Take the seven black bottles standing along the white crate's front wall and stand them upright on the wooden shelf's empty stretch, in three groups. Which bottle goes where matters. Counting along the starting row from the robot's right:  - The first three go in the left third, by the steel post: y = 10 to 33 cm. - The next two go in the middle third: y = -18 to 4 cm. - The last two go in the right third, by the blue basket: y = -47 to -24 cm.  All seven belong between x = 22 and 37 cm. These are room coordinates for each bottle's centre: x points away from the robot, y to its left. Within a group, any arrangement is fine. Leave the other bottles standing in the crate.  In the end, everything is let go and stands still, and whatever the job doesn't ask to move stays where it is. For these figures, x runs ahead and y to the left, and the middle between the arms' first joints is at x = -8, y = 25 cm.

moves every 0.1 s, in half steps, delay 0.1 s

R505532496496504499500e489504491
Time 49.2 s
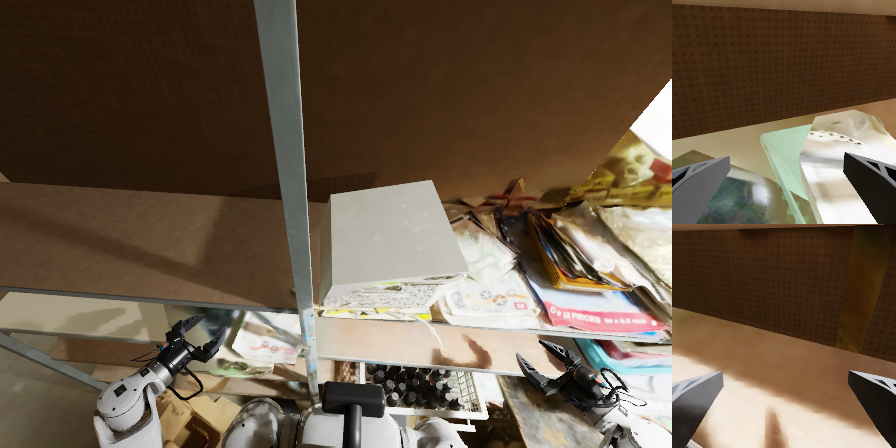C548 R641713317462526589592499540089e609729214 L412715339545527585589497454090e413737223

R517614485482516497500e461510463
R518706460469528494500e423514434
R495750429465532493500e394510417
R465738410468528497500e380502419
R446684418477522498500e391492437
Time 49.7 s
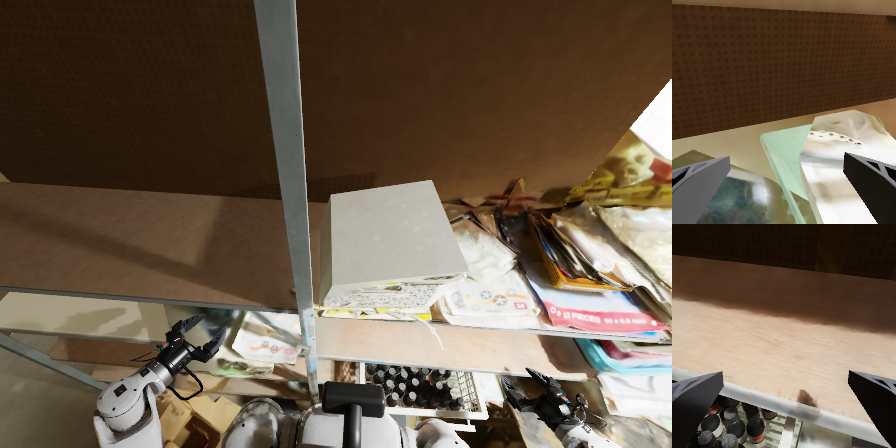C548 R643754307482546587598499521089e596731203 L412715339545527585589497454090e413737223

R453610444487514499500e425490461
R473542476494504502500e467494484
R493508496
R498500501
hold
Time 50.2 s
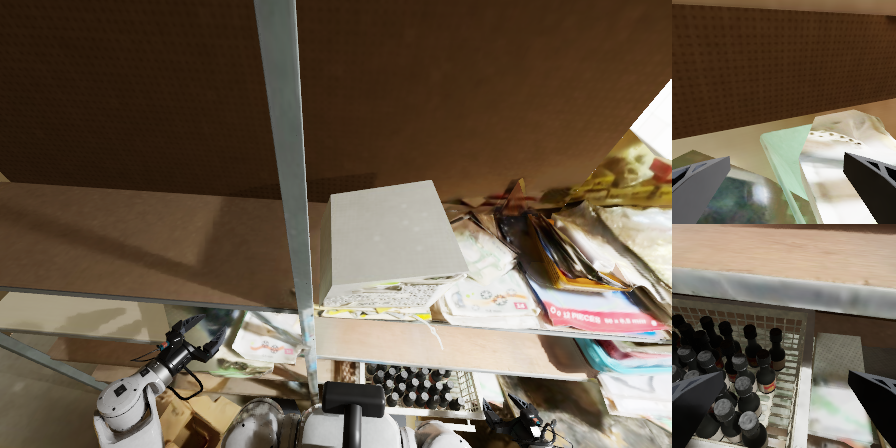C548 R636774298489553584599500513089e582730195 L412715339545527585589497454090e413737223

hold
R496518501498502501500e494504500
R485560506494510500500e487508497
R465604510488516501500e476512496
R441626512487516504500e470516496
R431620513488516503500e468516498
R430596511492512502500e470514498
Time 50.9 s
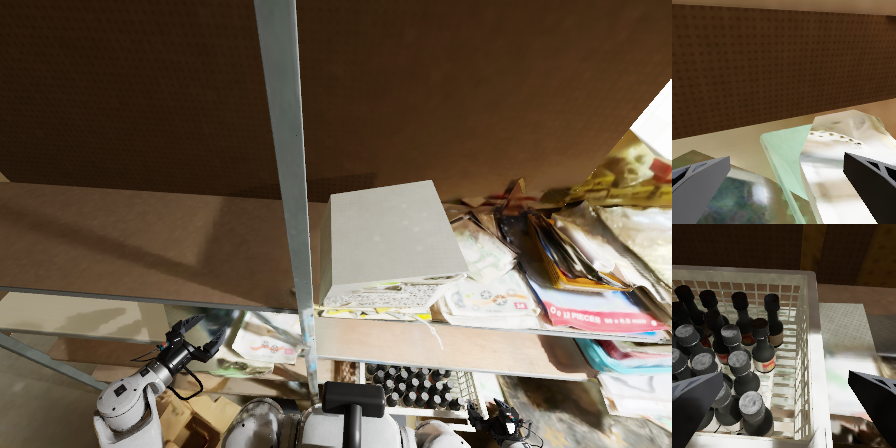C548 R630795300500560580600499501089e578732195 L412715339545527585589497454090e413737223

R446558509494508502500e479508500
R472522506e491504498
R490504503
hold
hold
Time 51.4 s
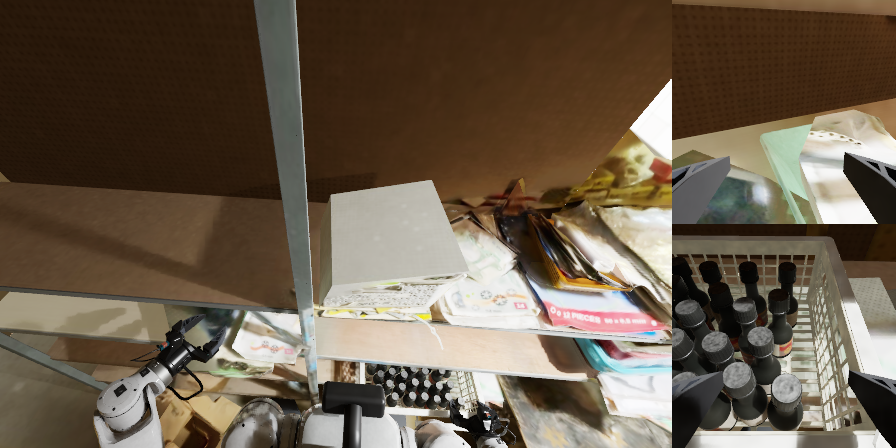C548 R622805301503563577600500496089e574734195 L412715339545527585589497454090e413737223

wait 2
R502510506502500499460
R501522510502500499460
R501528510500500500460
R501528512500498500479
R502518508500498500492
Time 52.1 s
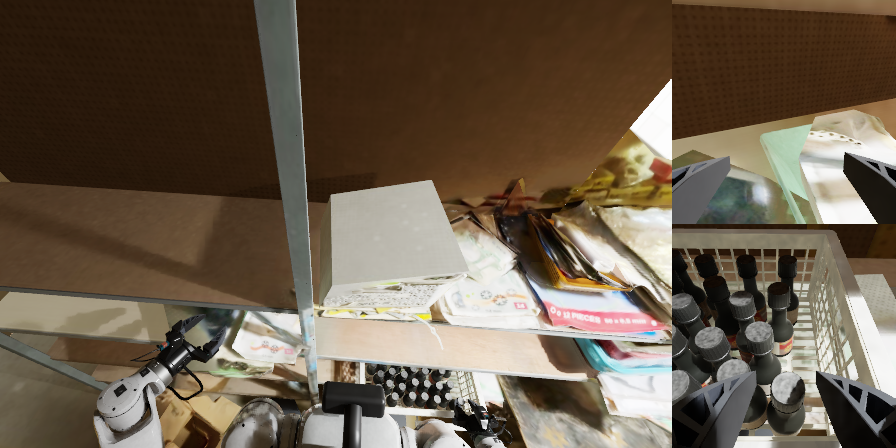C548 R622810303504563578600500496040e575736196 L412715339545527585589497454090e413737223

R502518508
R503524510
R501524510
R502514506
R501506504
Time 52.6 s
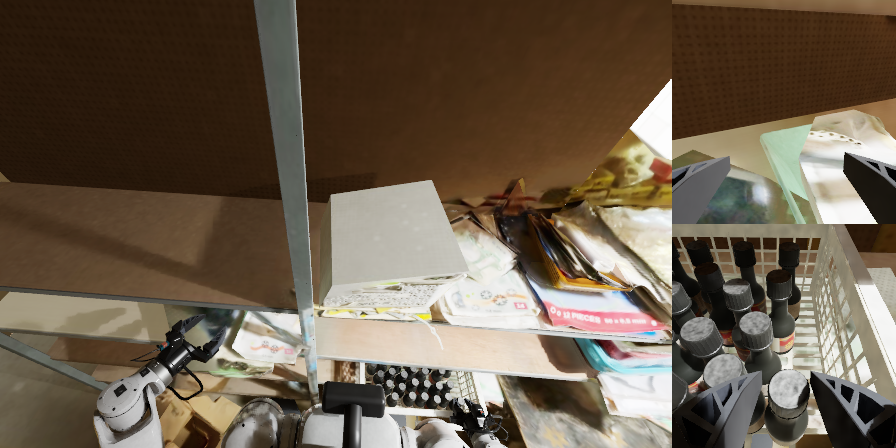C548 R622815305503563578600500496035e577739198 L412715339545527585589497454090e413737223

R502502499500500500465
R502502499500500500465
R501502498498500501474
R501502498498500501474
R501502498500500500474
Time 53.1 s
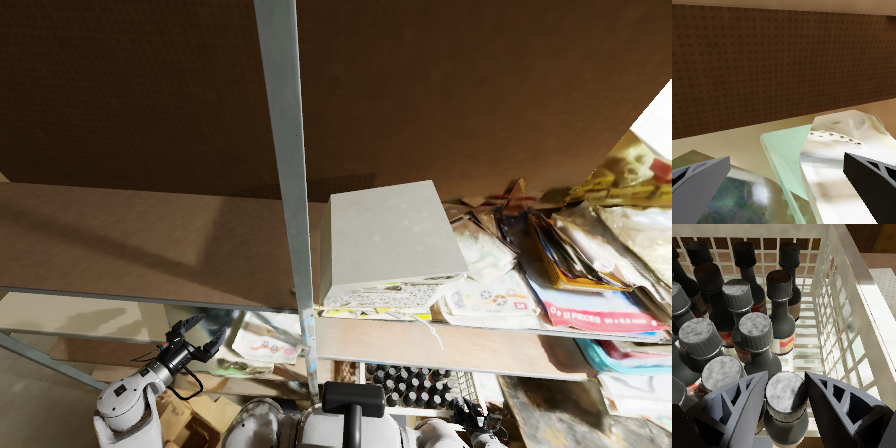C548 R622815305503563578600500496027e577740198 L412715339545527585589497454090e413737223

R504490499500496500490
R506478500498494501490
R511470501500492500490
R509468504502490499490
R511468501499490498490
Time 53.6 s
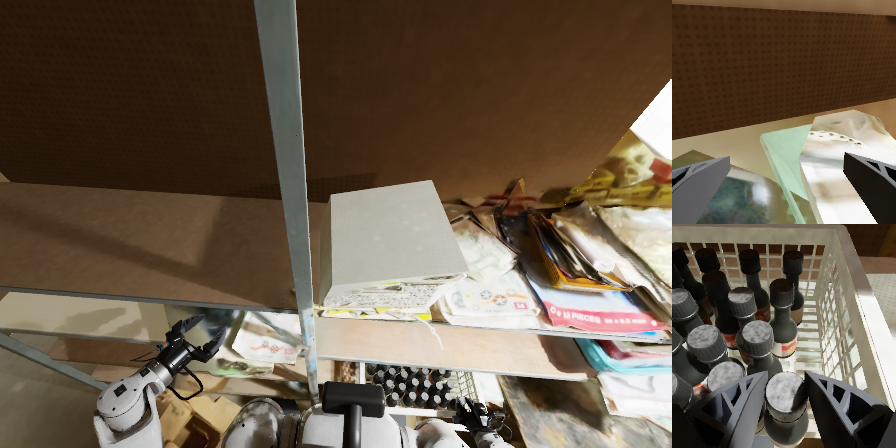C548 R623811305499563578600501501027e580738198 L412715339545527585589497454090e413737223

R509468502499490498490
R509468504500490500490
R509468504500490500490
R509480502501494498490
R502480501499492498490
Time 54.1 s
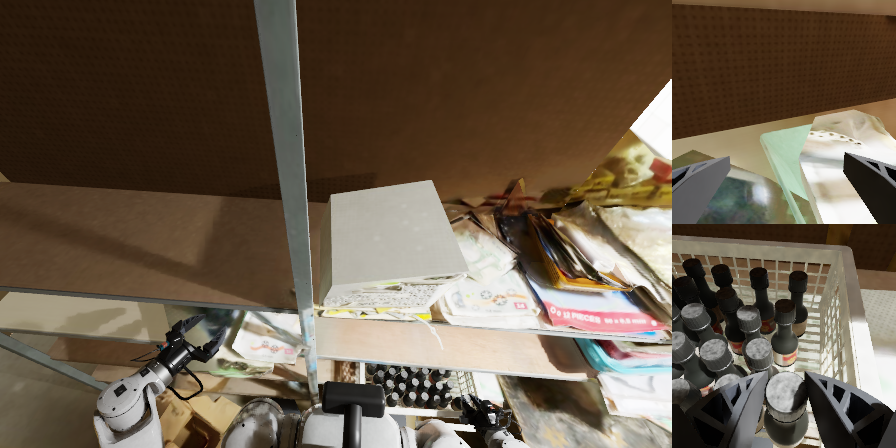C548 R624804306493563577600500509027e584734198 L412715339545527585589497454090e413737223

R500474500500488500490
R502466501500486500490
R502470501500486500490
R502470501500486500490
R502470499500488500490
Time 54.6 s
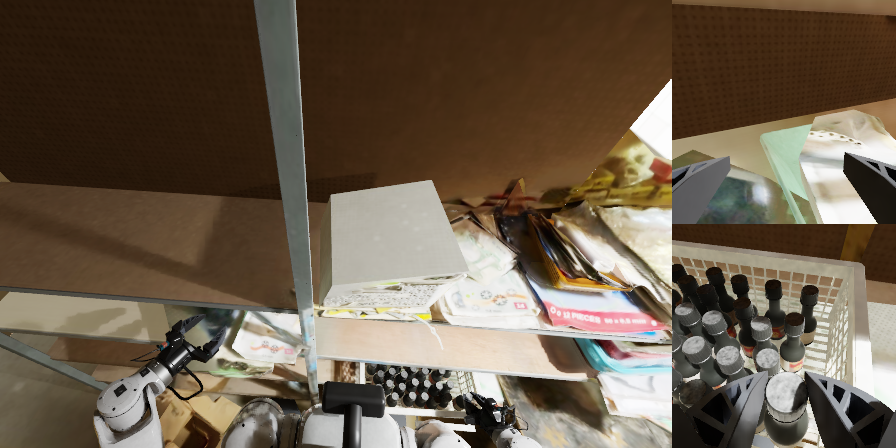C548 R624798306484563576598501520027e588731198 L412715339545527585589497454090e413737223

R504468499499488498490
R502468501499486498490
R503480503500492500490
R504492501
hold
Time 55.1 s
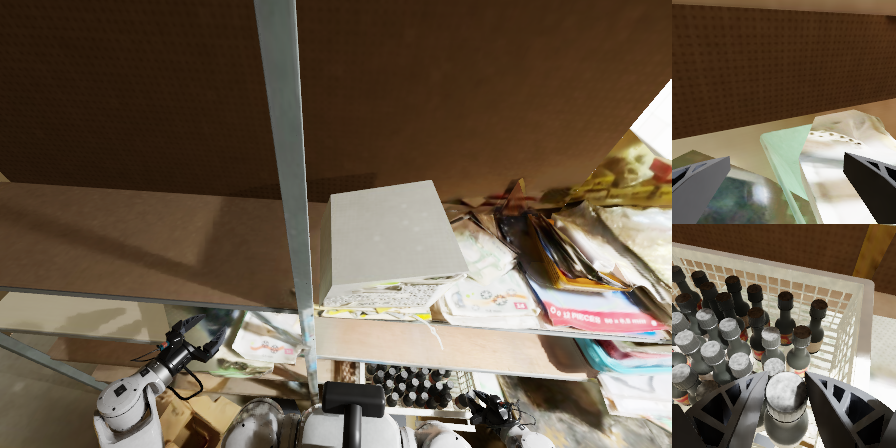C548 R624792306477564574596501529027e592727198 L412715339545527585589497454090e413737223

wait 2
R499484502502498499490e502494499
R490442507507492502490e503480495
R471388514514484504490e506464490
R452350515518476505490e507448488
R426330510518466505490e507438488
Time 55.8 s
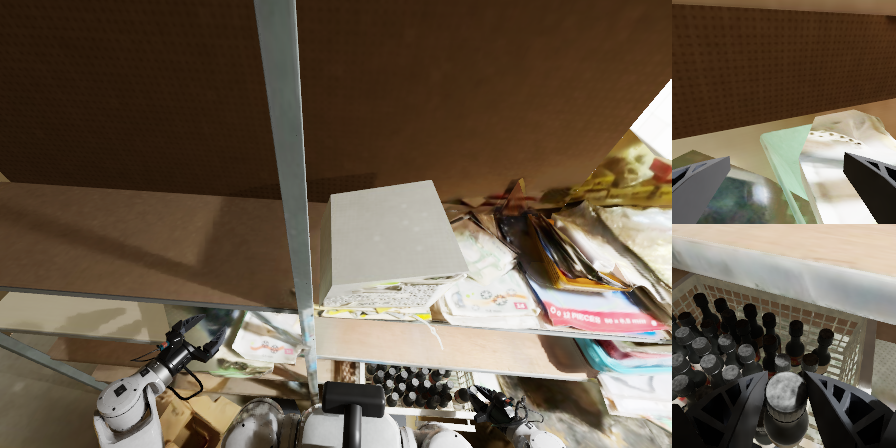C548 R619776307469558576593502536027e592722197 L412715339545527585589497454090e413737223

R402330505516458504490e507434490
R386346494513456503490e507436494
R386374484509456504490e505442496
R403410481505464503490e504452499
R440450486500478500490e504470501
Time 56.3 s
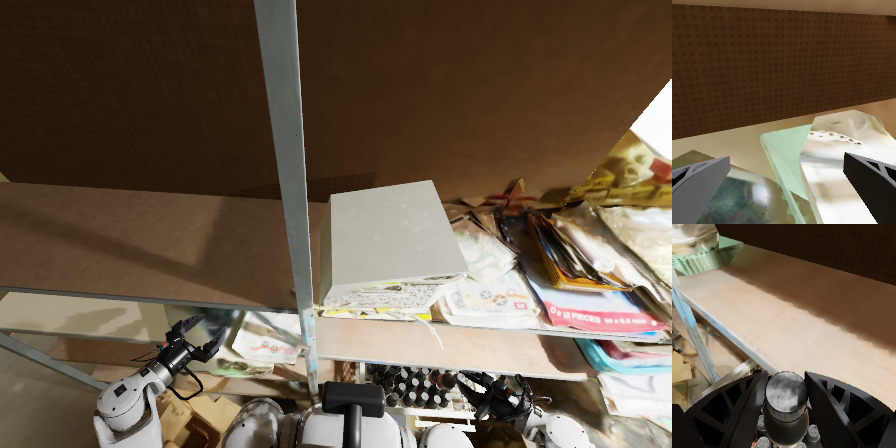C548 R593737306440546566574502567027e594708195 L412715339545527585589497454090e413737223

R475482492499490498490e502488501
R494496500
hold
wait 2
R496496507e507494504
R487490528501496496490e525482516
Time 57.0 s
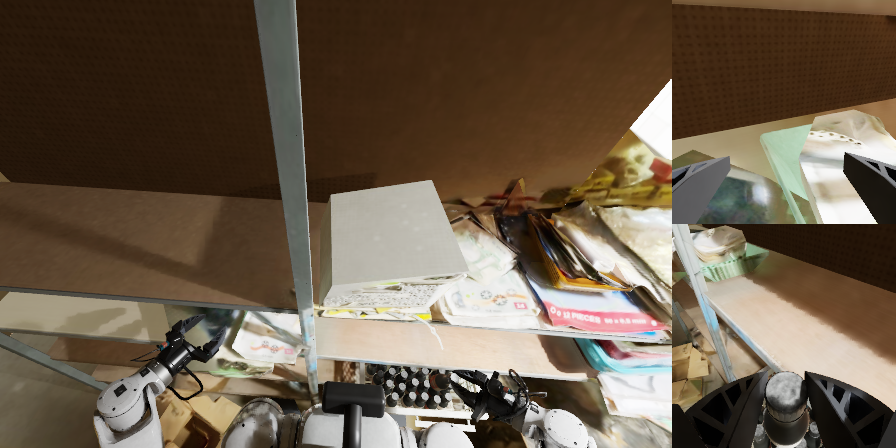C548 R588733305436546561570502572027e595703196 L412715339545527585589497454090e413737223

R470484556500494492490e551466534
R447482577499490490490e571454553
R420486585499484490490e580452571
R396492583498482494490e585456588
R379498573498482499490e580466600
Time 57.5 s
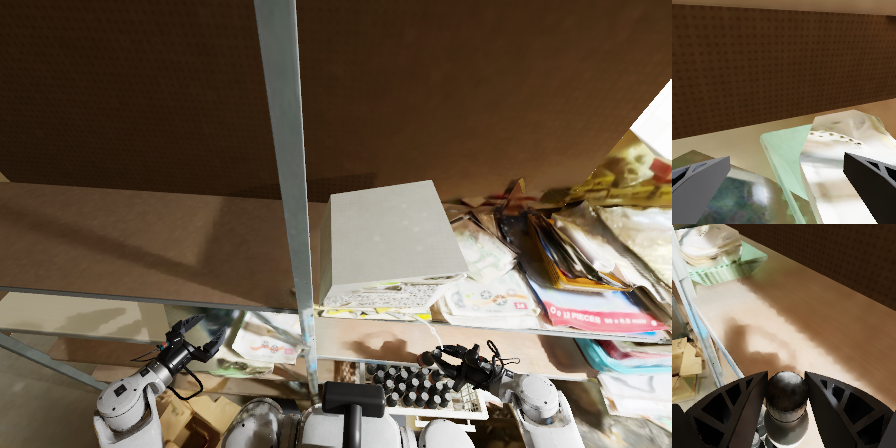C548 R576729322435550558565497576027e609695207 L412715339545527585589497454090e413737223

R370502555498482501490e573480604
R371504536499482504490e559494600
R386504522498486507490e546504589
R413502510497490505490e532510570
R446500500499492502490e518508543
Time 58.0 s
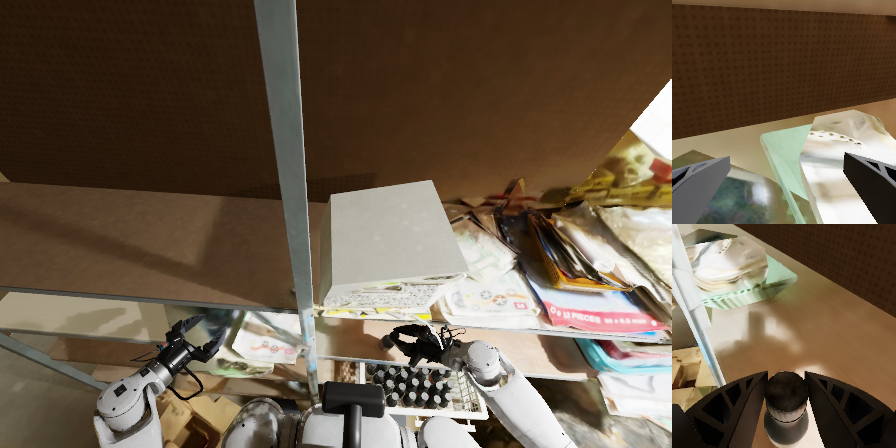C548 R547730334428549549556500583027e624691230 L412715339545527585589497454090e413737223

R477500498e507504517
R494500500
hold
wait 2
R497508505
R492514508
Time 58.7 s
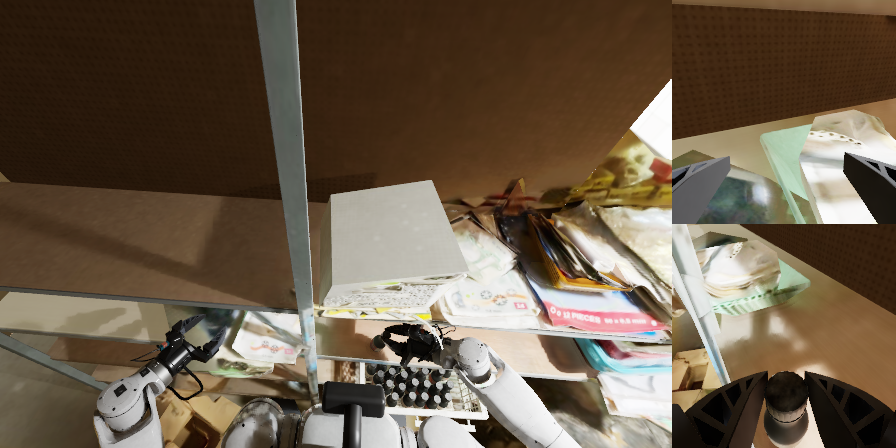C548 R542730334426549547554501584027e626692235 L412715339545527585589497454090e413737223

R490516507
R491514507
R491512507502502499490
R495508505
R498508499
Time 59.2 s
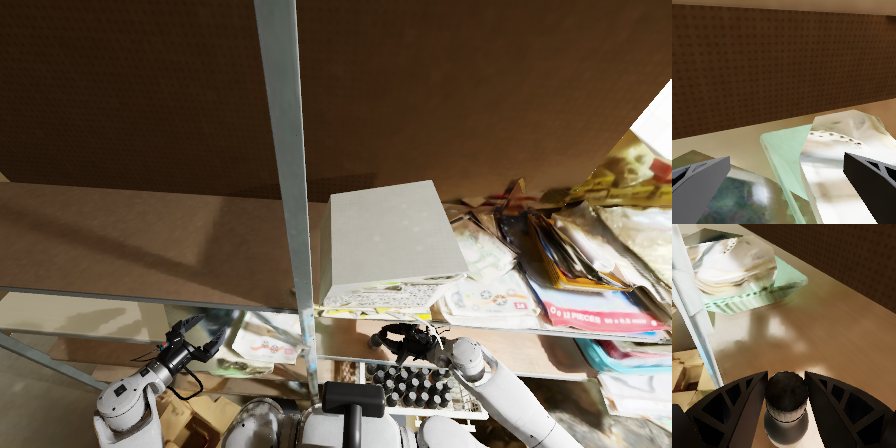C548 R540733337427549548555500584027e628694239 L412715339545527585589497454090e413737223

R500508500
R500506500498500501514
R500502500500500500509
R502502499500500500506
hold
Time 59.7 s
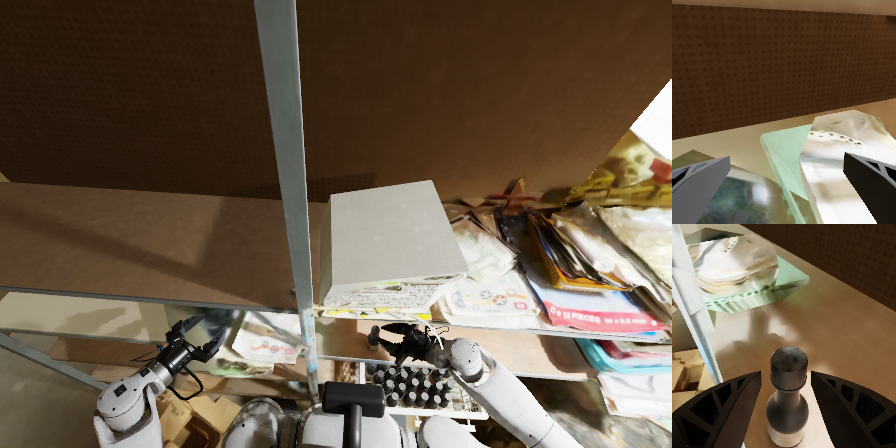C548 R539734336427548548554500584036e628694239 L412715339545527585589497454090e413737223

hold
hold
R509496495
R518486491501500502500
R522480490
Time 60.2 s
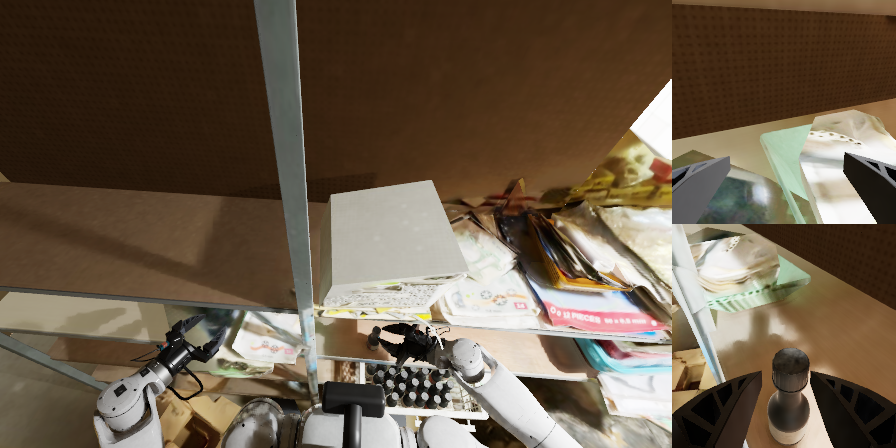C548 R540733335426548547554500584035e627693238 L412715339545527585589497454090e413737223

R525482491
R513490496
R507496502
hold
hold
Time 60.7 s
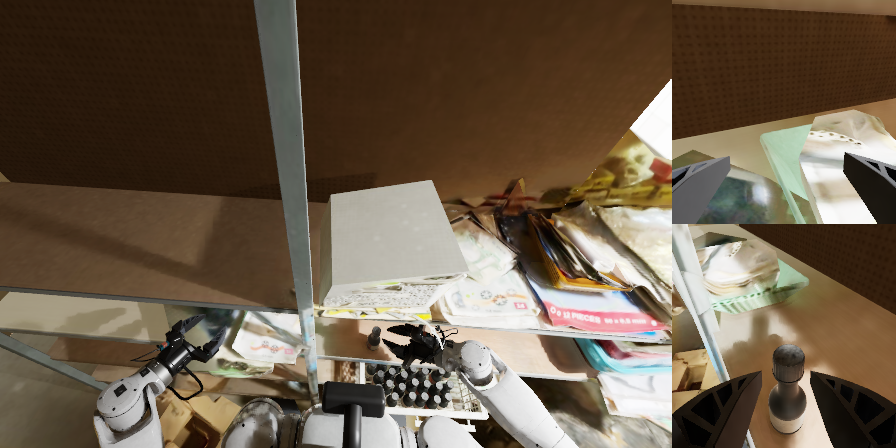C548 R543730334426548548554500584035e625691232 L412715339545527585589497454090e413737223

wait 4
R508504500e496498493
R531516500501506496500e489496476
R561534495497514490500e479496456
R587548486497518488500e470500438
R606558477495522489500e458506424
R612566462493524491500e450514416
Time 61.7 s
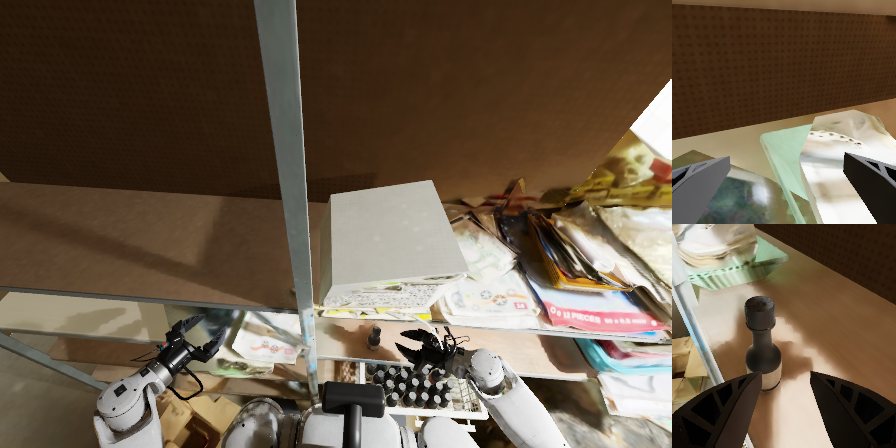C548 R557738332434553554561496579035e620691223 L412715339545527585589497454090e413737223

R604568450492526494500e440524413
R590570442492526500500e433534417
R568568437493524504500e429542424
R545566438494520508500e430546436
R523556448496516509500e438544451
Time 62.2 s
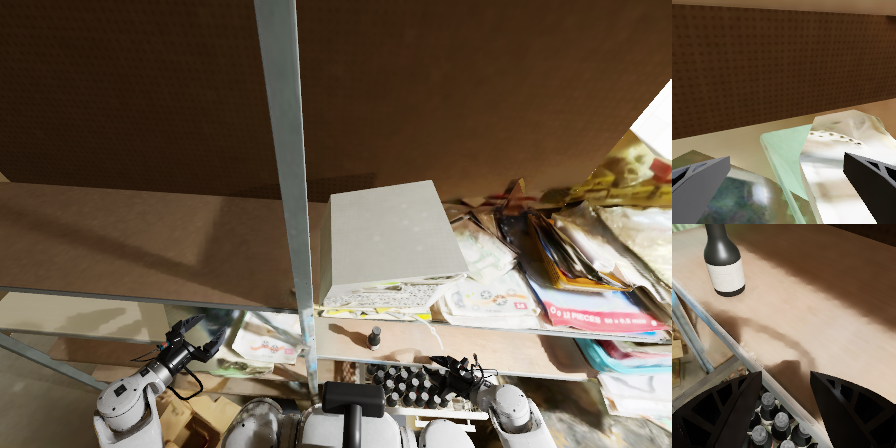C548 R579754320447559561575498566035e606697204 L412715339545527585589497454090e413737223

R508544462498512509500e451536466
R500526477498506507500e470524481
R499510490e488510493
hold
hold
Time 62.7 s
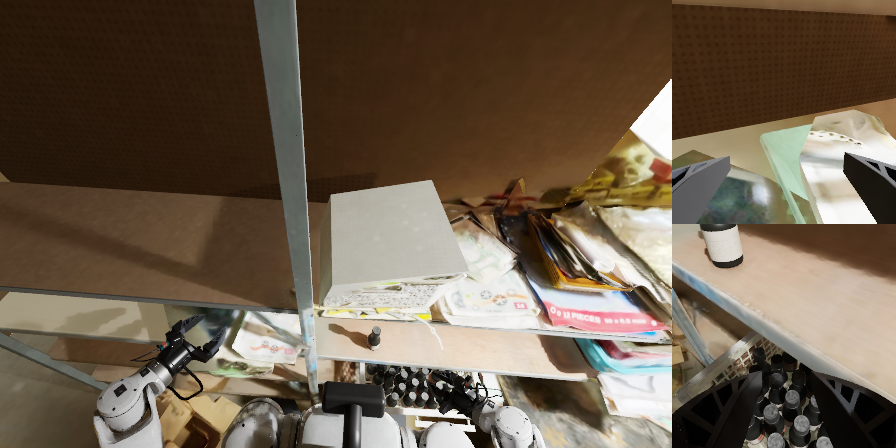C548 R582763311449557564580503560035e596705196 L412715339545527585589497454090e413737223

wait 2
R515510502502508499500e490508494
R557534505503526495500e471530485
R604568500504548493500e448556477
R625600488502562493500e429578476
R615626474499568498500e415594484
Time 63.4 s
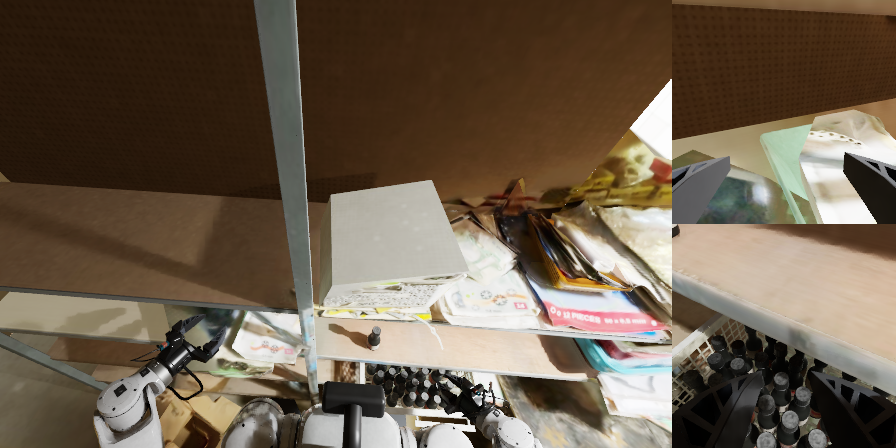C548 R597773311469558575592498539035e589713194 L412715339545527585589497454090e413737223

R581642469499564502500e412598496
R536642473498552507500e415592509
R502618485496538507500e432574515
R489574497498522507500e456546512
R490528501501508504500e483518507
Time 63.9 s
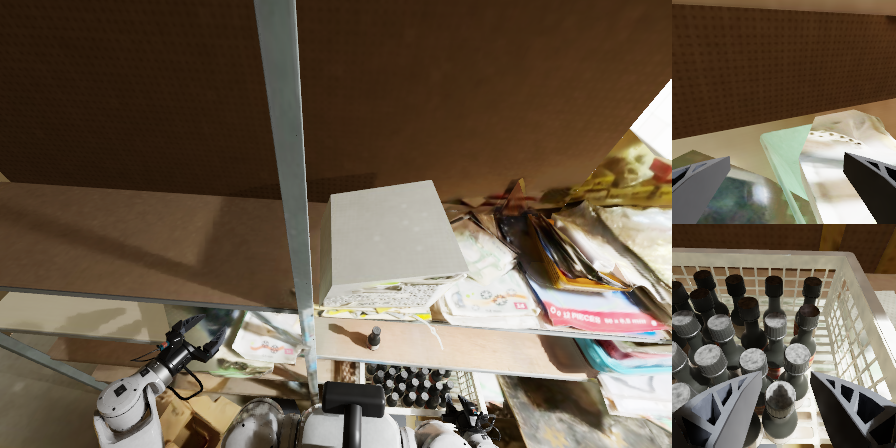C548 R612805306505560580600499495035e570733193 L412715339545527585589497454090e413737223

R498504501
hold
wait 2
R501510504500492500500
R501522510500486500500
R503526512499484498500
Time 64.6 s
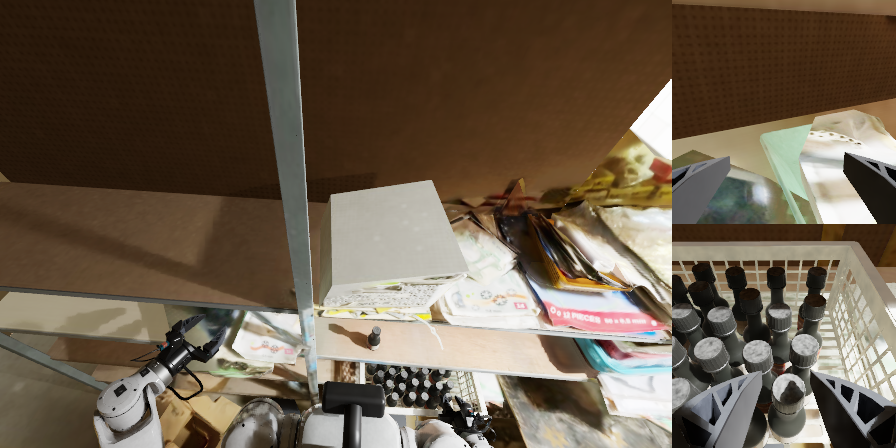C548 R611808306503560580600500496035e570736195 L412715339545527585589497454090e413737223

R501524512500484500500
R501526512500484500500
R503524512500484500500
R502516506498490501500
R503508503
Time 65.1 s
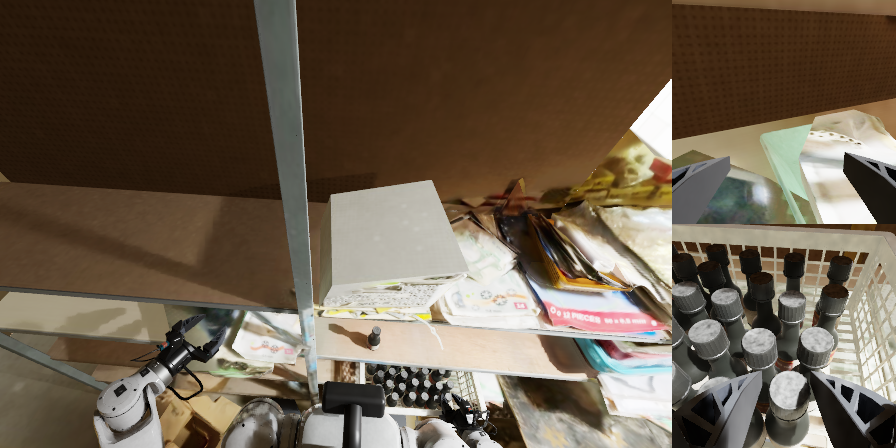C548 R611814309493560580600500509035e578739198 L412715339545527585589497454090e413737223

R501502502500500500465
R500500500500500500465
R500500500500500500474
R500500500500500500474
R500500500500500500474
R501488498500496500490
R503478495500492500490
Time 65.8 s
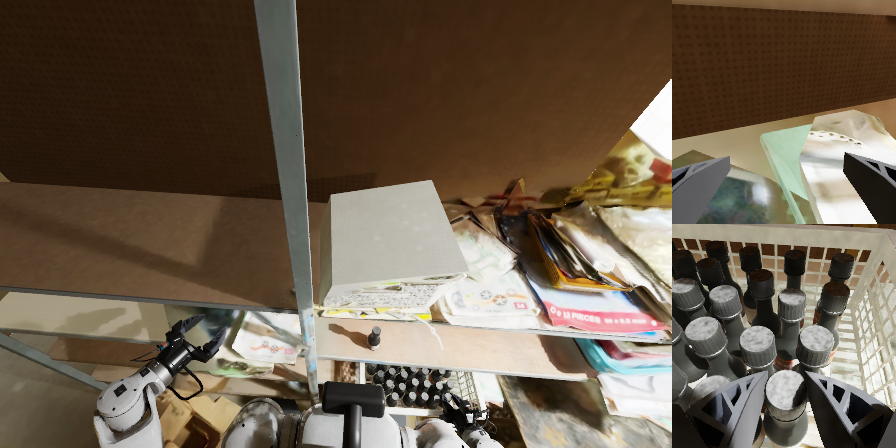C548 R611815309492560579599501510027e579738198 L412715339545527585589497454090e413737223

R507470496501490498490
R507468496501490498490
R507468496500490500490
R507468496500490500490
R507468496501490498490
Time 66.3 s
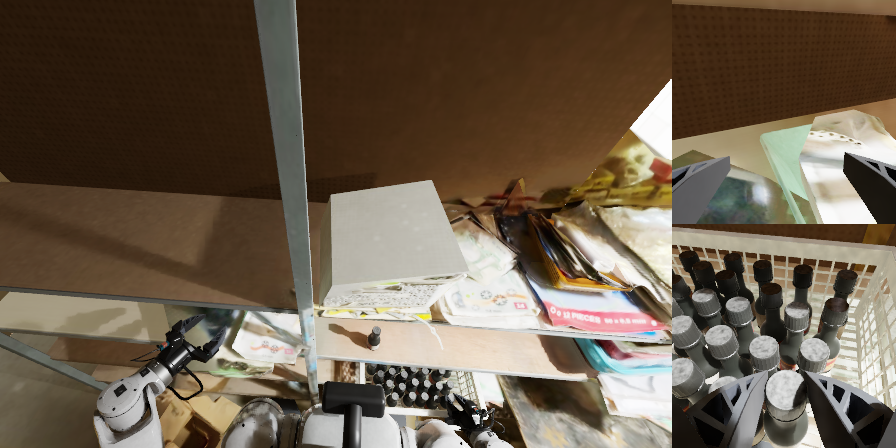C548 R612808307485560578598501518027e582735197 L412715339545527585589497454090e413737223

R507468496501490498490
R504478499500494500490
R503478503500496500490
R501474502500494500490
R503468503500494500490
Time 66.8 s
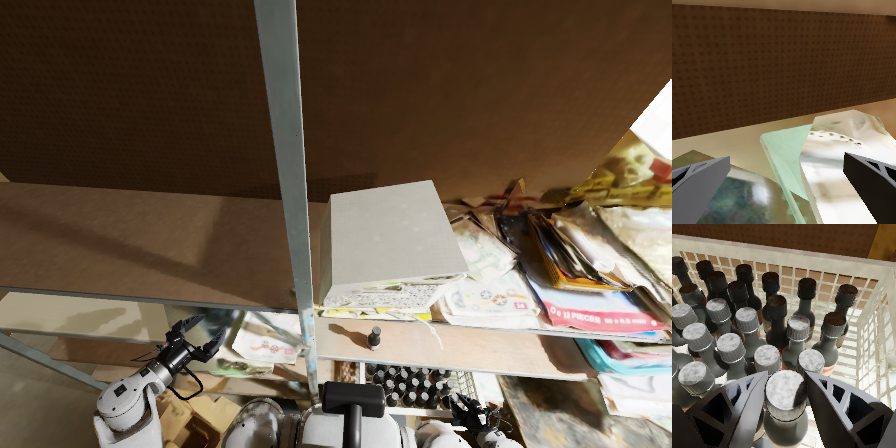C548 R612802306480560577597501524027e584731196 L412715339545527585589497454090e413737223

R502468501500494500490
R502466501500494500490
R502468501500494500490
R503468503500492500490
R503470503500494500490
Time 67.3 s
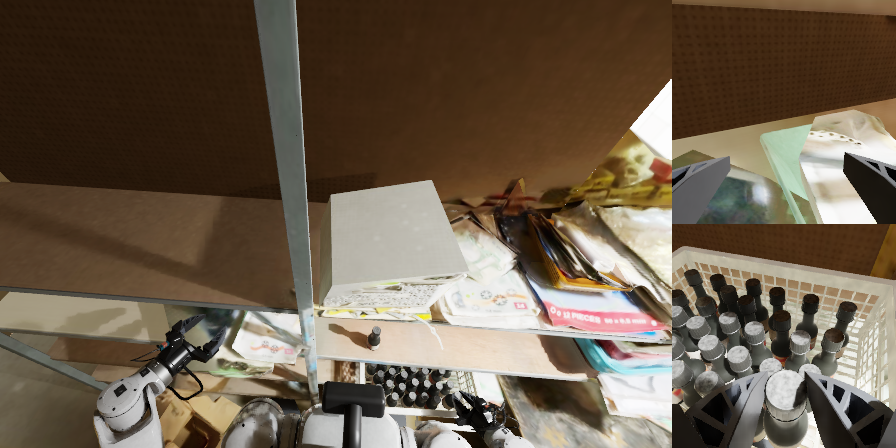C548 R613795306476561576596502529027e586728196 L412715339545527585589497454090e413737223

R503480503
R501492502
hold
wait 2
R501486502e502494499
R502458499504498501490e500480494
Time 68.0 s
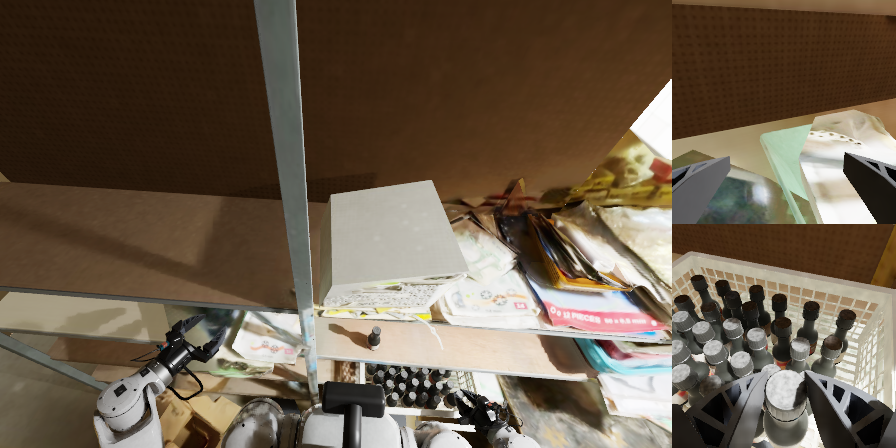C548 R613792306474561575595502531027e587726196 L412715339545527585589497454090e413737223

R504420499509496502490e499464488
R502388499513494503490e498448484
R492366500515492500490e495436483
R475354501515486500490e493426483
R455352502513480501490e494422487
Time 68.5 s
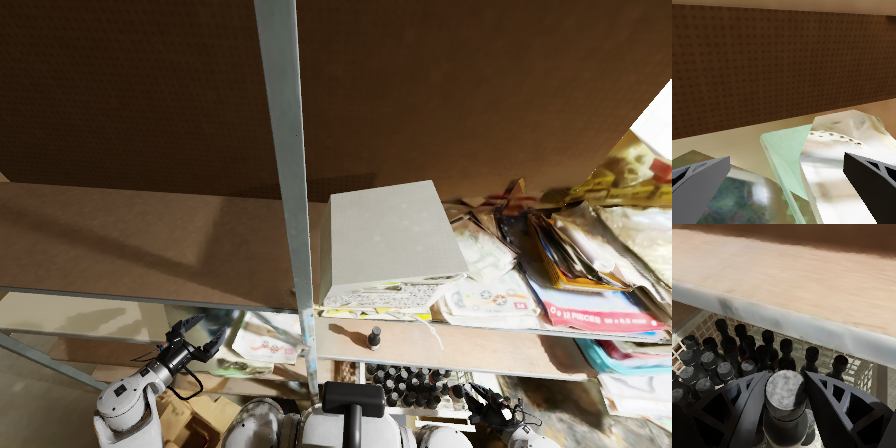C548 R611765306468552579593502536027e587715193 L412715339545527585589497454090e413737223

R439364505510478499490e494422493
R428384503506476498490e493426496
R428408501504476499490e494436500
R442434500502482499490e494452502
R464464498500488500490e496470501
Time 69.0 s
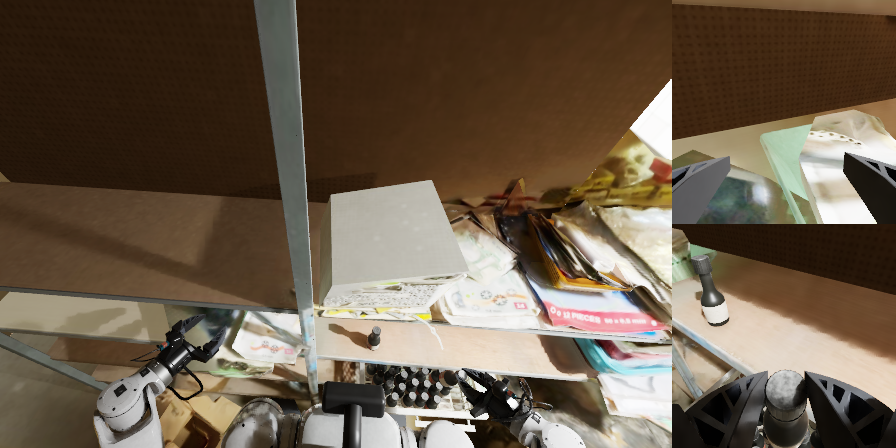C548 R594735307451545575584500554027e586698192 L412715339545527585589497454090e413737223

R485488498e498488501
R498496501
hold
hold
hold
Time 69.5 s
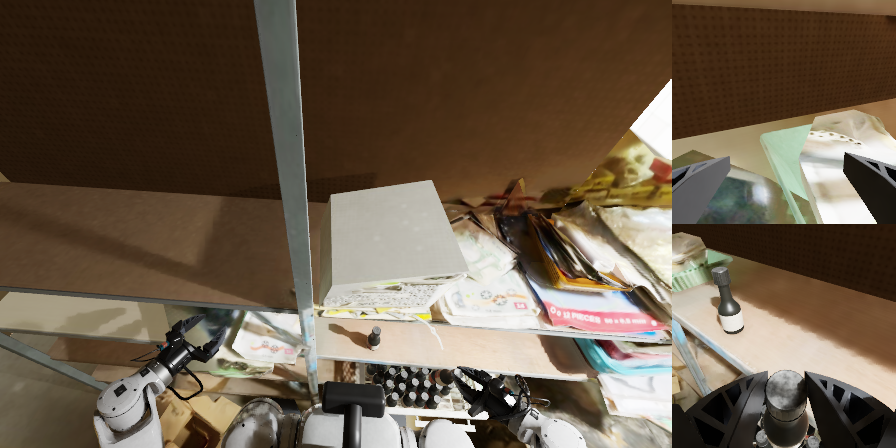C548 R591732307448545573582500558027e587694192 L412715339545527585589497454090e413737223

hold
R500498506e505496503
R494494529501498496490e525482514
R483490557500494492490e550466532
R461490577500490492490e572454550
R440492591500488492490e585452568
R419496595501484496490e592456584
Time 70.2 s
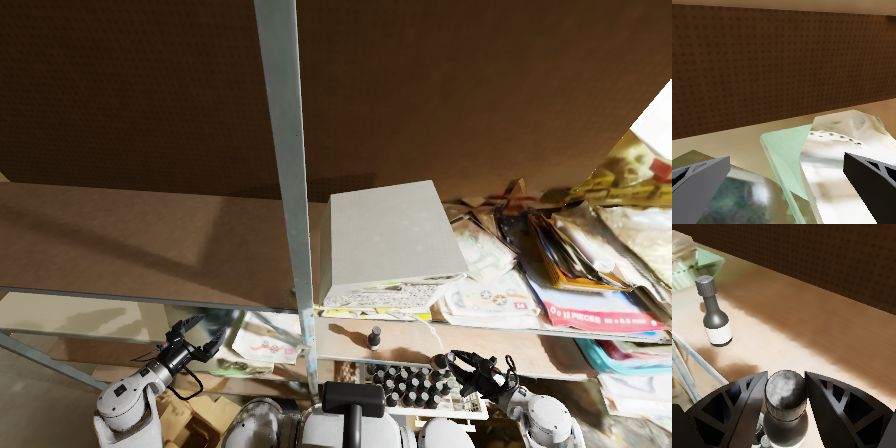C548 R587729320449547572580496559027e597687200 L412715339545527585589497454090e413737223

R399500591501484502490e591468597
R389504579502486508490e582482600
R389504562501488510490e571496597
R401502546499490513490e557508584
R423502530499494511490e539512566
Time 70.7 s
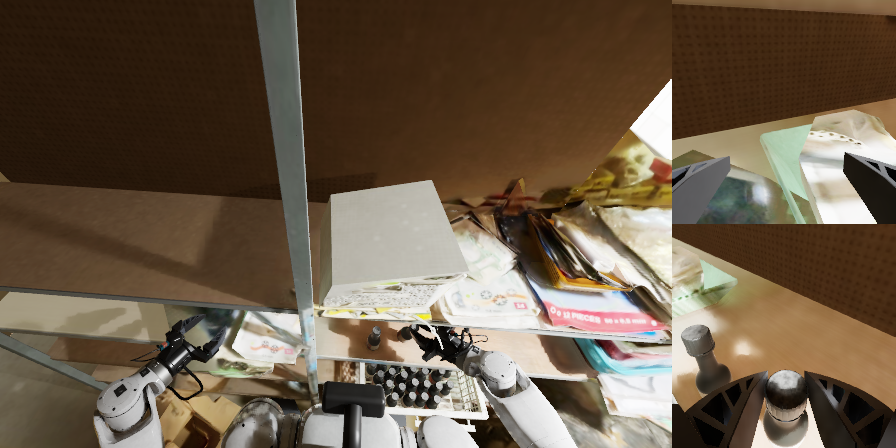C548 R563729341440544567575499566027e617681222 L412715339545527585589497454090e413737223

R452502515500496506490e521510540
R478500504e509504516
R494500502
hold
hold
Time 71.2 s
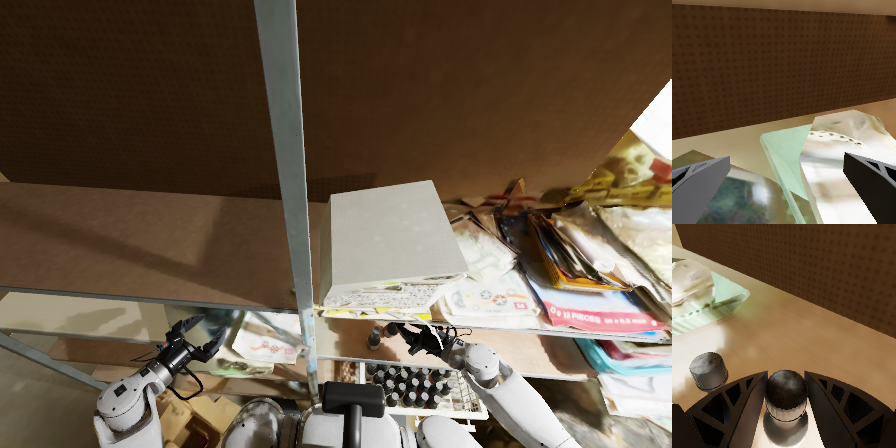C548 R555730345437542566573502568027e622683231 L412715339545527585589497454090e413737223

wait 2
R495506505499502498490
R492512508499504496490
R490514507498504494490
R490512509498502494490
R490510507499502496490
R493508506
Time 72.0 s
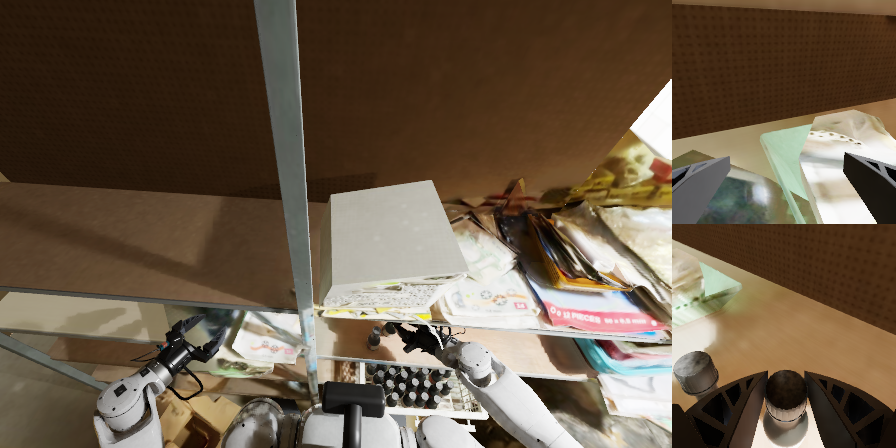C548 R553732347441545567575500566027e624685234 L412715339545527585589497454090e413737223

R496506501
R500506500
R502506499499500498514
R500504500500500500509
R500502500500500500506
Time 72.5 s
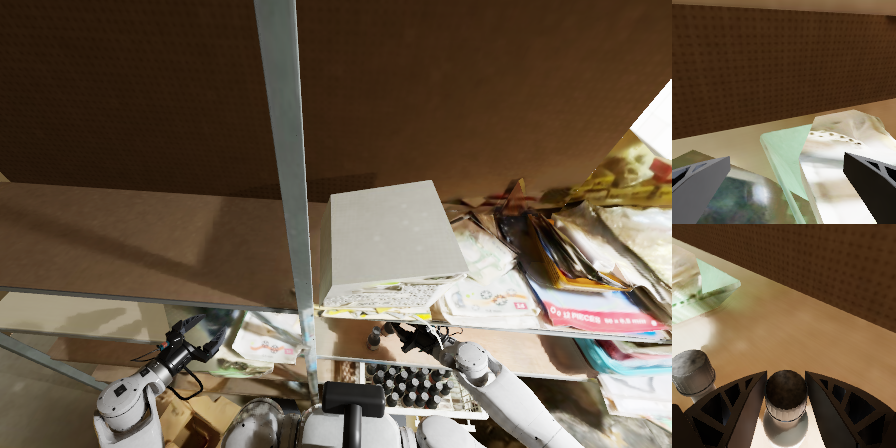C548 R553734347442545568576500565032e625685235 L412715339545527585589497454090e413737223

hold
hold
hold
R508494492
R512488484501498502500
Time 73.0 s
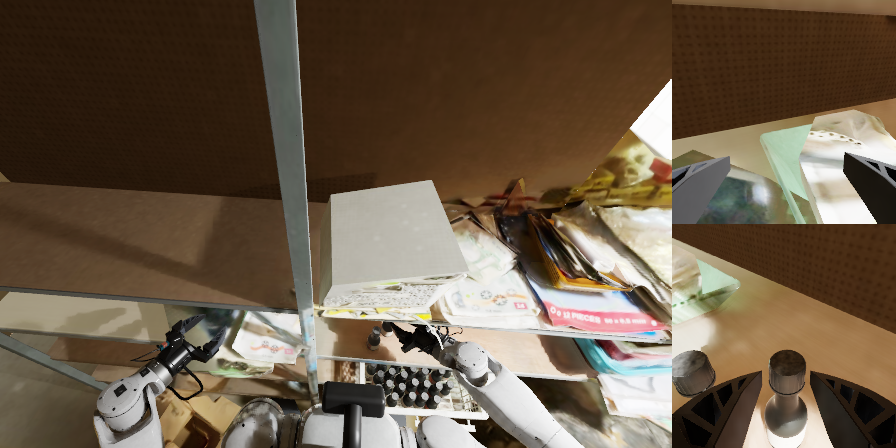C548 R553733347441545567575500566035e624685235 L412715339545527585589497454090e413737223

R516482483
R519482484502498501500
R512488492
R510498499
hold
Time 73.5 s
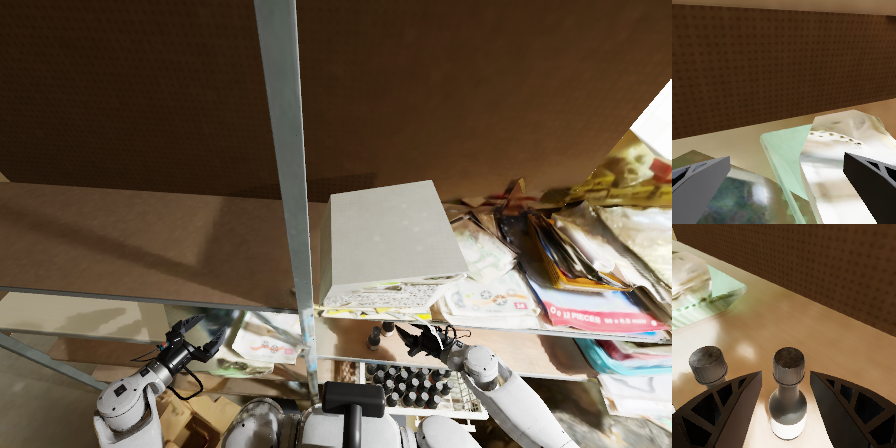C548 R555730344439543567574500567035e621682229 L412715339545527585589497454090e413737223

hold
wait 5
R506502498499502498500e499500496
R519512493498504494500e492500486
R539526483498504492500e486500471
R555536472495506491500e478502458
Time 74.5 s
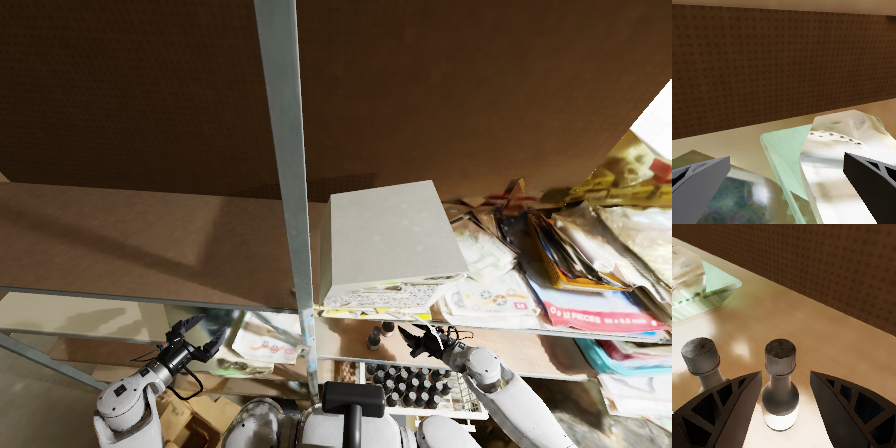C548 R558731343441545568575498566035e620682227 L412715339545527585589497454090e413737223

R571544466495510489500e470506446
R577550456495512489500e462512438
R576556446494512493500e456520433
R568558437493512496500e452530432
R555560435492514500500e448538433
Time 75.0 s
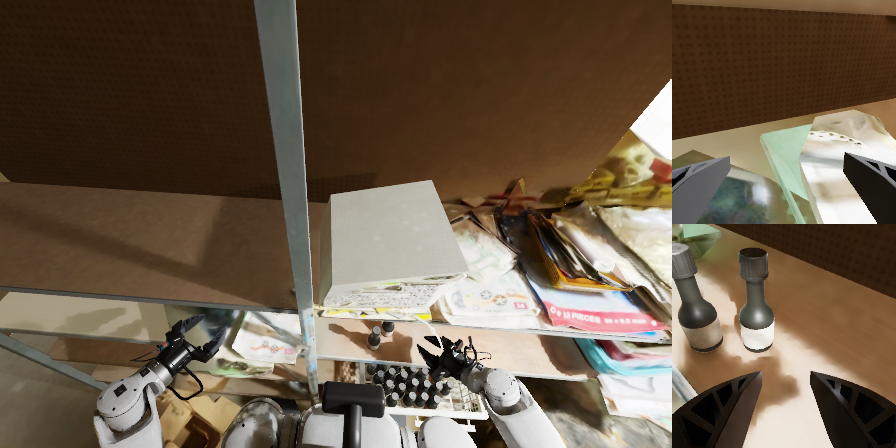C548 R576745331451553569579493561035e611685212 L412715339545527585589497454090e413737223

R537560433493512504500e445544438
R520558438496510507500e448546446
R506550448496508509500e450546456
R494542458496504509500e459542466
R490532472498504509500e468532476
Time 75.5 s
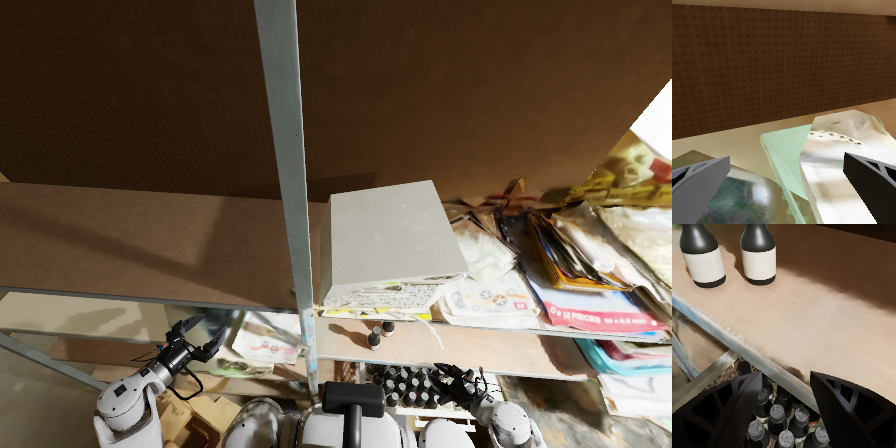C548 R582759316454555569583499555035e599695198 L412715339545527585589497454090e413737223

R491518484500502506500e480520487
R496506493e492508494
hold
hold
hold
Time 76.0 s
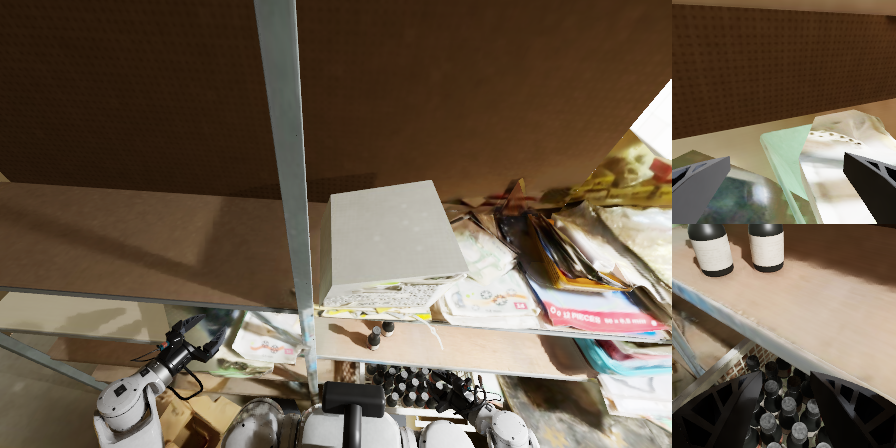C548 R581762312453554570584502555035e595699195 L412715339545527585589497454090e413737223

hold
R512508499499506498500e493506496
R543532496498520494500e475522486
R578562489498536492500e454546477
R593590476496548493500e434566473
R586614466495554495500e418582475
R558628463494552500500e411590485
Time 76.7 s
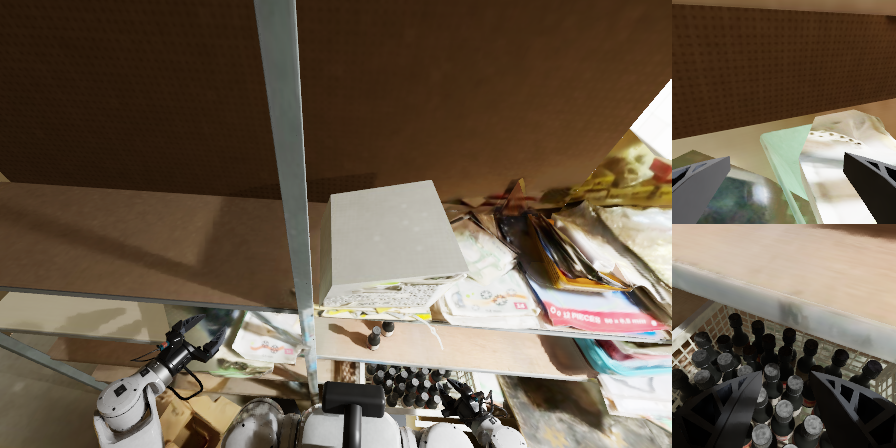C548 R598777309478558578595497530035e584710191 L412715339545527585589497454090e413737223

R522630469493546504500e412590498
R491618482493538506500e421582507
R472592495496526507500e437564511
R474556503498514507500e461540511
R488522503499506504500e485516504
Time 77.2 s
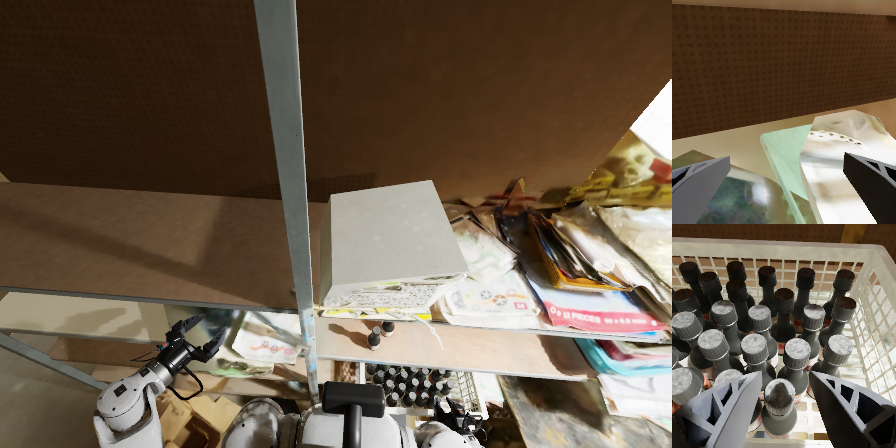C548 R600805304502563578600499498035e566729191 L412715339545527585589497454090e413737223

R498504501
hold
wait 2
R501512504
R502524508
R501528510
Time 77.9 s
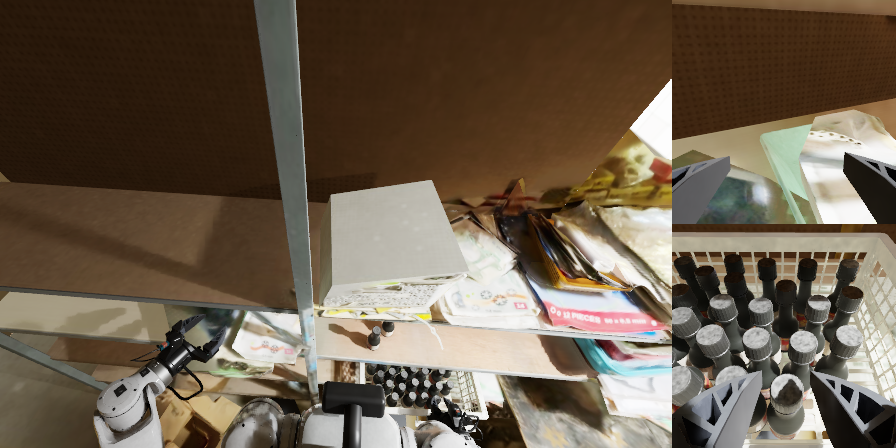C548 R600809304503563578600500496035e565732192 L412715339545527585589497454090e413737223

R501526512
R499526513
R501520510
R499512504
R501506502
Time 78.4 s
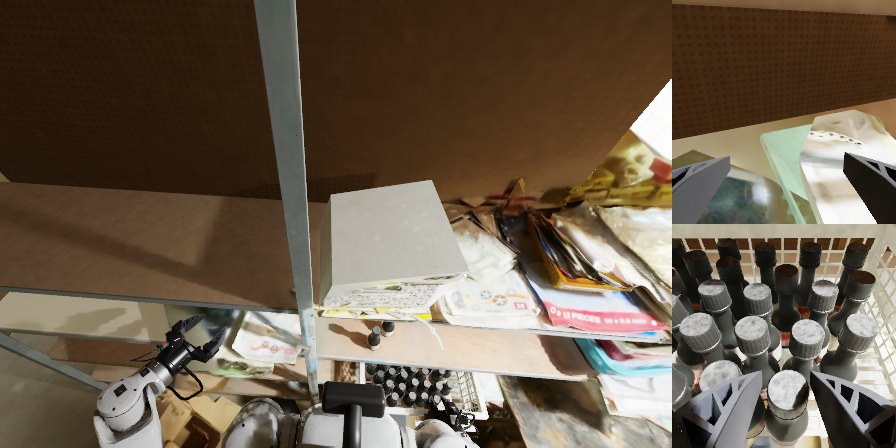C548 R600815307503563578600501496035e566736194 L412715339545527585589497454090e413737223

R501502502499500498465
R501500502499500498465
R500500500500500500473
R500500500500500500474
R500500500500500500474
R502488499500496500490
R502476499500492500490
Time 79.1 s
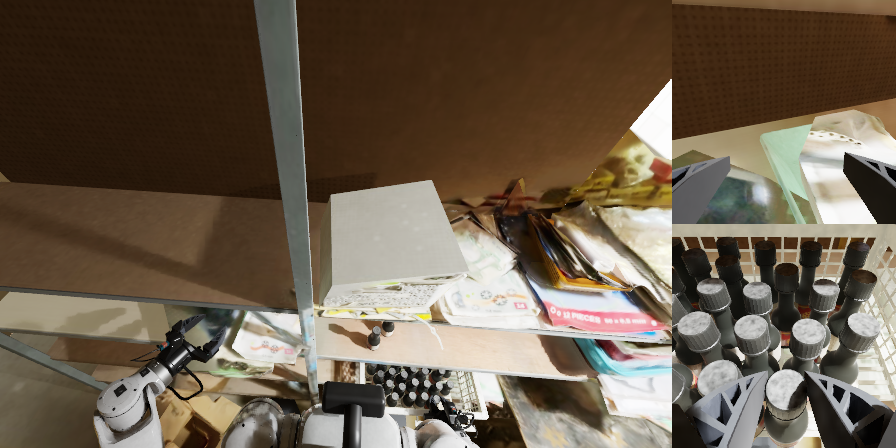C548 R600815307503563578600501496027e567736194 L412715339545527585589497454090e413737223

R506468500499490498490
R504468499499490498490
R504468499501490498490
R504468501501490498490
R504466501500488500490
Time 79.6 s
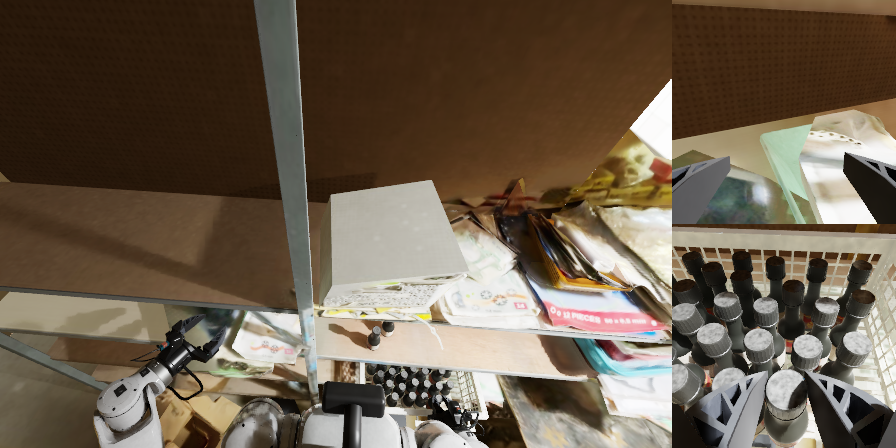C548 R600808306497563578600500504027e570733193 L412715339545527585589497454090e413737223

R504466501500488500490
R504480501501494498490
R502480501499488498490
R501472502499478498490
R505468505499476498490
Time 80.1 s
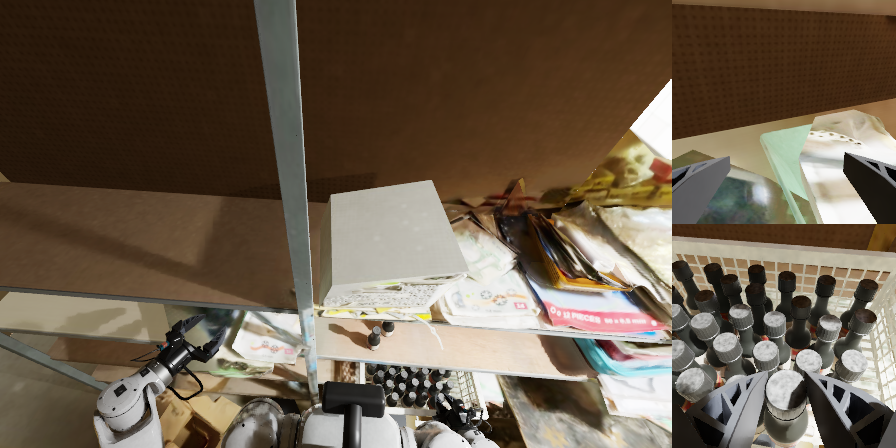C548 R600802306488563577599501514027e574729192 L412715339545527585589497454090e413737223

R505478503499484498490
R506478500499484498490
R502474501500478500490
R507470502499476498490
R505478503499482498490
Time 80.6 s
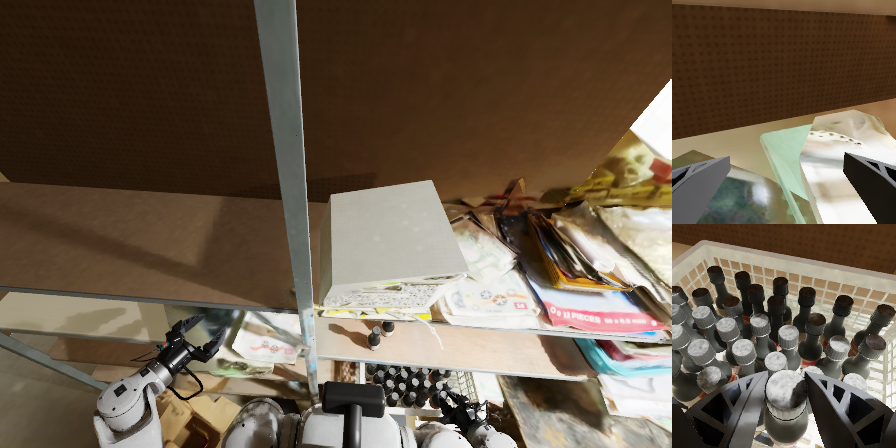C548 R600795306474564573595501532027e583726194 L412715339545527585589497454090e413737223

R505478503499482498490
R502474501499478498490
R507470502501476498490
R505478503501484498490
R504490501499494498490
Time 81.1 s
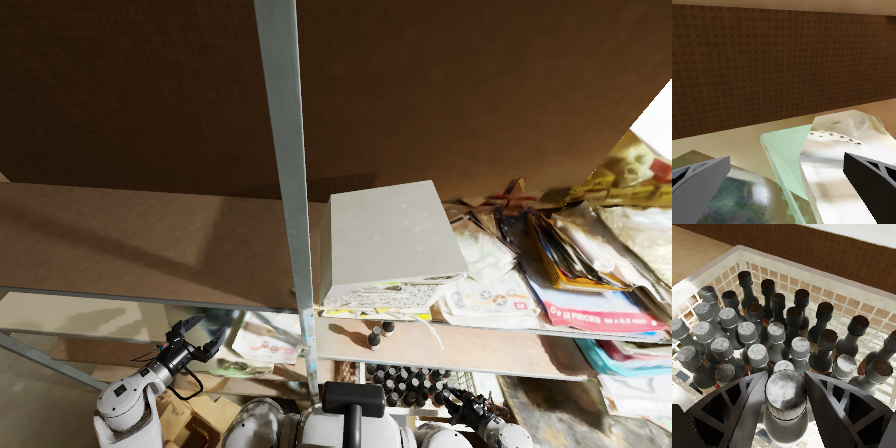C548 R601789306462564567587500549027e591723196 L412715339545527585589497454090e413737223

hold
hold
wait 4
R494482508502498501490e501502502
R477438521506492507490e501506502
R451380532513482511490e501510504
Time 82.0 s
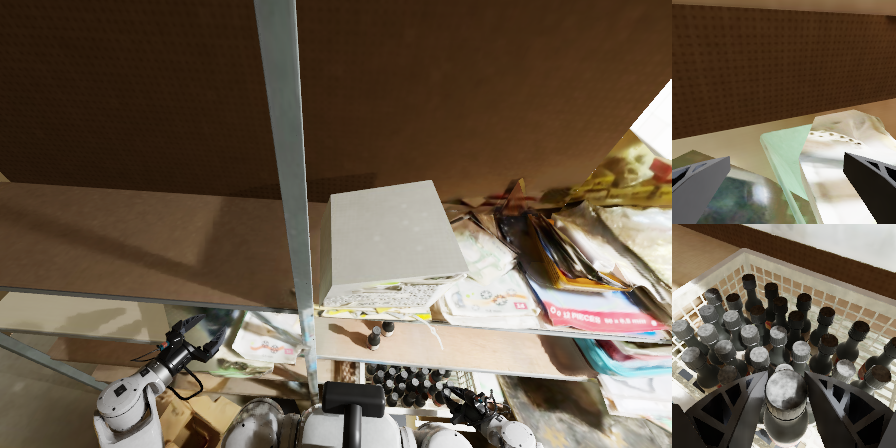C548 R600786307459563566586502551027e592723197 L412715339545527585589497454090e413737223

R425338529518474514490e502512506
R403322510518466514490e502514506
R389330483515462510490e502516506
R391358460510462507490e500514506
R408398453505468503490e499512504
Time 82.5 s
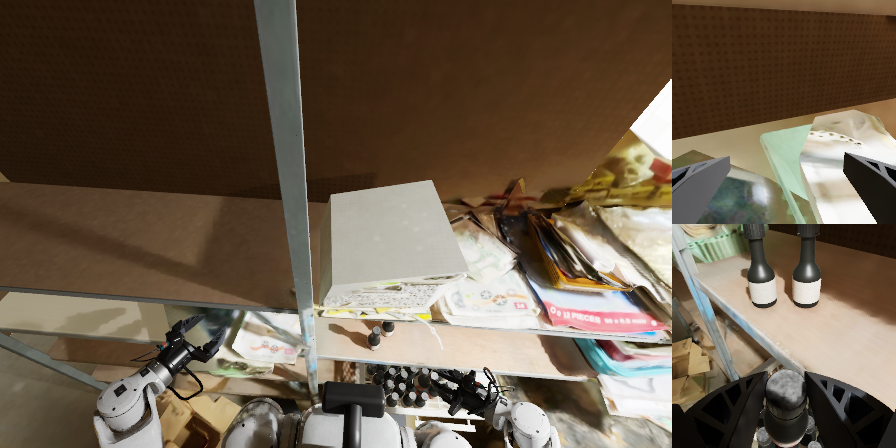C548 R576745308434548557568506574027e593726198 L412715339545527585589497454090e413737223

R443444468504480499490e501508504
R478480488504492499490e501504502
R498496499
hold
hold
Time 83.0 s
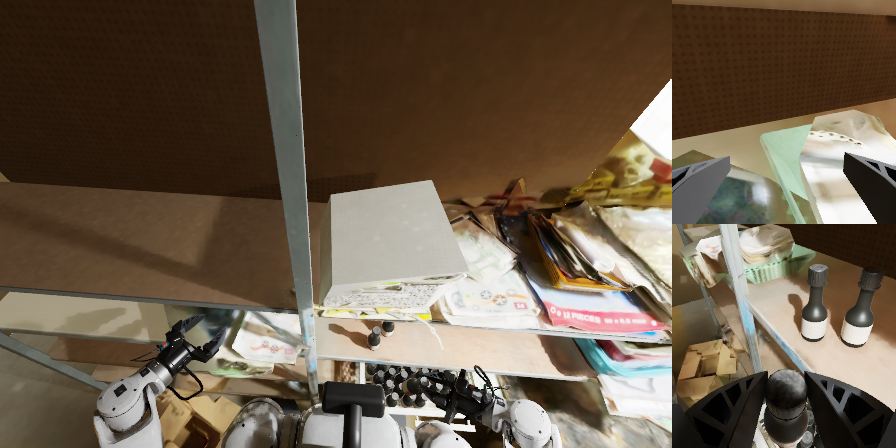C548 R566735302427547549558504582027e594727200 L412715339545527585589497454090e413737223

hold
R497496511e511506509
R487486541504500505490e536518532
R473476574507500510490e567532560
R459472592508498508490e585534588
R452476596e592524607
R452484588498496492490e590504614
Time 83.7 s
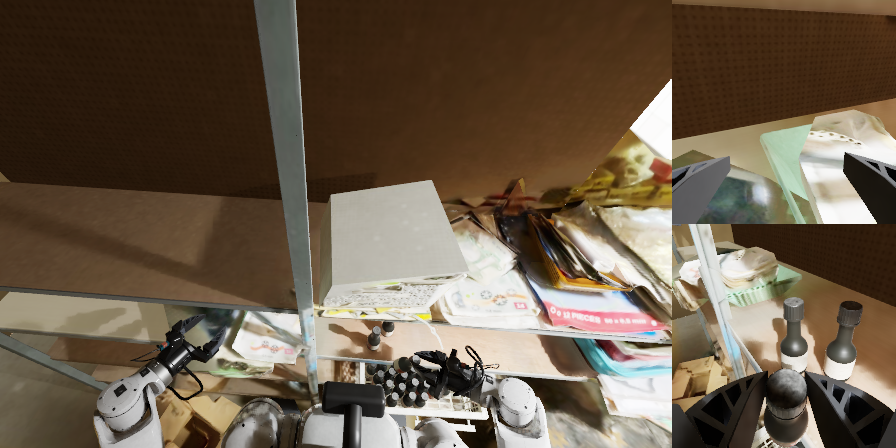C548 R561730319425540553559504581027e605732212 L412715339545527585589497454090e413737223

R458496572496498485490e578488607
R469502552497500482490e555480584
R481504530497500488490e533482551
R493502512498498494490e515490523
R499502502
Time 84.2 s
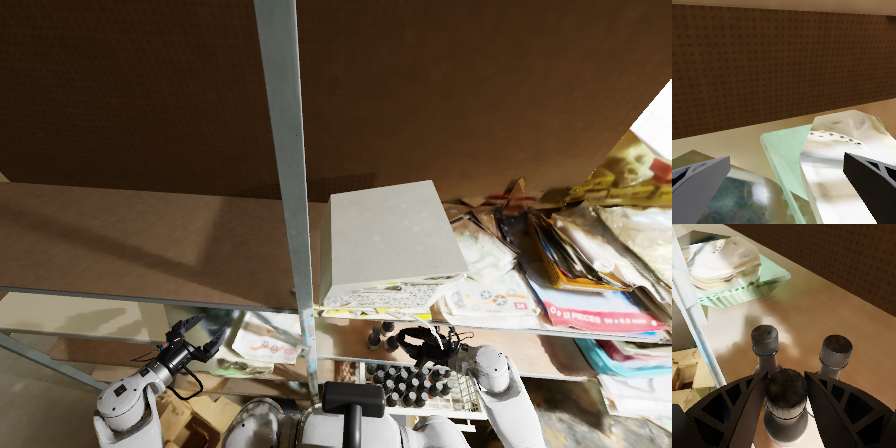C548 R553729333430549552559500581027e621731233 L412715339545527585589497454090e413737223

hold
hold
hold
R497510505499504498490
R494516510499506498490
R490516507498504499490
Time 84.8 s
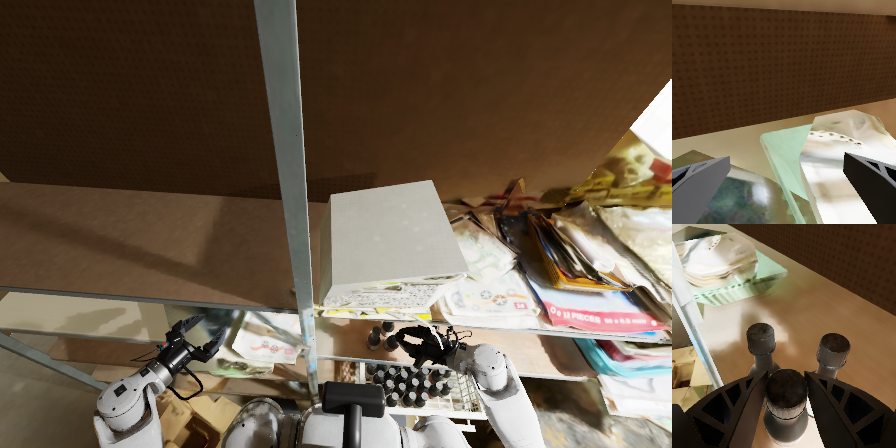C548 R553731334431550553561500580027e621730233 L412715339545527585589497454090e413737223

R491512507498504499490e508476498
R491512507498504499490e509472495
R497512503
R498508499
R498504499502500499514
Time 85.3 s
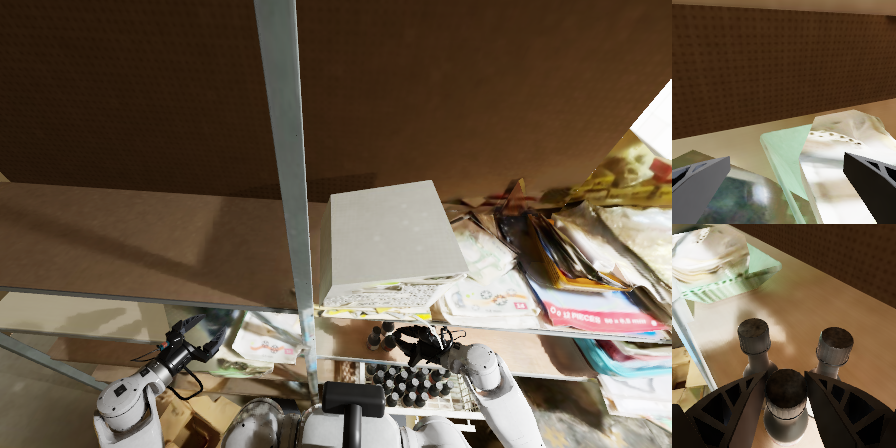C548 R551734336434552554563500577027e622727233 L412715339545527585589497454090e413737223

R498502499500500500509e501490496
R500502500500500500506e503490497
hold
hold
hold
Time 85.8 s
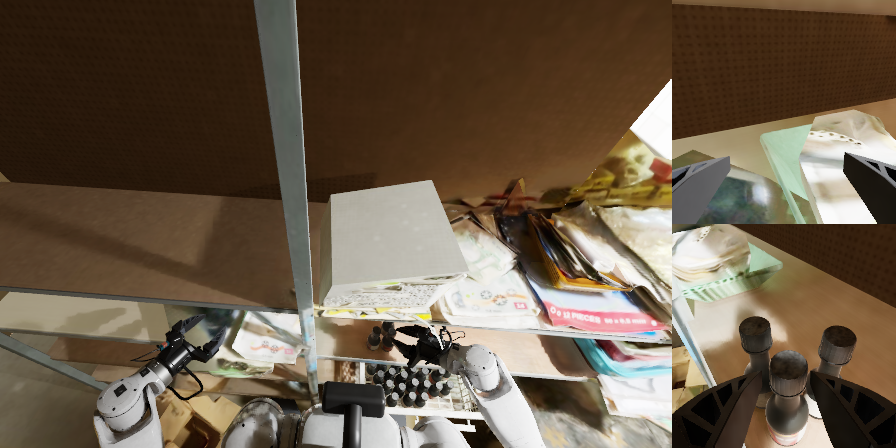C548 R551734335433552554563500578035e622726232 L412715339545527585589497454090e413737223

R509492495
R516484489
R522482488502502501500
R522482488
R513490494e495490481
R506498498e501484489
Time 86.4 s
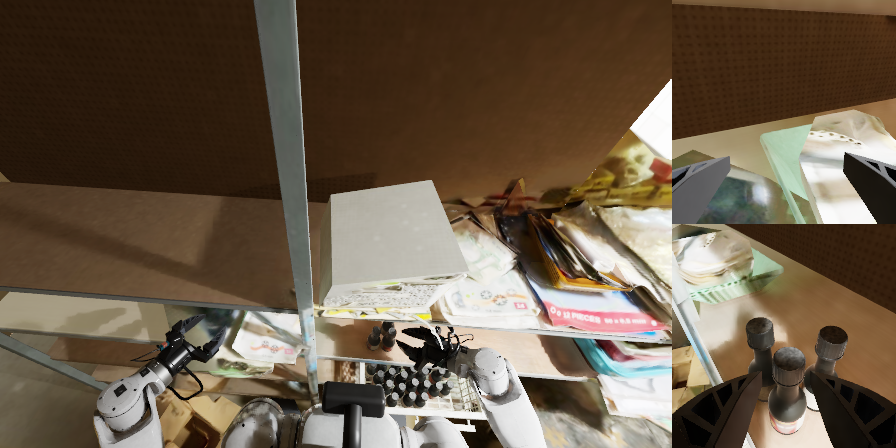C548 R554730333433550554563500578035e620728229 L412715339545527585589497454090e413737223

hold
hold
hold
hold
R505514496499500504500e492504486
R519550486496504507500e469508448
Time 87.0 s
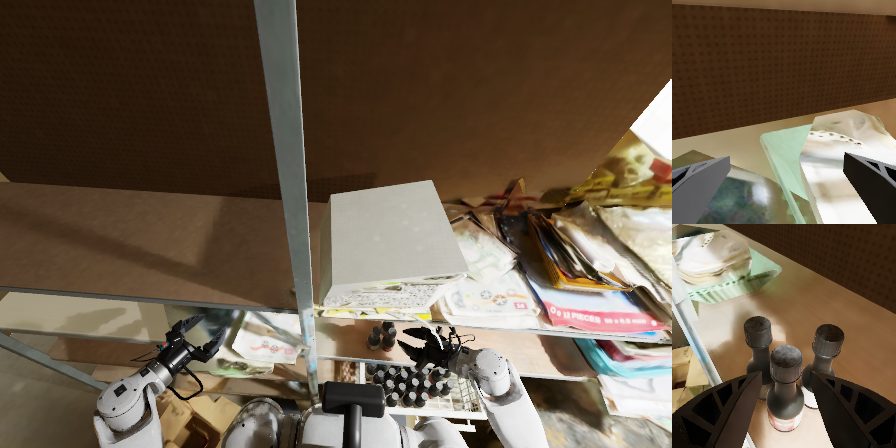C548 R555731332433550555563500578035e619726226 L412715339545527585589497454090e413737223

R538600466492512508500e441502407
R548632435488514508500e412486379
R543640403480512503500e400464380
R531620396481510499500e409452403
R518576422485506498500e435460439
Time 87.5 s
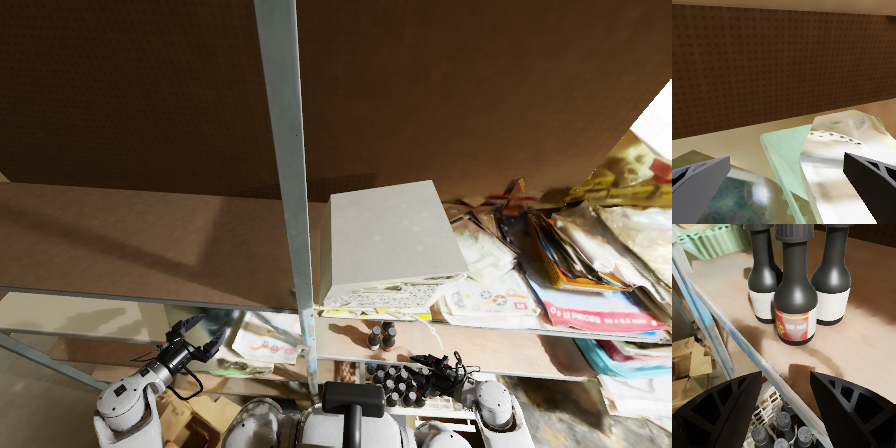C548 R564757318436552556568507573035e604723205 L412715339545527585589497454090e413737223

R504532463492502500500e473482476
R500506492
hold
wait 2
R511512503499508498500e490502494
R537538513501526496500e471510485
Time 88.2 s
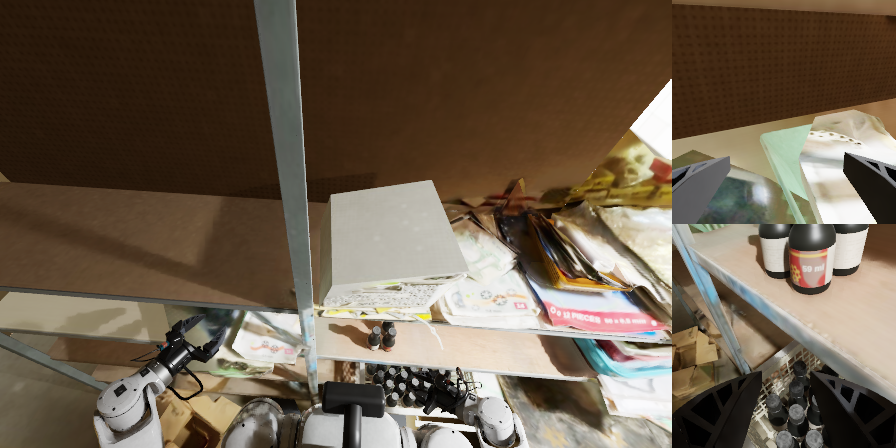C548 R566764311437556555570510571035e595719198 L412715339545527585589497454090e413737223

R567572517503546495500e443520474
R586602509501560496500e419530471
R585622493498568494500e401536472
R567626479498570494500e390536477
R537620469498564499500e388532486
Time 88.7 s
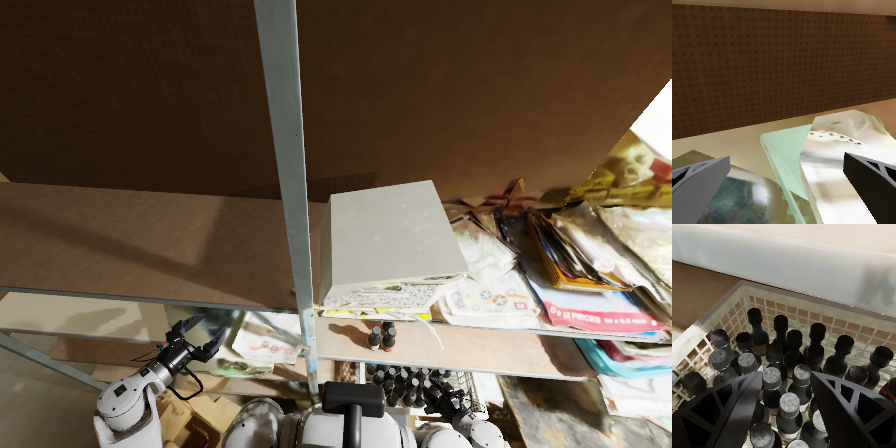C548 R586787312475559577595501530035e579724192 L412715339545527585589497454090e413737223

R510602468498554501500e399528495
R495576474498540501500e419520500
R487546485498524501500e451512501
R492518494498510501500e480504502
R496504499
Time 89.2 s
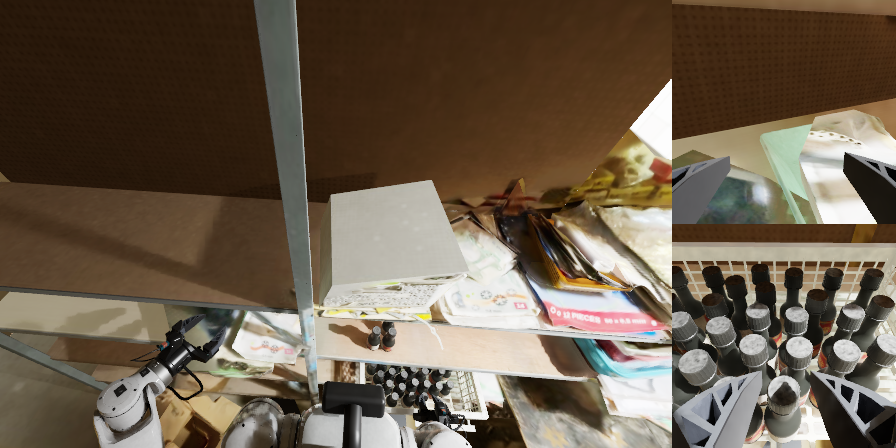C548 R589807306505560580600500494035e559730191 L412715339545527585589497454090e413737223

hold
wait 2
R500510506500494500500
R499522511500490500500
R501528512500486500500
R501528512500486500500
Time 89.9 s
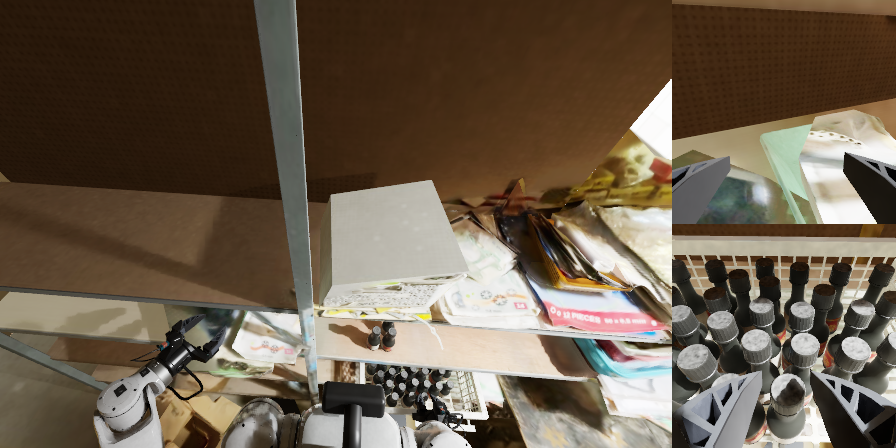C548 R588810308502561580600500498035e561732192 L412715339545527585589497454090e413737223

R503528512502488499500
R502522508502490499500
R501514502500494500500
R501508502
R500504500500498500465
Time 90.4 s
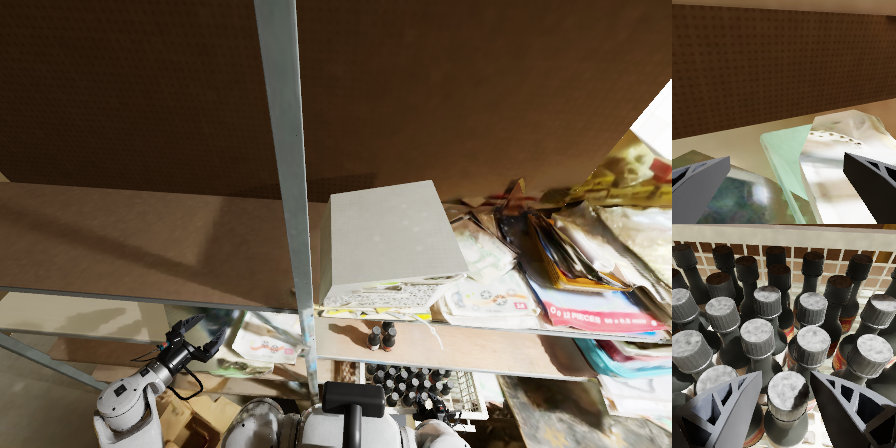C548 R588815309495560580600500506035e567736194 L412715339545527585589497454090e413737223

R500502500500500500465
R500500500500500500474
R500500500500500500474
R500500500500500500474
R501490498500496500490
R503478495500492500490
R507470494499490498490
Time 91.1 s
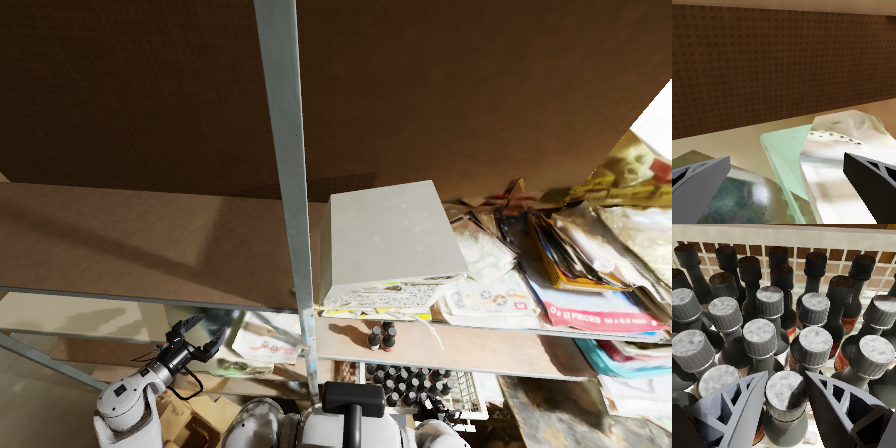C548 R588815309494560580600500507027e567736194 L412715339545527585589497454090e413737223

R505470495499490498490
R505470496500490500490
R505470496500490500490
R507470494499490498490
R505470495499490498490
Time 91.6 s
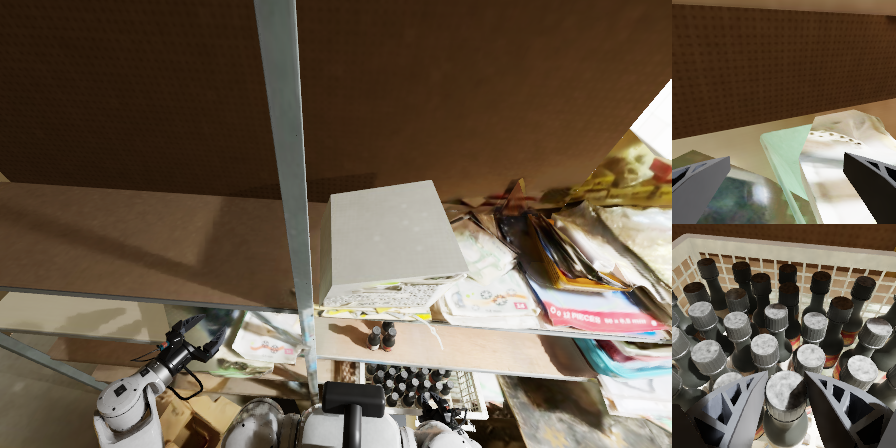C548 R589806308487560579599500516027e571730192 L412715339545527585589497454090e413737223

R503480497500494500490
R504480501500496500490
R504476501498494501490
R506470500498494501490
R506468500500494500490
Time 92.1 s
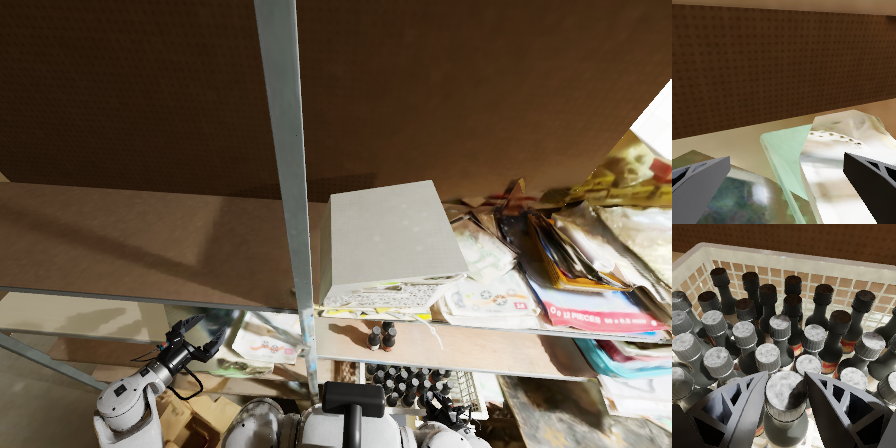C548 R590801307482561577598501522027e574727192 L412715339545527585589497454090e413737223

R507470502500494500490
R507470502498494499490
R507470502498494499490
R504468501500494500490
R504482501
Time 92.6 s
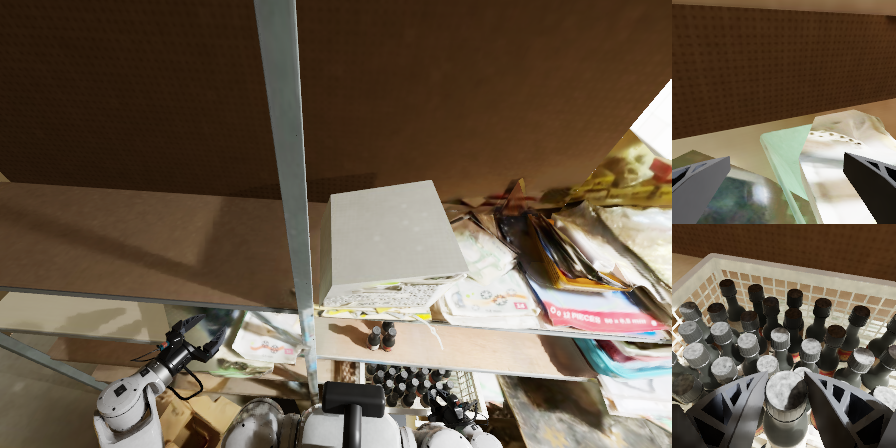C548 R591793308478562576596502526027e577724191 L412715339545527585589497454090e413737223

R502494501
hold
hold
R506494500e504498501
R519482501498500501490e509496502
R537466500496502499490e513492503
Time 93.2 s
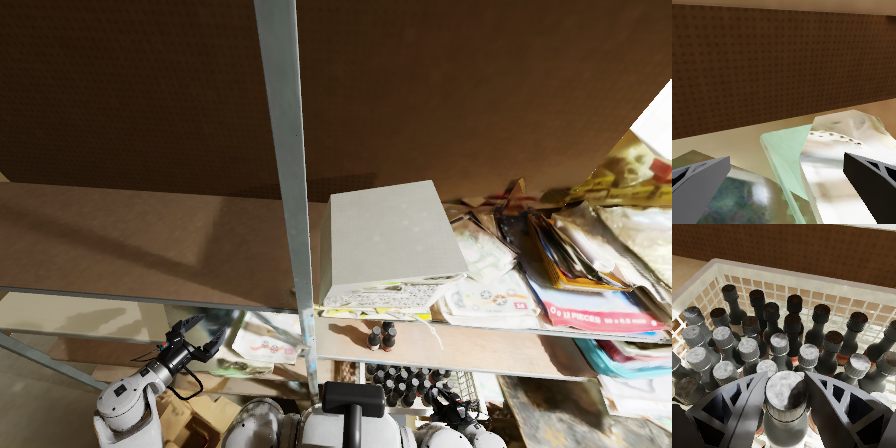C548 R592791308477562575596502527027e578723191 L412715339545527585589497454090e413737223

R551444504e517488501
R556424507e521484502
R555406510e524482504
R546390510e526480503
R532378512501498498490e526480505
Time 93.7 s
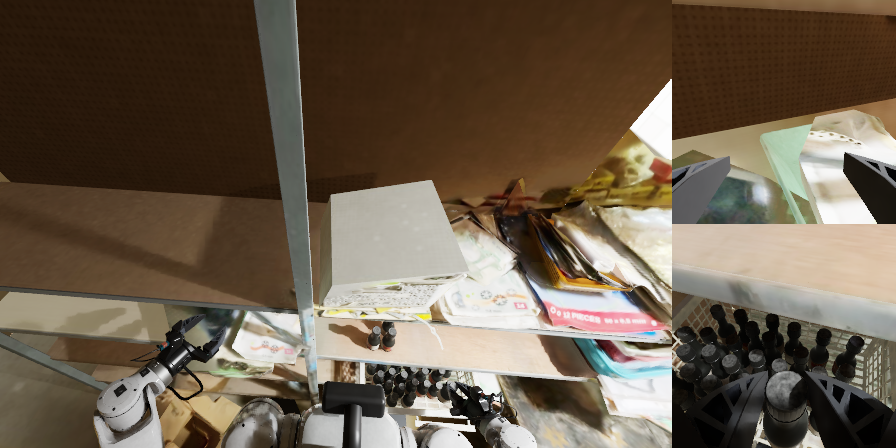C548 R604773309478563574597503526027e583720192 L412715339545527585589497454090e413737223

R518374512504494499490e526480505
R501374510506492498490e525480508
R488382508506490498490e522482506
R476394505504488501490e521484507
R473412501504490501490e518486505
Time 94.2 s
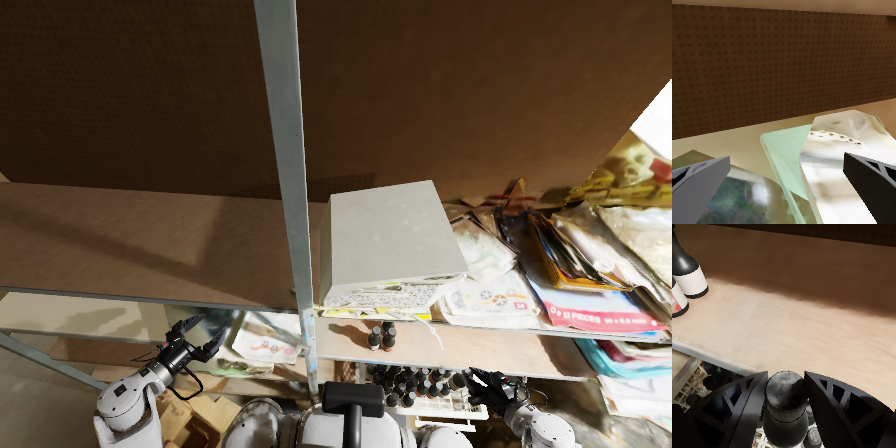C548 R604742311472560575595505532027e588716193 L412715339545527585589497454090e413737223

R477436498504492499490e511488503
R485462498e507492502
R494486500e505496503
R498496501
hold
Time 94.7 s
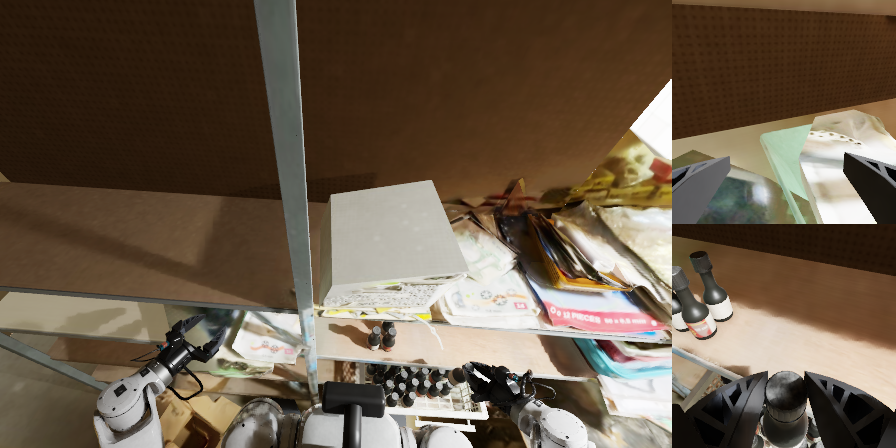C548 R600731311469559575593504536027e591714194 L412715339545527585589497454090e413737223

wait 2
R497500511
R496500524500502500490
R496502530502504499490
R494502529e516484506
R494502529502502499490e516476506
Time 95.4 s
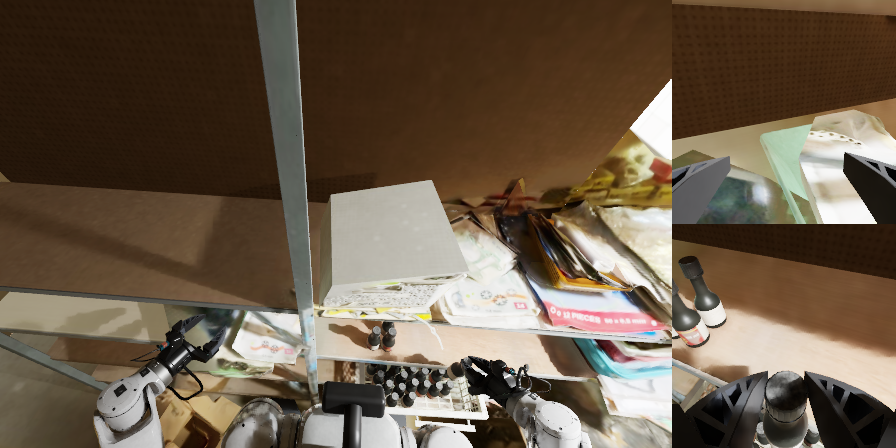C548 R600731315471558576594503534027e594714196 L412715339545527585589497454090e413737223

R495504528501504498490
R494502529
R491500521
R494500522502502499490e514478506
R495502526502504499490e514474506
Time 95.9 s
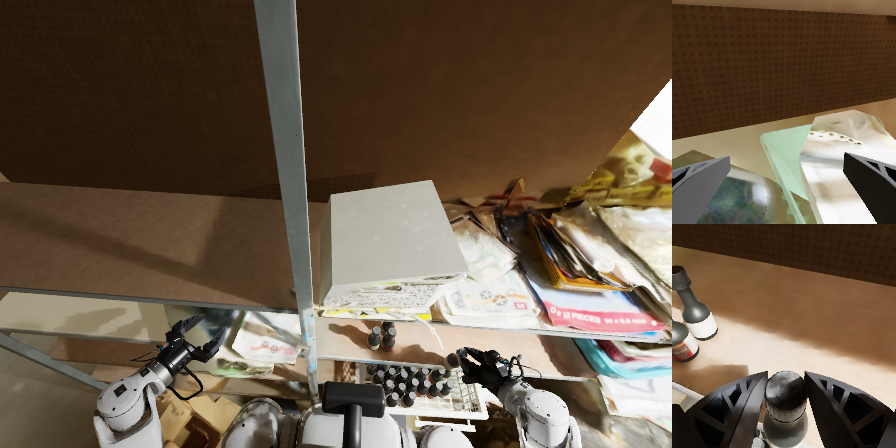C548 R599731322473557577595502531027e599712199 L412715339545527585589497454090e413737223

R495504526501504498490
R494500529
R494502529502502499490
R495502528502504499490e521480515
R494502524e518474512
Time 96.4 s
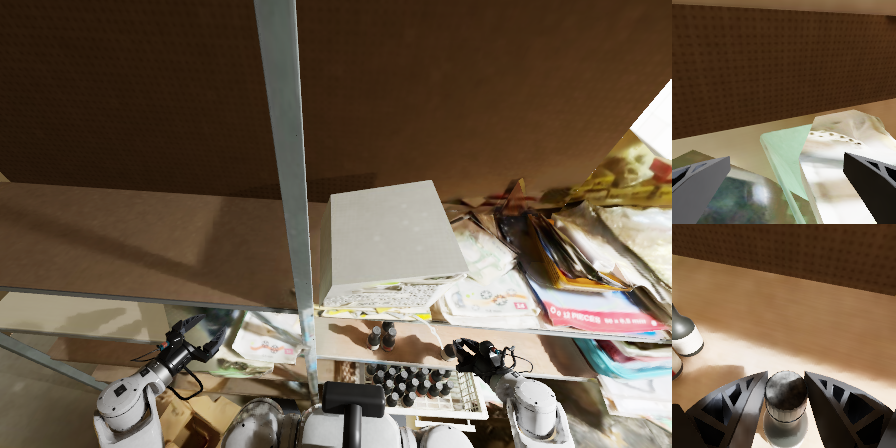C548 R599731329477556580596501527027e604709202 L412715339545527585589497454090e413737223

R493502521499502498490
R496500514
R496506509
R498510509
R496514509e505484505
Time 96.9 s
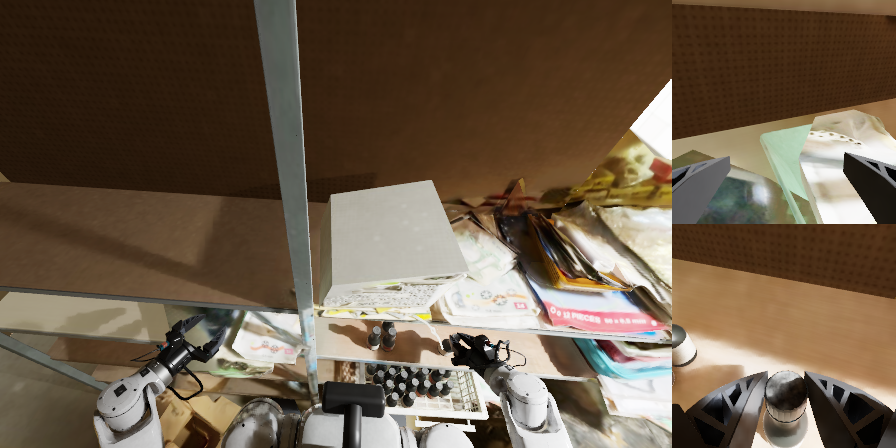C548 R598732333479556580597500526027e607706204 L412715339545527585589497454090e413737223

R498508507e502482501
R498508501
R501504502
R500504500500500500514
R500502500500500500509
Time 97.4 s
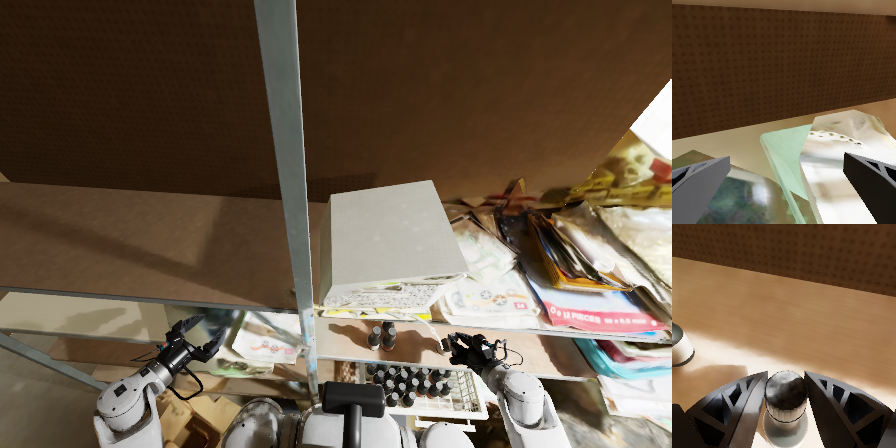C548 R597734334478556580597500526027e608704205 L412715339545527585589497454090e413737223

R502502499500500500506
hold
hold
hold
R504494491
R505486482502500501500
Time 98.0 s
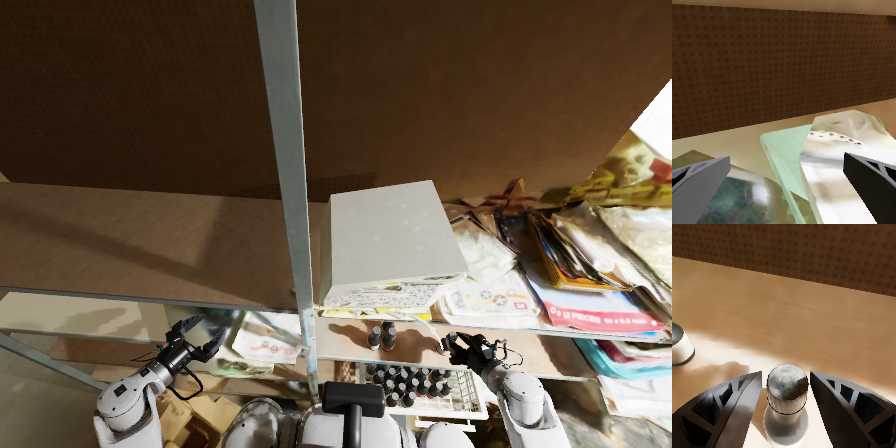C548 R597734334478556580596500526035e608704205 L412715339545527585589497454090e413737223

R509482479
R509480479504502499500
R507488488
R503496495
hold
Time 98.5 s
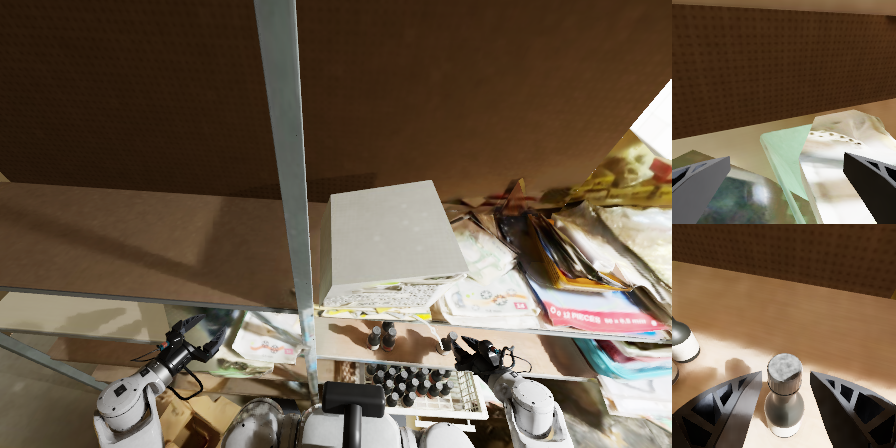C548 R599731330478555581597500526035e602704200 L412715339545527585589497454090e413737223

hold
hold
R503506497e495502497
R515534487499504498500e482504486
R527568472498508499500e464508475
R526596453496510501500e447510465
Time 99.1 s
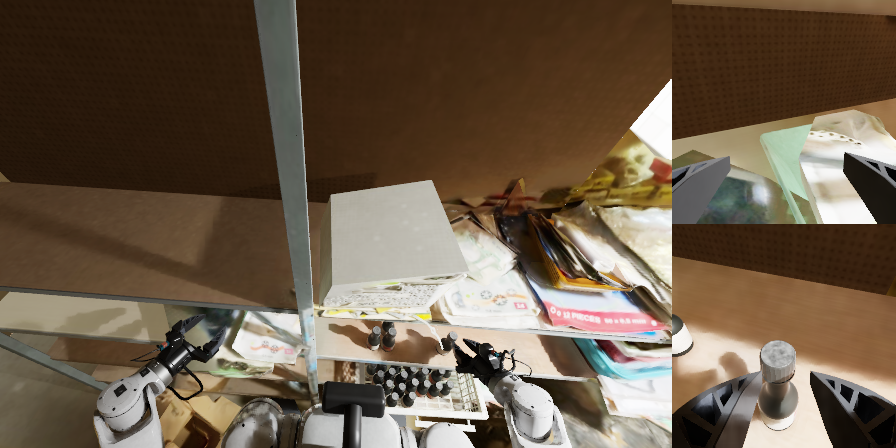C548 R600733329480555581597499525035e601704199 L412715339545527585589497454090e413737223

R514612440495510504500e433512463
R492616434495506505500e426512465
R472608435498502507500e425512469
R457590443498502509500e430512474
R455566457498500509500e443508483
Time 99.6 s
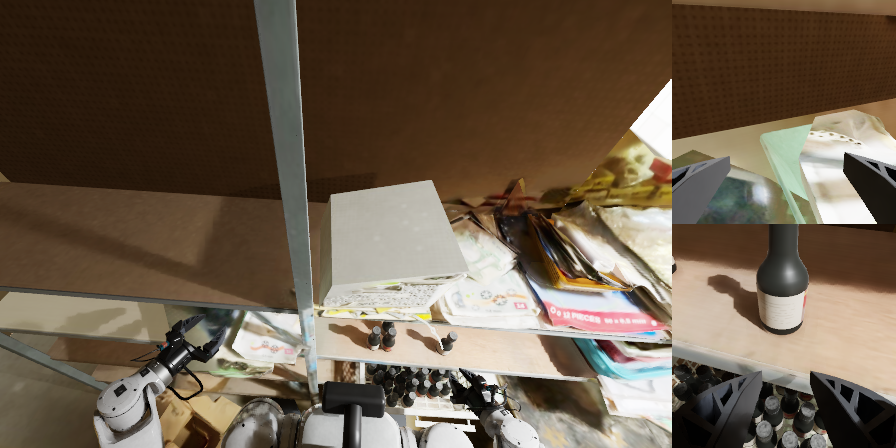C548 R601762313484557581598499520035e584707190 L412715339545527585589497454090e413737223

R466538474e464506489
R487516489e484502496
R496504499
hold
hold
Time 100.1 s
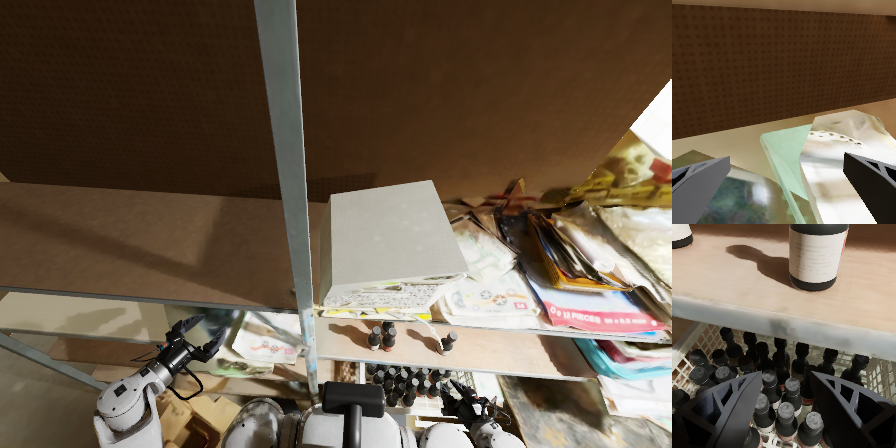C548 R596769308482557580598502521035e576709188 L412715339545527585589497454090e413737223

hold
R502506499e498504499
R505526495499504498500e491512498
R506552490498510499500e483522499
R498572486496514499500e477532498
R487586485496514499500e473538499
R472594487494512502500e471544502
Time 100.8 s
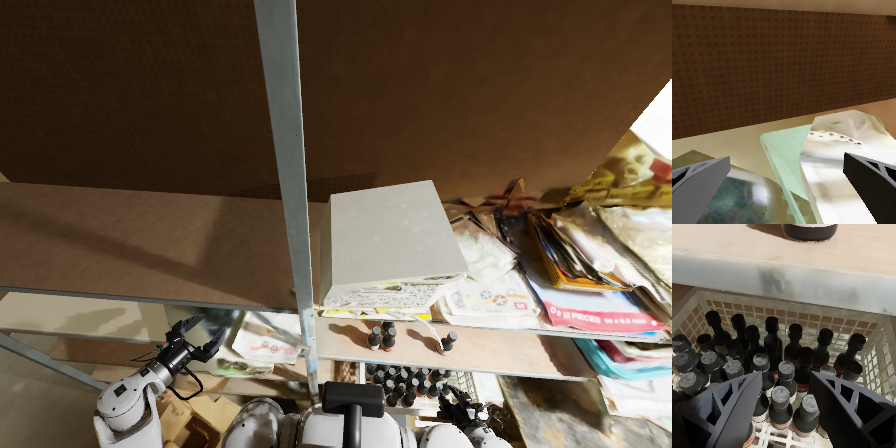C548 R596781306489559580599499514035e573714188 L412715339545527585589497454090e413737223

R454596492495510504500e470548504
R440588500497506503500e469546507
R431576505e471542508
R432560509e473534508
R442544508e479526506
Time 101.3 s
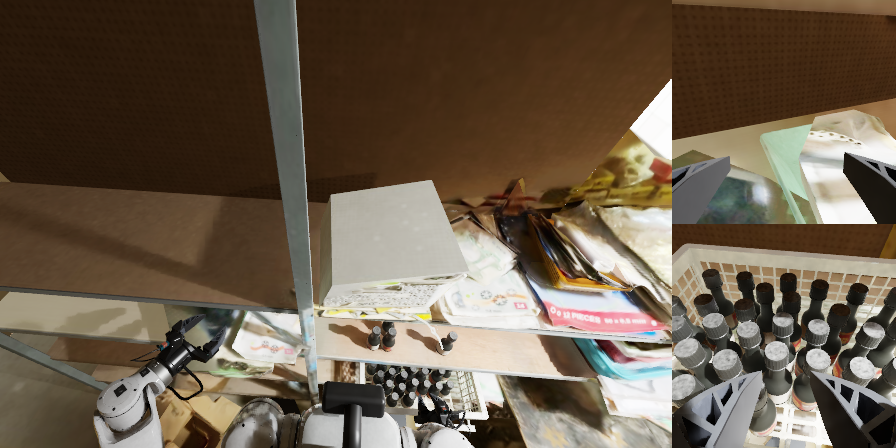C548 R584803306493562579600499509035e566724189 L412715339545527585589497454090e413737223

R462524504e487514504
R484510502e494506502
R496504501
hold
hold
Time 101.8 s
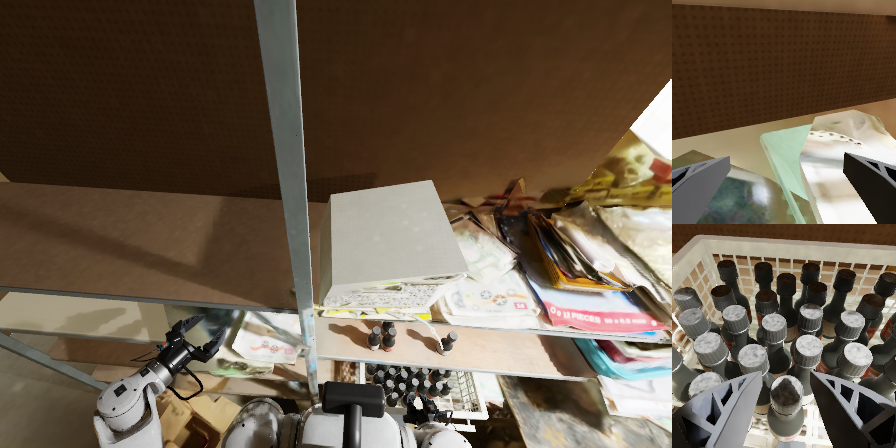C548 R577807307493561579600501509035e564728190 L412715339545527585589497454090e413737223

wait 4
R501510502499498498500
R498522509499496498500
R497526513
R497526513500494500500
R497526511500494500500
R498522509
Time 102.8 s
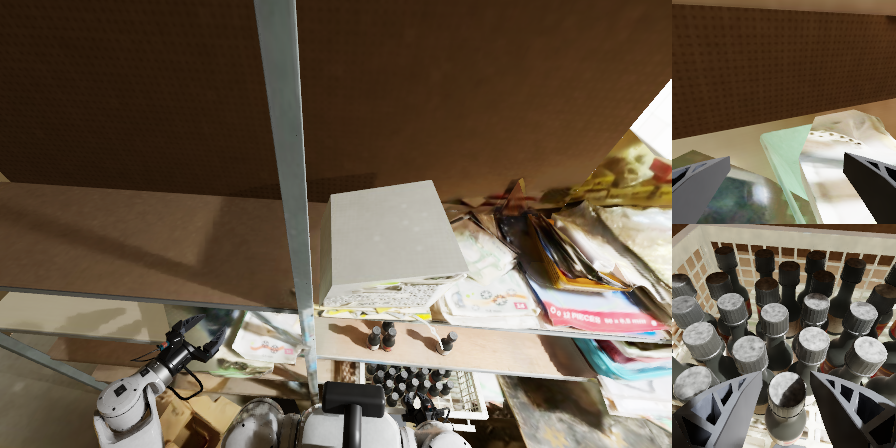C548 R577813309491562578599500512035e566732192 L412715339545527585589497454090e413737223

R497512505
R499504502
R501500502500498500465
R500500500500498500465
R500500500500498500474
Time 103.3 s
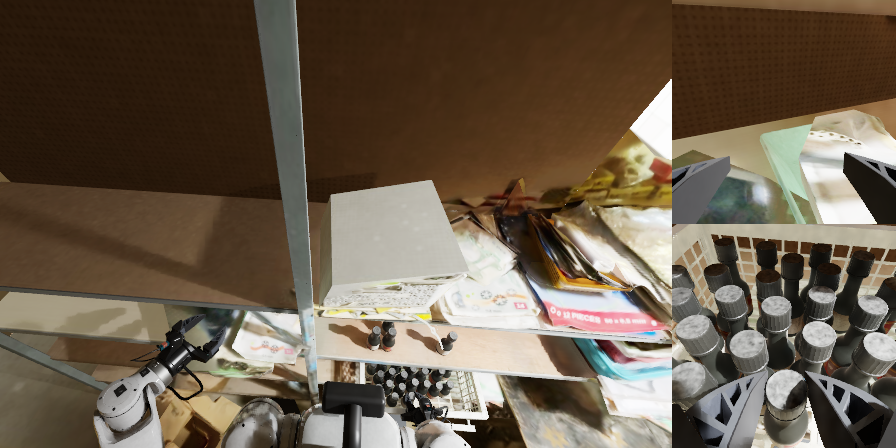C548 R577815310490562578599500513027e567735193 L412715339545527585589497454090e413737223

R500500500500500500474
R502500499500500500474
R501488498500496500490
R503476495500492500490
R505468496502490499490
R505468496502490499490
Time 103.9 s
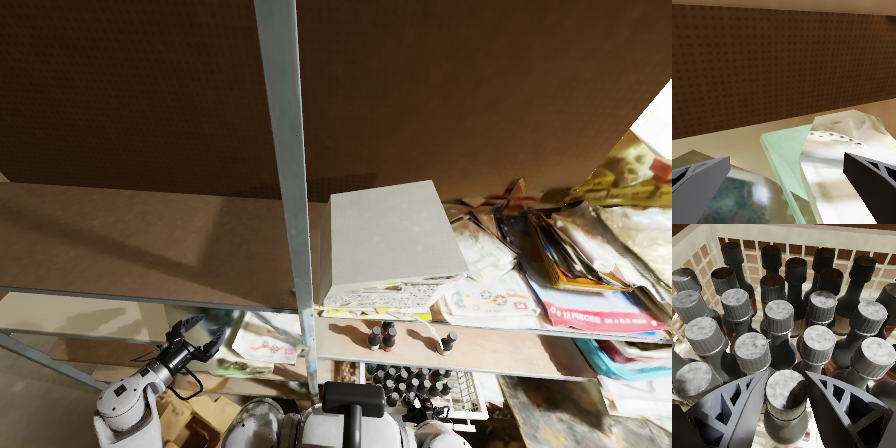C548 R577813309487562577599500516027e569733193 L412715339545527585589497454090e413737223

R505468496502490499490
R503466497500490500490
R503466497500488500490
R503468497501488498490
R504480499501494498490
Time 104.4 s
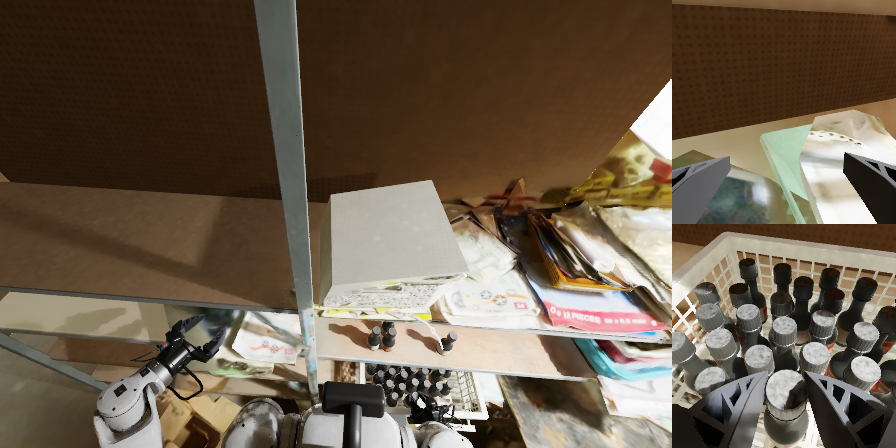C548 R578805308480562576597501525027e573728192 L412715339545527585589497454090e413737223

R505478503500496500490
R507472502
R511468503500494500490
R511470501501494502490
R509478502
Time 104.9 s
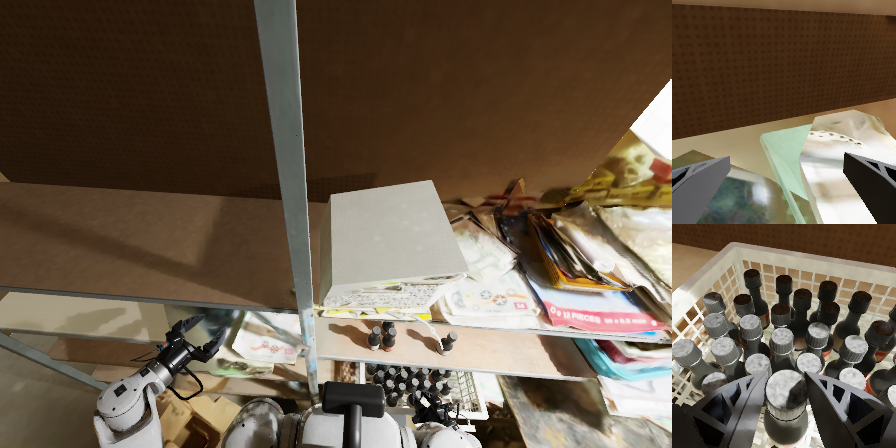C548 R579799308477562575596501529027e575725191 L412715339545527585589497454090e413737223

R507478502498496501490
R507474502
R511468503500494500490
R509470502501494502490
R507478502
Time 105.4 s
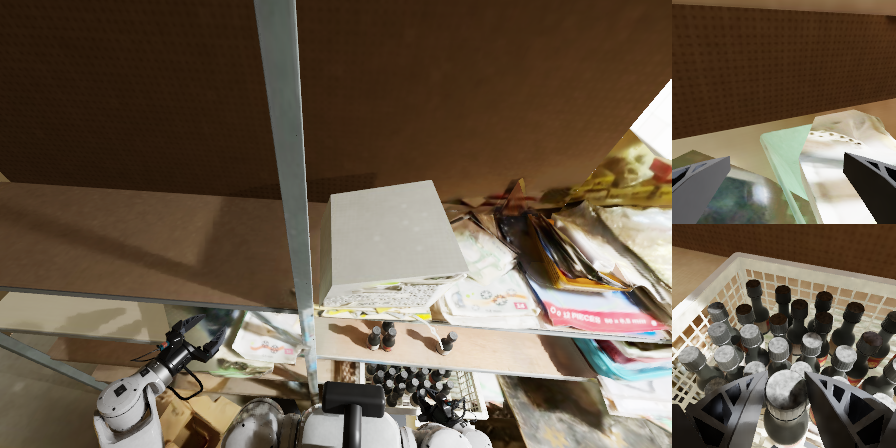C548 R582794308474563573595503532027e577723191 L412715339545527585589497454090e413737223

R502490501
R500496500
hold
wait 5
R504496501e504500501
R521490500498502499490e509498502
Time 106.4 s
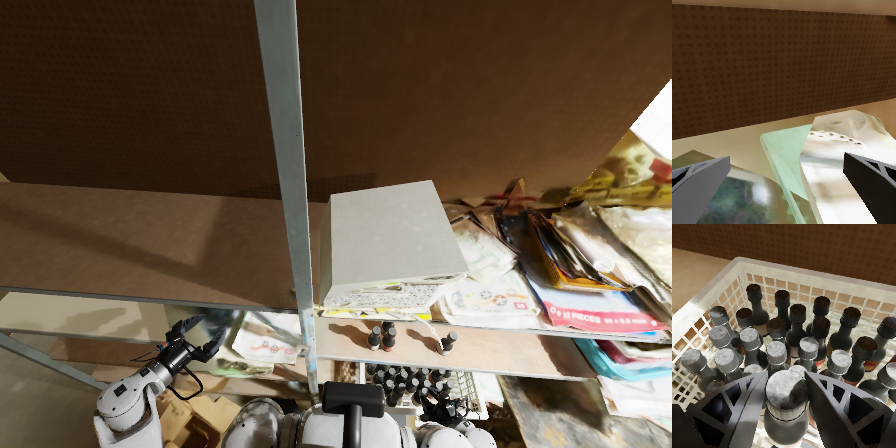C548 R583792308473562573594503533027e578722191 L412715339545527585589497454090e413737223

R546480500495504495490e513496503
R566466500492506494490e518494505
R582450502492506494490e522494506
R588432502494508493490e527492507
R587414507498510494490e527488507
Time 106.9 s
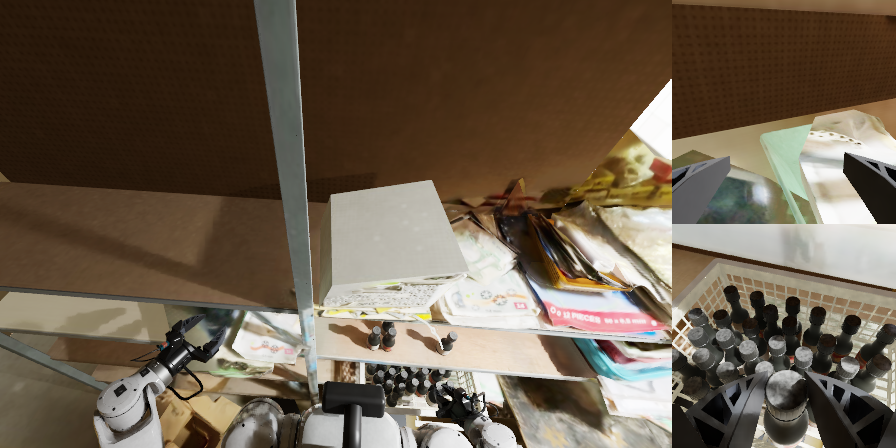C548 R596783308477567571596503528027e582721192 L412715339545527585589497454090e413737223

R577398510499508496490e527488507
R567386508501506498490e529488508
R551376511505504496490e527488509
R534376509506504498490e525488508
R517380508506502500490e523488508
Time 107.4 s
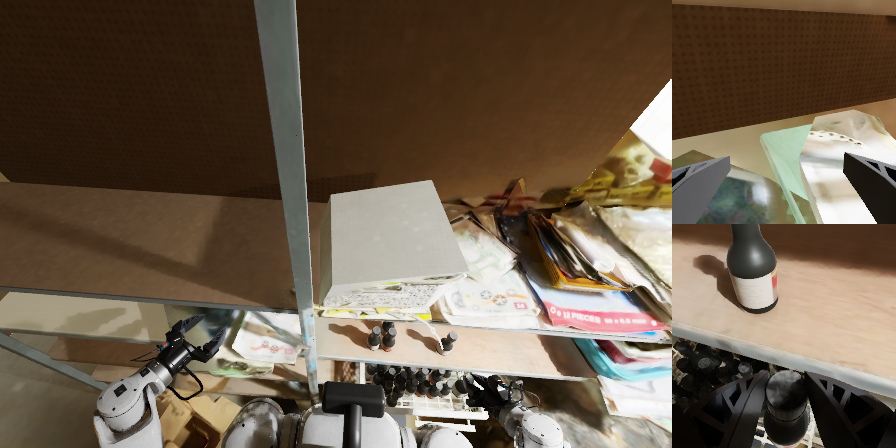C548 R611755310481566572597503523027e589718194 L412715339545527585589497454090e413737223

R505392505506500500490e521490507
R499408502506498498490e516492506
R496430499506498498490e512494505
R498458499e505496503
R502484499e502498501
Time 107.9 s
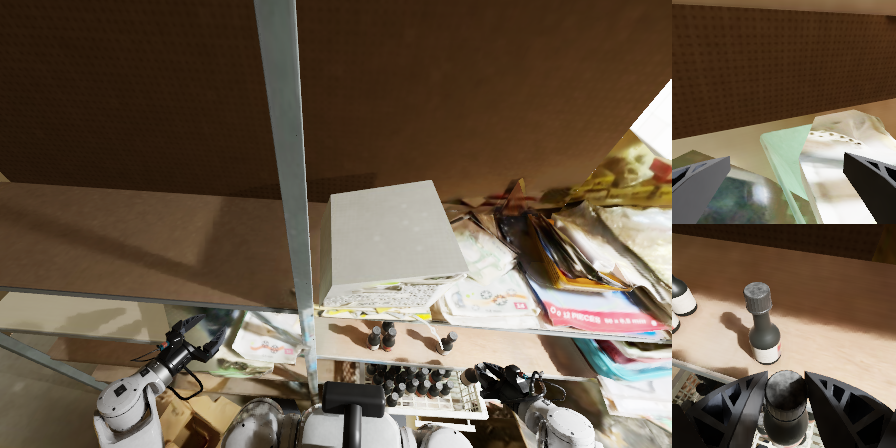C548 R611732311479562575597502525027e593716195 L412715339545527585589497454090e413737223

hold
hold
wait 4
R501502512
R503502524502502499490
R500502529504502501490e514482504
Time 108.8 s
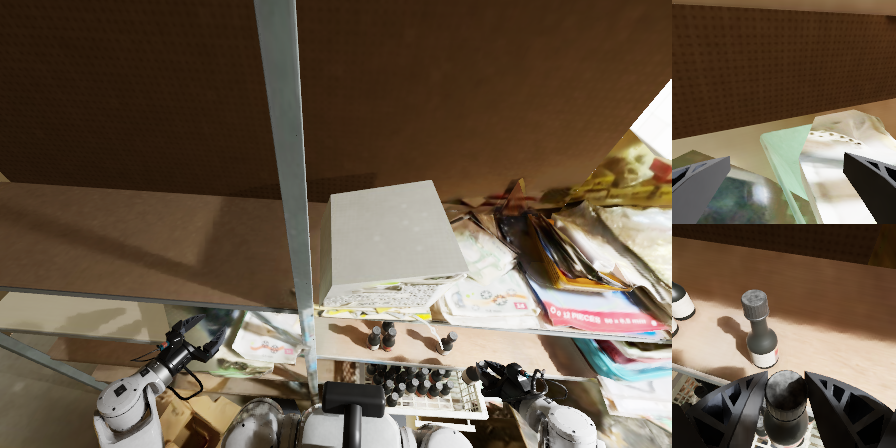C548 R611731312481562576597502524027e594715196 L412715339545527585589497454090e413737223

R498502530504502501490e513470503
R499506527500504500490
R497504528
R497502526502502499490e515478508
R497502528e512470505
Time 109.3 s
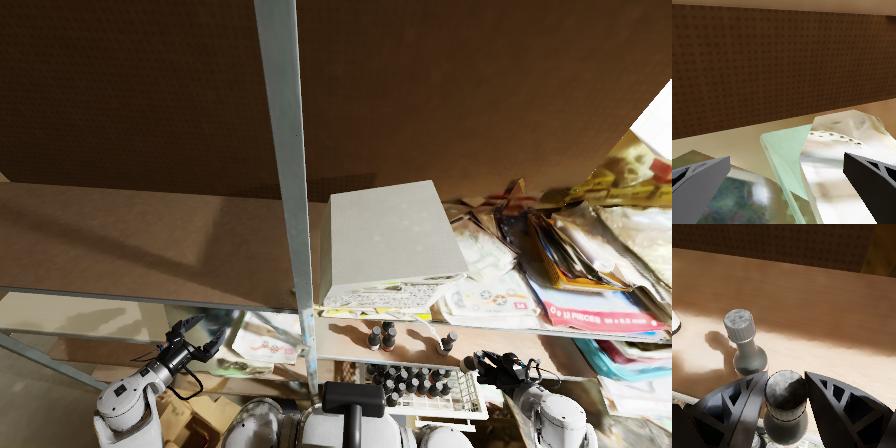C548 R612731320483560578598501520027e599712199 L412715339545527585589497454090e413737223

R499504527502502499490
R500502529
R500502529504502499490e518482512
R500502529e515476510
R498504523502502499490
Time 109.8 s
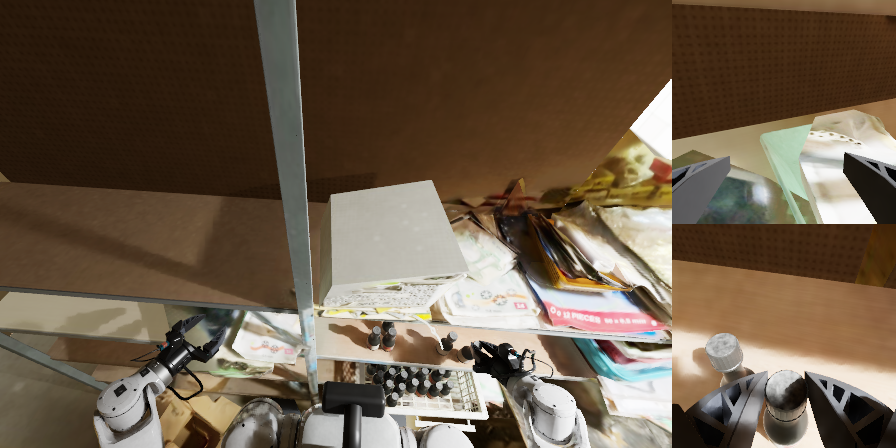C548 R613731327485558580598500518027e603708201 L412715339545527585589497454090e413737223

R500500523
R499500517502502499490
R499506513e505480505
R497512511e505474503
R496516509
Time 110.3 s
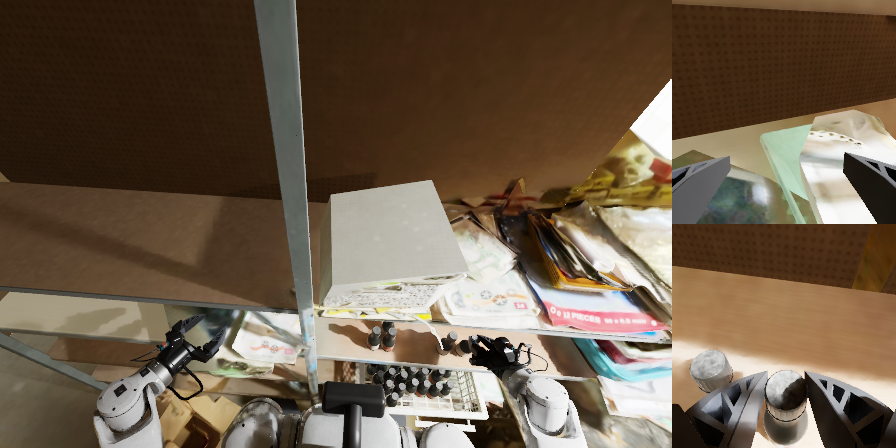C548 R613732332487557581599500516027e606705203 L412715339545527585589497454090e413737223

R495508505
R496508501
R498508501
R500506500500500500514
R500502500500500500509
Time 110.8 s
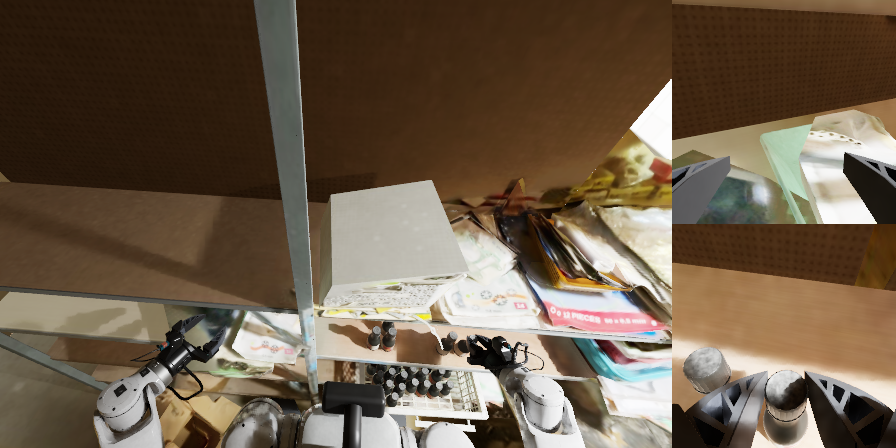C548 R612734333487557581599500516027e607703204 L412715339545527585589497454090e413737223

R500502500500500500506
hold
hold
hold
R501496489
R503488481
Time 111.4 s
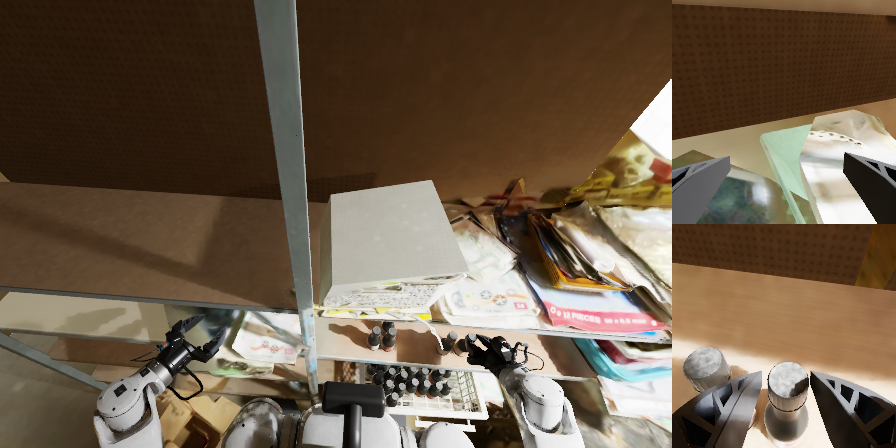C548 R612734332487557581599500516035e606703203 L412715339545527585589497454090e413737223

R504482476502502499500
R504480476504500499500e473490478
R503488487e484488488
R505498495
hold
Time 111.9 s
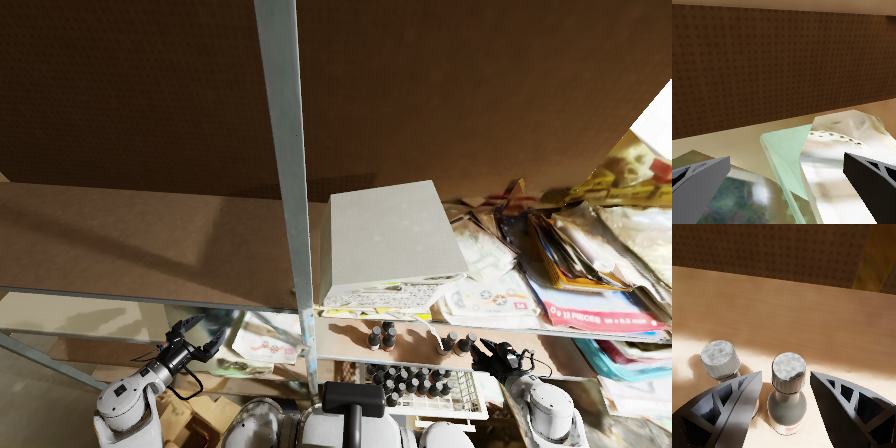C548 R613731328486556582599500517035e601702200 L412715339545527585589497454090e413737223

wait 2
R505510495e495502495
R508538483498504499500e482506486
R507574465496506499500e464512477
R494602450494504500500e450518468
R475616441494500502500e438522465
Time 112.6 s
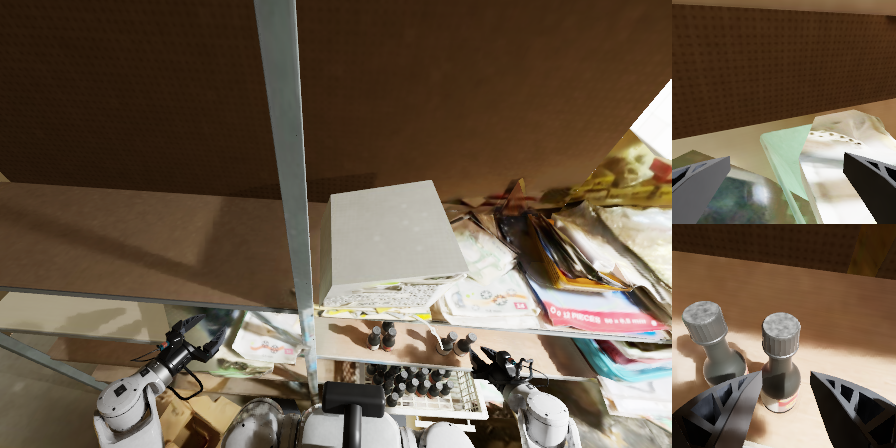C548 R615741323490558581599497514035e596704197 L412715339545527585589497454090e413737223

R451614443497498505500e431524467
R434600450500496506500e429524470
R425578461502494508500e435522477
R430554474503494510500e448518483
R451530487504496507500e466512491
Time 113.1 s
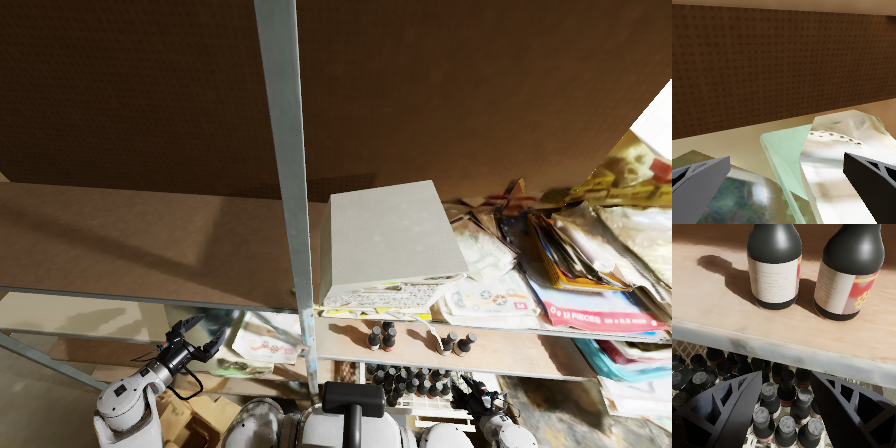C548 R602766311486558580598499518035e581708190 L412715339545527585589497454090e413737223

R479510498e484506496
R494502500
hold
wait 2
R496506501e500502500
R495522497498502499500e498506501
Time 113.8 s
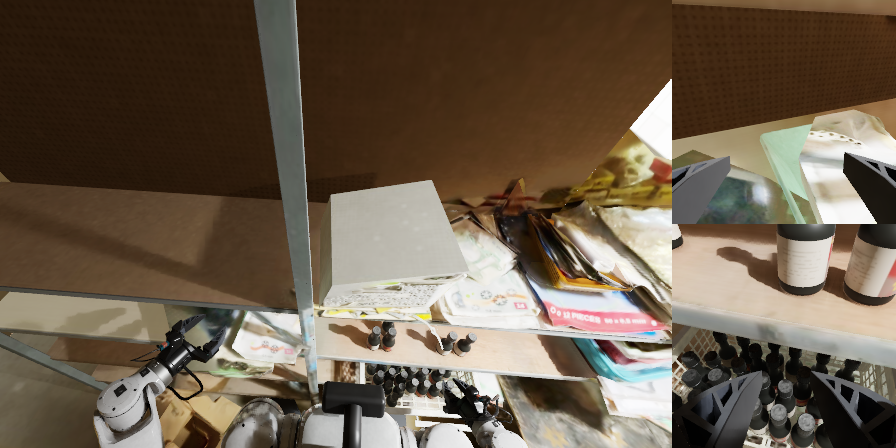C548 R598769310484557581598501519035e577710188 L412715339545527585589497454090e413737223

R492542492494504500500e494514500
R484560488494506500500e489520499
R473576487494506500500e485524500
R459584487492506502500e484528500
R445586488492504502500e482530501
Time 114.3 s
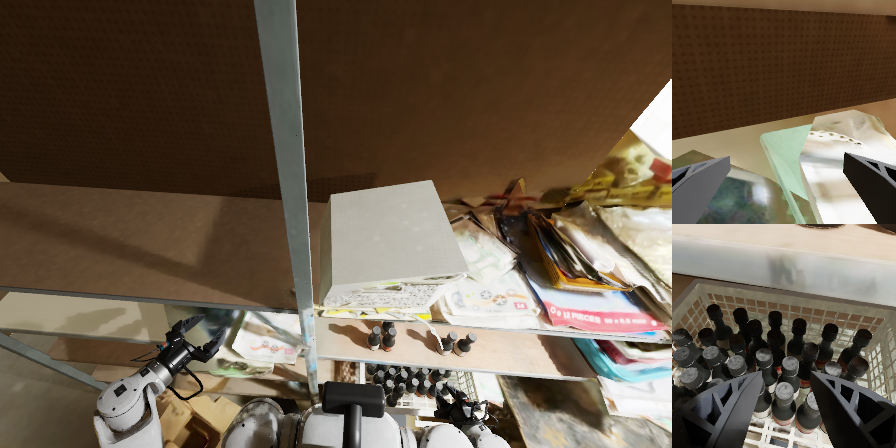C548 R594783307488562578599500516035e575714188 L412715339545527585589497454090e413737223

R431582490494500502500e480530502
R419574493495498504500e478530502
R412564498497498503500e478528504
R409552502499496502500e480526503
R412538504501494502500e482522503
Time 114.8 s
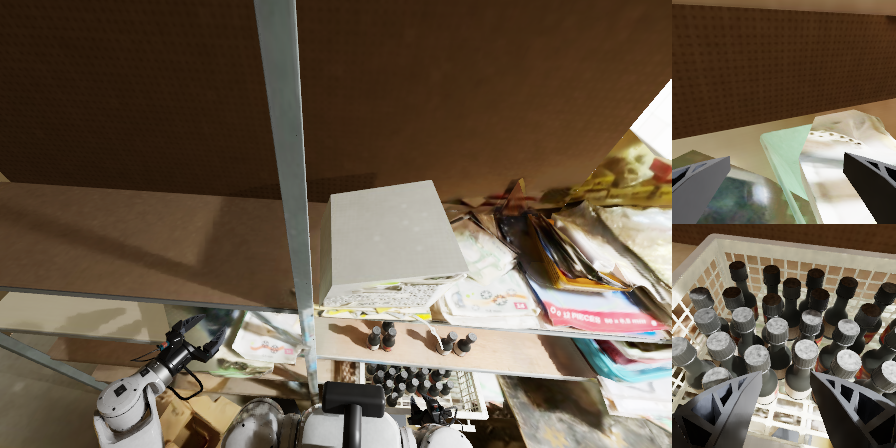C548 R576802305488565575599499517035e570721189 L412715339545527585589497454090e413737223

R425524506e484518502
R440516507502496501500e488514503
R462508504e492508502
R486504502e496504501
hold
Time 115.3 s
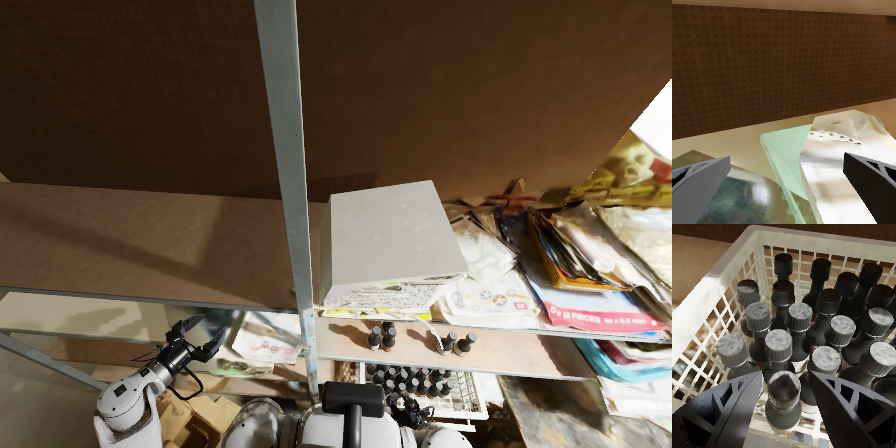C548 R561807306485564575598500520035e567725190 L412715339545527585589497454090e413737223

hold
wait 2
R499510504
R498522509
R497528511
R497528511
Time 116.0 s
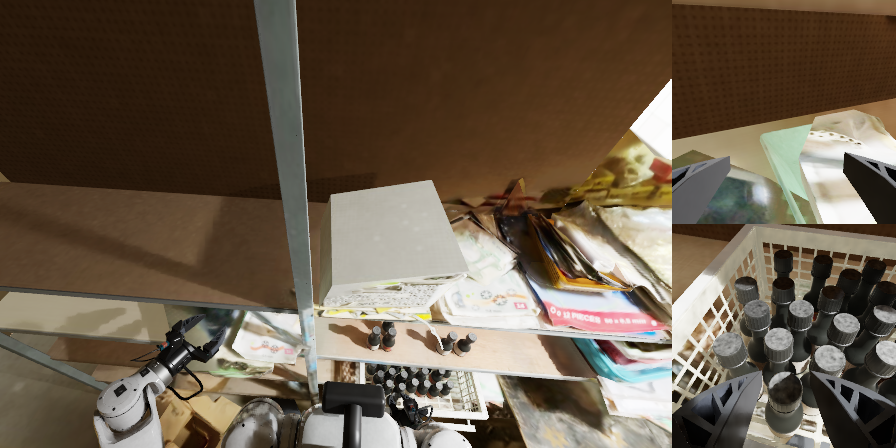C548 R561810307485564575598500520035e567728191 L412715339545527585589497454090e413737223

R495526512
R496522509
R499514504
R500508500
R499502498500500500465
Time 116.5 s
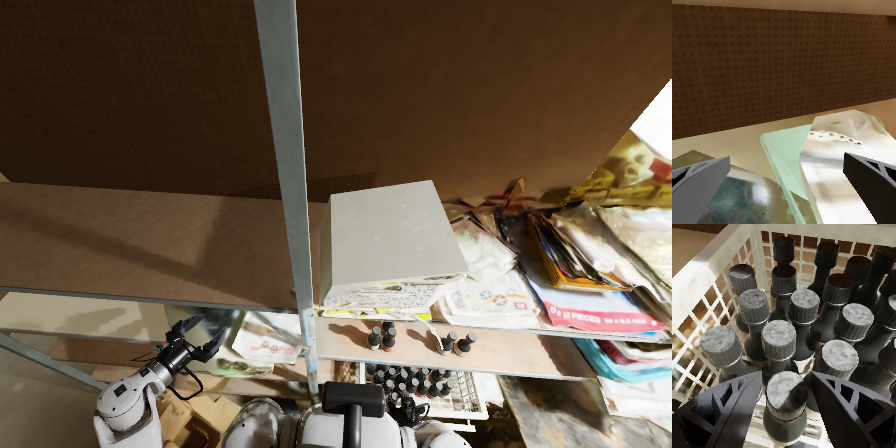C548 R560815310485564575598500520035e567733193 L412715339545527585589497454090e413737223

R499502498500500500465
R499502498500500500473
R499502498498500501474
R499502498498500501474
R499490498500496500490
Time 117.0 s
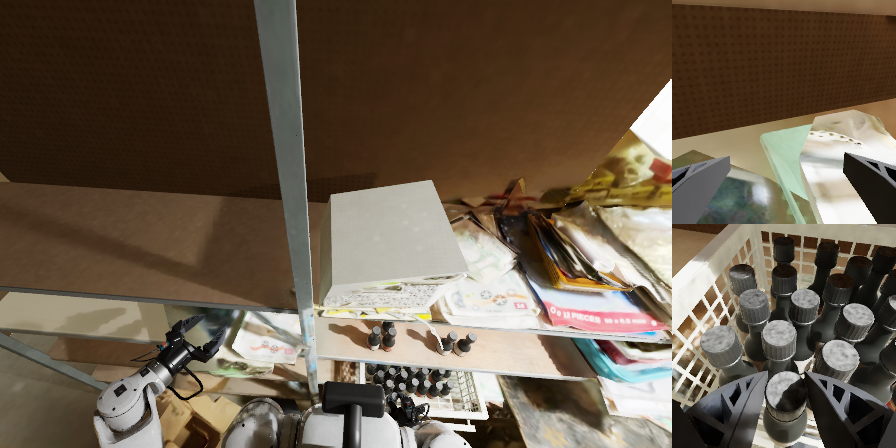C548 R560815310485564575598500520027e567733193 L412715339545527585589497454090e413737223

R499478496500492500490
R501468498500490500490
R501468498500490500490
R501468498500490500490
R501468498500490500490
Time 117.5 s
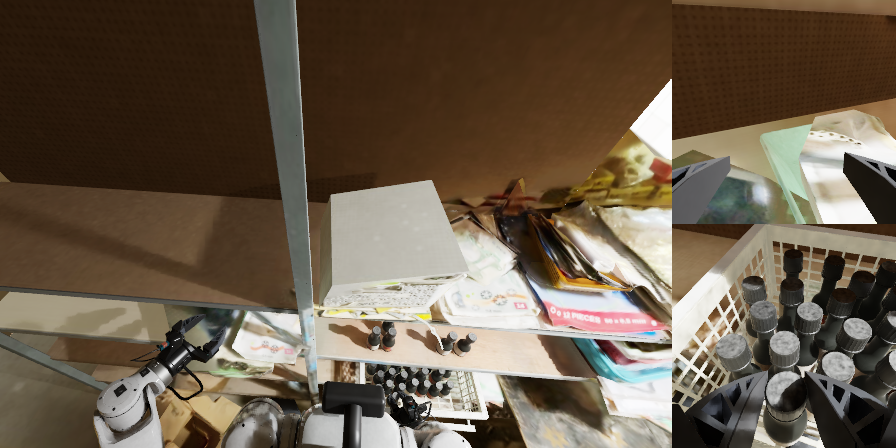C548 R560809309479564574596500527027e570730192 L412715339545527585589497454090e413737223

R501468498501490498490
R501468498499490498490
R499480498500492500490
R504480501502492501490
R506474500501488502490
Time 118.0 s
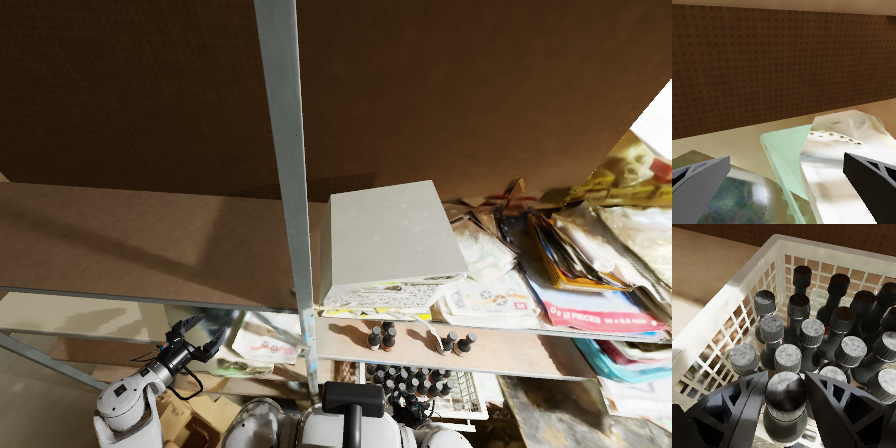C548 R560803308474564572594500534027e574726191 L412715339545527585589497454090e413737223

R511470501500486500490
R513470501500488500490
R513470501500488500490
R507480502500492500490
R507480502500492500490
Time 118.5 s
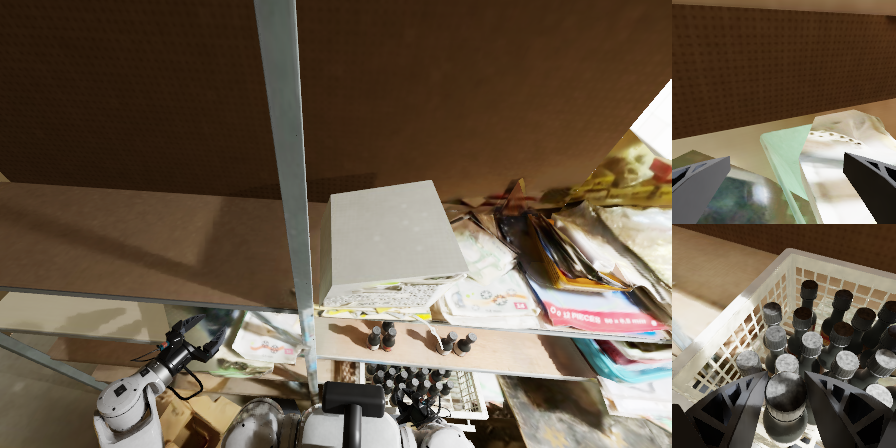C548 R562797308466564569590502543027e579723192 L412715339545527585589497454090e413737223

R508474500501488502490
R513470501501486502490
R511472501501486502490
R511472501500488500490
R508482500500492500490
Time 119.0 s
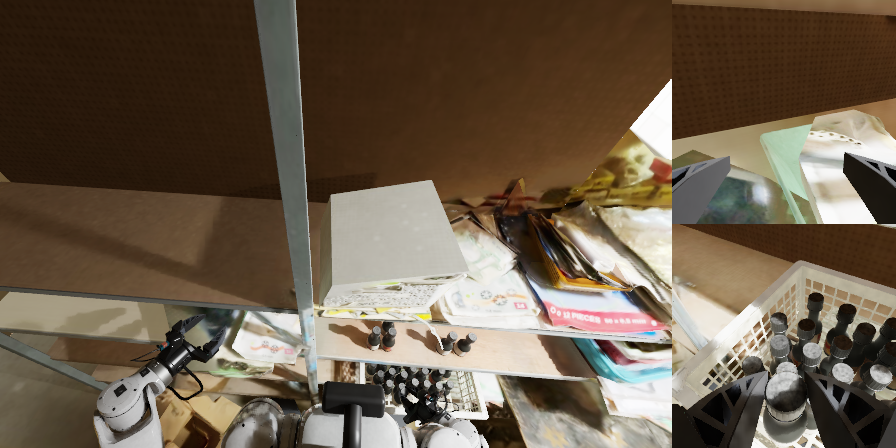C548 R564790308458563565585504552027e584722193 L412715339545527585589497454090e413737223

R506480500502492499490
R508474500501488502490
R510472499501486502490
R515474500500488500490
R513472501500488500490
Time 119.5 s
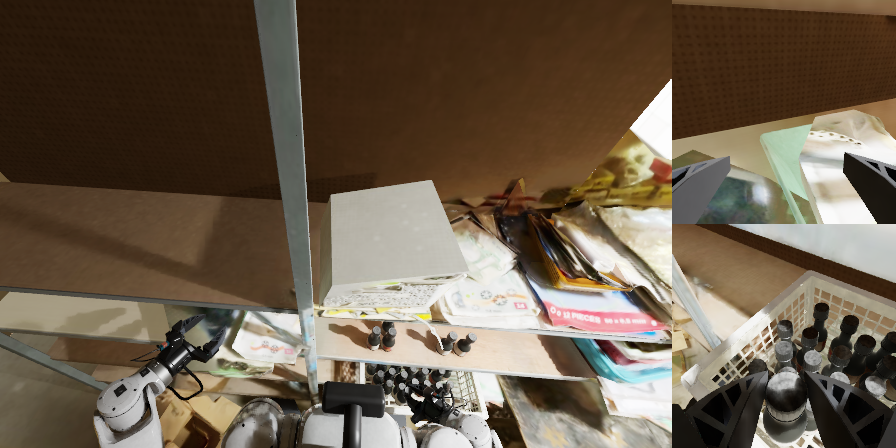C548 R566785308451562561580505560027e588721194 L412715339545527585589497454090e413737223

R509482502500492500490
R505494503
hold
hold
hold
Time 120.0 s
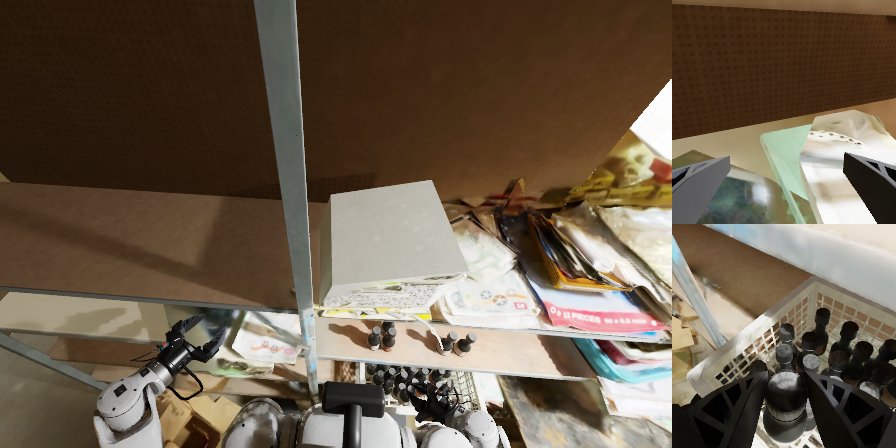C548 R568782308448562558577505563027e590720195 L412715339545527585589497454090e413737223

R508498500499500498490e502498501
R536498502496506495490e504498501
R574498504492514492490e509496504
R607490505489520489490e514496504
R633474507489526489490e514494506
R648452511492532488490e517492508
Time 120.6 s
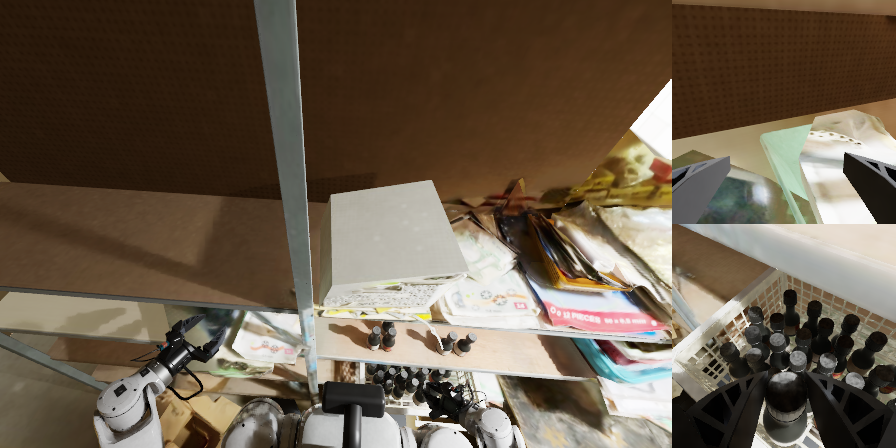C548 R584780308458569559584505554027e592719196 L412715339545527585589497454090e413737223

R657430510494534487490e517492508
R652408508499536490490e519492509
R641388506504536493490e517490508
R623376501507532496490e517490508
R601370499512528499490e515492508
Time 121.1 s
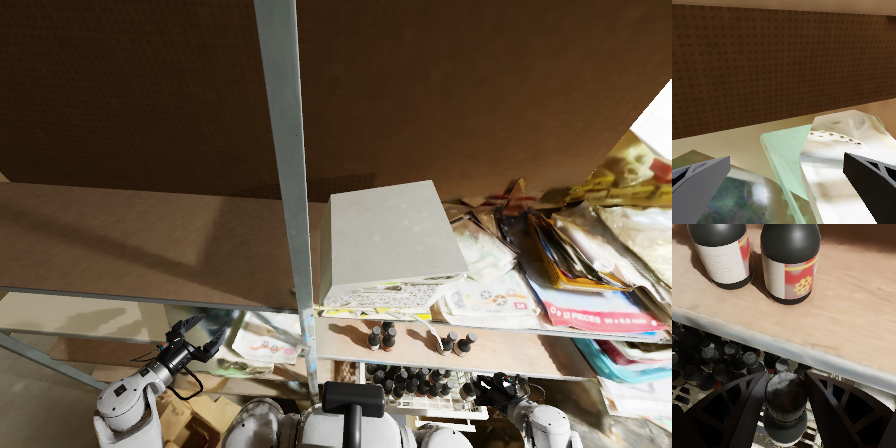C548 R621759310482573566597501524027e596717198 L412715339545527585589497454090e413737223

R580374496515526500490e512492505
R559390494515520500490e509494504
R538414494511514501490e507496504
R520446497506508500490e505496503
R508478500e502498501
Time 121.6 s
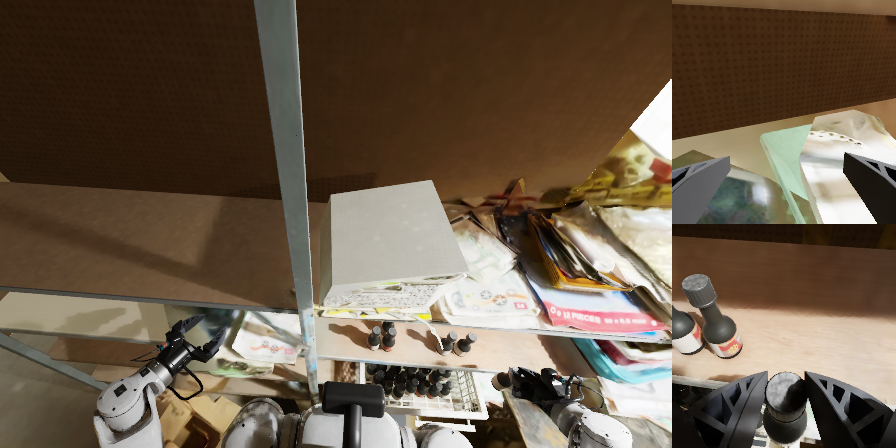C548 R637732308495565576600501506027e599716199 L412715339545527585589497454090e413737223

R502496499
hold
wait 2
R503500512
R506500523502502499490
R506502529
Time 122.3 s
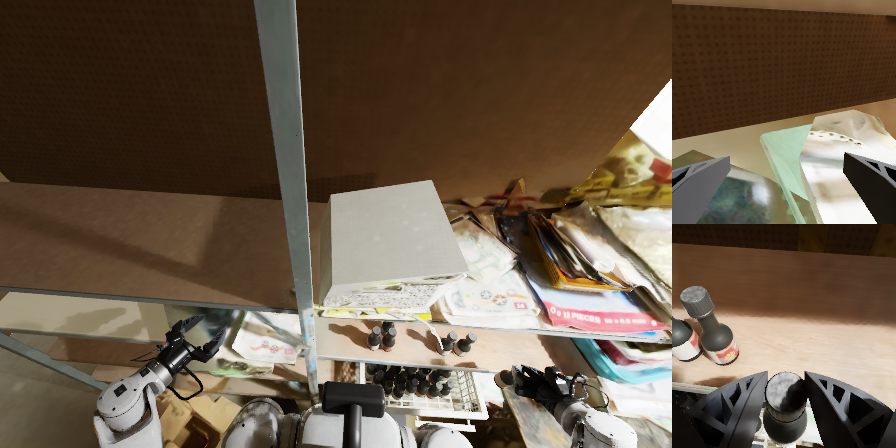C548 R638731310496565576600500505027e600715200 L412715339545527585589497454090e413737223

R504502530502502501490e512476505
R504502530e511466503
R505506526502502499490
R505502526
R503502526e512478507
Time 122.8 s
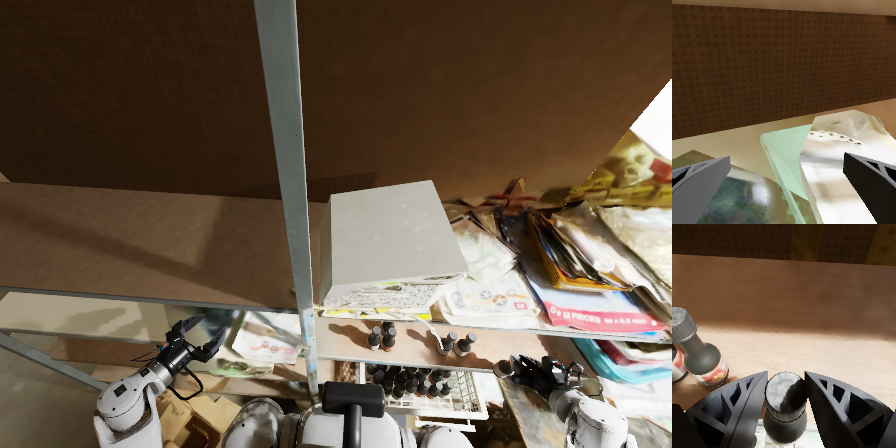C548 R640731317497563578600500503027e604713202 L412715339545527585589497454090e413737223

R506500529502502499490e514470506
R508502527
R506502528502502499490
R506504528
R503502526502502501490e513476509
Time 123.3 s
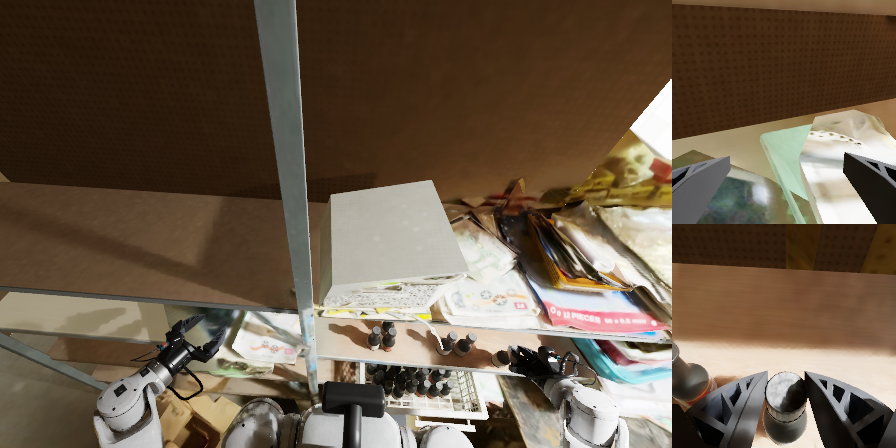C548 R641731323499561579600500502027e607710205 L412715339545527585589497454090e413737223

R503500524e510468506
R504504513
R503506512
R501510512
R499514511e502482501
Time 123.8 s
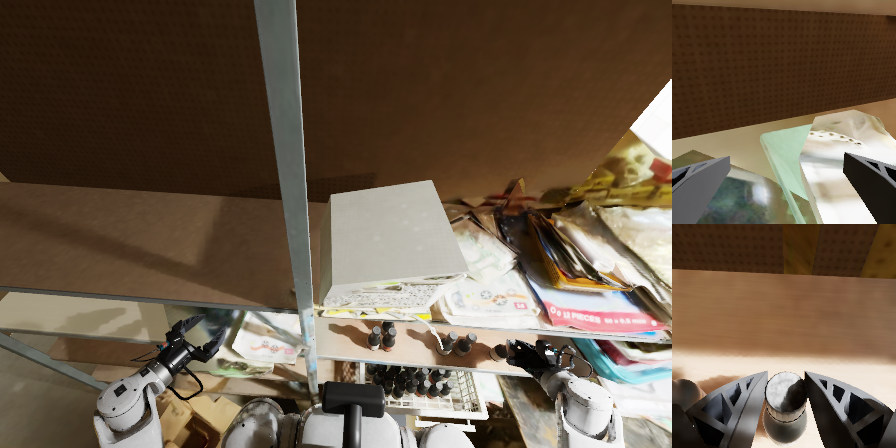C548 R642732329499561580600500501027e610706207 L412715339545527585589497454090e413737223

R500508506e499478498
R500508500
R502506499
R500506500502500499514
R499506498500502500509
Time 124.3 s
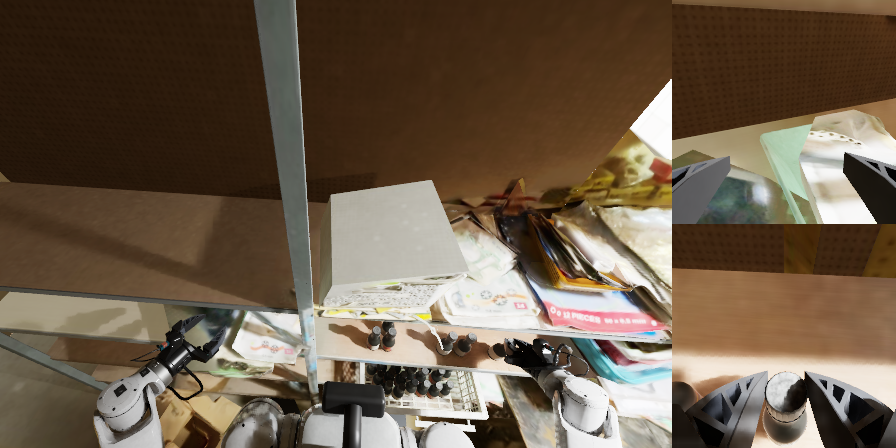C548 R642734330499560580600500501027e611704208 L412715339545527585589497454090e413737223

R499504498498502501506
hold
hold
hold
R499494490502500499500
R499486482
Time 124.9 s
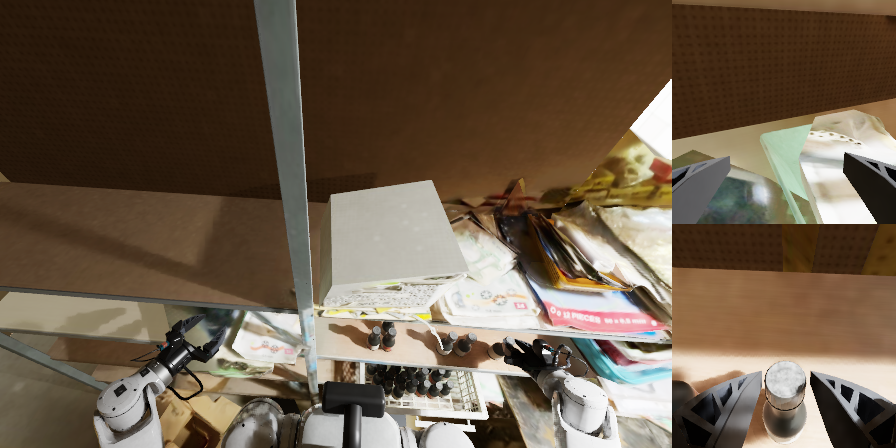C548 R642734329500560580600500500035e610703207 L412715339545527585589497454090e413737223

R502482477e480482481
R502482477502500499500e480480481
R501490483
R500498494
hold
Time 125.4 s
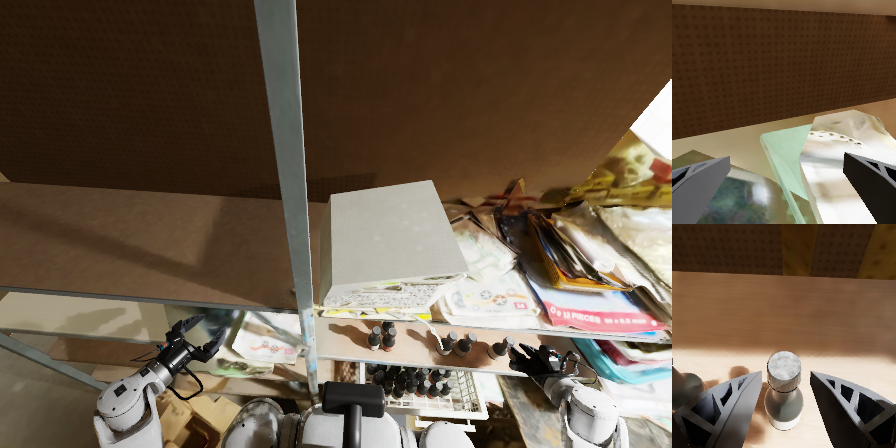C548 R642731325500559581600500500035e606701204 L412715339545527585589497454090e413737223

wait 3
R498514492e494502493
R485550477495498497500e481510483
R463592456488494495500e463520471
R431620447487490497500e447528461
R401628444490488503500e434534456
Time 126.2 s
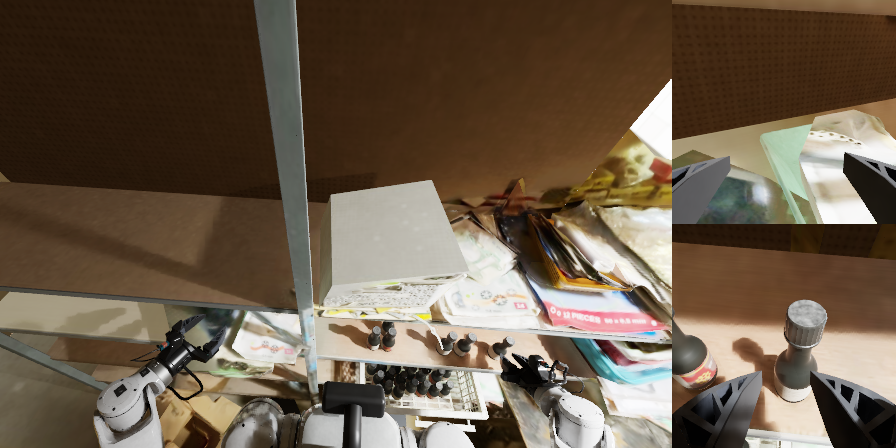C548 R637743319500563578600497503035e601704200 L412715339545527585589497454090e413737223

R373620453495484505500e426540458
R358596469502480508500e424540465
R359564487507480509500e430538474
R383536497508486508500e443532483
R424514503508492506500e462520490
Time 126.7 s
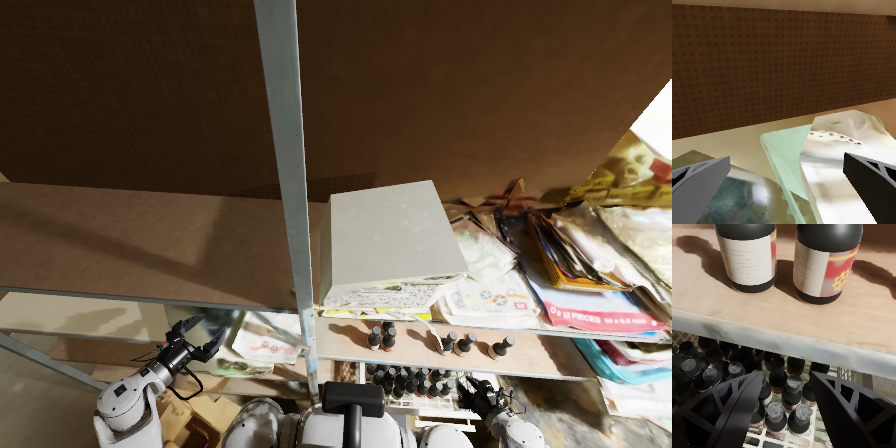C548 R606768311486563576598499519035e585712191 L412715339545527585589497454090e413737223

R467504501e484508496
R492500500
hold
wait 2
R498506501e502502501
R494522500498500501500e502508501
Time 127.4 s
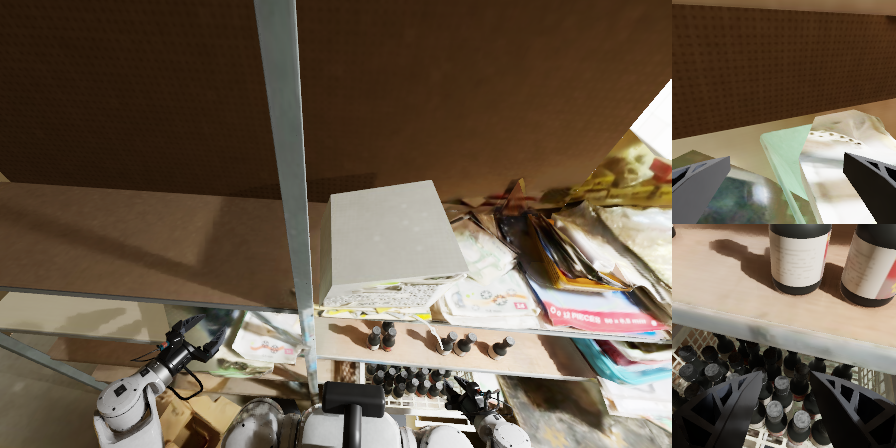C548 R599769311483561577598501521035e580715190 L412715339545527585589497454090e413737223

R485542500e501516504
R475560501496498501500e499524504
R461574501494498502500e500532506
R445582503495496504500e498534507
R426584504495492504500e496538509
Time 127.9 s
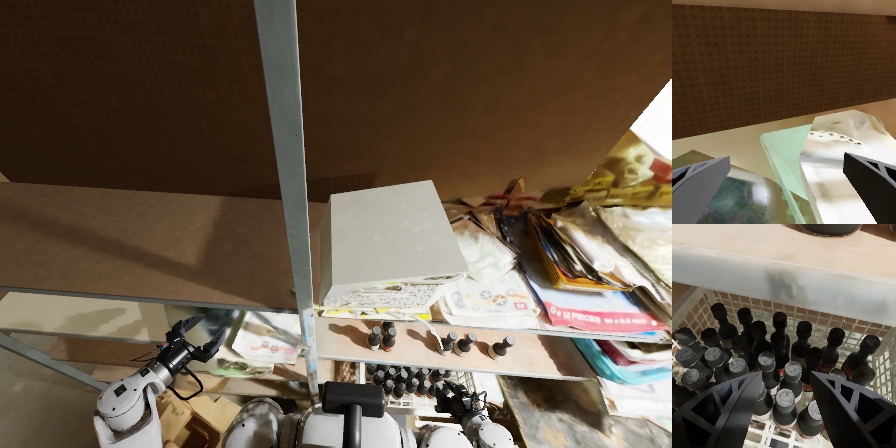C548 R593783311483564575598501522035e580720191 L412715339545527585589497454090e413737223

R412582506497490503500e494538510
R398574508499488502500e494538510
R388566506501486502500e493536510
R384552508503484503500e493534512
R385540505503484503500e493532512
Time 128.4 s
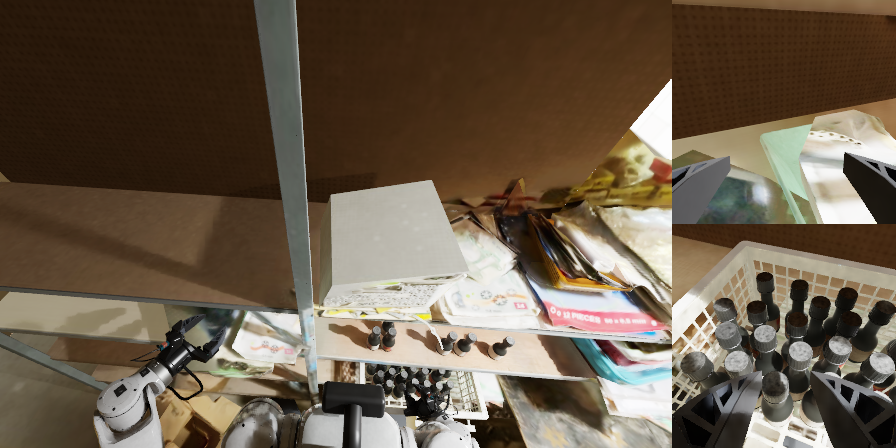C548 R570801313475565572595501532035e578729194 L412715339545527585589497454090e413737223

R395528504505486503500e494528510
R408518505505488503500e494522510
R430512503502490501500e496518507
R457504502502494501500e497510505
R483504499e501504502
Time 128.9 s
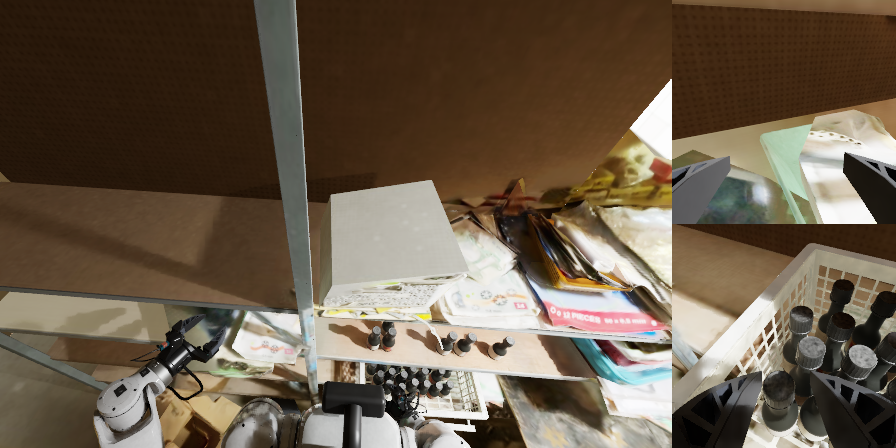C548 R548807314467562571591500543035e577735196 L412715339545527585589497454090e413737223

R498504499
hold
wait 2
R499512504
R498522509
R496528509
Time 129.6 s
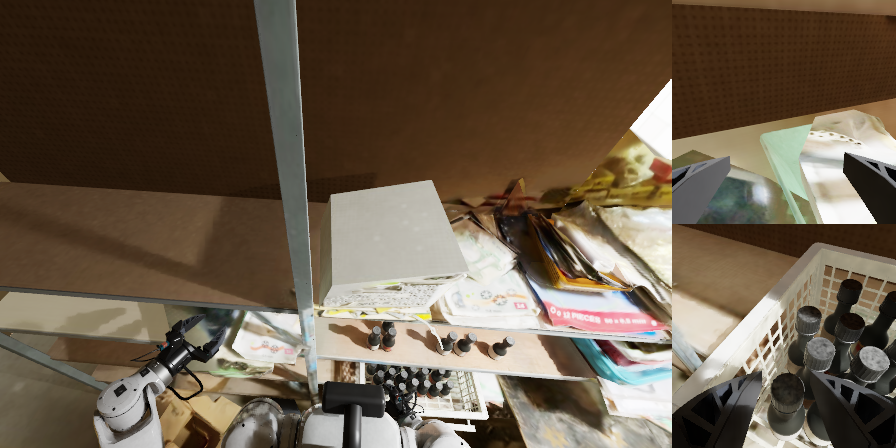C548 R546808314466561571590500543035e577737197 L412715339545527585589497454090e413737223

R496528509
R497528511
R496522509
R497512505
R498506501
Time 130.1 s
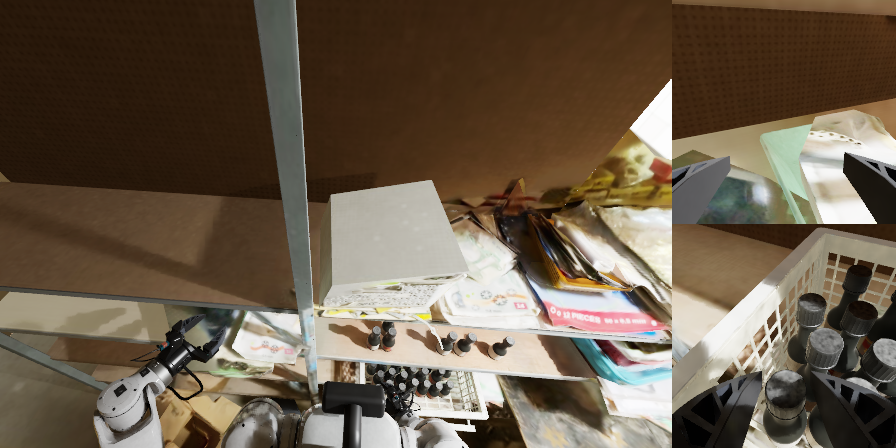C548 R546814317466561571590500543035e577741199 L412715339545527585589497454090e413737223

R500504500500500500465
R500502500500500500465
R500500500500500500474
R500500500500500500474
R500502500500500500474
R502490493500496500490
R503480489500492500490
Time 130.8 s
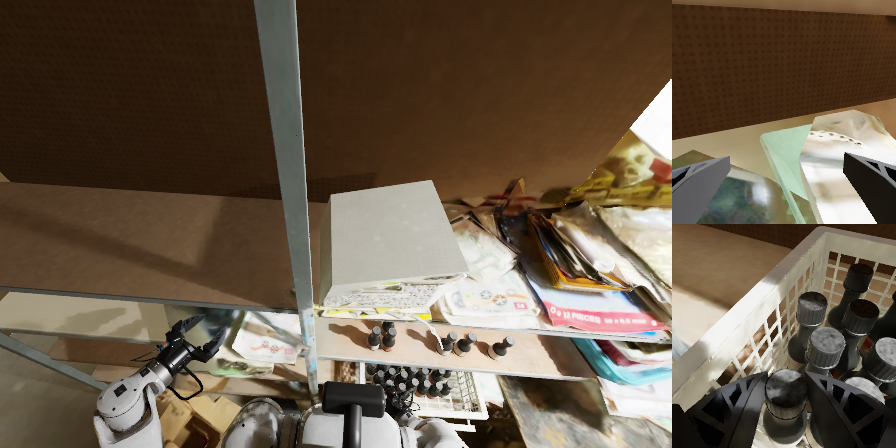C548 R546815316466561571590500543027e577741200 L412715339545527585589497454090e413737223

R505472488500490500490
R505472488500490500490
R507472488499490498490
R505472488499490498490
R505472488500490500490
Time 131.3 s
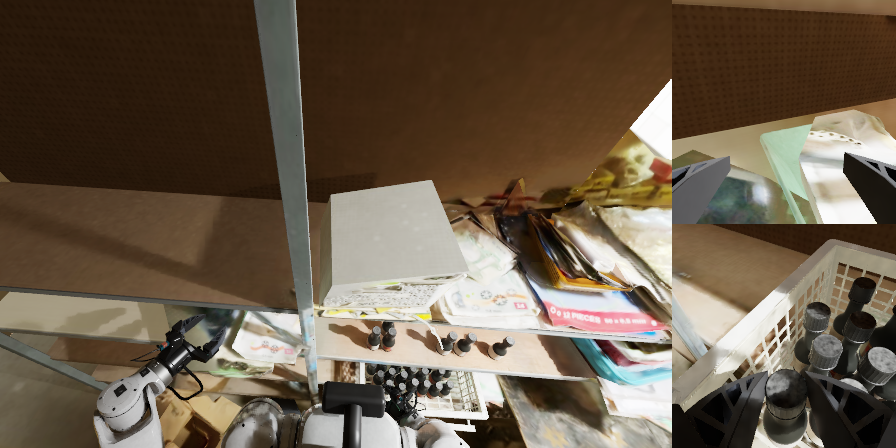C548 R546808313460562568586500551027e582736198 L412715339545527585589497454090e413737223

R504474486500490500490
R504484493
R507482496502496499490
R510476497501494502490
R512472497500492500490
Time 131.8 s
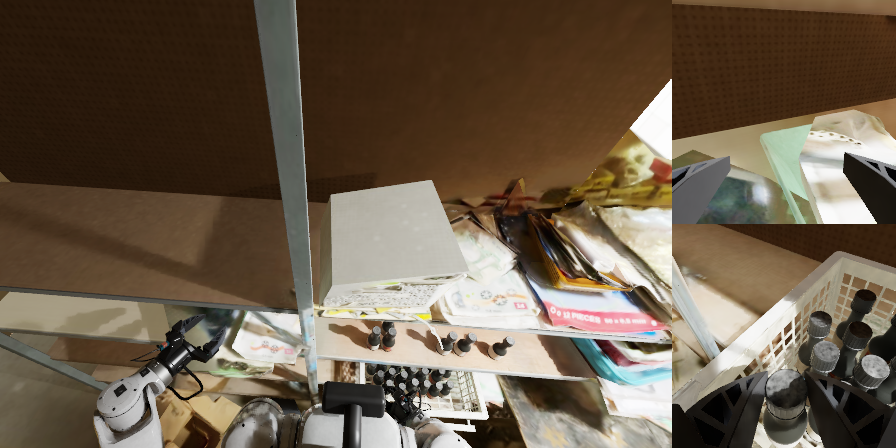C548 R548803311455561565583501556027e585732197 L412715339545527585589497454090e413737223

R513472496500492500490
R513472496501492502490
R513474496502492499490
R513474496502492499490
R512472497500492500490
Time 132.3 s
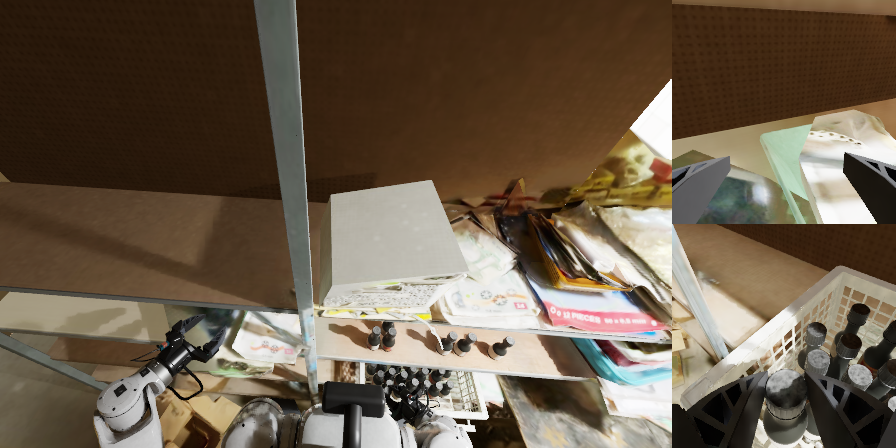C548 R551797310450561562578501562027e588728197 L412715339545527585589497454090e413737223

R514472498500492500490
R512472497501492502490
R513472496500492500490
R513474496500492500490
R513474496500492500490
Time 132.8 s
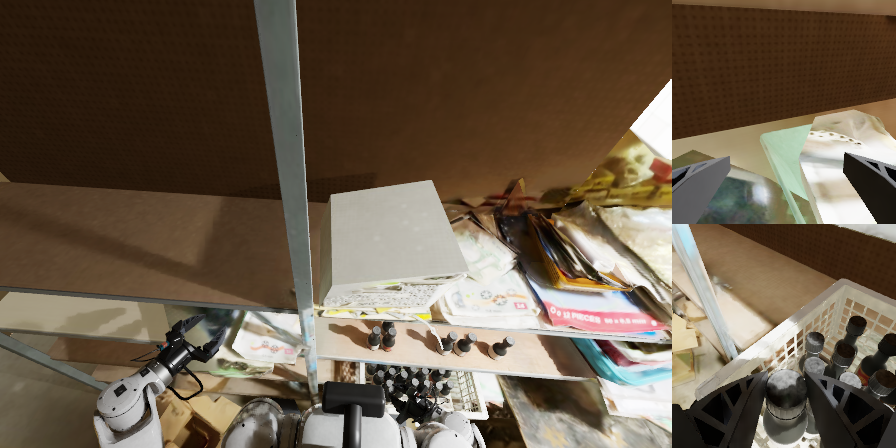C548 R554790309445560558574503567027e591725197 L412715339545527585589497454090e413737223

R512474497500492500490
R512472497502492499490
R513472496501492502490
R513472496501492502490
R513476496500492500490
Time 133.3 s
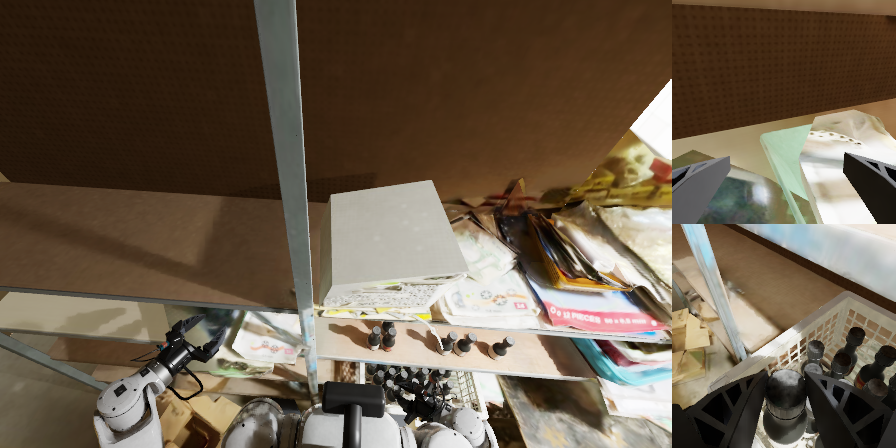C548 R556783308440559554569504573027e593723197 L412715339545527585589497454090e413737223

R510488497
R504498501
R500500500
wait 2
R511500501499502498490e499498498
R538504504495510495490e502494499
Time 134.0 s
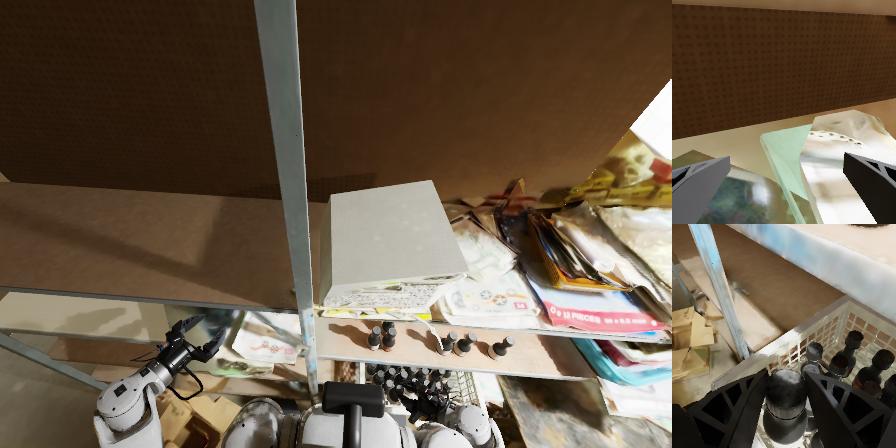C548 R558780308439559552567503574027e594722198 L412715339545527585589497454090e413737223

R578510505490518493490e504490499
R619508508489526489490e508486500
R650498510486534487490e511482501
R673480510486540487490e513478503
R687458508490544488490e513476503
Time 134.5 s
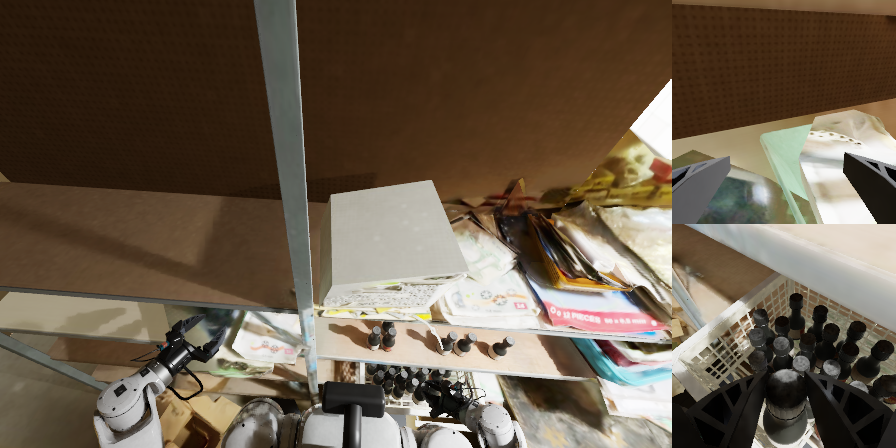C548 R585780310455568558582505557027e595719198 L412715339545527585589497454090e413737223

R690432503495546489490e513474503
R684408498499546490490e511474503
R670388498504544493490e511476503
R650374495509542495490e511476503
R626368492513536496490e509478502
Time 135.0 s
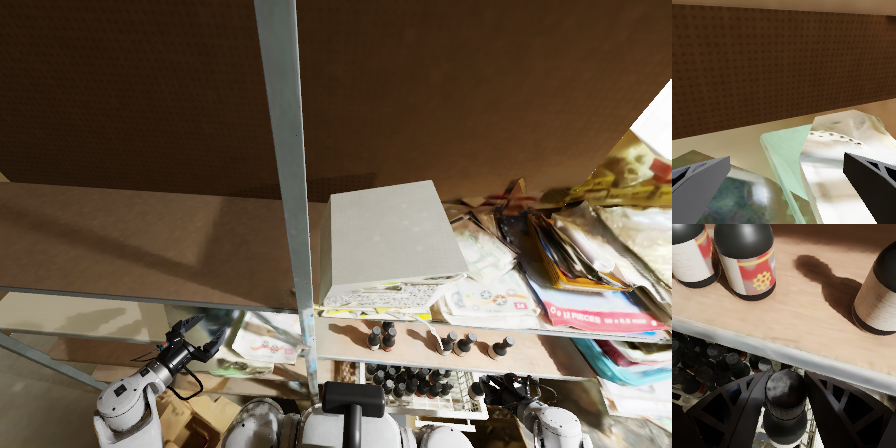C548 R629759310485571569598501520027e599713199 L412715339545527585589497454090e413737223

R601374489513530496490e507480502
R574390490512524499490e507484502
R550414492510516499490e505488503
R529446494508510500490e502492501
R512478497e500496500
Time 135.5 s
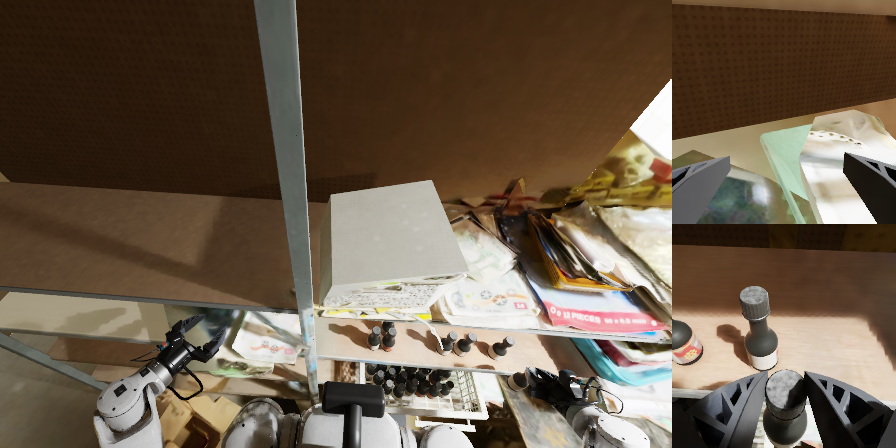C548 R649732308502563577600500498027e601709199 L412715339545527585589497454090e413737223

R505496496
R503500497
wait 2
R505500509
R508500521
R506502529
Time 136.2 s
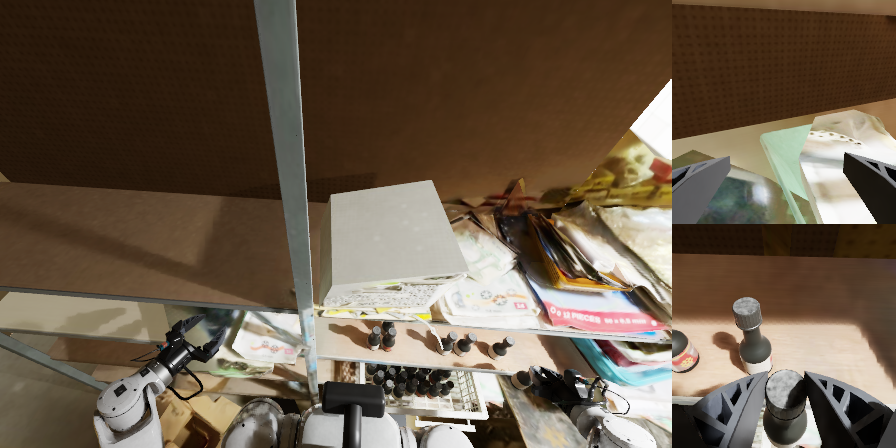C548 R651731309503563578600500496027e601709200 L412715339545527585589497454090e413737223

R507502531502502499490e518484512
R506502529e515480510
R506506528
R506504529
R506502529501500502490
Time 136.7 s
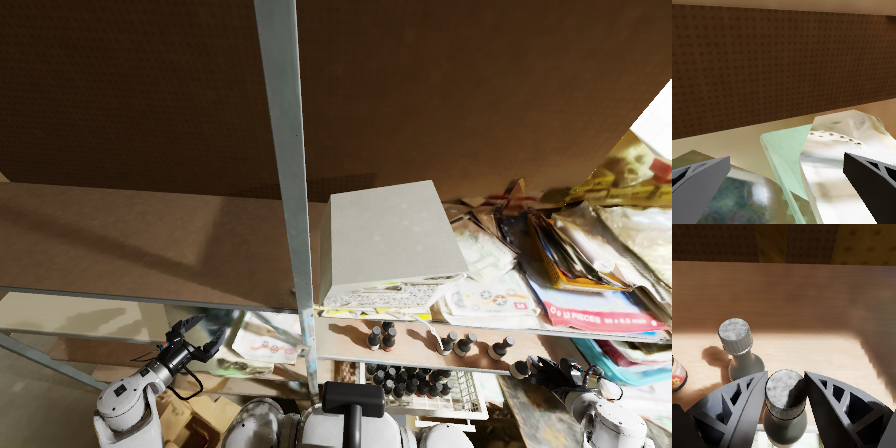C548 R653731316504562578600499495027e606706203 L412715339545527585589497454090e413737223

R506502529502502501490e516486512
R506502529e514482513
R506504528
R506502528
R505502526502502499490
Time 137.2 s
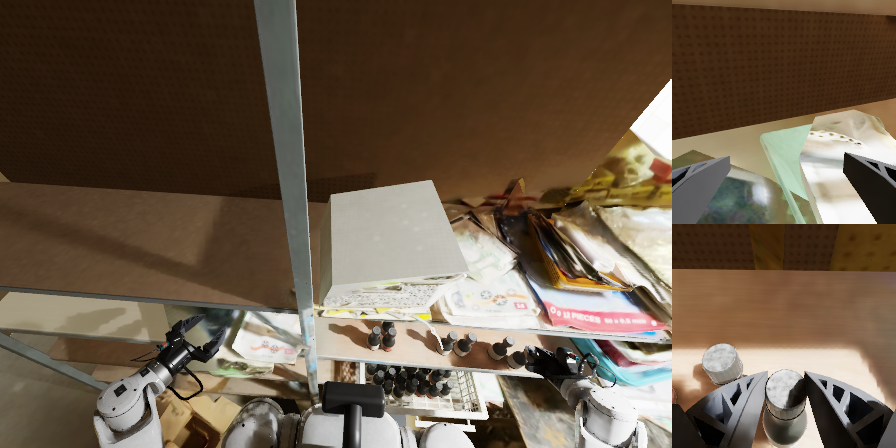C548 R655731324505561579600500494027e610704207 L412715339545527585589497454090e413737223

R505502524
R503502520e509482510
R502508514e506478507
R503512510
R501514510
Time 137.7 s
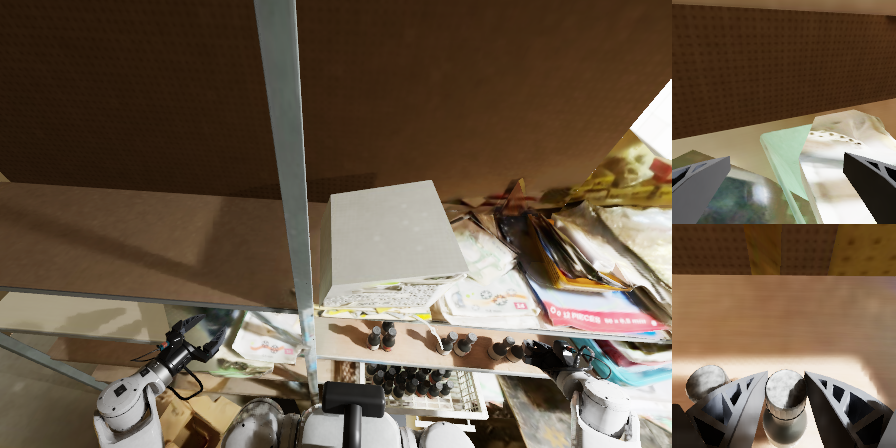C548 R656732328506560580600500493027e613703210 L412715339545527585589497454090e413737223

R500510506
R499506502
R501506502
R500506500500500500514
R500506500500500500509e500490500
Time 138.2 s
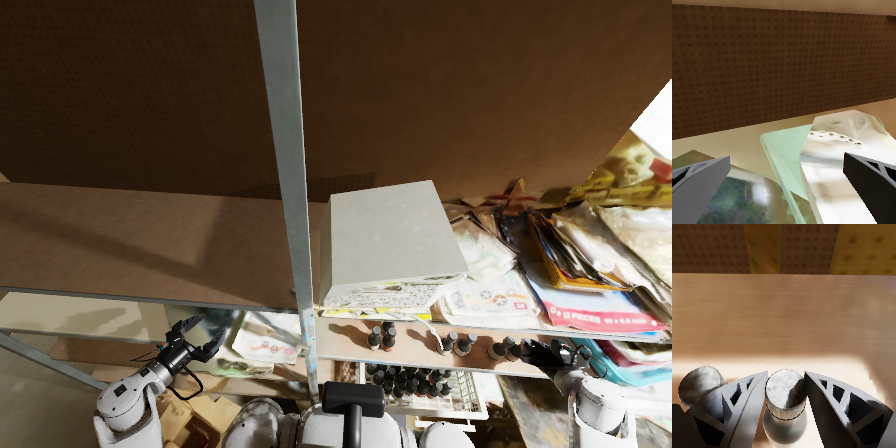C548 R656734329506560580600500493027e613703211 L412715339545527585589497454090e413737223

R500504500500500500506e500490500
hold
hold
hold
R499494490
R498486480
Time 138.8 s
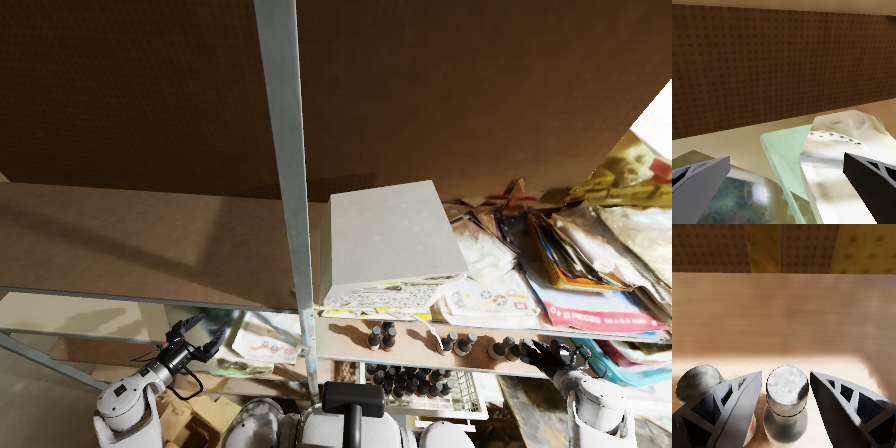C548 R656734329506560580600500493035e613702210 L412715339545527585589497454090e413737223

R497482476502500501500
R499482475
R500490485
R501498496
hold
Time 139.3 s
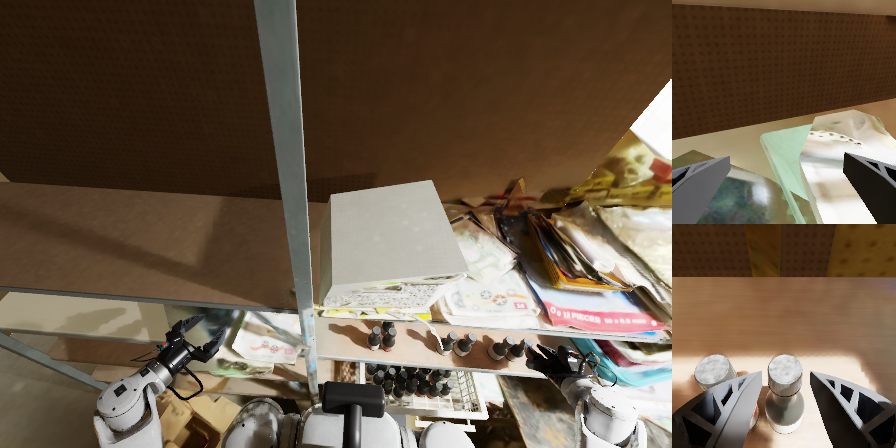C548 R656731325505559581600500493035e609701206 L412715339545527585589497454090e413737223

hold
R495498474e483498482
R484490421e442494450
R477484380e409492428
R479486396e417492440
R490494451e457496473
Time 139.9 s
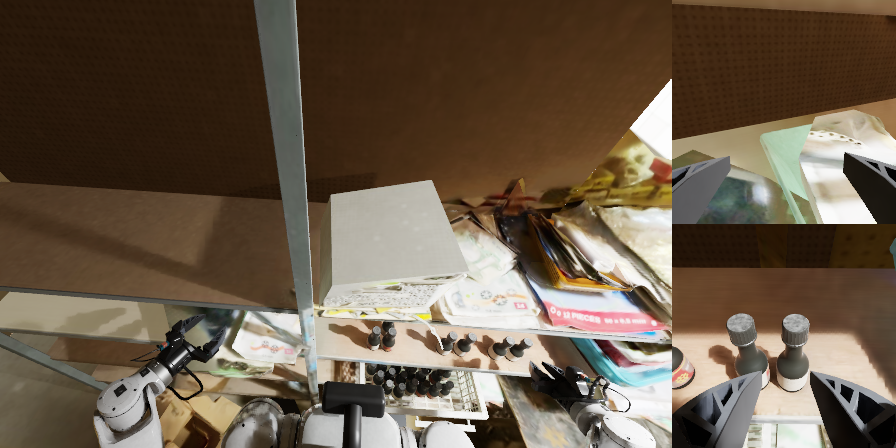C548 R652729309504559581600501494035e600700199 L412715339545527585589497454090e413737223

R499498490
hold
hold
hold
hold
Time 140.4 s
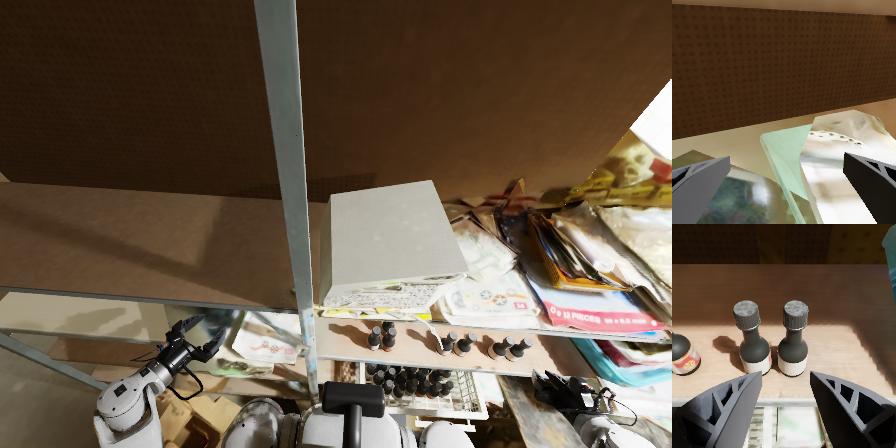C548 R651728305505559581600500493035e595700196 L412715339545527585589497454090e413737223

hold
hold
hold
hold
hold
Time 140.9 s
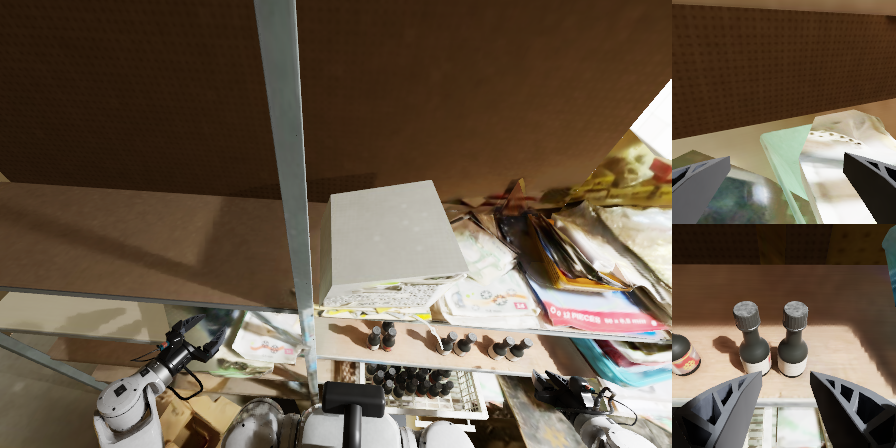C548 R651728305505559581600500493035e595699196 L412715339545527585589497454090e413737223

hold
hold
hold
hold
hold
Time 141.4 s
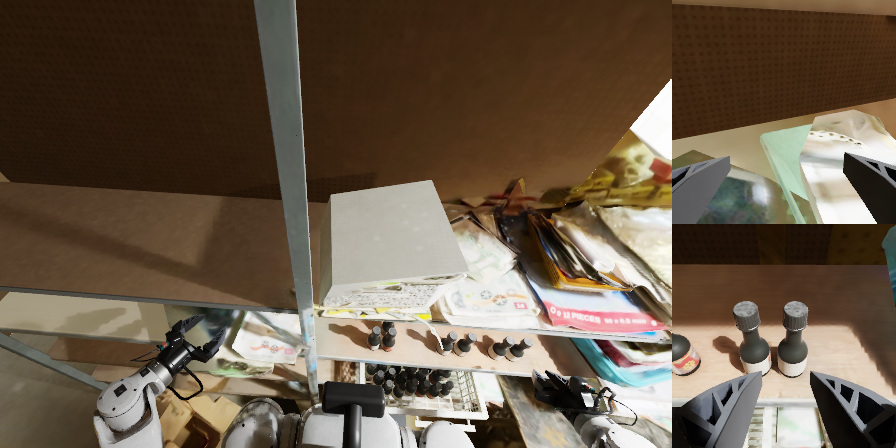C548 R651728305505559581600500493035e595699196 L412715339545527585589497454090e413737223

done
